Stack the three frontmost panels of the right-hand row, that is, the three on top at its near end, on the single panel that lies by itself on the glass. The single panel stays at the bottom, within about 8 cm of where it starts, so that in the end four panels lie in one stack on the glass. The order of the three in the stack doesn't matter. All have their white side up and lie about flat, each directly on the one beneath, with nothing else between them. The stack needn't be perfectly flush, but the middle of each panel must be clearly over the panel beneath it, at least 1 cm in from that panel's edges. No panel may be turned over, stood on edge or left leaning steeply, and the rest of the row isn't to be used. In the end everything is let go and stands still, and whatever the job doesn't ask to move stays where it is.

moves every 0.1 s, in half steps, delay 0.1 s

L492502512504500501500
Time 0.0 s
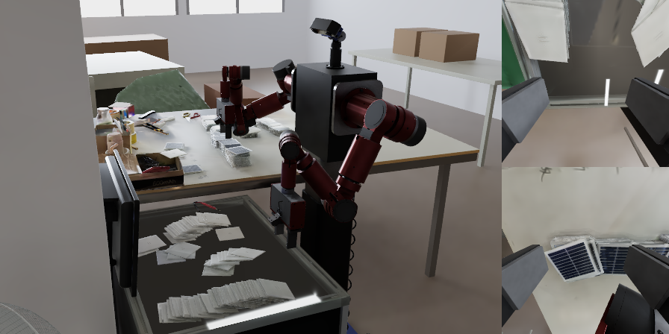C520 R474665806499600502470498595078e486647842 L526684591497600500466499594077e570663604

L483504524507500505500
L468508548514500509500
L454514569519502511500
L447516583523502512500
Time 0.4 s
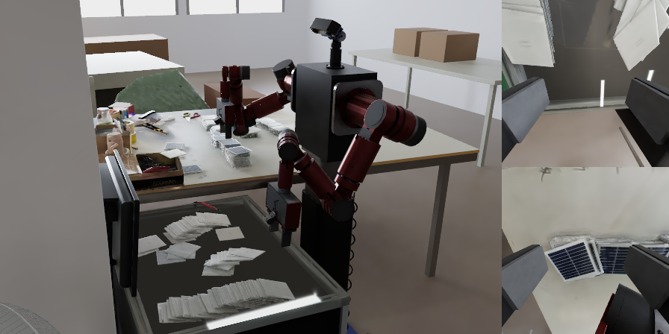C520 R474665806499600502470498595078e486647842 L520685598492599508466490594077e568664608

L443516588525500513500
L443518590525502513500
L443518588523502512500
L443518588523500512500
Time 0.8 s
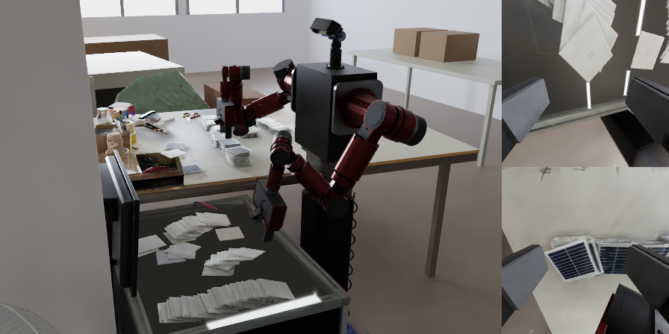C520 R474665806499600502470498595078e486647842 L508689616482595525469471590077e567665618

L444518591523502512500
L444518591524502511500
L445518589523502512500e497500550
L445518589523502512500e500500549
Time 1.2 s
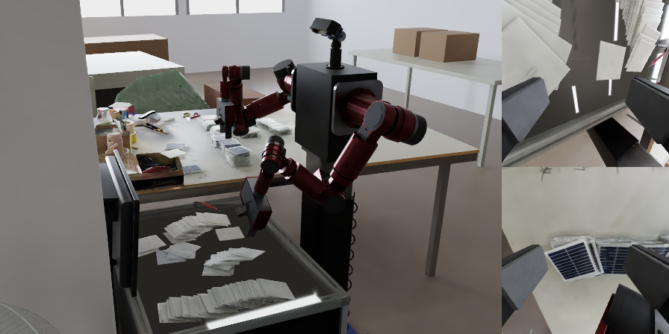C520 R474665806499600502470498595078e486647842 L493693637472586543474451583077e566666628

L444520591522502510500
L443520588519502511500
L445520589519500511500
L450520582518500509500
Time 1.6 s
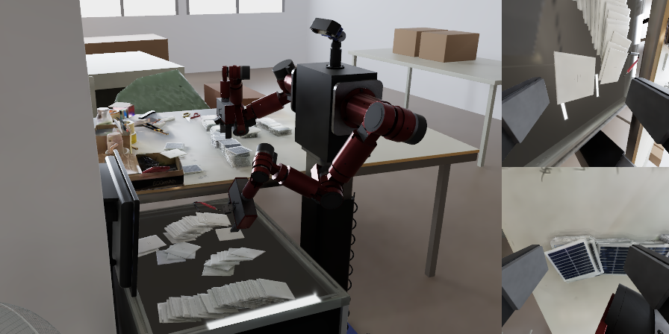C520 R474665806499600502470498595078e486647842 L482696653466577554479438575077e566666635

L454518575516502508500
L469512553511502506500
L482508534e494498492
L490504516e498502487
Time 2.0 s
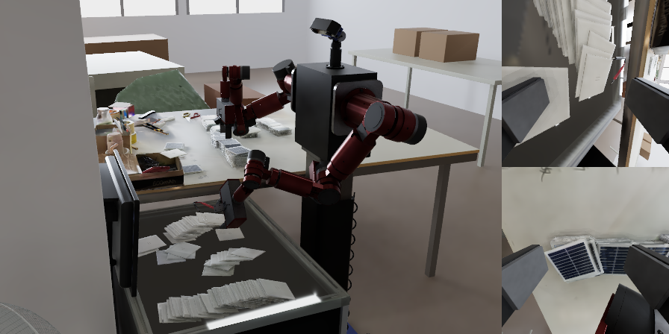C520 R474665806499600502470498595078e486647842 L474699667462569561482430569077e565664639

hold
hold
hold
L502500501
L502502501
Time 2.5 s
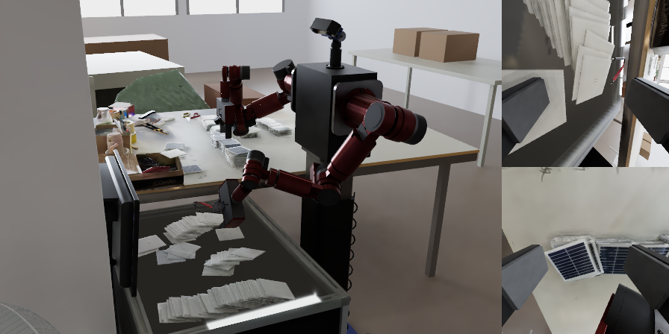C520 R474665806499600502470498595078e486647842 L473700668463570561483430569077e564665638

L503504499
L503506499
L503506499e505506485
L503504499e506506483
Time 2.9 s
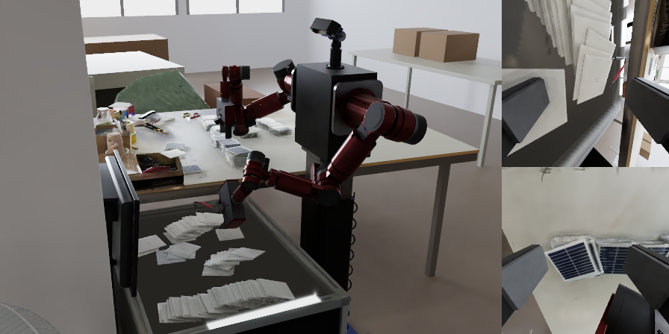C520 R474665806499600502470498595078e486647842 L473700668462569561483430569077e565665637

L503506497
L503506499
L503506499
L503504499
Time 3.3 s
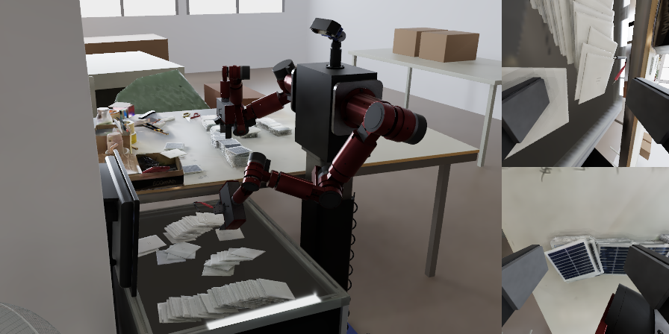C520 R474665806499600502470498595078e486647842 L474701667463570561483430569077e566666635

L503504499
L503506499
L503506499
L503504499
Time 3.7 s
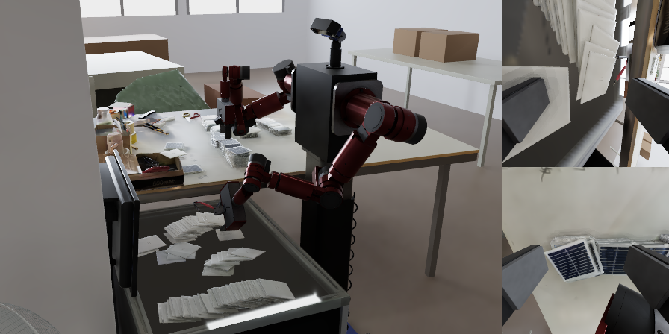C520 R474665806499600502470498595078e486647842 L474702667463570561483430569077e566666635

L503504499
L503504499
L503506499e504504489
L503506499e504504489
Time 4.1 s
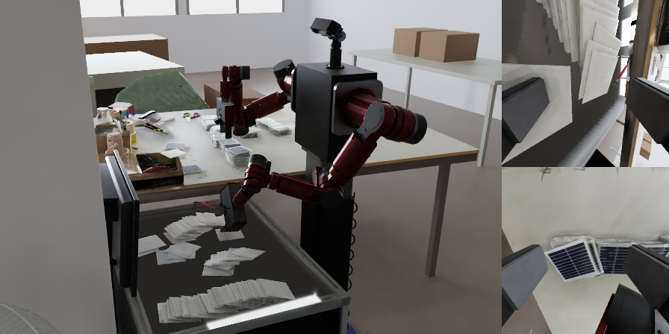C520 R474665806499600502470498595078e486647842 L475703667463569561483430569077e566666635

L503506497
L500504500
L500506500
L500506500
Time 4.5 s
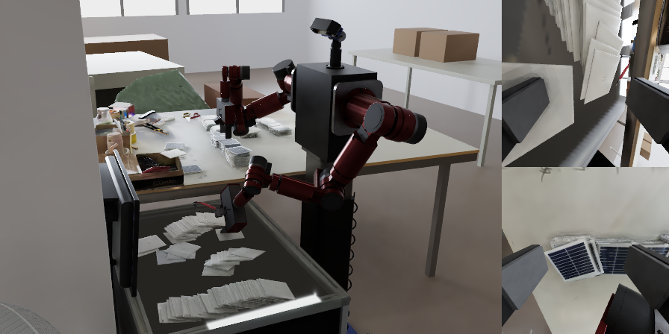C520 R474665806499600502470498595078e486647842 L475704667463570561483430569077e567667634

hold
L502502501
L500500500
hold
L500498500
hold
L506500496
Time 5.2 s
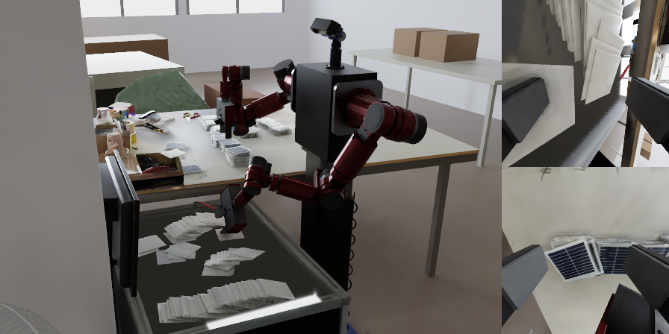C520 R474665806499600502470498595078e486647842 L475705667463570561483430569077e567667634

L513502494
L513502492
L514500490
L514500490
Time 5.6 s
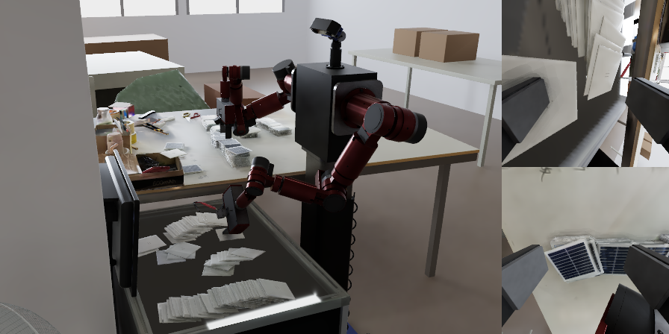C520 R474665806499600502470498595078e486647842 L477705666463570561483430569077e569668634

L513502492
L513502492
L516500491
L516500491
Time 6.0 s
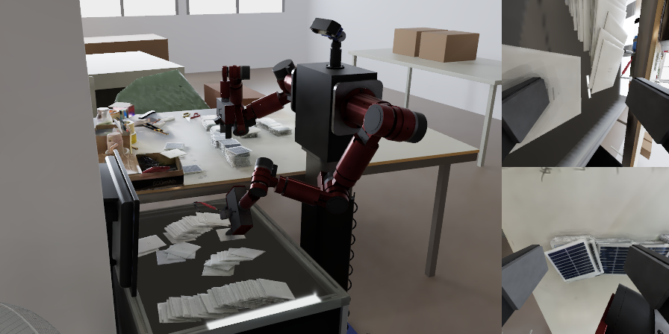C520 R474665806499600502470498595078e486647842 L480705664463570561483430569077e571670633

L513502492
L508502496
L508500496
L509500493
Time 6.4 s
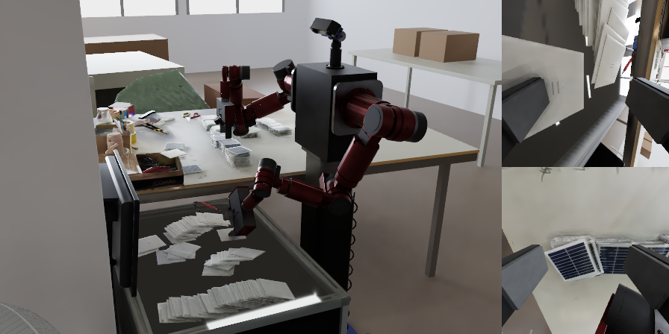C520 R474665806499600502470498595078e486647842 L482705662463569561483430569077e573671633

L508502494
L508500494
L508500494
L508502496
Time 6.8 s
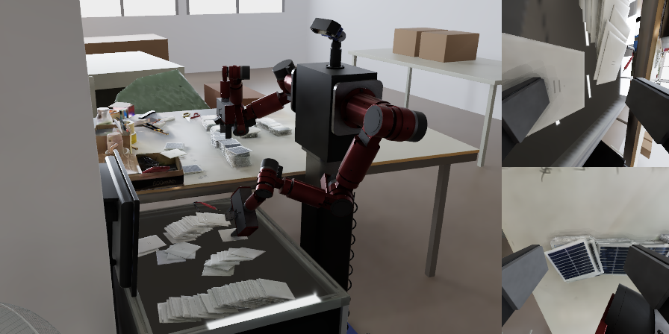C520 R474665806499600502470498595078e486647842 L484705661463570561483430569077e574672633

L506502496
L506500496
L506500496
L505500498
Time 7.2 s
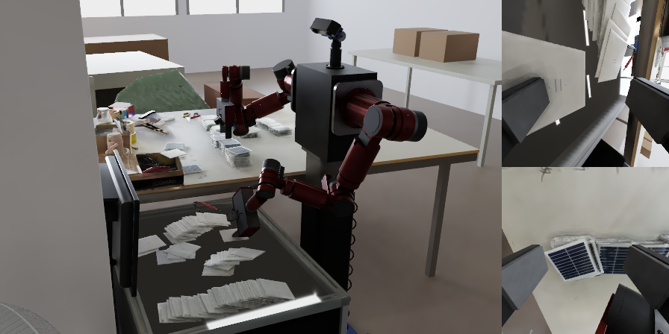C520 R474665806499600502470498595078e486647842 L485705660463569561483430569077e575672632

L505500498
L505500498
L503500497
L503502499
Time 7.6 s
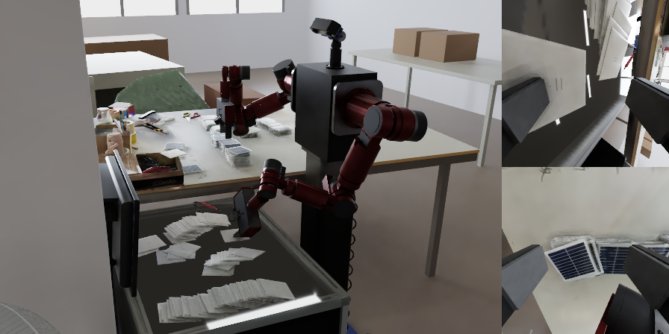C520 R474665806499600502470498595078e486647842 L486705660463570561483430569077e576673632

L503502499
L503500497
L505500498
L505500498
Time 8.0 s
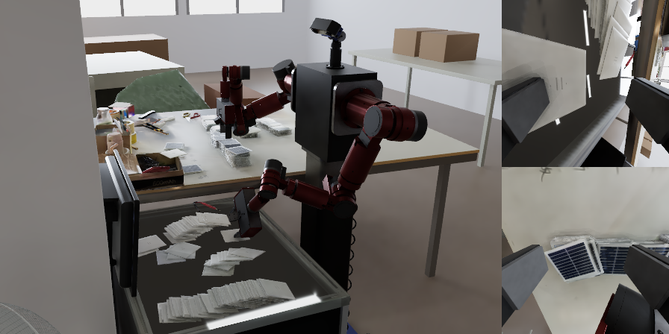C520 R474665806499600502470498595078e486647842 L487705659463569561483430569077e577673632

L505500498
L503500497
L503500497
hold
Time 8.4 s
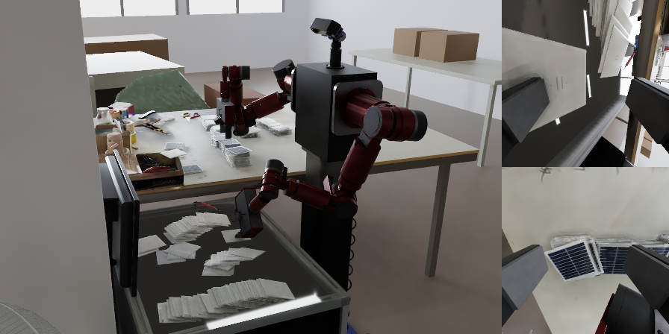C520 R474665806499600502470498595078e486647842 L488705659463570561483430569077e577673632

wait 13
L500502500
L503502497
L506502494
L507502492
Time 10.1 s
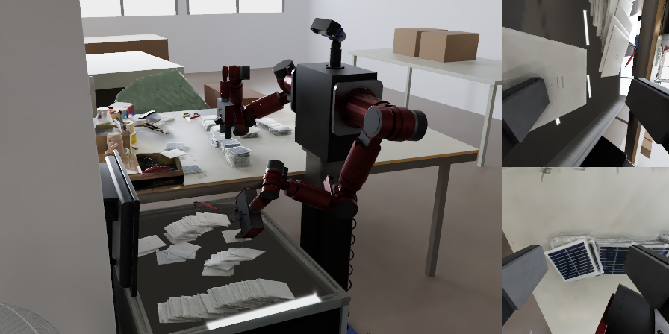C520 R474665806499600502470498595078e486647842 L488705658462569561483430569077e578674632

L505500491
L505500493
L505502493
L504502495
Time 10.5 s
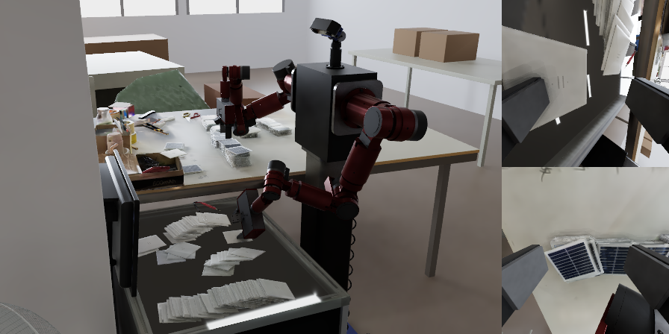C520 R474665806499600502470498595078e486647842 L490705657462569561483430569077e578674631

L504500495
L504500495
L504502495
L504502495
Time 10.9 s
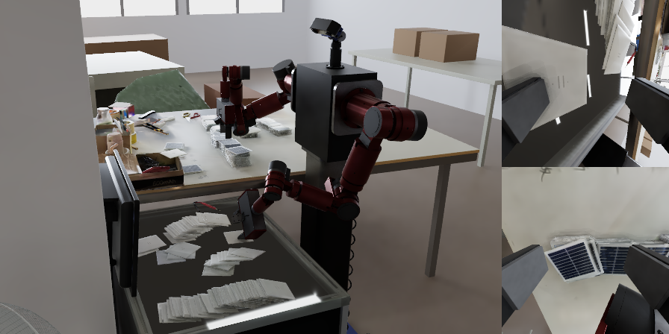C520 R474665806499600502470498595078e486647842 L490705656462569561483430569077e579674631

L503500497
L503500497
L503502497
L504502495
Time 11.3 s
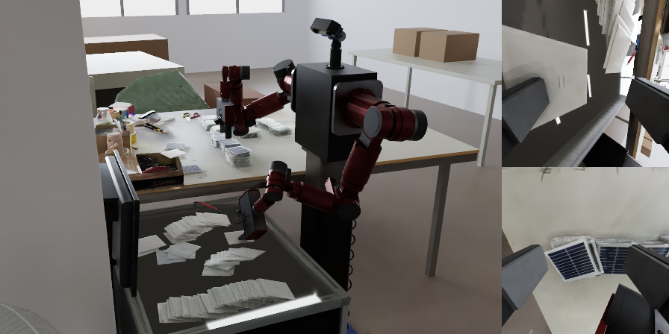C520 R474665806499600502470498595078e486647842 L491705655463569561483430569077e579675630

L504502495
L503500497
L503500497
L504502495
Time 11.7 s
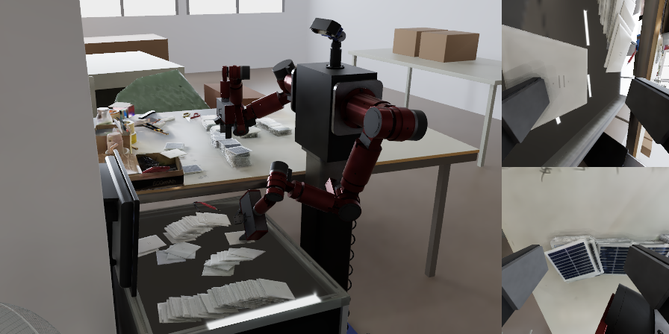C520 R474665806499600502470498595078e486647842 L492705655463569561483430569077e580675630

L501502496
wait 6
L500498500
L500496500
hold
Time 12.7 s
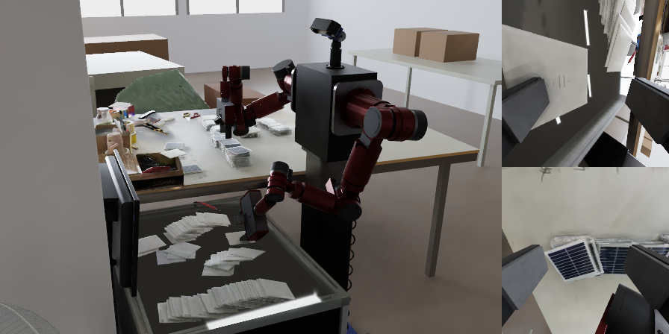C520 R474665806499600502470498595078e486647842 L492705654463570561483430569077e580675630

hold
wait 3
L498490506
L496480511
L485470537500502506500
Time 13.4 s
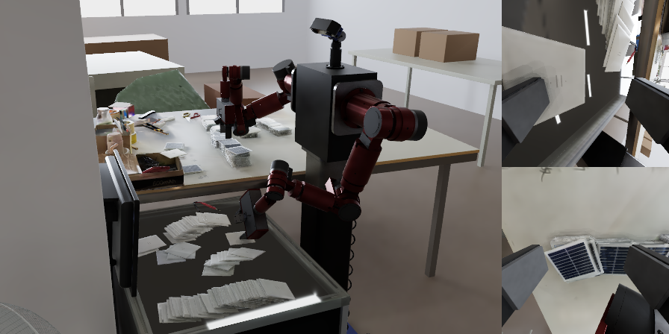C520 R474665806499600502470498595078e486647842 L492702655463570561483430569077e579674631

L475464559501504509500
L468472578502506511500
L462480588502506513500
L464494595502508513500
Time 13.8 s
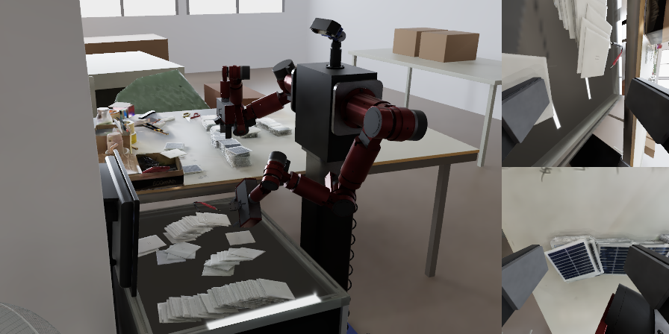C520 R474665806499600502470498595078e486647842 L486697668459567563490429569077e577673637

L464504595502508513500
L468516584501506509500
L473522575500504506500
L481518553e492496497
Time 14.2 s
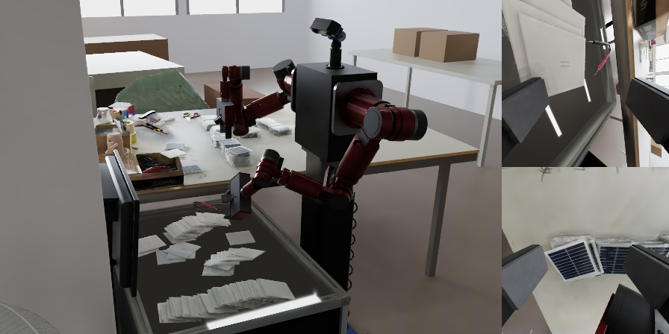C520 R474665806499600502470498595078e486647842 L478699686456563565499428569077e574671644

L490514535501502503500e493500485
L497510509
L501504503
hold
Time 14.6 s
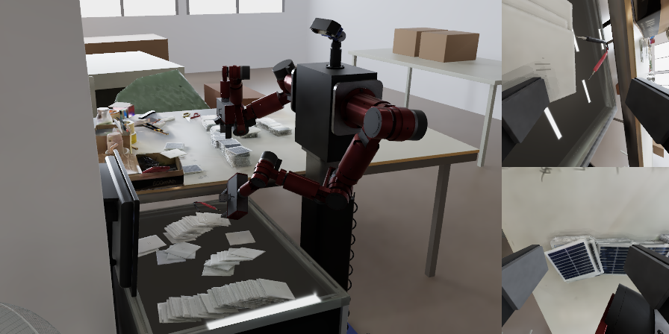C520 R474665806499600502470498595078e486647842 L476701692456561565500427569077e573671643

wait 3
L500502500
L498504499
L498504499500502500500
L499504497e493500478
L499504497e495502477
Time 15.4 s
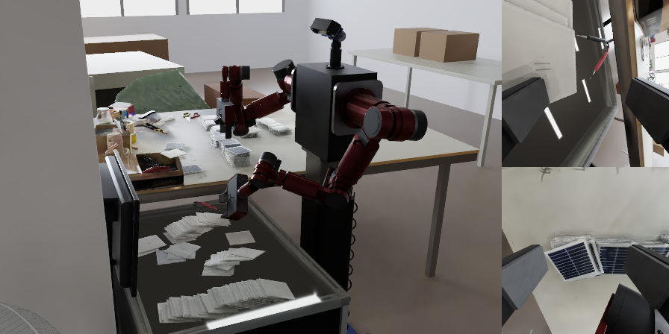C520 R474665806499600502470498595078e486647842 L476702692456561566501427568077e573671643

L499508496
L499506497
L500504500
L500504500
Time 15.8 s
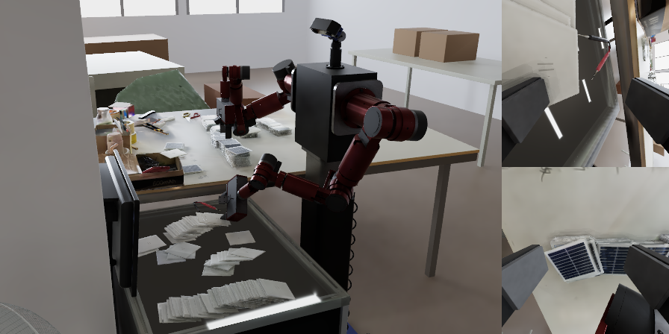C520 R474665806499600502470498595078e486647842 L476703692456561566501427569077e573671640

L500506500
L500506500e496500486
L500506500e496500486
L500500500
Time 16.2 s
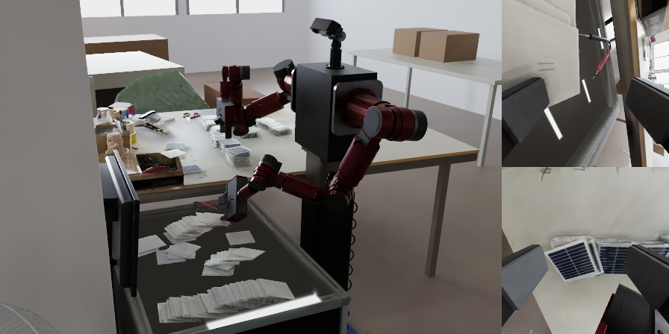C520 R474665806499600502470498595078e486647842 L475703692456561566501427568077e573671639

L500500500
L500500500
L500498500
L500496500
hold
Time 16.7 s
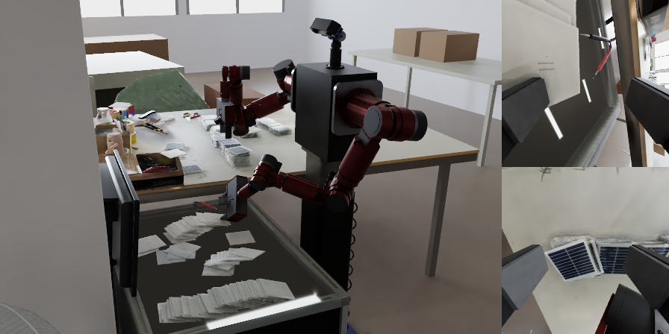C520 R474665806499600502470498595078e486647842 L476703692456562566501427569077e573671638

hold
L498500499
L500500494
L502500488
L503502486
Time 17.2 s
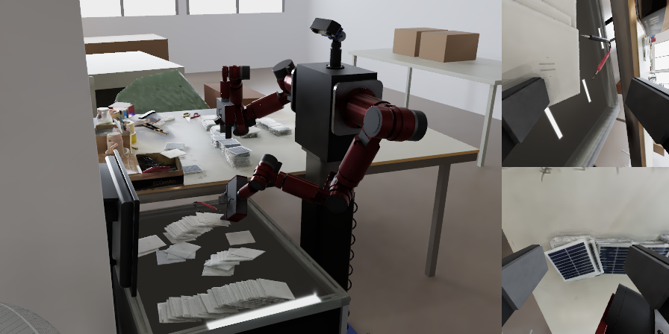C520 R474665806499600502470498595078e486647842 L476703691456561566501427569077e573671638

L503502486
L505502487
L504500489
L503500492
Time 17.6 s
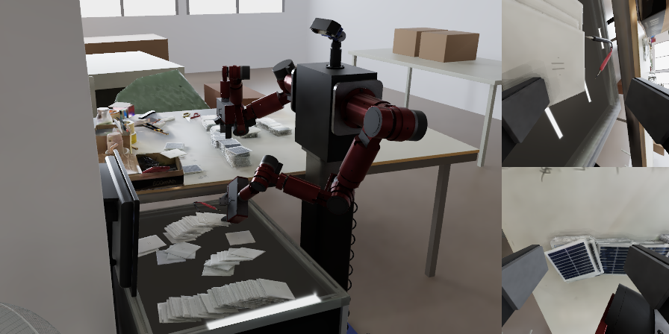C520 R474665806499600502470498595078e486647842 L476703689456561566501427569077e574672637

L501502492
L501502490
L501500492
L501500492
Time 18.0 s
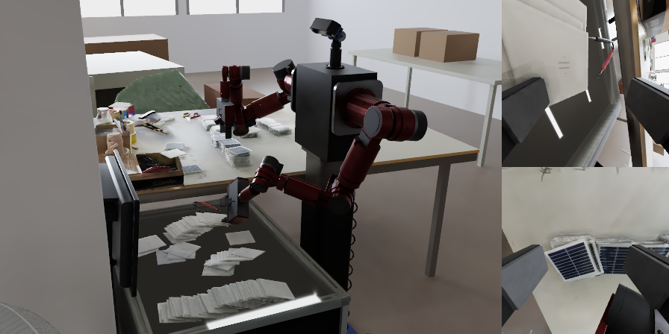C520 R474665806499600502470498595078e486647842 L477703687456561566501427569077e574672636

L503500492
L503500492
L502502494
L500502494
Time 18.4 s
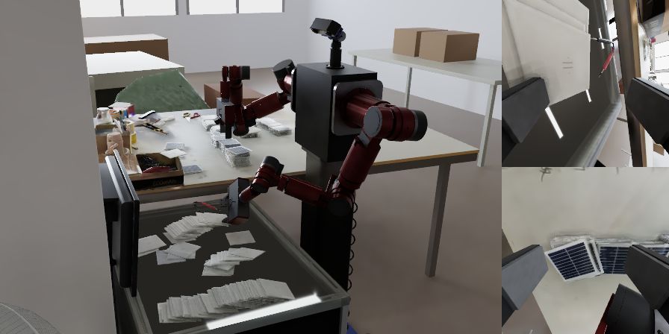C520 R474665806499600502470498595078e486647842 L477703686456561566501427569077e574672635

L500500494
L502500494
L501500496
L501502496
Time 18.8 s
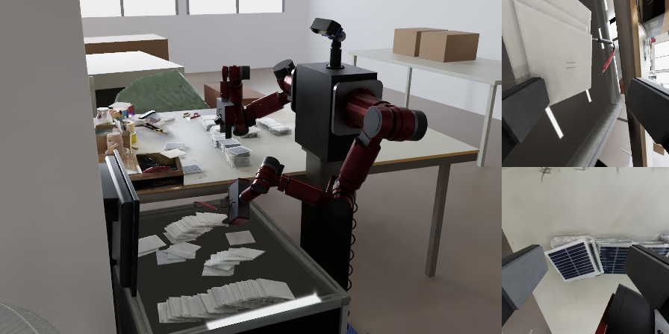C520 R474665806499600502470498595078e486647842 L477703685456561566501427569077e575673634

L499500496
L500500494
L502500494
L501500496
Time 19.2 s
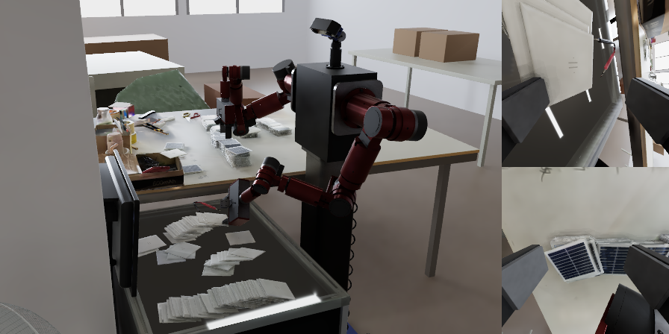C520 R474665806499600502470498595078e486647842 L478703684456561566501427569077e575673634

L501502496
L500502494
L500500494
hold
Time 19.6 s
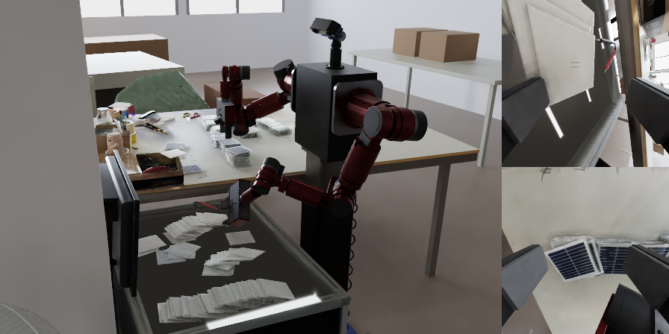C520 R474665806499600502470498595078e486647842 L478703683456561566501427569077e575673633

hold
L500500500
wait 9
L499496502
L499490504
L496490518
L491494531
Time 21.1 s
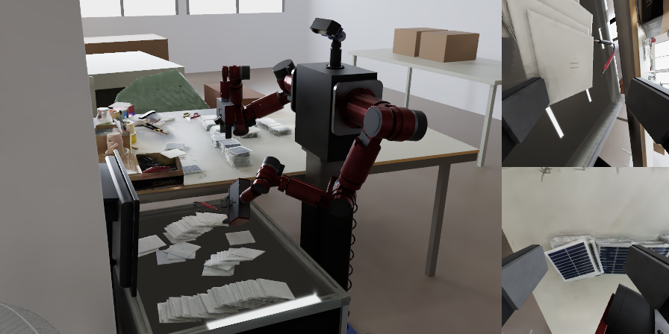C520 R474665806499600502470498595078e486647842 L478702683456562566501428569077e575673634

L491500537
L490504539
L494504523
L499504508
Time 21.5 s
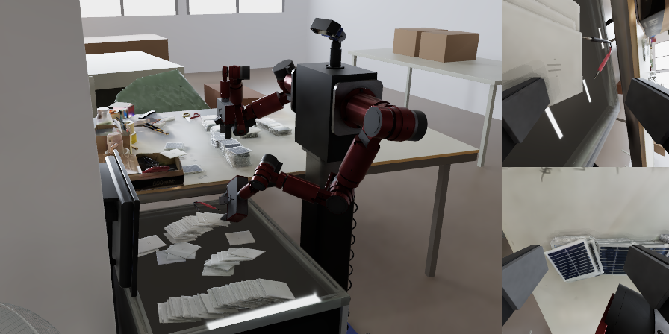C520 R474665806499600502470498595078e486647842 L476703690456562566501428569077e573671637

hold
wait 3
L500502500
L500504500
L502502494
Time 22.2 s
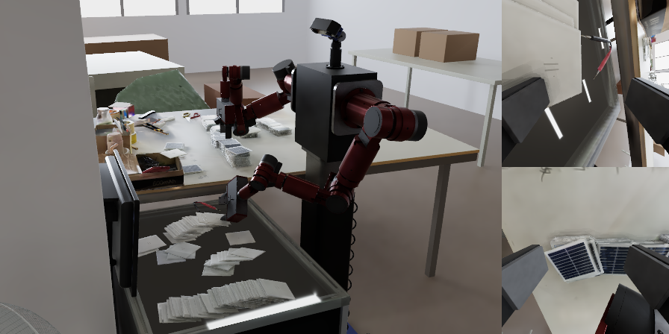C520 R474665806499600502470498595078e486647842 L476703691456561566501427569077e573671638

L502500488
L503502484
L503502484
L501502492
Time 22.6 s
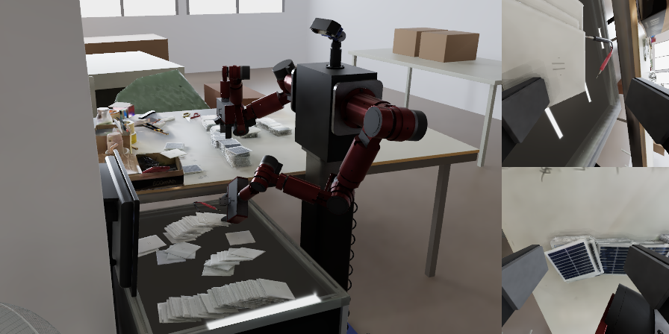C520 R474665806499600502470498595078e486647842 L476703689456561566501427569077e574672636

L501500492
L503500491
L501502490
L501502492
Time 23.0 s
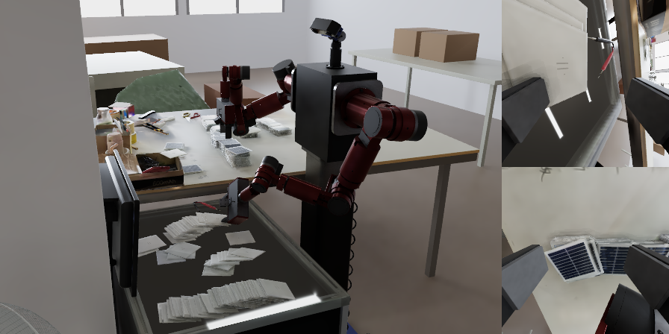C520 R474665806499600502470498595078e486647842 L477703687456561566501427569077e574672635

L501500490
L503500491
L503502492
L500502494
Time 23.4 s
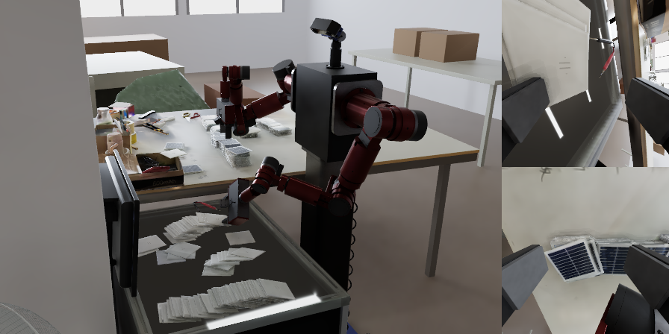C520 R474665806499600502470498595078e486647842 L477703685456561566501427569077e574672634

L500502494
L502500494
L502500494
L500502494
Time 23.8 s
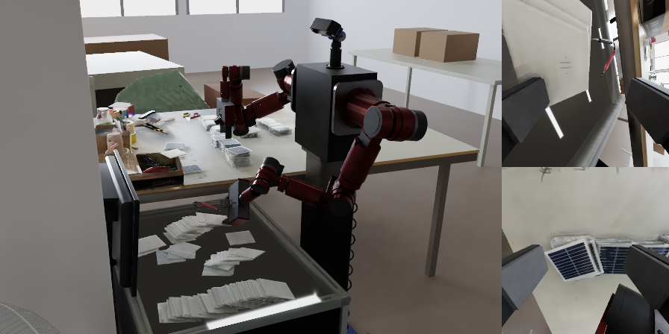C520 R474665806499600502470498595078e486647842 L477703684456561566501427569077e575673634

L499502496
L501502496
L502500494
L502500494
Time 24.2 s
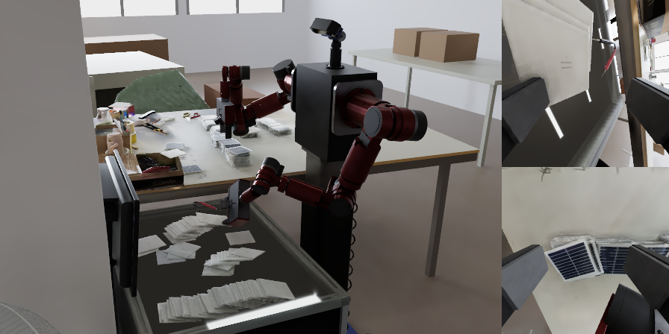C520 R474665806499600502470498595078e486647842 L478703683456561566501427569077e575673633

L500502494
L500502494
L502502494
L501502496
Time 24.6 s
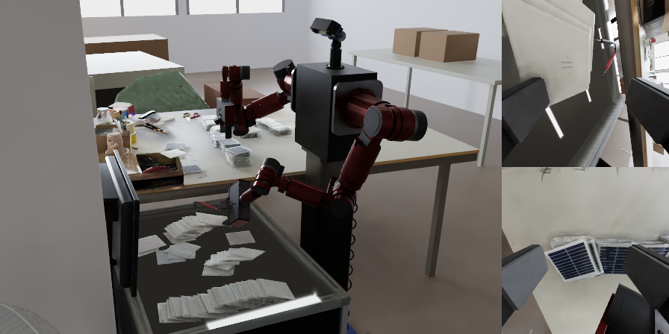C520 R474665806499600502470498595078e486647842 L478703682456561566501427569077e575673633

hold
hold
hold
L500500500
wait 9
L501500496
L503502492
L501502492
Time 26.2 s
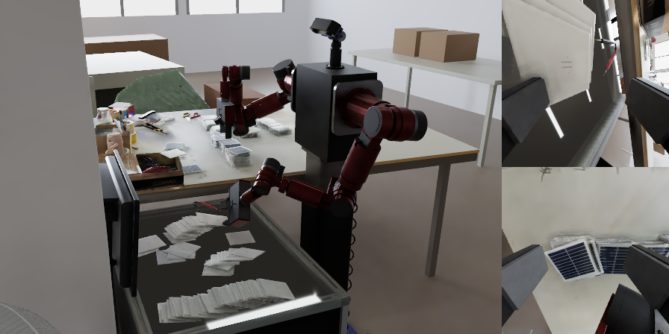C520 R474665806499600502470498595078e486647842 L478703682456561566501427569077e575673632

L500502494
L500502494
L503500492
L503500492
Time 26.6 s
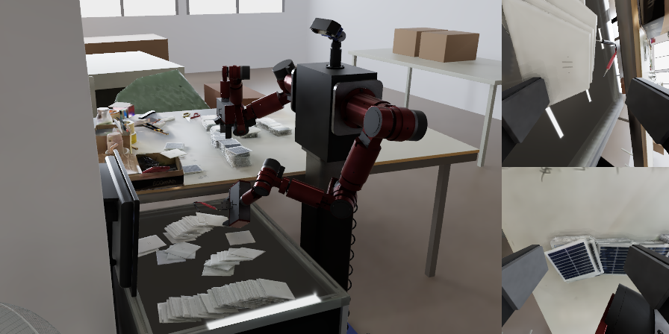C520 R474665806499600502470498595078e486647842 L478704681456561566501427569077e576673632

L502502494
L502502494
L499502496
L499502496
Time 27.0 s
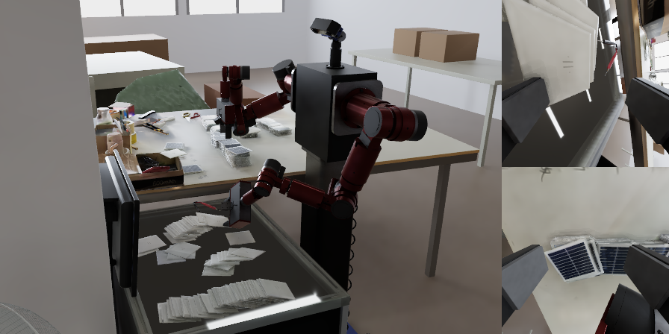C520 R474665806499600502470498595078e486647842 L479704680456561566501427569077e576673631

L502500494
L502500494
L502502494
L500502494
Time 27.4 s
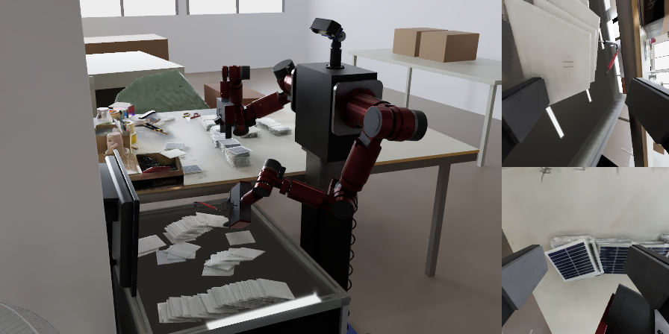C520 R474665806499600502470498595078e486647842 L479704679456561566501427569077e576673631

L500502494
L501502496
hold
hold
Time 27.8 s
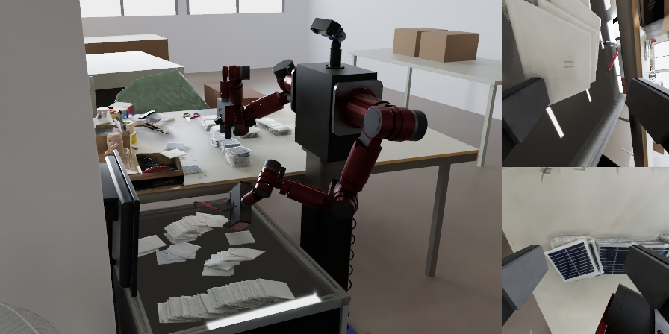C520 R474665806499600502470498595078e486647842 L479704678456561566501427569077e576673630

hold
L500500500
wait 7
L495490496501498503500
L491480495
L470478483502492507500
L448478473504488512500
L441486468506488513500
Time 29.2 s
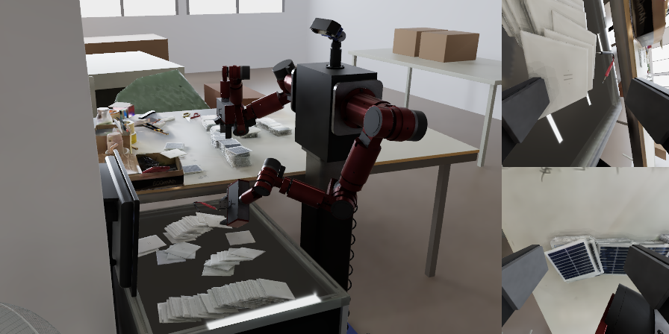C520 R474665806499600502470498595078e486647842 L473699675450557564502426567077e575673630

L440492466504488512500
L459502473503492510500
L475508481502494505500
L489506490
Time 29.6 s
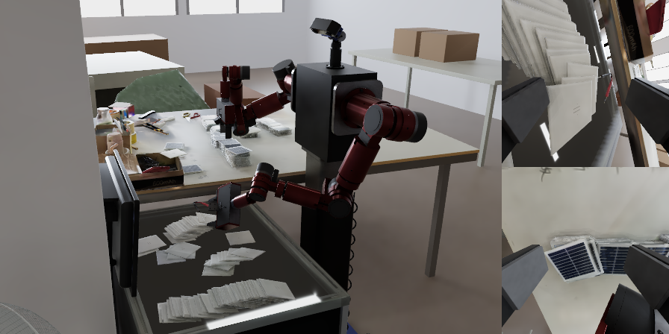C520 R474665806499600502470498595078e486647842 L464699670442552563503424565077e572671629

hold
hold
hold
L498502499
L497504501
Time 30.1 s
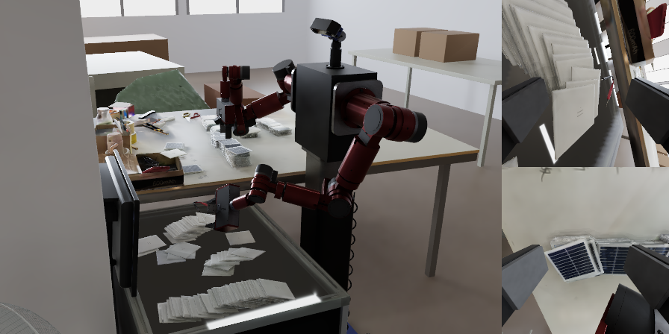C520 R474665806499600502470498595078e486647842 L463700669441552562502424565077e572671628

L497504501499502502500
L499504502
L498506499
L498506499
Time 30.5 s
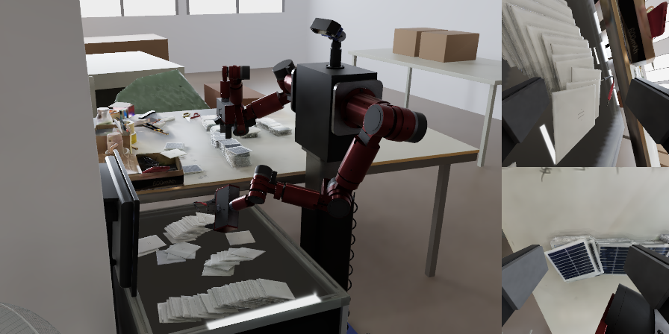C520 R474665806499600502470498595078e486647842 L463700669441551563504424565077e572671628

L498504499
L499504502
L499504502
L499504504
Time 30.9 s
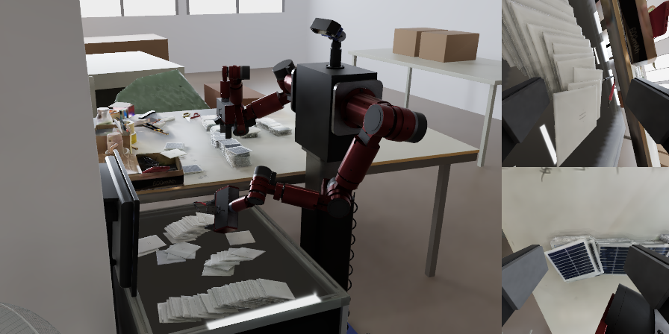C520 R474665806499600502470498595078e486647842 L462701669441551562504424565077e572671628

L499504504
L499502504
L499502504
L497502503
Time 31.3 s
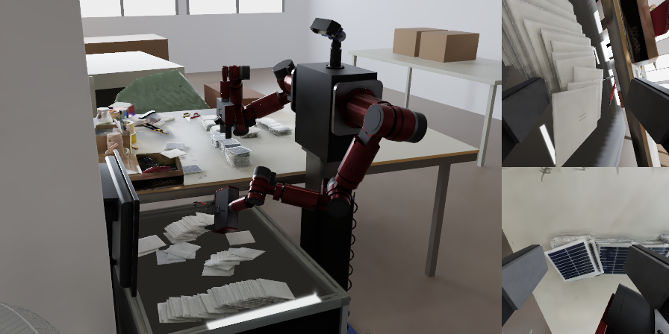C520 R474665806499600502470498595078e486647842 L462702670441551562503424565077e571670629

L497504503
L499502504
L499502504
L499502504
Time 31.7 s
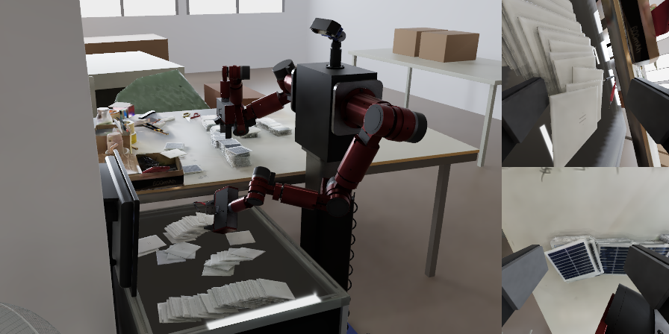C520 R474665806499600502470498595078e486647842 L462702671441551562504425566077e571670629

L499502504
L499502504
L499502504
L499502504
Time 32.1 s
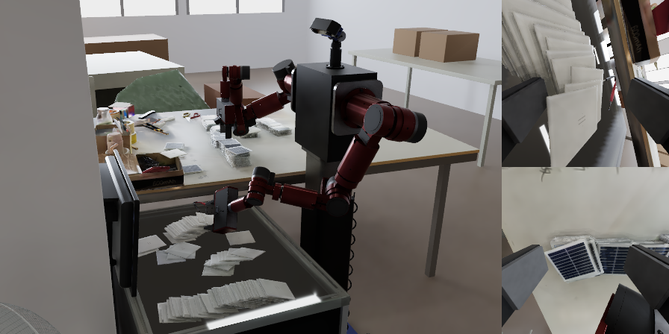C520 R474665806499600502470498595078e486647842 L462703671441551562503424565077e571670629

L499502504
L498500506
L498500506
L499502504
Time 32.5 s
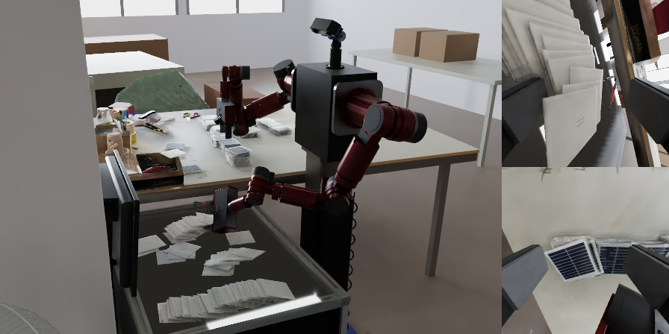C520 R474665806499600502470498595078e486647842 L461703672441551562504425566077e571670630

hold
hold
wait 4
L500496500
L502494501
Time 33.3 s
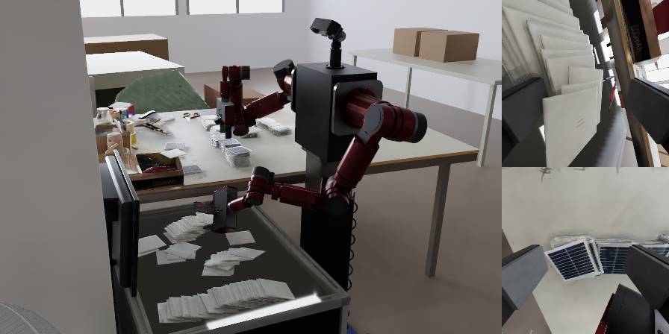C520 R474665806499600502470498595078e486647842 L461703673441552563504425566077e571670630

L502494501
L502496501
L500498500500500500460
L501500498498500499460
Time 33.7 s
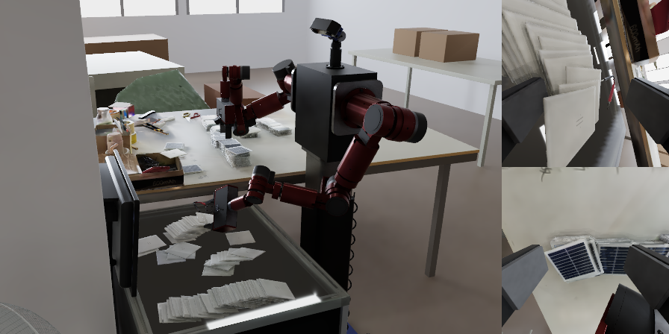C520 R474665806499600502470498595078e486647842 L461702673441552562504425566069e571670630

L501502498496498499460
L499502497496498499460
L501504498496498499470
L499504496494498500489
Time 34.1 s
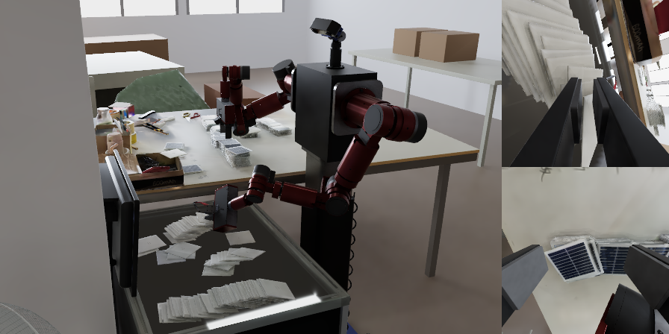C520 R474665806499600502470498595078e486647842 L461702672441553561503426567005e571670631

L501504496494498500500
L501506496494498498500
L501506498494500498500
L499504496494500498500
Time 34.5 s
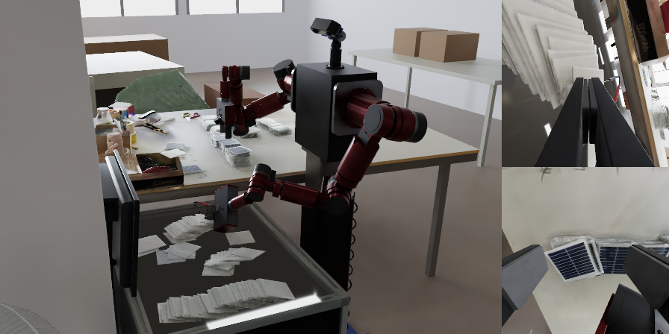C520 R474665806499600502470498595078e486647842 L462703672441556558501428570001e571670631

L499500497
hold
L499492504509502503500
L498484506520504505500
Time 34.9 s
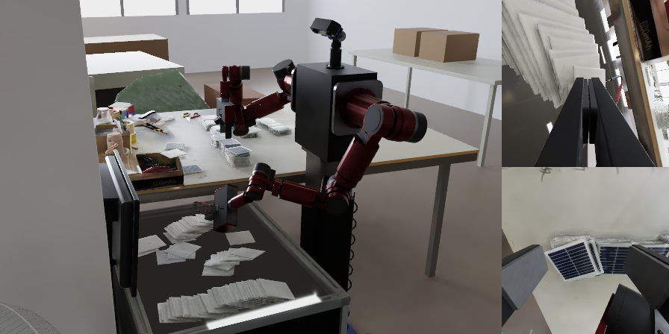C520 R474665806499600502470498595078e486647842 L462702672441555560502427569000e570670631

L498480506525506507500
L497476508531508509500
L497474501522504504500
L498472495510502501500
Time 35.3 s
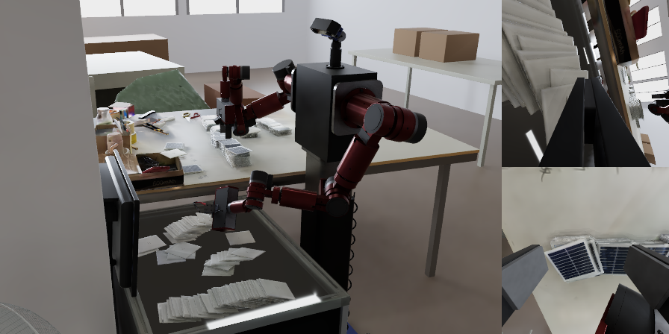C520 R474665806499600502470498595078e486647842 L461698674442540571509416554000e570669627

L500474494
L502480488
L501490492
hold
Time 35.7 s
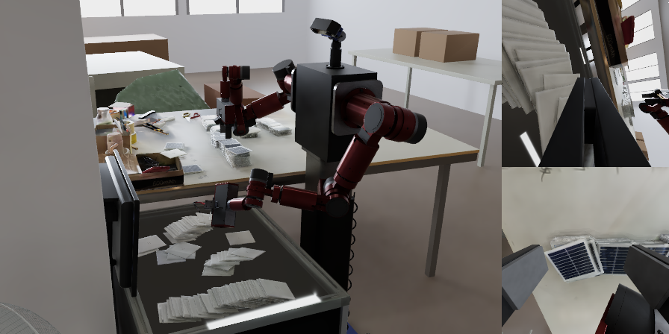C520 R474665806499600502470498595078e486647842 L461693673442537573510415551000e570669626

hold
hold
L507502509497504497540
L515502518493510495540
L527504531487518493540
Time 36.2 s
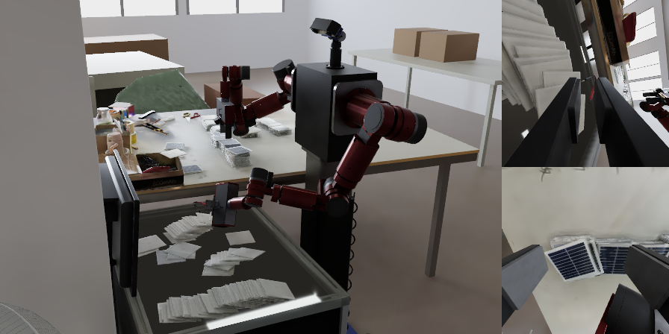C520 R474665806499600502470498595078e486647842 L463693674445539574510416553023e569669625

L538508541484524490540
L542510549485526488528
L545514552483526488510
L545520552484524490500
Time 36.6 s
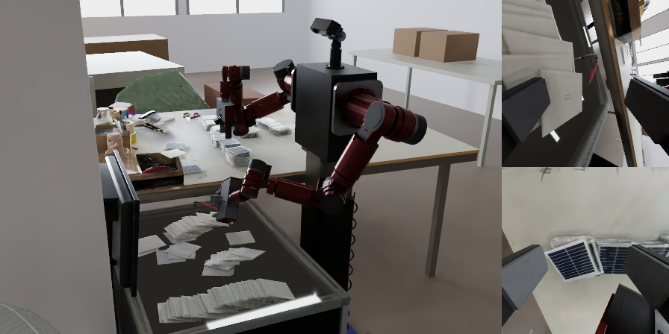C520 R474665806499600502470498595078e486647842 L471696683462551577513421560076e566666625

L545524552486522493500
L533522539489514494500
L520518526495508496500
L512510513
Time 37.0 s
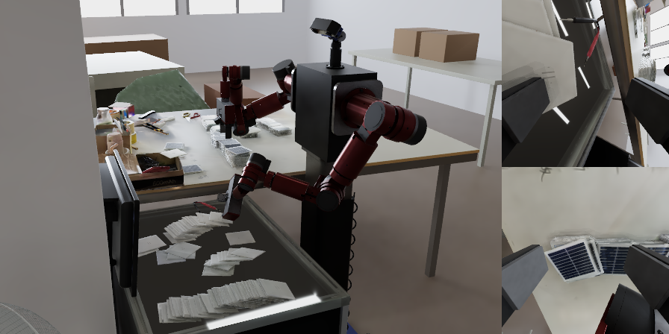C520 R474665806499600502470498595078e486647842 L479700692475560576517425564077e563665628

L503502503
hold
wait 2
L500506500
L500512500
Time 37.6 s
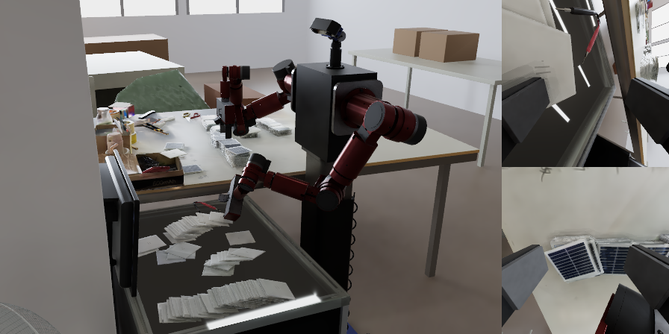C520 R474665806499600502470498595078e486647842 L480701693476560576518426564077e563665628

L502512501
L502508501
L500506500
L500504500
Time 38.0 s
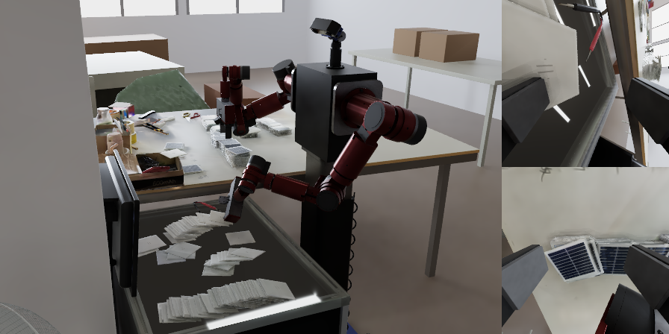C520 R474665806499600502470498595078e486647842 L480703693476560576518426564077e564665628

L498502493500496500500
L496502488500490500500
L496504486500488500500
L496504486500490500500
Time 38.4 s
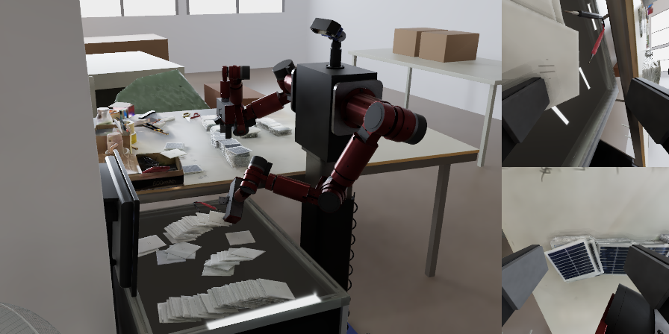C520 R474665806499600502470498595078e486647842 L479703692472560575515425565077e565667628

L497502484498488499500
L497502484498488499500
L501504492
L499504491500494500500
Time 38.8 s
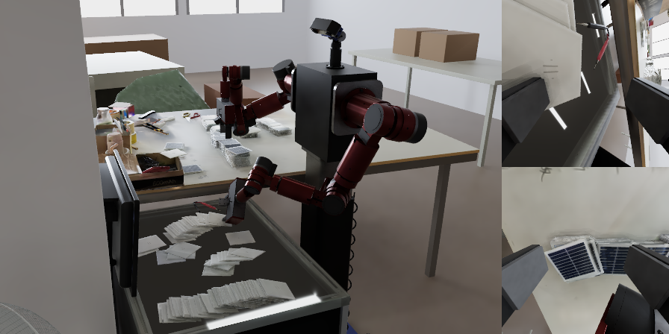C520 R474665806499600502470498595078e486647842 L478703689467560572510426566077e569669629

L498502489500492500500
L499502491501494498500
L499502491501494498500
L497502490500494500500
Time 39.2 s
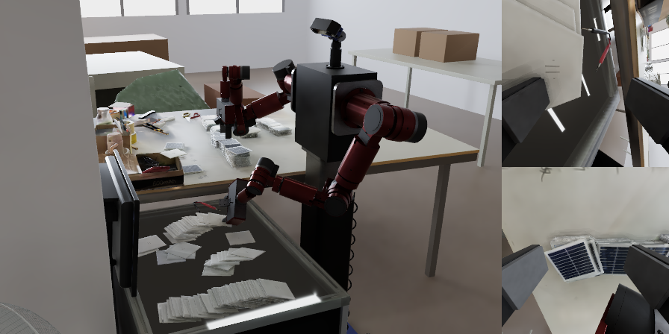C520 R474665806499600502470498595078e486647842 L478703687463560571507426566077e570670629

L499502491500494500500
L498502493498494499500
L498502493
L500502494500496500500
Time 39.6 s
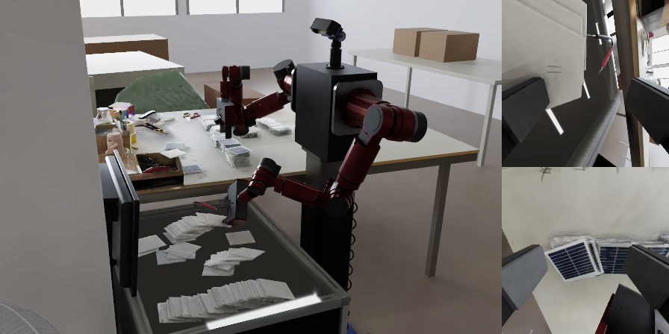C520 R474665806499600502470498595078e486647842 L477703685461560569504426567077e572671629

L498502493
L499502496500496500500
L499502496
L499502496501496498500
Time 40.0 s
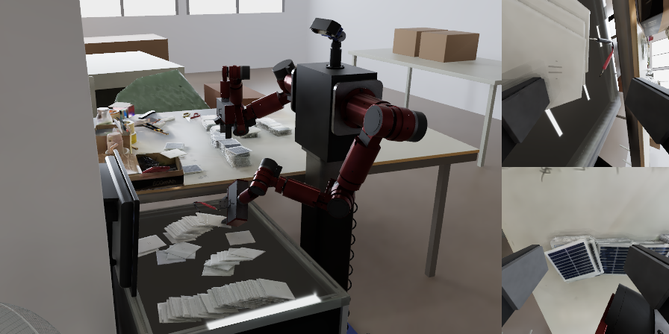C520 R474665806499600502470498595078e486647842 L477703684458560568502426567077e573672630

L500502494
L500502494500496500500
L499502496
L499502496500496500500
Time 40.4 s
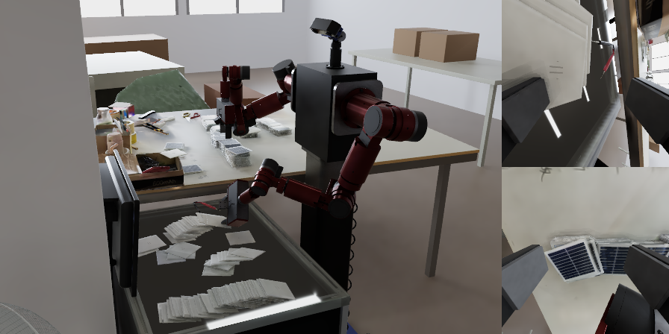C520 R474665806499600502470498595078e486647842 L477703683457560567500426567077e574672630

L499502496
L499502496500496500500
L499502496
hold
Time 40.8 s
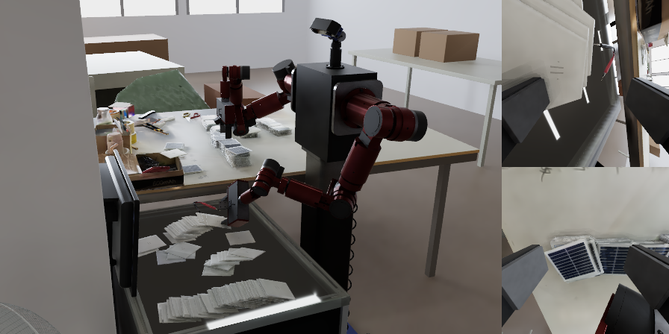C520 R474665806499600502470498595078e486647842 L476703682455560566499425567077e575673630

hold
hold
hold
L500500500
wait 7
L501500496500496500500
L501502492500494500500
L503502492500494500500
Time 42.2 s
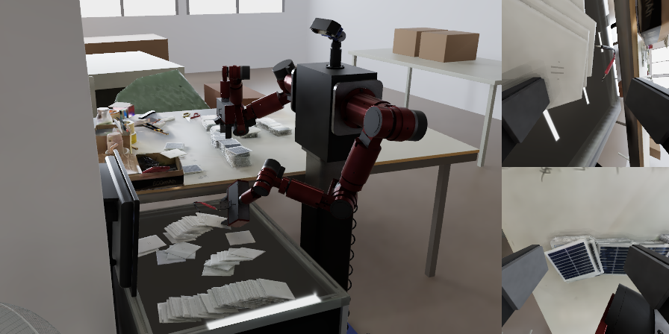C520 R474665806499600502470498595078e486647842 L476703682454560565498426567077e576673631

L501502492
L502502494500496500500
L500502494500494500500
L502502494
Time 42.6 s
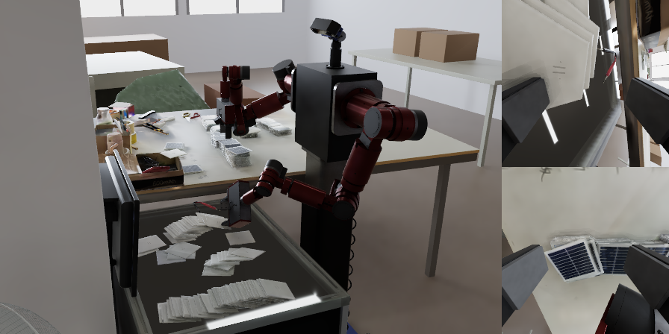C520 R474665806499600502470498595078e486647842 L476703680451560563495426567077e577674631

L502502494501496498500
L502502494
L501502496500496500500
L500502494
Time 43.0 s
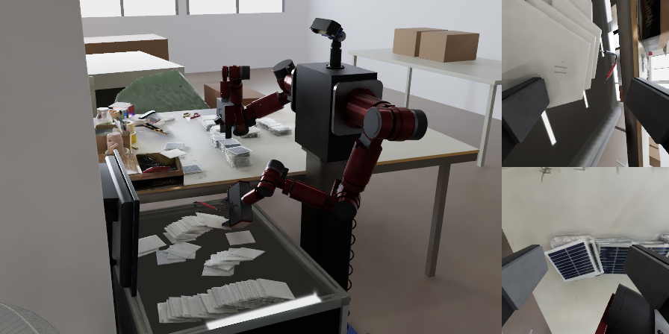C520 R474665806499600502470498595078e486647842 L476703679449560562493425566077e578675632

L501502496500496500500
hold
L503502497
L502500494501496498500
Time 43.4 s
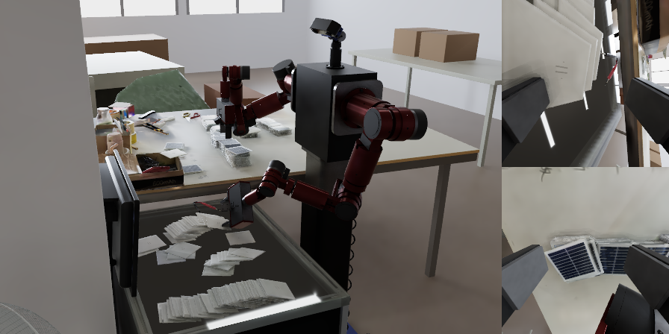C520 R474665806499600502470498595078e486647842 L476703678448560561492425566077e580675633

L500500494
L501502496500496500500
L501502496
hold
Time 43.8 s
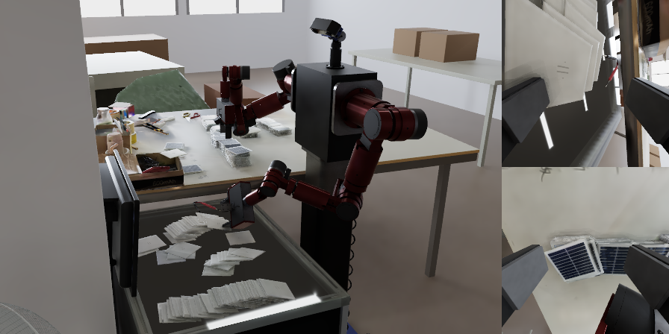C520 R474665806499600502470498595078e486647842 L477703677446560560490425566077e581676633

hold
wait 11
L497490497501502503500
L494478492503504503500
L475474476506512508500
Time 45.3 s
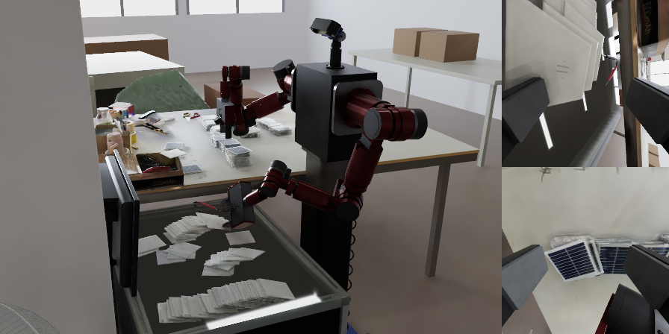C520 R474665806499600502470498595078e486647842 L477702677447559561491425565077e580675631

L456476463508518513500
L447484452510518514500
L447490452510518514500
L461498461506512508500
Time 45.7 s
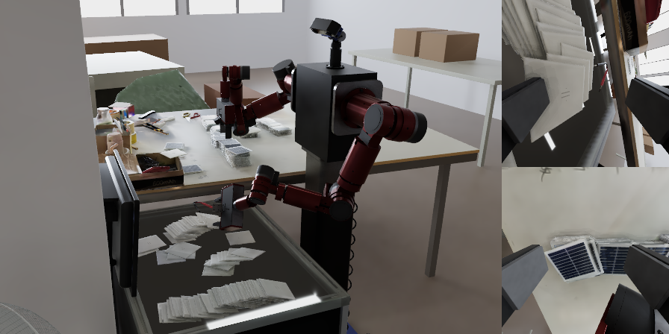C520 R474665806499600502470498595078e486647842 L469699670451549572506420559077e572670622

L475504470502506505500
L488502485
L495498496
hold
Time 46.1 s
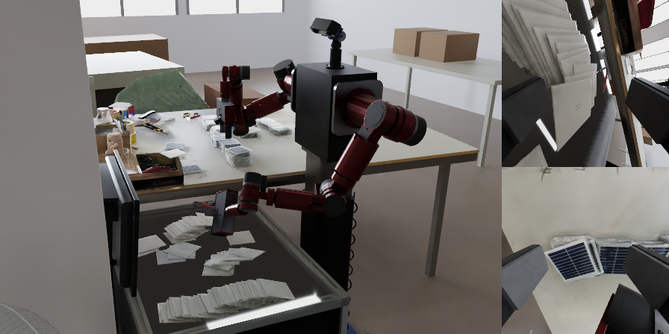C520 R474665806499600502470498595078e486647842 L464699665452546575512419557077e565665617

hold
L497500501
L497502501
L497502501
L497504501
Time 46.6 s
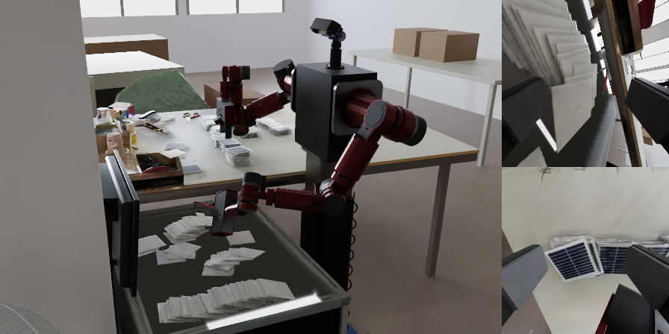C520 R474665806499600502470498595078e486647842 L464700665452546575512419557077e565664617

L496504501502502501500
L496504501
L496502501
hold
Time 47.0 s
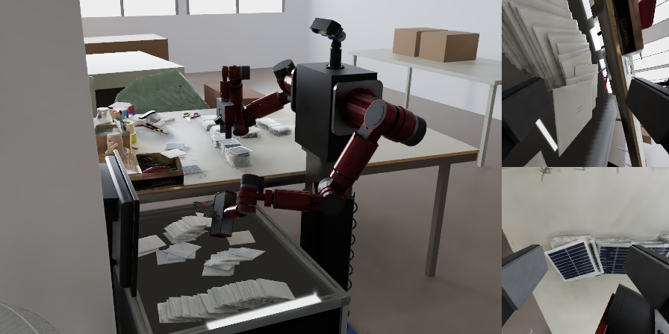C520 R474665806499600502470498595078e486647842 L463701666453545576512418557077e564663617

L497502501
L499502504
L498502506
L498502506
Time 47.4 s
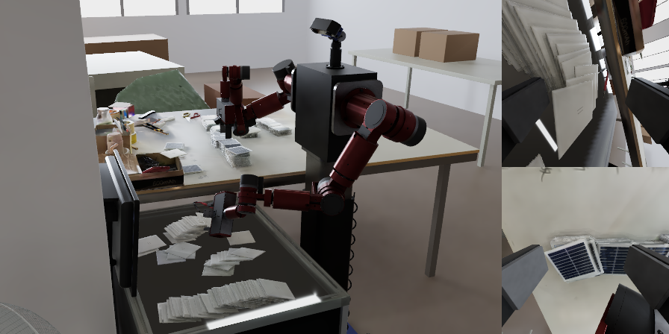C520 R474665806499600502470498595078e486647842 L463701666453545576512419557077e564663617

L499502504
L499502504
L498502506
L498502506
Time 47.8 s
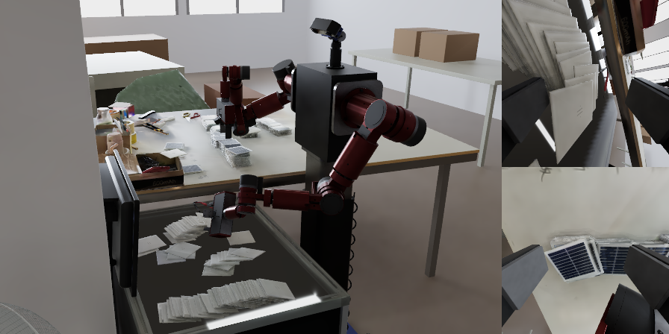C520 R474665806499600502470498595078e486647842 L463701667453545576512418557077e563663617

L499502504
hold
L499502504
L498502506
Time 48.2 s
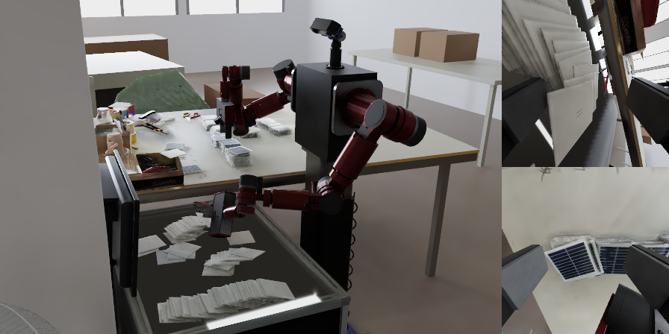C520 R474665806499600502470498595078e486647842 L463702668453545576512418557077e563663618

L498502506
L499502504
L499502504
L499500504
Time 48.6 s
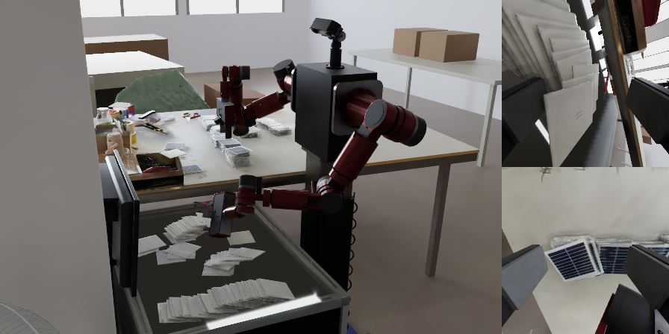C520 R474665806499600502470498595078e486647842 L462702669453545576512418557077e563663618

L499500504
L498500506
L498500506
L498500506
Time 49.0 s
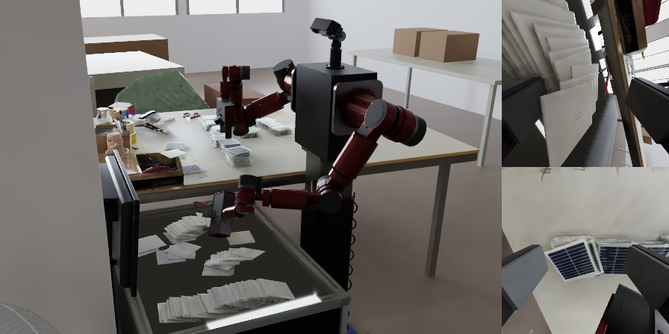C520 R474665806499600502470498595078e486647842 L462702669453545576512419557077e563663619

hold
hold
hold
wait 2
L503492499506502500500
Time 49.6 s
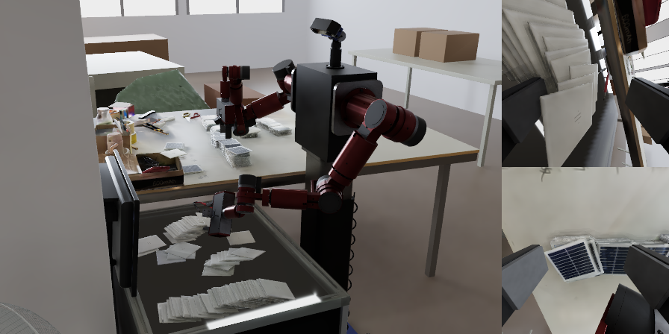C520 R474665806499600502470498595078e486647842 L462702670453545576512419557077e562663619

L504484499512504502500
L503480497514504503500
L506480496516504503500
L501490496508502501460
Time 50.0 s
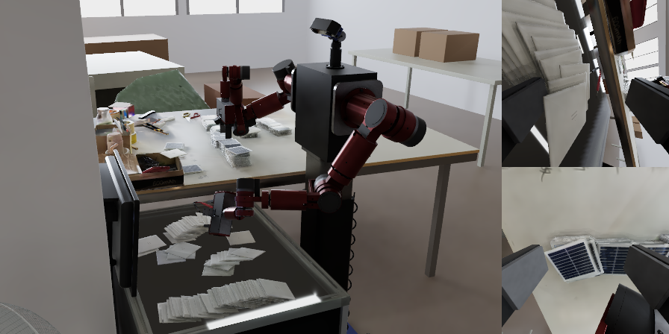C520 R474665806499600502470498595078e486647842 L463699670455538581515414549077e562662618

L499500497498498499460
L499502497494498500460
L501506498494498500479
L499506497492498497492
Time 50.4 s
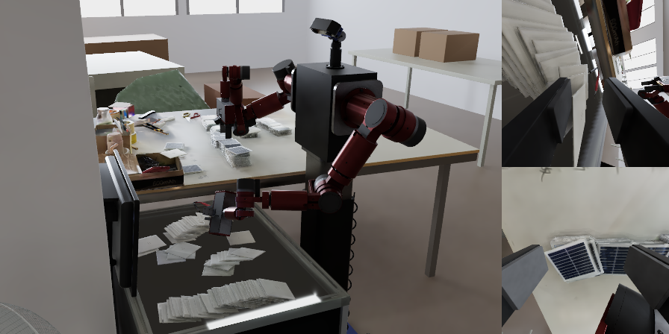C520 R474665806499600502470498595078e486647842 L463698669454538580515414549027e562662618

L501508498491498497500
L501506498492498499500
L501504498492498499500
hold
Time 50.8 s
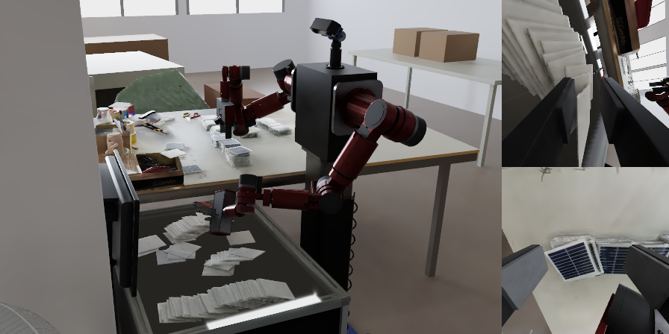C520 R474665806499600502470498595078e486647842 L463700669453544577513417555023e563663618

hold
hold
hold
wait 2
L501504498496500499477
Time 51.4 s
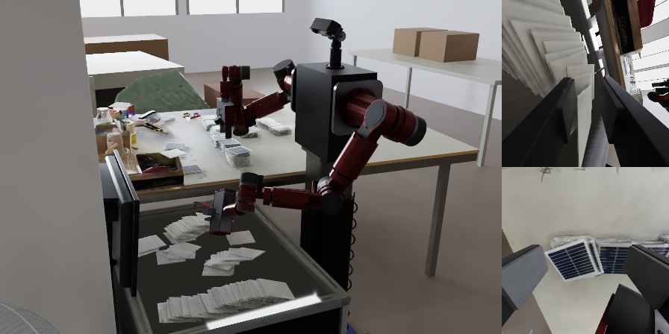C520 R474665806499600502470498595078e486647842 L463700669453545576512418556023e563663618

L499506497492498499477
L499506497492498499493
L501506498494498500500
hold
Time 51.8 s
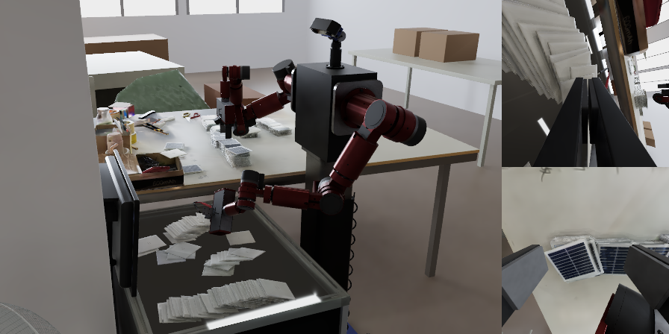C520 R474665806499600502470498595078e486647842 L462701668452549573511420560001e563663618

L502500501502502501500
L501494504512506502499
L498488506520506505499
L497482503518504504499
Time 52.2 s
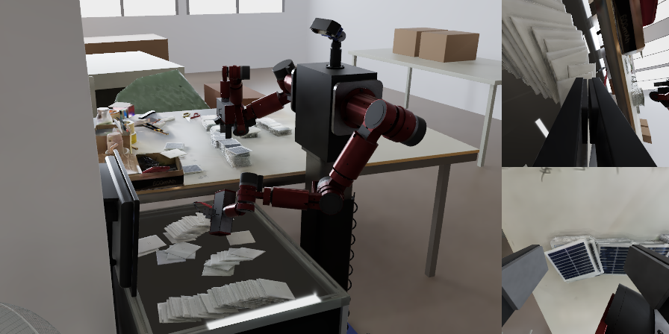C520 R474665806499600502470498595078e486647842 L463700669454544577513418555001e563663618

L497478501514504503499
L499476497506502500499
L499474496
L500480494
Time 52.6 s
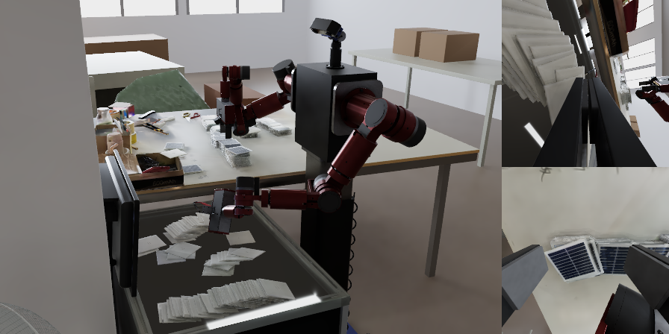C520 R474665806499600502470498595078e486647842 L463695669455537581515414548001e561661617

L500484494
L501492496
hold
hold
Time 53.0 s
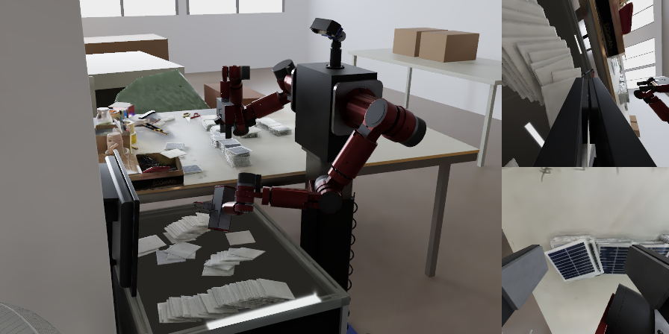C520 R474665806499600502470498595078e486647842 L463693668455537581515414548001e562662616

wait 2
L506498489499496496499
L512498479496494492499
L527498459492490487499
L540498440488486479499
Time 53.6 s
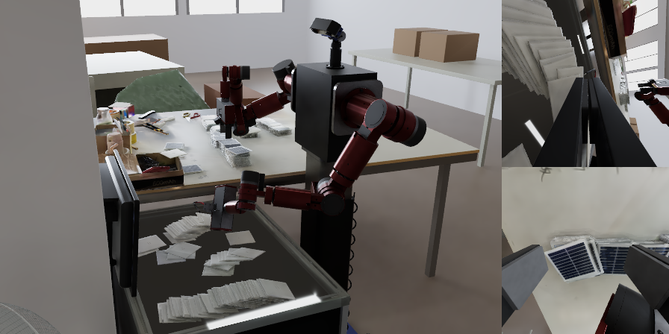C520 R474665806499600502470498595078e486647842 L465692665454541579509414550001e565663615

L553504423487486476499
L557506412487486476499
L550520418491488484499
L545530427493492491499
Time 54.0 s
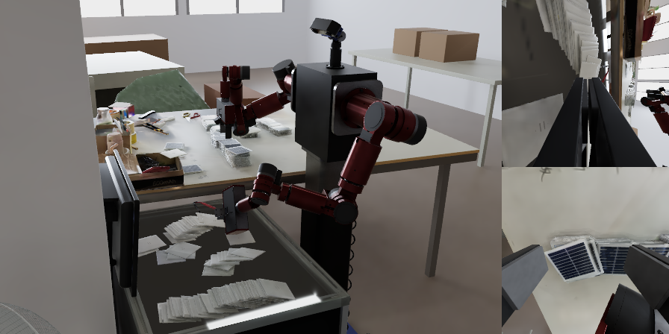C520 R474665806499600502470498595078e486647842 L476693649454555570490419557001e573667608

L531538456496496494499
L513540481
L504526495
L501512498
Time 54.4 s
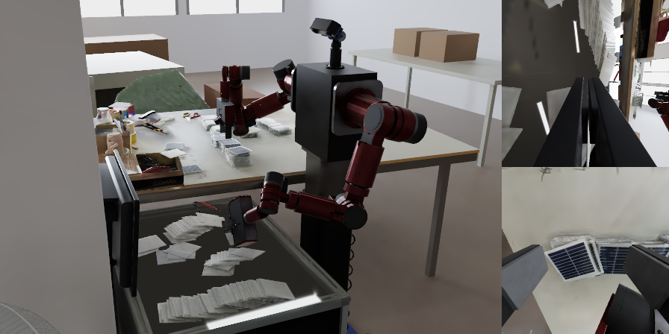C520 R474665806499600502470498595078e486647842 L481700641455558567485421559001e578669605

hold
hold
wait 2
L501502496
L503502492
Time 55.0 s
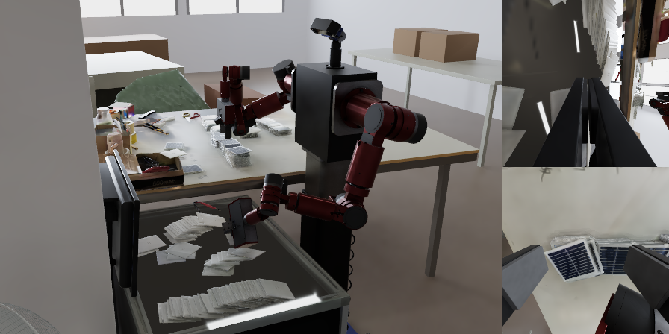C520 R474665806499600502470498595078e486647842 L481701641455558567485421559001e579669605

L501502496503500499514
L499500502506500500514
L498498506508500503521
L498498506506500502515
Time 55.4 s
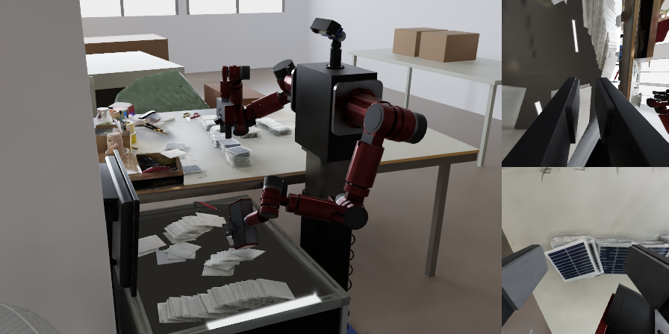C520 R474665806499600502470498595078e486647842 L481701640454556569486419557020e579669604

L498498506506500500519
L498498506508500503515
L498498506508500503519
L501498504506500500515
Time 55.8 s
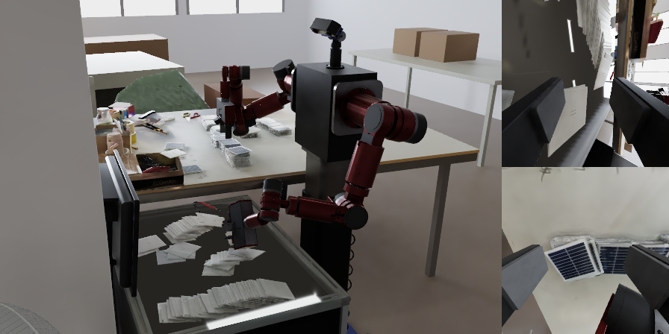C520 R474665806499600502470498595078e486647842 L480701642454552572487416552050e579670605

L499496496502500501509
L503496486
L501498490
hold
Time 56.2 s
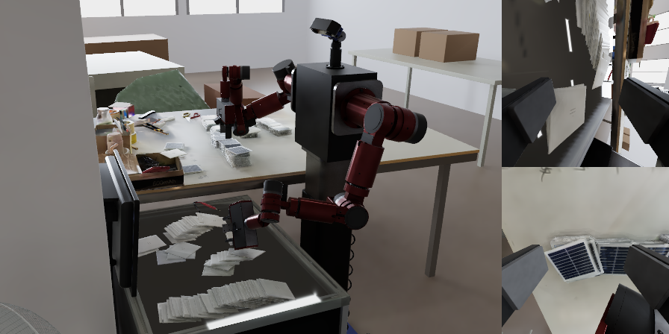C520 R474665806499600502470498595078e486647842 L481700641454550573487415551064e579669605

hold
hold
L501486503500500500508
L504474508499500502508
L497474544492504504508
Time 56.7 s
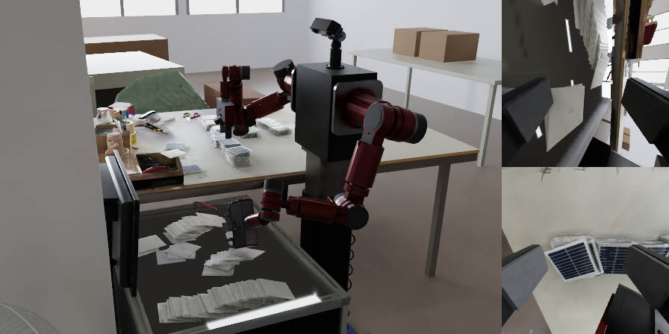C520 R474665806499600502470498595078e486647842 L481698641453550573488415551070e579669605

L490478577488510504506
L483486600487512506500
L479496607487510508500
L481506612487510506500
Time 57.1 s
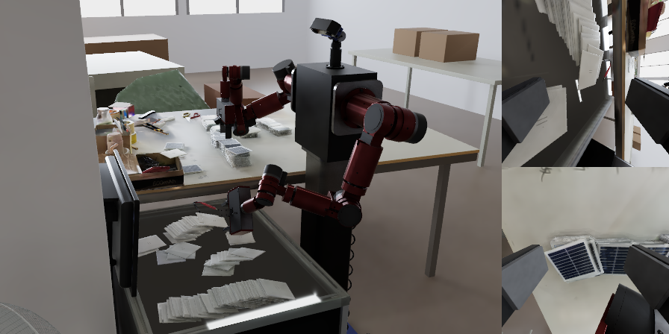C520 R474665806499600502470498595078e486647842 L478695657456556570494420560077e575670611

L482514610488510504500
L485520603492508504500
L485524596494506504500
L490522569496504501500
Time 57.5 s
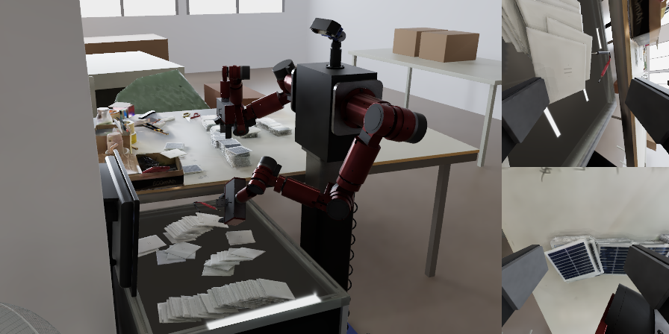C520 R474665806499600502470498595078e486647842 L474699678457560568501425566077e570670623

L497514545498504499500
L497506520
L500500506e502500513
Le503502510
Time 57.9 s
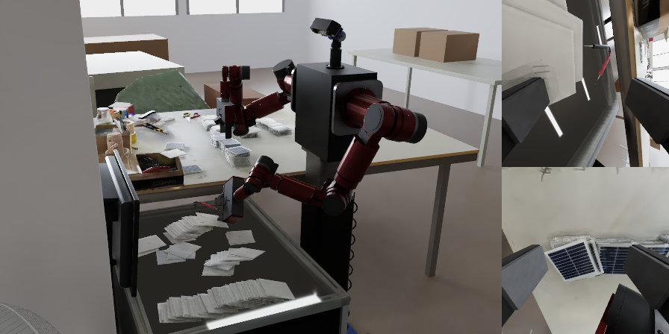C520 R474665806499600502470498595078e486647842 L473701686459561568503426567077e568669628

hold
hold
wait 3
L501506503
L501512504
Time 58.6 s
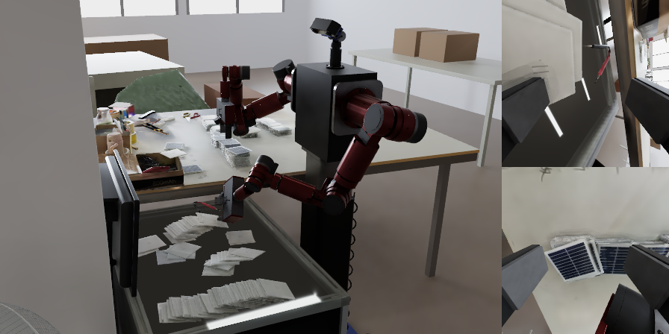C520 R474665806499600502470498595078e486647842 L473701687459561568503426567077e569669629

L501512504
L501508503
L500506500
hold
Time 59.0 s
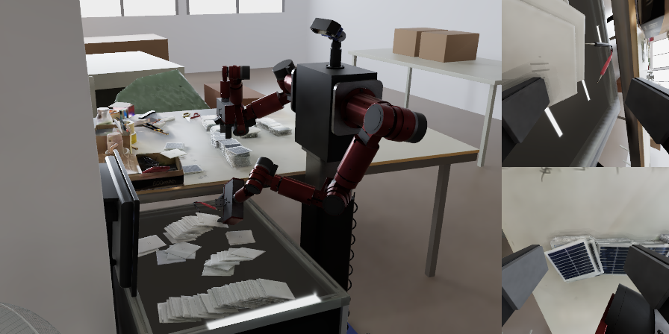C520 R474665806499600502470498595078e486647842 L473703687459560568502426567077e569669629

L502502494
L504502489500498500500
L503502486
L503502486
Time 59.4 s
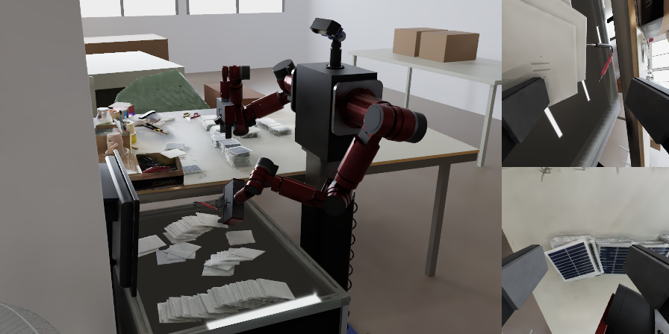C520 R474665806499600502470498595078e486647842 L473703686458560568502426567077e570670629

L503502491
L503502492
L501502490497498501500
L501502490
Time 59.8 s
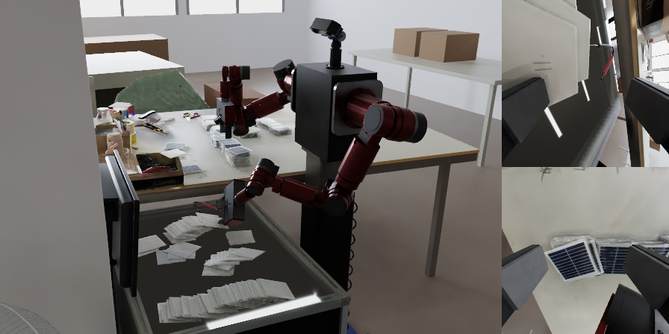C520 R474665806499600502470498595078e486647842 L474703684458560568502426567077e570670628

L503502492
L503502492
L503502492
L503502492
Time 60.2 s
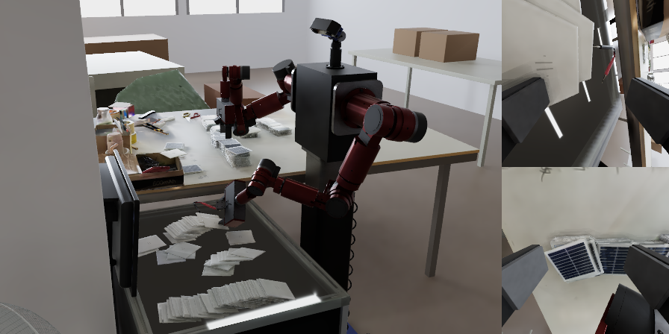C520 R474665806499600502470498595078e486647842 L474703682457561567502426568077e571671627

L503500492500498500500
L502500494
L501502496
L500502494
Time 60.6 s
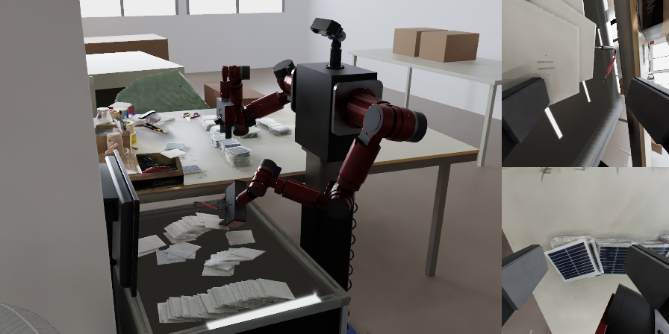C520 R474665806499600502470498595078e486647842 L475703681456561567501426568077e572671627

L500502494
L502502494
L502502494
L502502494
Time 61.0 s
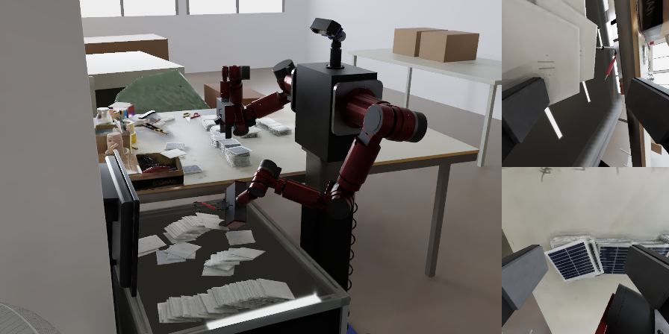C520 R474665806499600502470498595078e486647842 L475703680456560567501426567077e572671626

L502500494
L502500494
L500502494
L499502496500498500500
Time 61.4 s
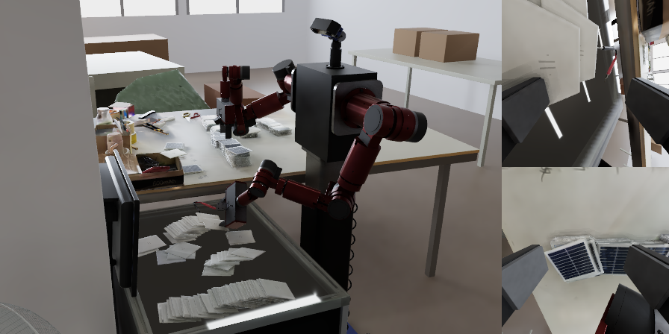C520 R474665806499600502470498595078e486647842 L475703679456561567501426568077e572671626

hold
hold
hold
hold
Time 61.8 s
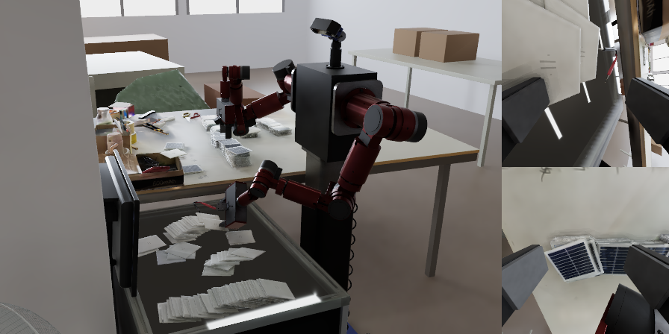C520 R474665806499600502470498595078e486647842 L475703679456560566500426568077e573671625

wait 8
L496488494502500501500
L492478487503500503500
L473476467507498509500
L458480451513498511500
L452486443515498512500
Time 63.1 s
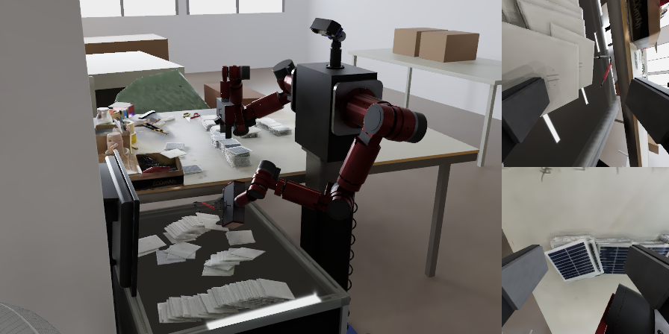C520 R474665806499600502470498595078e486647842 L471700674453555569503423564077e571670623

L451490440513496511500
L464500453508498507500
L475506468504498506500
L487504483
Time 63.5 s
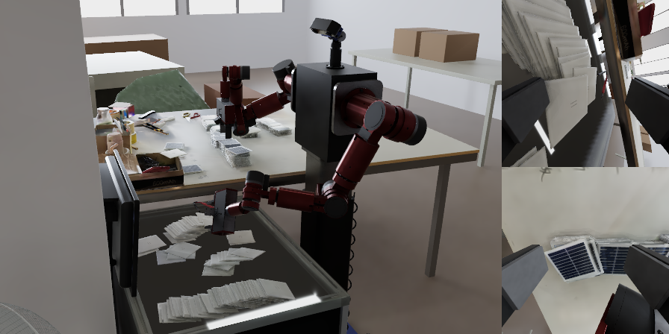C520 R474665806499600502470498595078e486647842 L463699664449546573508418557077e567666617

L498502495
hold
hold
L500502500
L497504501502502501500
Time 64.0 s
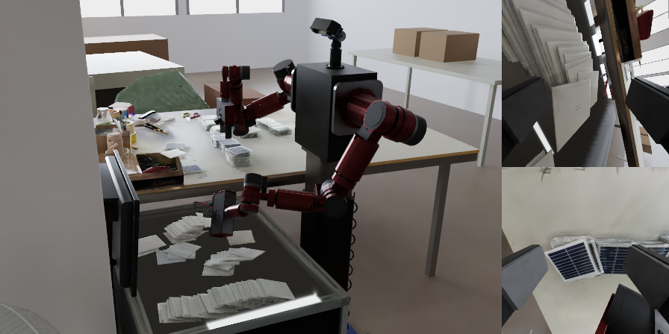C520 R474665806499600502470498595078e486647842 L462699663448545573508418557077e566665616

L497504501
L497502501
L499504502
L499504502
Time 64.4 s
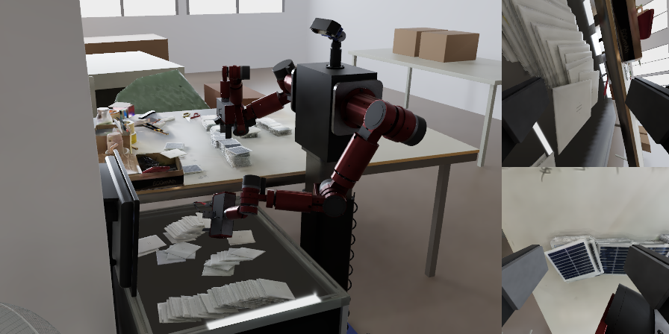C520 R474665806499600502470498595078e486647842 L462700663449544573509418556077e565664616

L497504501502502501500
hold
L497502501
L499502504
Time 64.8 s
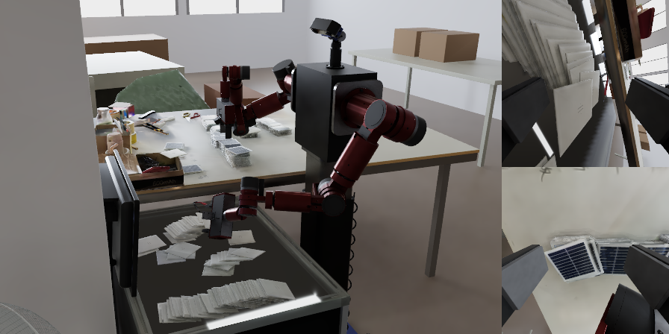C520 R474665806499600502470498595078e486647842 L461701663449544574509417555077e564664616

L499502504
L498502506
L498502506
L499500504
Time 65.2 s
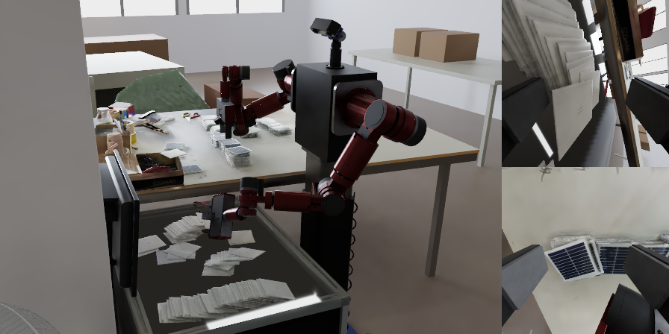C520 R474665806499600502470498595078e486647842 L461701664449544574509417555077e564664617

L499500504
L498502506
L498502506
L499502504
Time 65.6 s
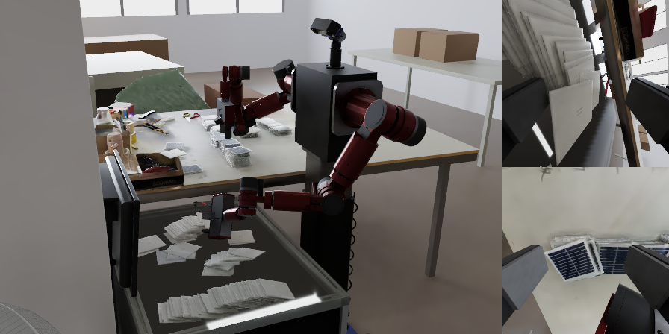C520 R474665806499600502470498595078e486647842 L461702665449544574509417555077e564663617

L499500504
L499500504
L499502504
L499502504
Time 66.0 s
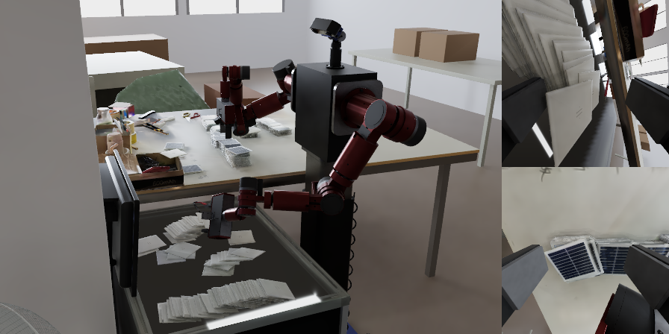C520 R474665806499600502470498595078e486647842 L461702666449544574509417555077e564663618

L498502506
L498502506
L499502504
L499500504
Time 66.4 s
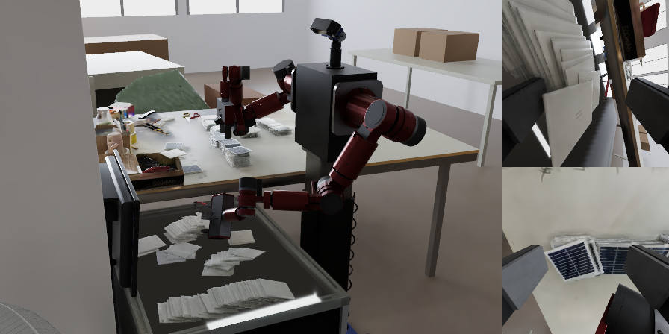C520 R474665806499600502470498595078e486647842 L460703667449544574509417555077e563663618

L498500506
L498500506
L498500506
L499500504
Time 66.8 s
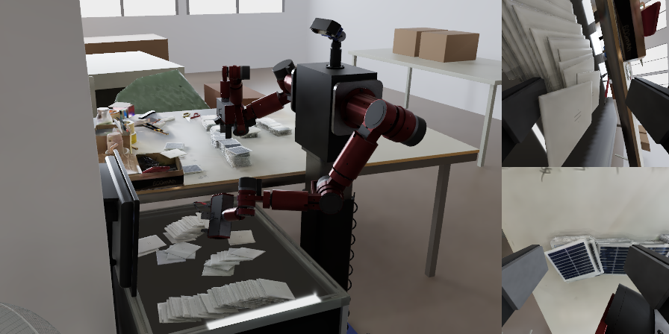C520 R474665806499600502470498595078e486647842 L460703668449544574509417555077e563663619

hold
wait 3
L502492501506502502500
L504484499512502502500
L503480497514502503500
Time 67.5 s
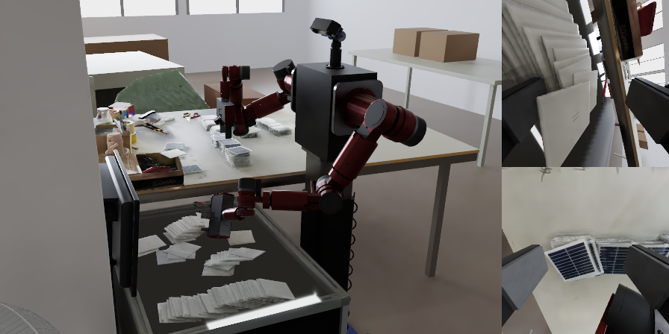C520 R474665806499600502470498595078e486647842 L460701668450541576510415552077e563663619

L505480498514504503500
L503490497506502502460
L499500496498500499460
L499506497494498498460
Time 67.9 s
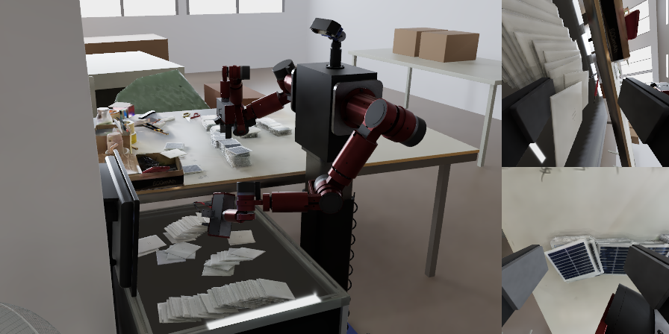C520 R474665806499600502470498595078e486647842 L461699668450535579513412547052e563662618

L499506497492498499479
L501508498490498499492
L499508497491496497500
L501506498492498497500
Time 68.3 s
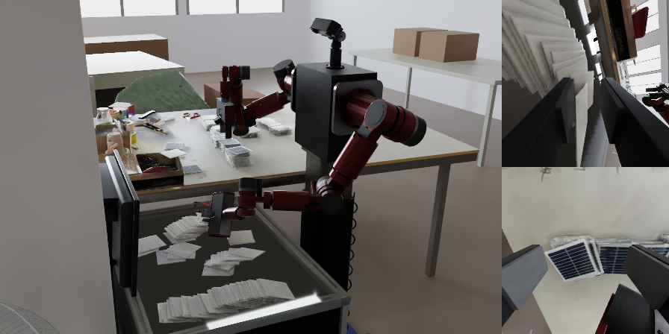C520 R474665806499600502470498595078e486647842 L461700667449541576511415552023e563663618

L501506498492498497500
L501504498
hold
hold
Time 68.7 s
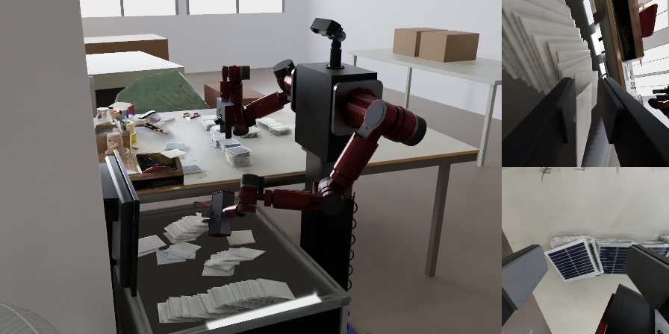C520 R474665806499600502470498595078e486647842 L461701667449545574509418556023e564664618

hold
L501504498496500499477
L499506497492498499477
L499504497494498500493
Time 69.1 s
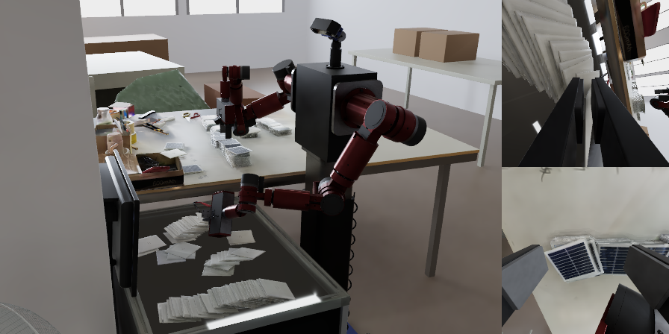C520 R474665806499600502470498595078e486647842 L460701666449546572508418557005e564664618

L501506498494500500500
L501504498497502501500
L502500501503502503500
L499494502511504504498
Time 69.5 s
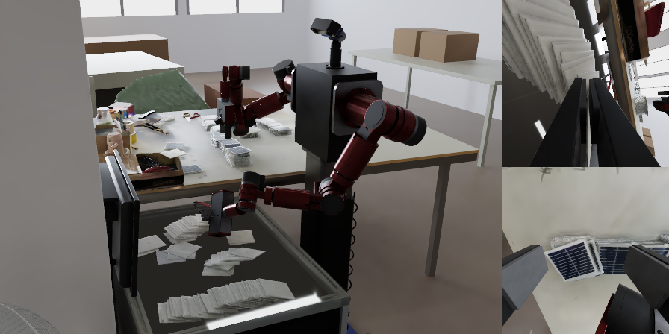C520 R474665806499600502470498595078e486647842 L460701666449547572507419559003e564664618

L499488504520506505498
L497480503518506504498
L497476501516504503499
L499474497508502503500
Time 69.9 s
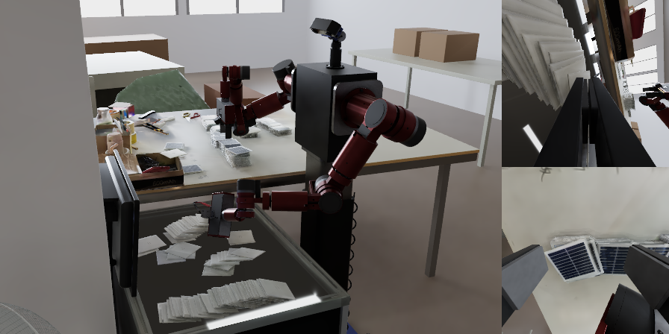C520 R474665806499600502470498595078e486647842 L461699667451537579512413548001e562662617

L499474496
L502478494
L502484494
L499492496
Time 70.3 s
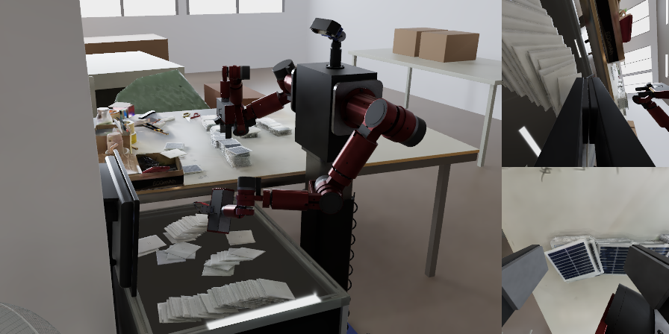C520 R474665806499600502470498595078e486647842 L461693666451535580513412546001e562662616

hold
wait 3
L508498490499496497500
L515498482496494492500
L534500463493492485500
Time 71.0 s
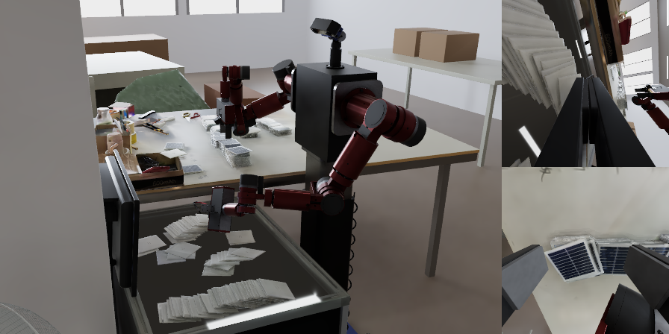C520 R474665806499600502470498595078e486647842 L461692665450536578510412547001e564663615

L547498447490490481500
L559504430487488478500
L567508420487486476500
L560520426491490484500
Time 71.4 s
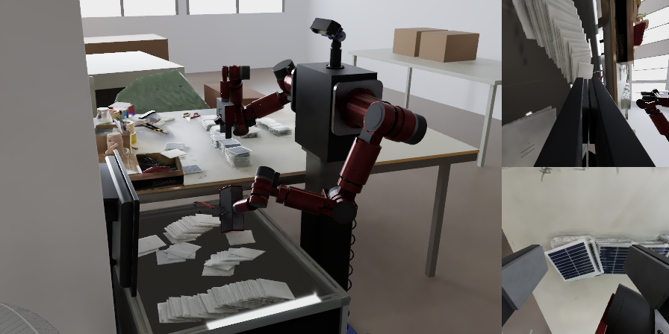C520 R474665806499600502470498595078e486647842 L472692653450550571493416554001e573668610

L553532434493494491500
L533538461496496494500
L514540484
L506526496
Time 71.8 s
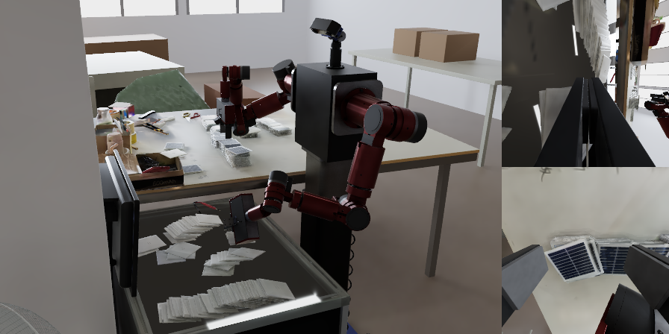C520 R474665806499600502470498595078e486647842 L481698642451556567485419557001e581671605

L503514499e500504511
L500506500e499502510
hold
hold
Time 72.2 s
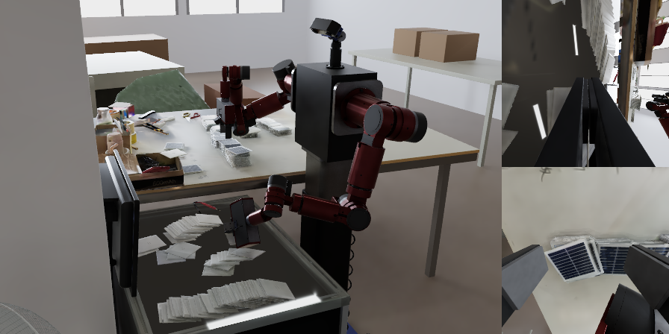C520 R474665806499600502470498595078e486647842 L481701641451556567484419557001e581671606

hold
L499500502504502501517
L499498504506502502517
L499496504506500502524
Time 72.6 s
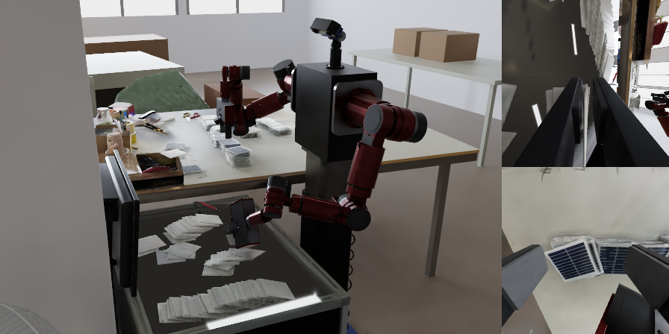C520 R474665806499600502470498595078e486647842 L481701642451555568485418556013e581671606

L498494506508500503517
L500496506508500503522
L501496504508500503517
L499496504508500501521
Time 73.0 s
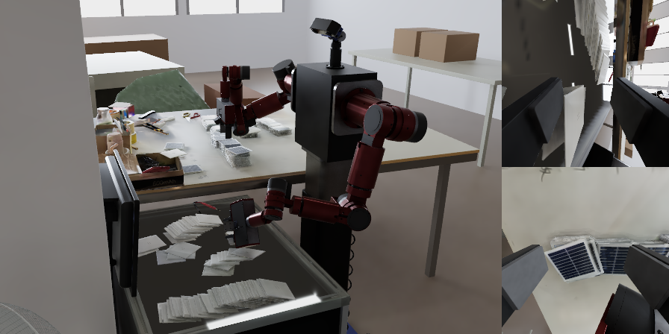C520 R474665806499600502470498595078e486647842 L481700643450551570487415552049e582672607

L499496504508500501516
L502496494504500501513
L504496482502500501508
L503498486
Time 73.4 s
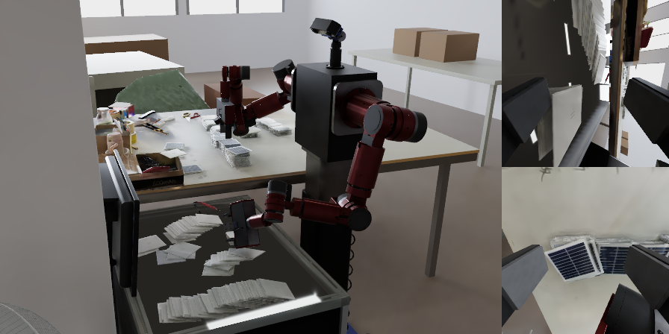C520 R474665806499600502470498595078e486647842 L481699642450548572487413548074e582672606

L501498496
hold
hold
L501490503500502500500
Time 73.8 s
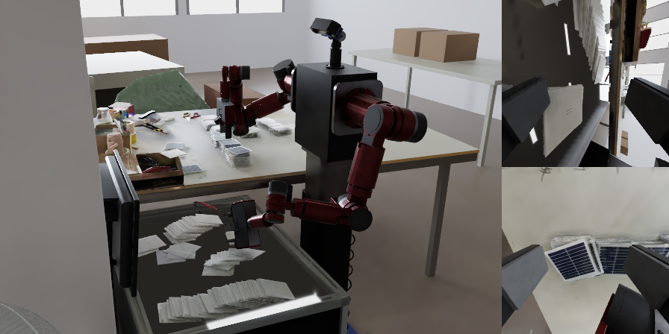C520 R474665806499600502470498595078e486647842 L481699641450548572487413548076e582671606

L502478507497502501500
L491476537492504504500
L485480567490508503500
L479484590488510504500
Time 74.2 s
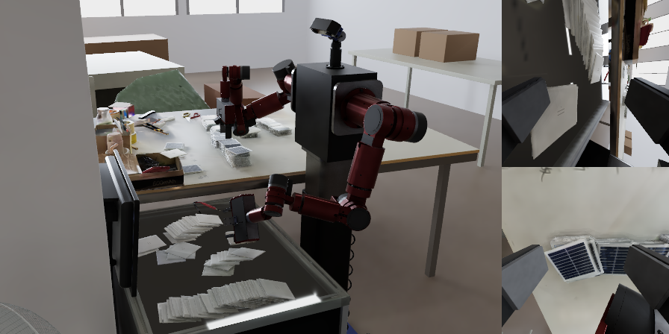C520 R474665806499600502470498595078e486647842 L480695646451550571489415552076e580671608

L471492598488510504500
L472500603490510505500
L472504603488510504500
L474512603490510503500
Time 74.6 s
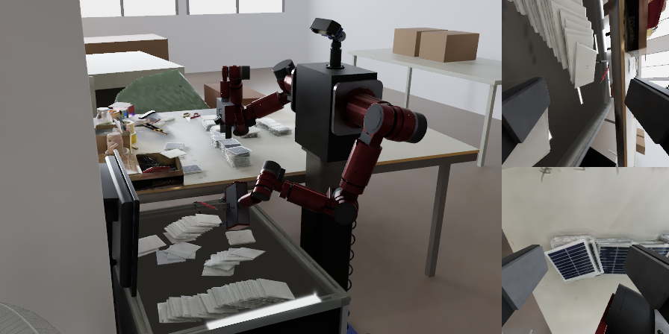C520 R474665806499600502470498595078e486647842 L475695666454556569495421561076e573670617

L472514603492510504500
L475518593493508502500e467484563
L479520584493506502500e472482560
L486514563
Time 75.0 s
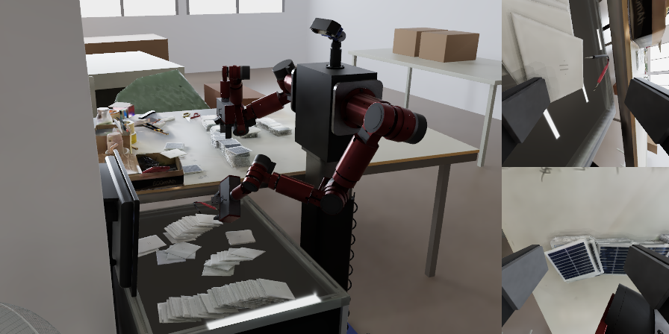C520 R474665806499600502470498595078e486647842 L469699685457560567500425567076e566667628

L492510540
L496504518
L500500506
hold
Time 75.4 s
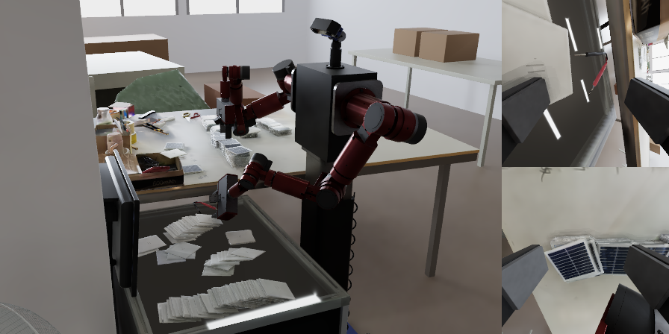C520 R474665806499600502470498595078e486647842 L467701692457560567501426567076e564666633

hold
L500508500
L500516500
L502514501
L502510501
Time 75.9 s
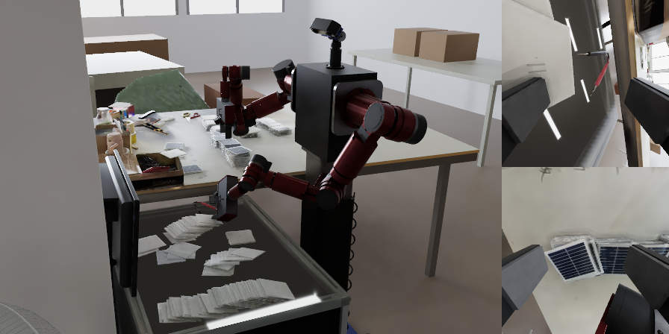C520 R474665806499600502470498595078e486647842 L467703692457560567501426567076e564666633

L500506500
L500504500
L502502494498498499500
L503502486498494499500
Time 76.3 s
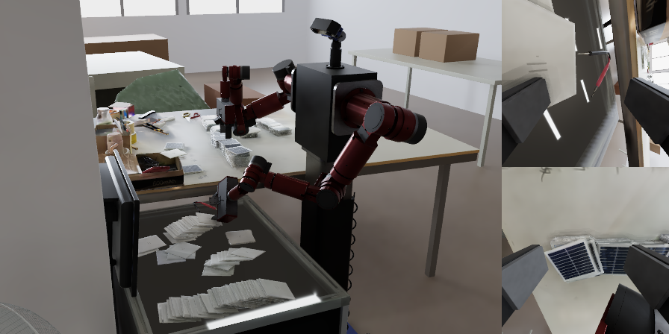C520 R474665806499600502470498595078e486647842 L467703692457560567501426567075e565666633

L503502484500492500500
L503504486500492500500
L503504486500492500500
L503502484500492500500
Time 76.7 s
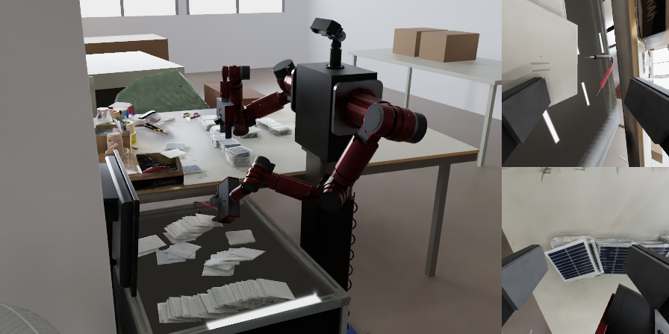C520 R474665806499600502470498595078e486647842 L467703689453561564497426568075e567668633

L503502484501492498500
L503504486501492498500
L503502486500492500500
L503502484500492500500
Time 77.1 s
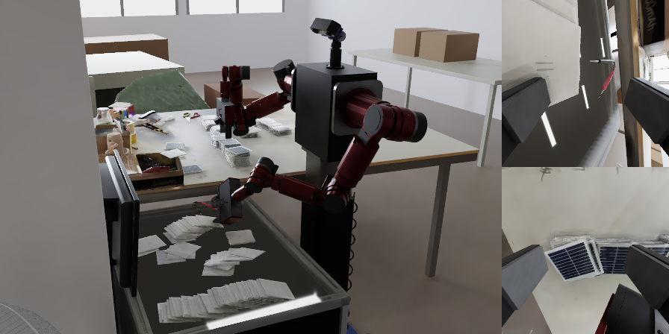C520 R474665806499600502470498595078e486647842 L468703686449561561493426567075e570670634

L503504491
L503504492500496500500
L501502490500496500500
L501502490501496498500
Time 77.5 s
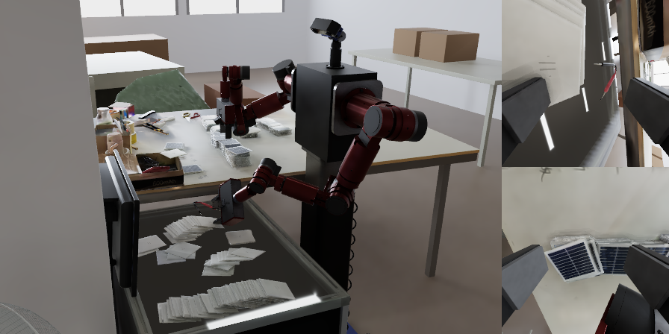C520 R474665806499600502470498595078e486647842 L468703683446560559490426567075e573671634

L501502490501494498500
L501502492
L502502494500496500500
L503502492
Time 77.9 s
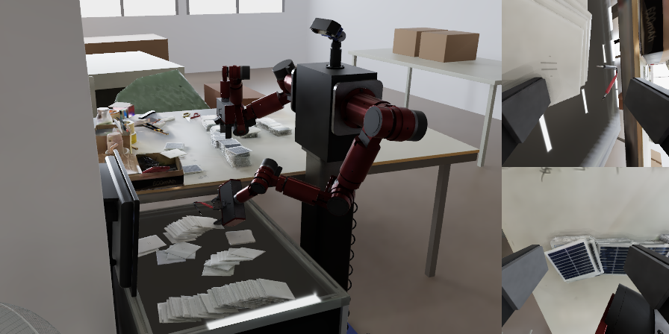C520 R474665806499600502470498595078e486647842 L468703681444561557488426566075e574672635

L502502494500496500500
L500502494
L501502496
L502502494500498500500
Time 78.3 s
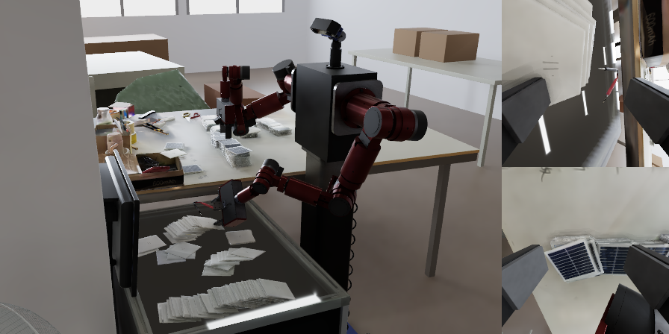C520 R474665806499600502470498595078e486647842 L468703680443561556487426566075e575673635

L502502494
L501502496501496498500
L501502496
L501502496
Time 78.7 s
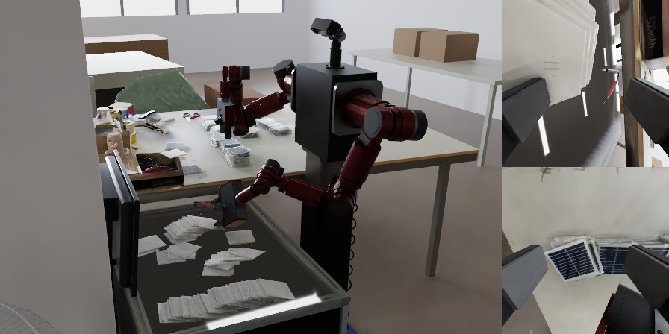C520 R474665806499600502470498595078e486647842 L468704679442561555485426566075e576673635

L502502494500498500500
L502502494
L501502496500496500500
L502502494
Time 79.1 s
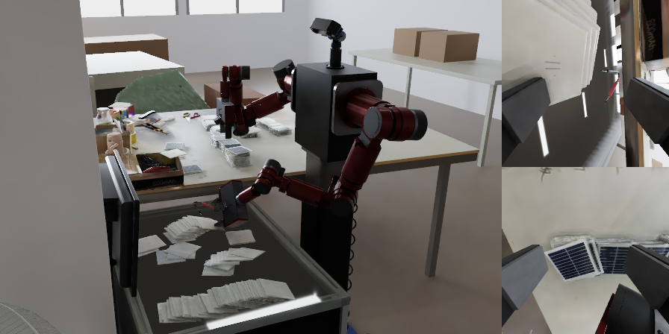C520 R474665806499600502470498595078e486647842 L468704678441561554484426566075e576673635

L503502497
hold
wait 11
L502500501498500506500
L504500501495500513500
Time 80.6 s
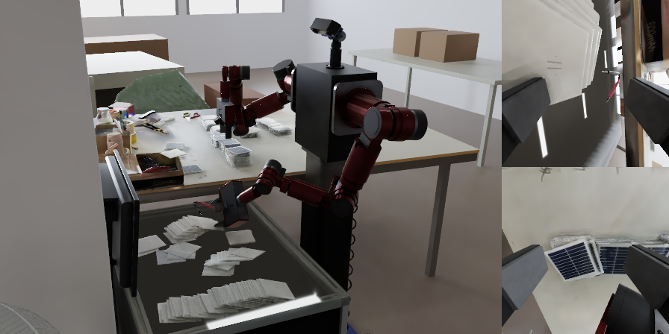C520 R474665806499600502470498595078e486647842 L468704678440560553484426566075e578674636

L508502503493500514500
L509502503493500514500
L506502502497500508500
L505502498
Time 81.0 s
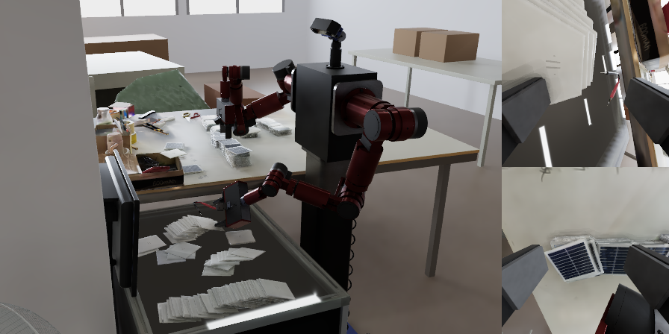C520 R474665806499600502470498595078e486647842 L469703678434556550491428569075e583676637

L502500494500498500500
L501500496
L501500496500496500500
L501500496
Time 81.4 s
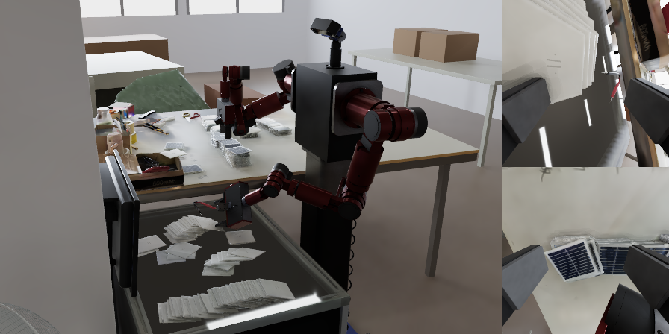C520 R474665806499600502470498595078e486647842 L470704677433556549491428569075e584677637

L501500496
L501500496500498500500
hold
L501500498501498498500
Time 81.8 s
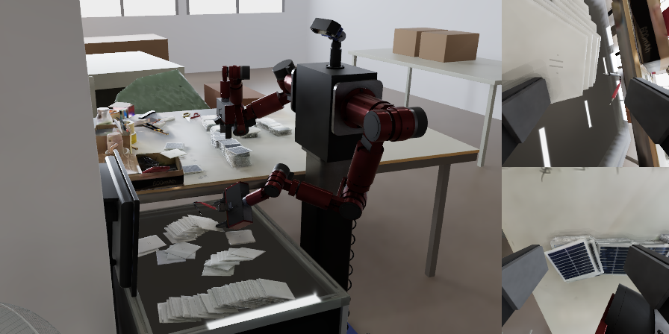C520 R474665806499600502470498595078e486647842 L470704676433556548490429569075e585677638

L501500496
L502500494502496501500
L502500494
hold
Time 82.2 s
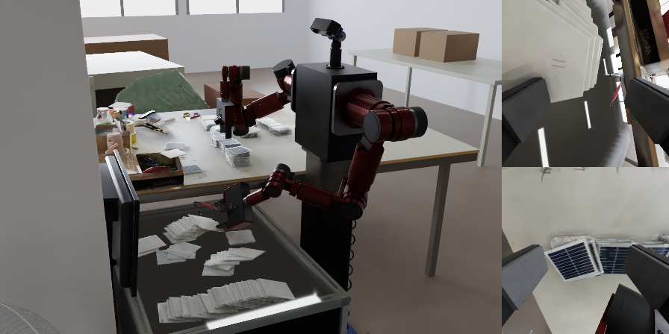C520 R474665806499600502470498595078e486647842 L470704675432556547488428569075e585677638

hold
hold
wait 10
L498488493504504501500
L494476487505508504500
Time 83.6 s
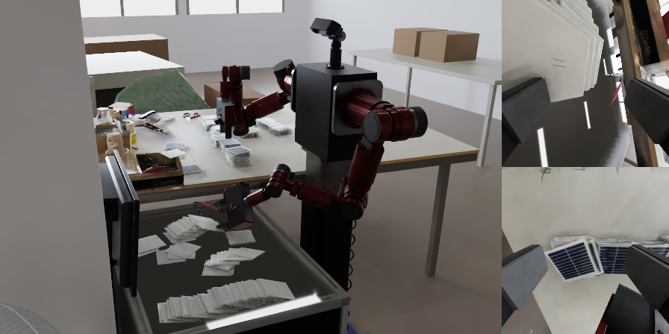C520 R474665806499600502470498595078e486647842 L471703675432556548488427568075e585677637

L479472465510516508500
L467474450516524510500
L460480435516524510500
L458484432518522510500
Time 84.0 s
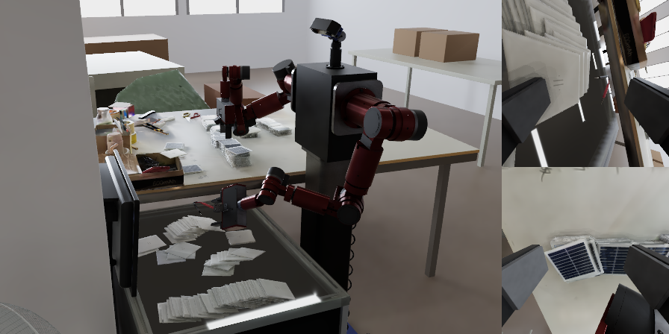C520 R474665806499600502470498595078e486647842 L466698667439544565504419559075e577673621

L465494443512516508500
L473502456507510505500
L486500480503504503500
L494496494
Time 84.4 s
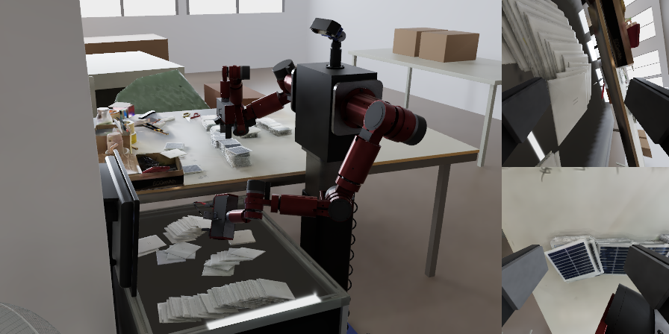C520 R474665806499600502470498595078e486647842 L461698659443537573512416553075e569666610

hold
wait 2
L500502500
L500504500
L497504501
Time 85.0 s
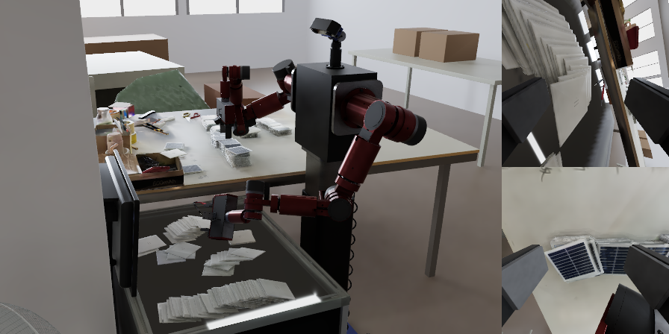C520 R474665806499600502470498595078e486647842 L461698659443537573512416553075e568665610

L497504501498498499500
L497504501
L501506504
L499504502
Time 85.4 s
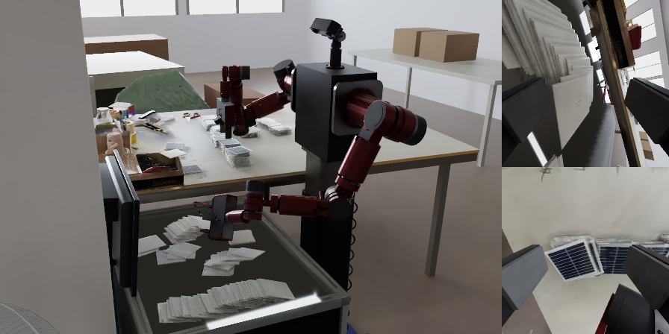C520 R474665806499600502470498595078e486647842 L460699659442538572512416553075e569665610

L499504502498498499500
L497504501
L501504503
L499502504
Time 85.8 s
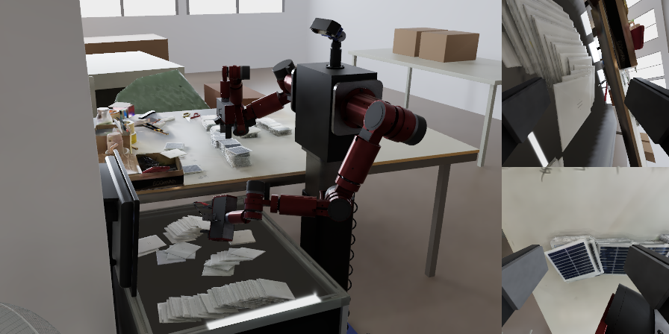C520 R474665806499600502470498595078e486647842 L460700659442539571511417554075e569666611

L497502503
L497502503
L499500504
L498500506
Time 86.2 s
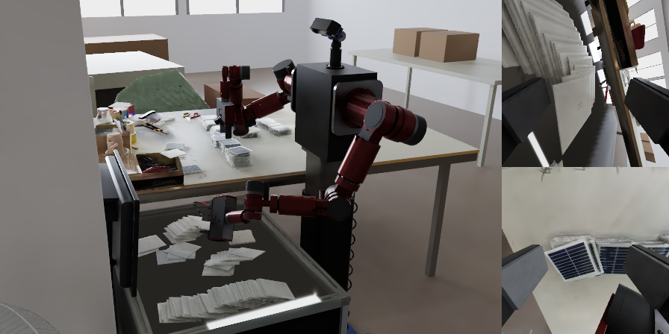C520 R474665806499600502470498595078e486647842 L460700660441539571511417554075e568666611

L498502506
L499502504
L497502503
L497502503
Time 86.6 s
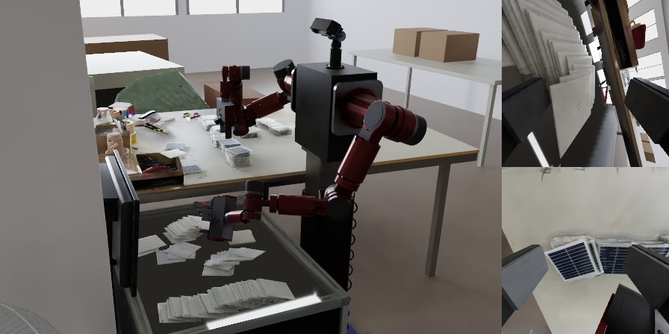C520 R474665806499600502470498595078e486647842 L459701661441539571511417554075e568665612

L499500504
L499500504
L498502506
L496502505
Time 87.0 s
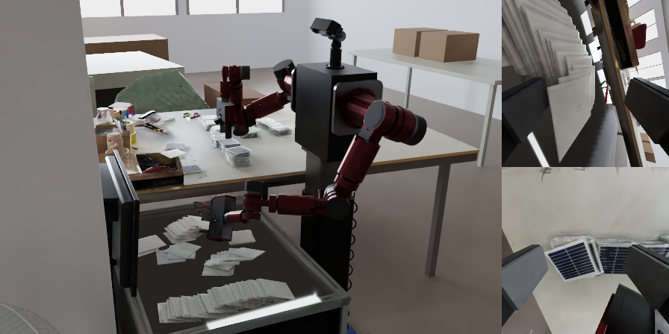C520 R474665806499600502470498595078e486647842 L459701662441539571511417554075e567665612

L497500503
L499500504
hold
L499500504
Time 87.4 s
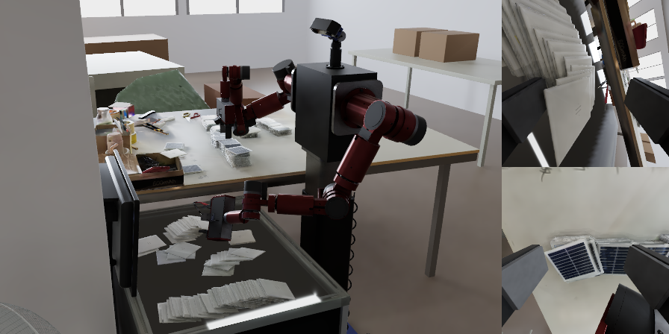C520 R474665806499600502470498595078e486647842 L458701662441539571511417554075e567665613

L498500506
L498500506
L499500504
hold
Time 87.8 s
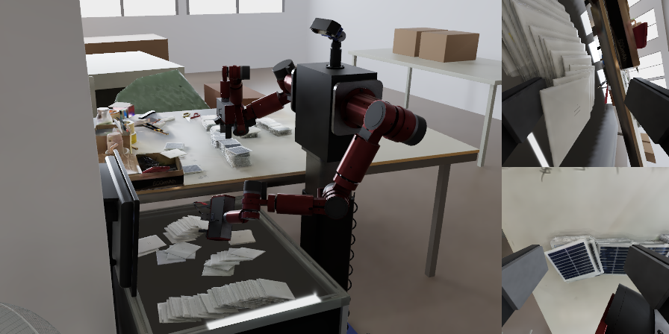C520 R474665806499600502470498595078e486647842 L458701663441539571511417554075e567665613

hold
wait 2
L502492501504500501500
L504486499506502502500
L507484498509504503500
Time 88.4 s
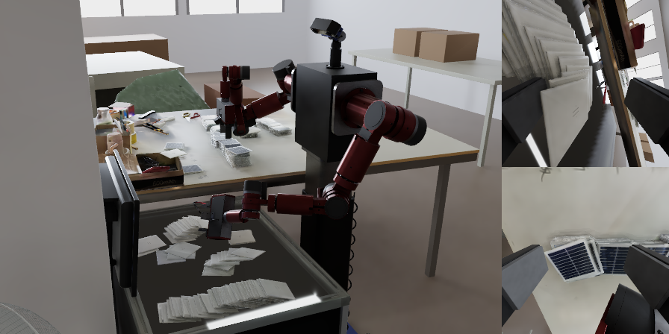C520 R474665806499600502470498595078e486647842 L458700663442537572511416553075e567665613

L507482498515506505500
L503490499508502503460
L496498499498498499460
L500506500494498498462
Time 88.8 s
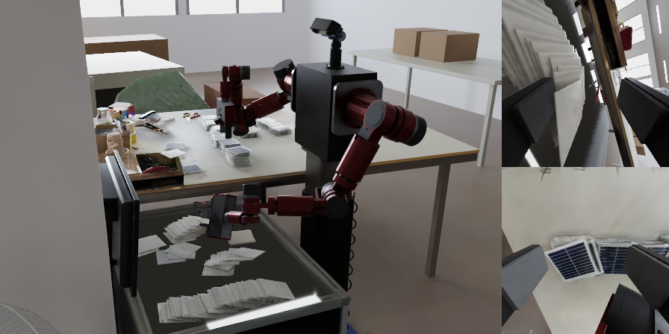C520 R474665806499600502470498595078e486647842 L459697663442531576514413547050e567665613

L499508497492496497481
L499508497491496497492
L501508498489498496500
L501508498491498497500
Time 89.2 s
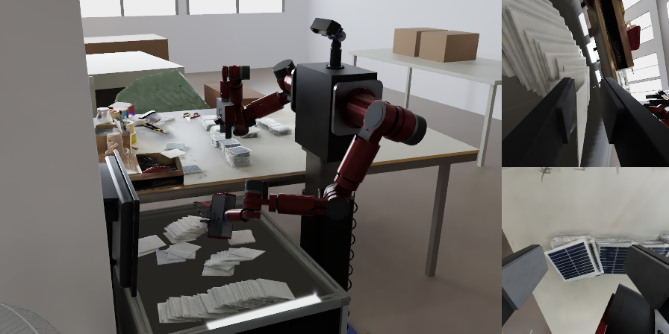C520 R474665806499600502470498595078e486647842 L459699663441537572511416553023e568665613

L499506497492498497500
hold
hold
hold
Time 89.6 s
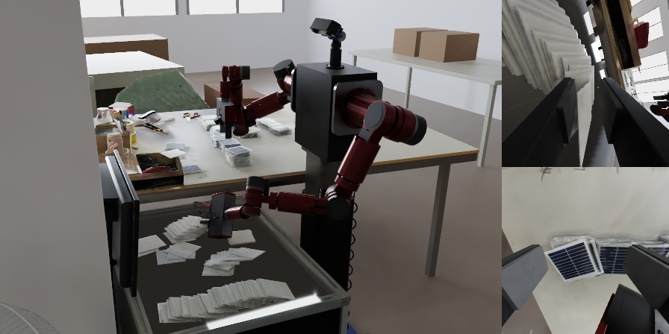C520 R474665806499600502470498595078e486647842 L459700662441541570509418557022e568666612

hold
L501502498496498499478
L499506497492496497478
L501506498492498497493
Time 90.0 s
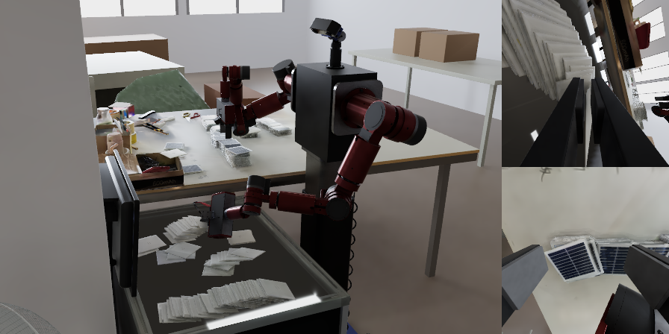C520 R474665806499600502470498595078e486647842 L459700662441543568508419558004e568666612

L501504498492498499500
L501502498496500501500
L502500501501502503500
L499494502509504505499
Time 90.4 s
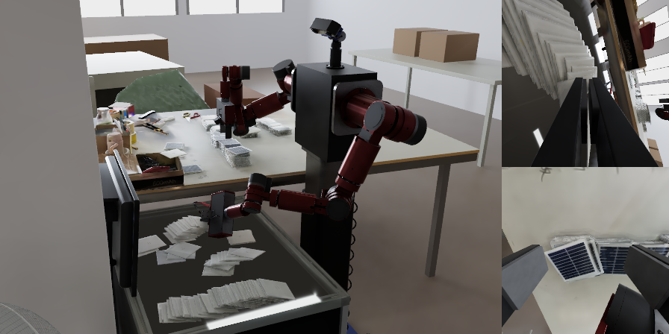C520 R474665806499600502470498595078e486647842 L459700662441545567507420560002e568666613

L499490504514506507499
L497482503515506505499
L497478501513504505499
L499474497506502502499
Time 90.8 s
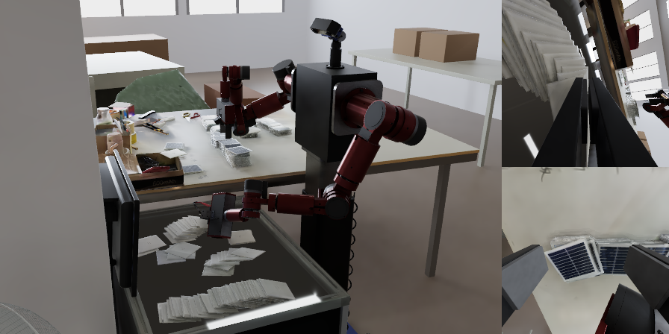C520 R474665806499600502470498595078e486647842 L459697663442535574513415551001e567665612

L499474496
L500478494
L503484492
L502492494
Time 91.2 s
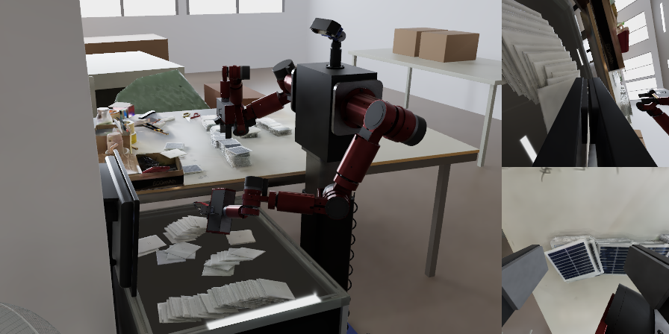C520 R474665806499600502470498595078e486647842 L459692662442533575514414549001e567664611

hold
hold
hold
hold
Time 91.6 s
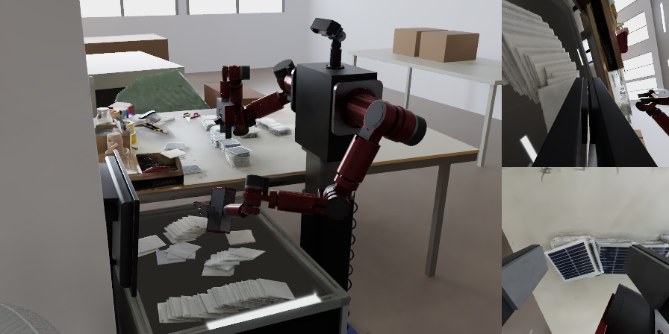C520 R474665806499600502470498595078e486647842 L459691662442534574514414550001e567664610

hold
L509500493499498496499
L516498485497498490499
L535500466494498481499
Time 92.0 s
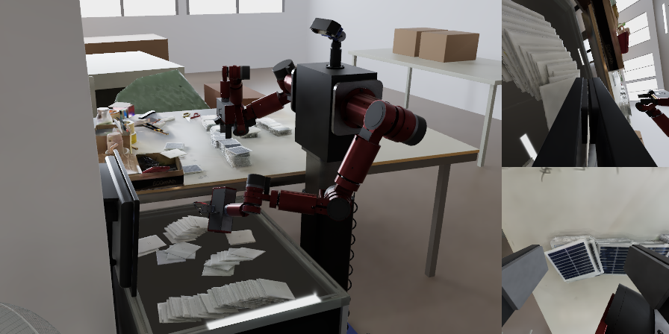C520 R474665806499600502470498595078e486647842 L460691661443536574511414550001e569665609

L551498452492496474499
L565502436489494471499
L574506429489494471499
L568520433493496478499
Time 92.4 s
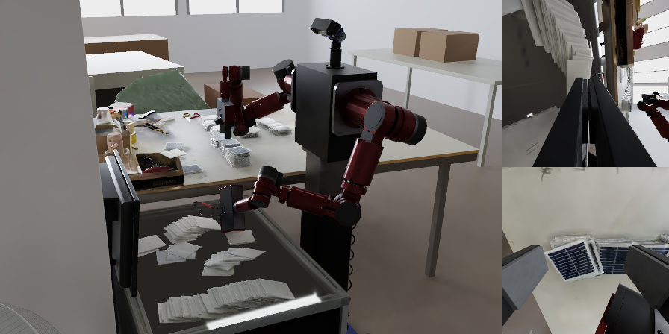C520 R474665806499600502470498595078e486647842 L472691650449551570492417555001e574666601

L559534440495498485499
L536540464496498492499
L514540484e516512508
L506526496
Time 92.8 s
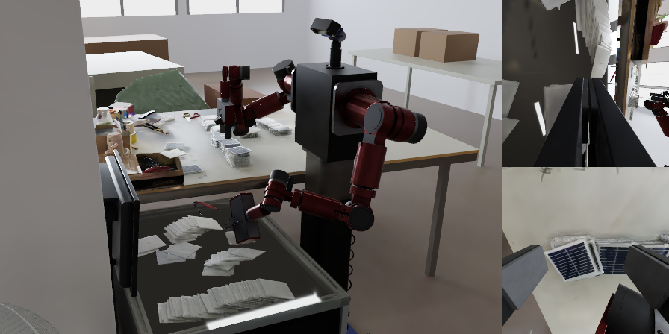C520 R474665806499600502470498595078e486647842 L482698640453557567484420557001e582667595

L502510501
hold
hold
hold
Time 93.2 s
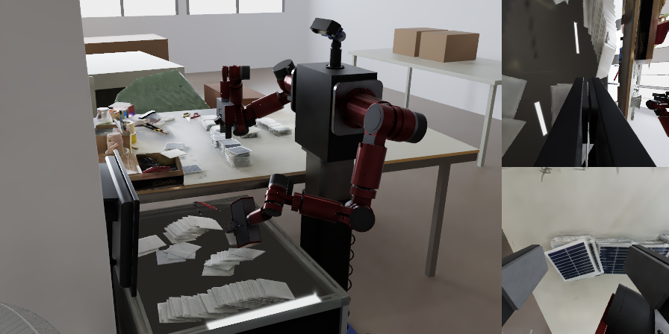C520 R474665806499600502470498595078e486647842 L482700640453557567483420557001e582668596

hold
L499500504504500501516
L498498506506500502516
L499498504506500500524
L499498504506500500517
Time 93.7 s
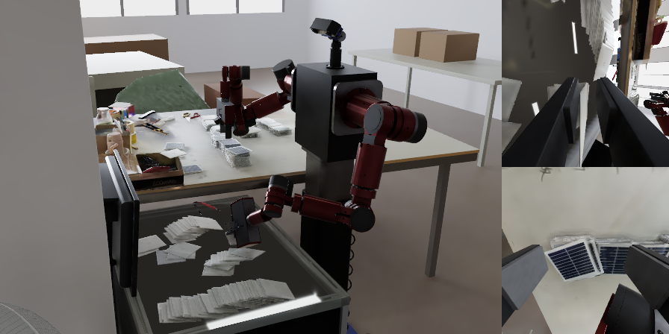C520 R474665806499600502470498595078e486647842 L482700641453555569484418555022e583668597

L499496504508500503522
L498496506508500503517
L499498504506500502522
L499498504506500502517
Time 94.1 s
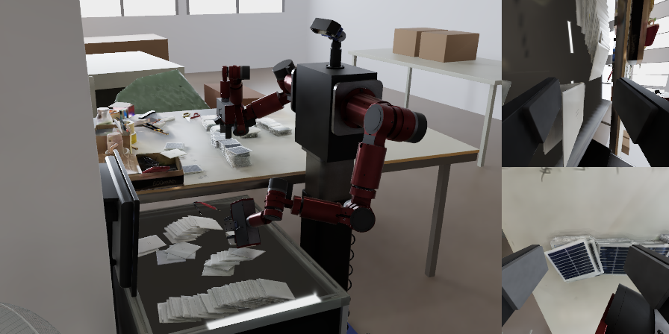C520 R474665806499600502470498595078e486647842 L482699642452551571485415551057e583668597

L503496492504500501512
L504496482502500501507
L504492476500500500505
L505486479
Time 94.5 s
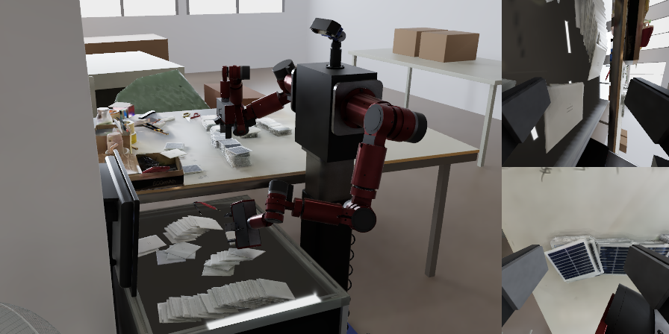C520 R474665806499600502470498595078e486647842 L482698640452549573486414549076e583668597

L502490488
L499496496
hold
hold
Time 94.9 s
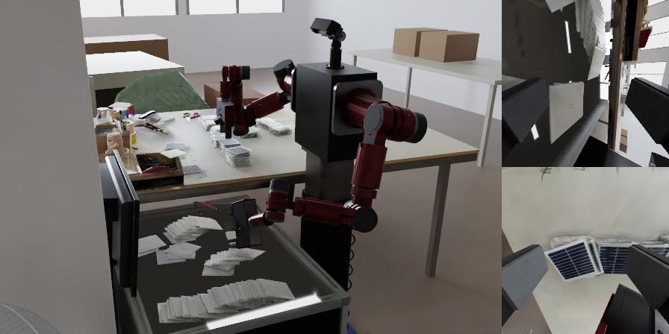C520 R474665806499600502470498595078e486647842 L483697638452549573486414549077e583668595

hold
L497498508498500499500
L493496514496502501500
L484494534490504503500
L476494551486504504500
L471498570485506505500
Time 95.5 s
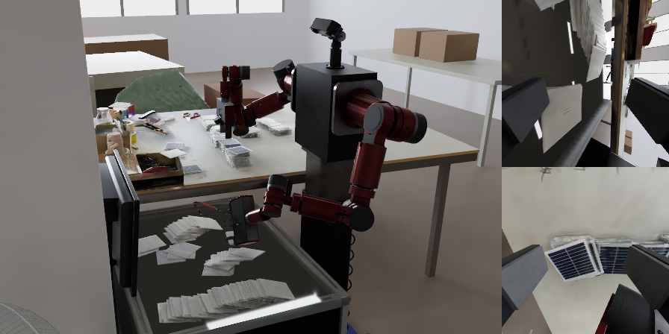C520 R474665806499600502470498595078e486647842 L480696642452553570487417554077e581667597

L466502579485506507500
L466508583485506505500
L467512586486506504500
L472518573488504504500e469502557
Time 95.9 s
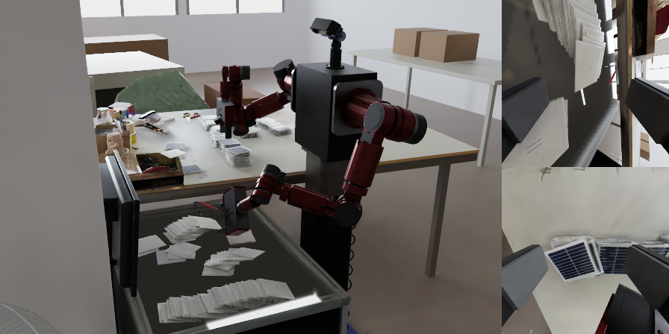C520 R474665806499600502470498595078e486647842 L473698658453559565493423564077e574667605

L477522558492502504500e477502551
L487520538
L495518521
L497510508
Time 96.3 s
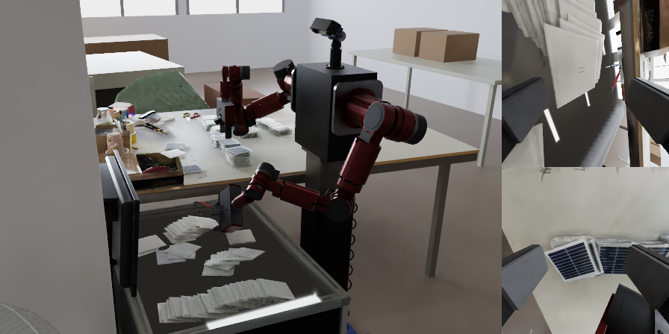C520 R474665806499600502470498595078e486647842 L469702668452561563495426567077e570668614

hold
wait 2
L499500502
L499502504
L499502504
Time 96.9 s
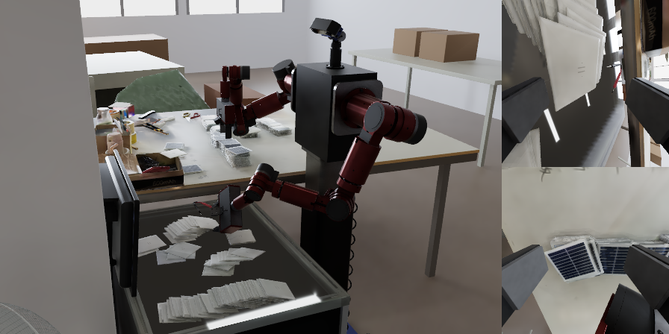C520 R474665806499600502470498595078e486647842 L469703669452561563495426567077e569668615

L498500506
L498500506
L499502504
L499502504
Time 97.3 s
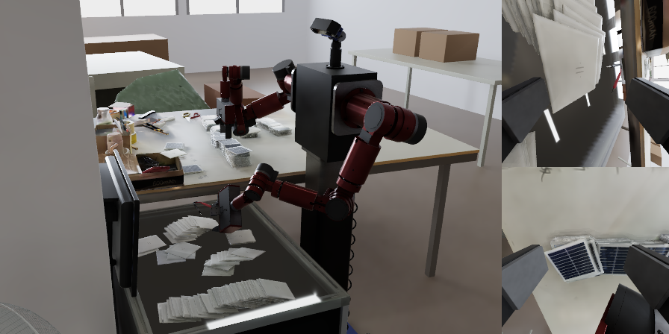C520 R474665806499600502470498595078e486647842 L468704670452561563495426568077e569668615

L499500504
L499500504
L498500506
L498500506
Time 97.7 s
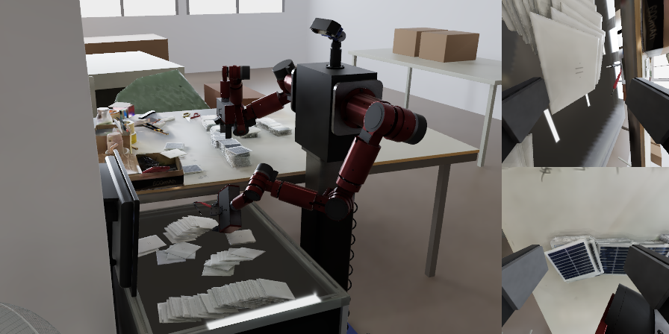C520 R474665806499600502470498595078e486647842 L468704671452561563495427568077e569667616

L498500506
L499500504
hold
L499500504
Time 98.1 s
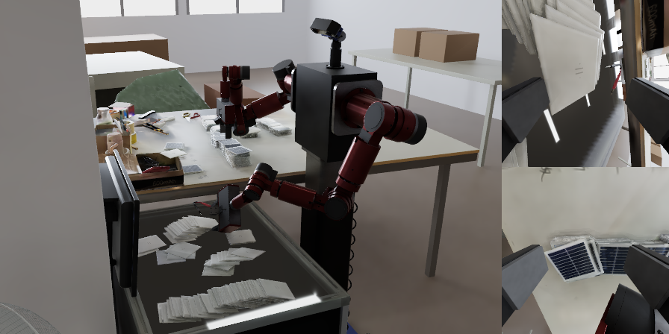C520 R474665806499600502470498595078e486647842 L468704671452561563495426568077e568667616

L498500506
L498500506500498500500
L498500506
L500500506
L498500506
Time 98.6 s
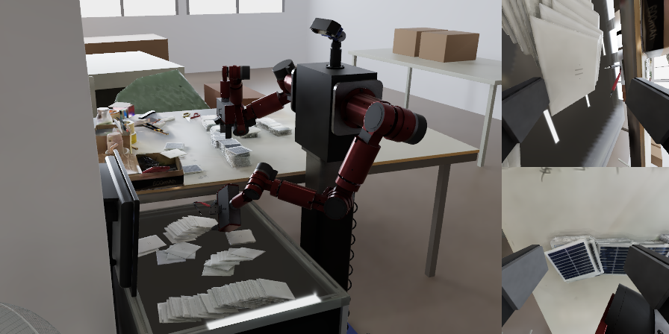C520 R474665806499600502470498595078e486647842 L467704673452561563494427568077e568667617

L498500506500498500500
hold
L501500504
L499500504
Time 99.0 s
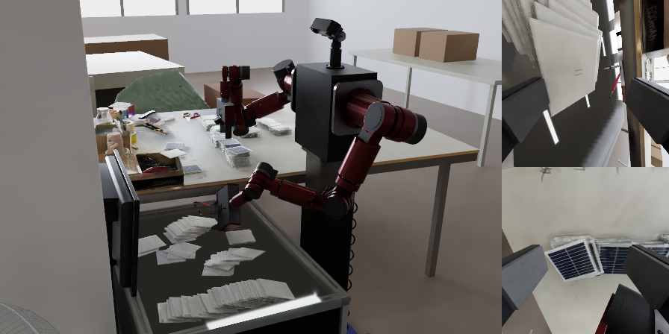C520 R474665806499600502470498595078e486647842 L467704673451561562494427568077e568668618

L498502506500498500500
L498500506
L500500506
L498500506
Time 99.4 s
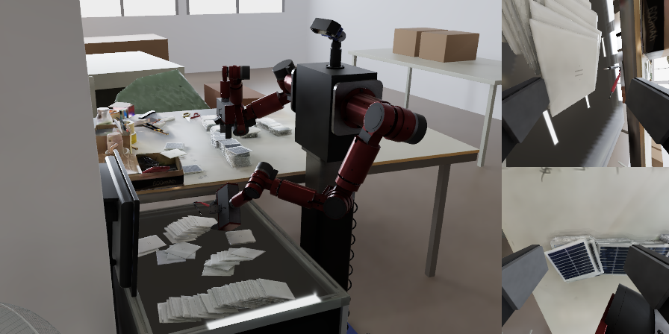C520 R474665806499600502470498595078e486647842 L467704674450561562493427568077e568668619

L498500506501498498500
L499500504
L501500504
L501500504
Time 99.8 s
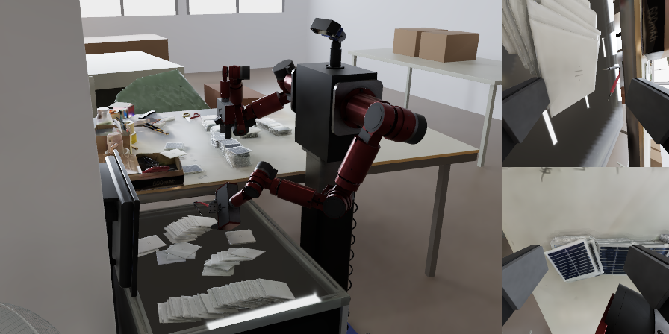C520 R474665806499600502470498595078e486647842 L466704675450561561492427567077e568668620

L498500506500498500500
L498502506
L500502506
L498500506
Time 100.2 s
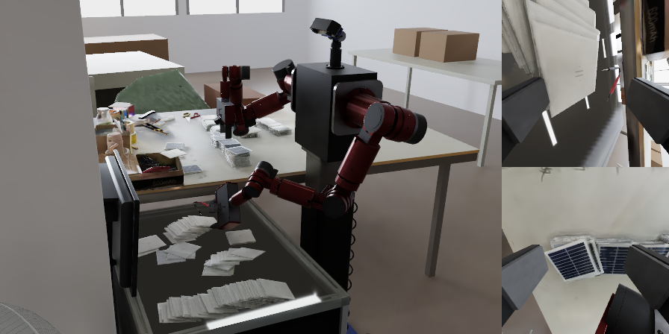C520 R474665806499600502470498595078e486647842 L466704676450561561492427567077e568668621

L498500506500498500500
hold
L501500504
L499500504
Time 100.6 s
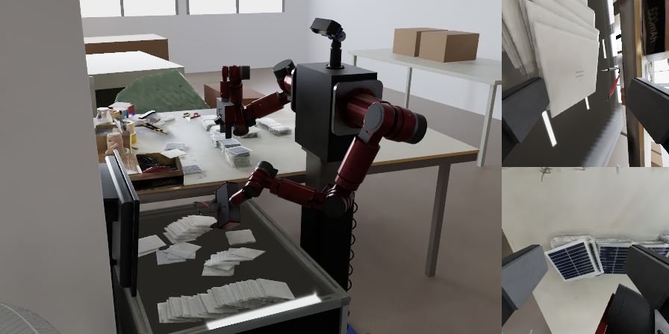C520 R474665806499600502470498595078e486647842 L466704677449561560491427567077e568668621

L498500506
L498500506500498500500
L498500506
L500500506
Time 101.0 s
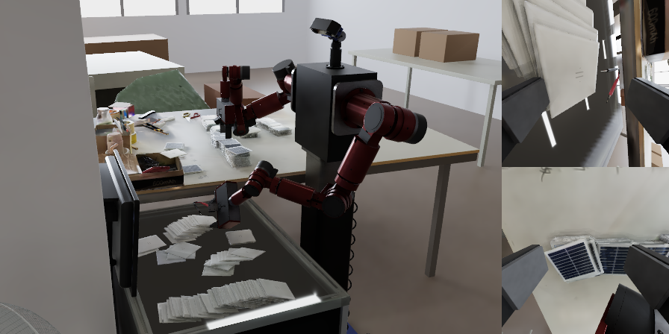C520 R474665806499600502470498595078e486647842 L465704678449561560491427567077e568668622

L500500506
hold
hold
hold
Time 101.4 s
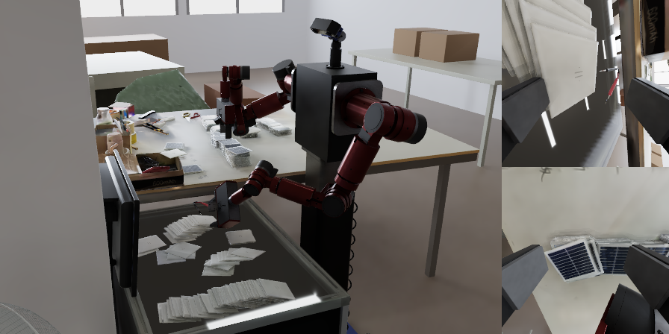C520 R474665806499600502470498595078e486647842 L465704678449561560491427567077e568668622

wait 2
L503492491
L506484483
L507462469
L510440461
L511434438
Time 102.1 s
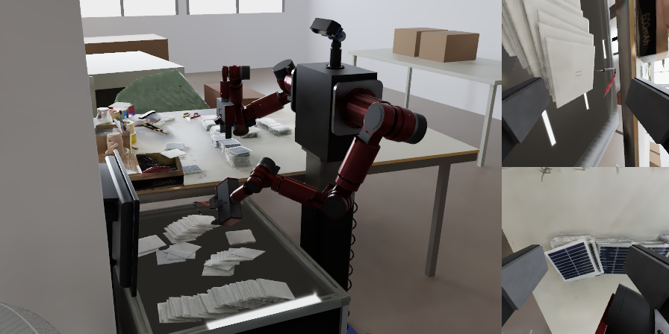C520 R474665806499600502470498595078e486647842 L467698674449562560491427567077e568668619

L515438421
L517452417
L515462421
L512476443e511498474
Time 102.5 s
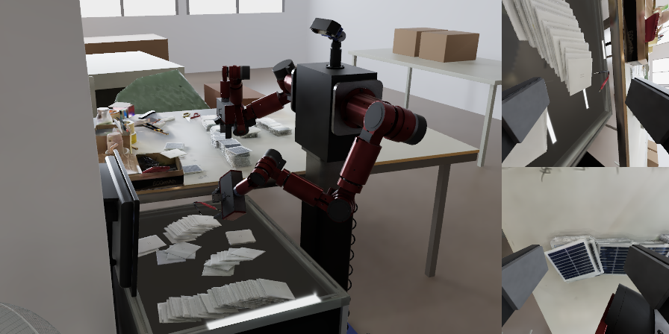C520 R474665806499600502470498595078e486647842 L471686659449561560491426567077e570666610

L507486462e508500490
L503492484
L500498494
hold
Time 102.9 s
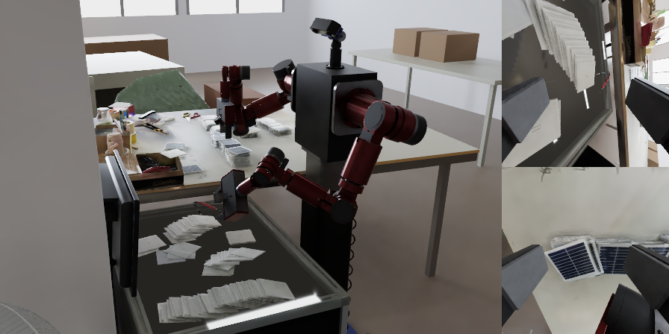C520 R474665806499600502470498595078e486647842 L472684652449561560491427567077e571666606

hold
hold
hold
hold
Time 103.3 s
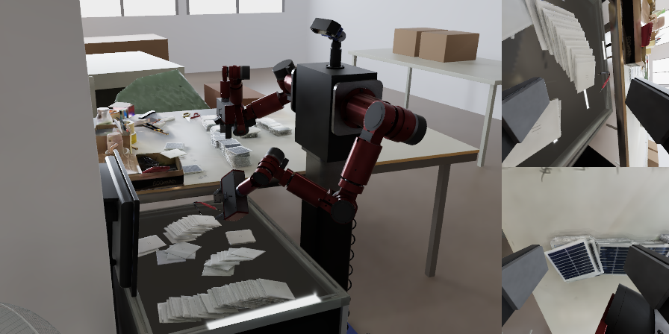C520 R474665806499600502470498595078e486647842 L472684652449561560491427567077e571666606

hold
hold
hold
hold
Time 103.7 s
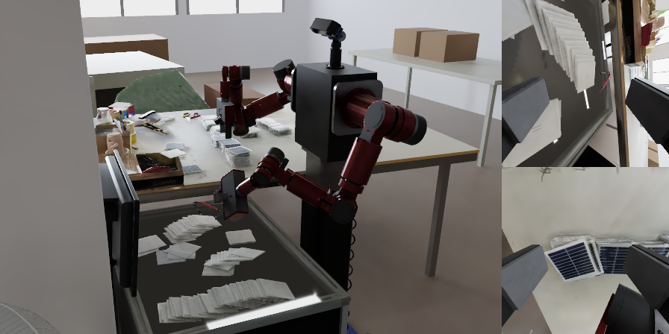C520 R474665806499600502470498595078e486647842 L472684652449561560491427567077e571666606

hold
hold
hold
hold
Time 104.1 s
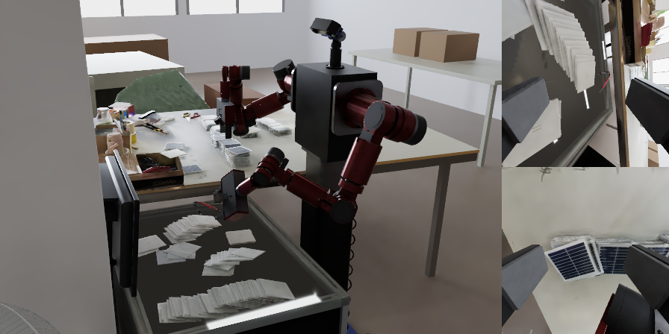C520 R474665806499600502470498595078e486647842 L472684652449561560491427567077e571666606

done
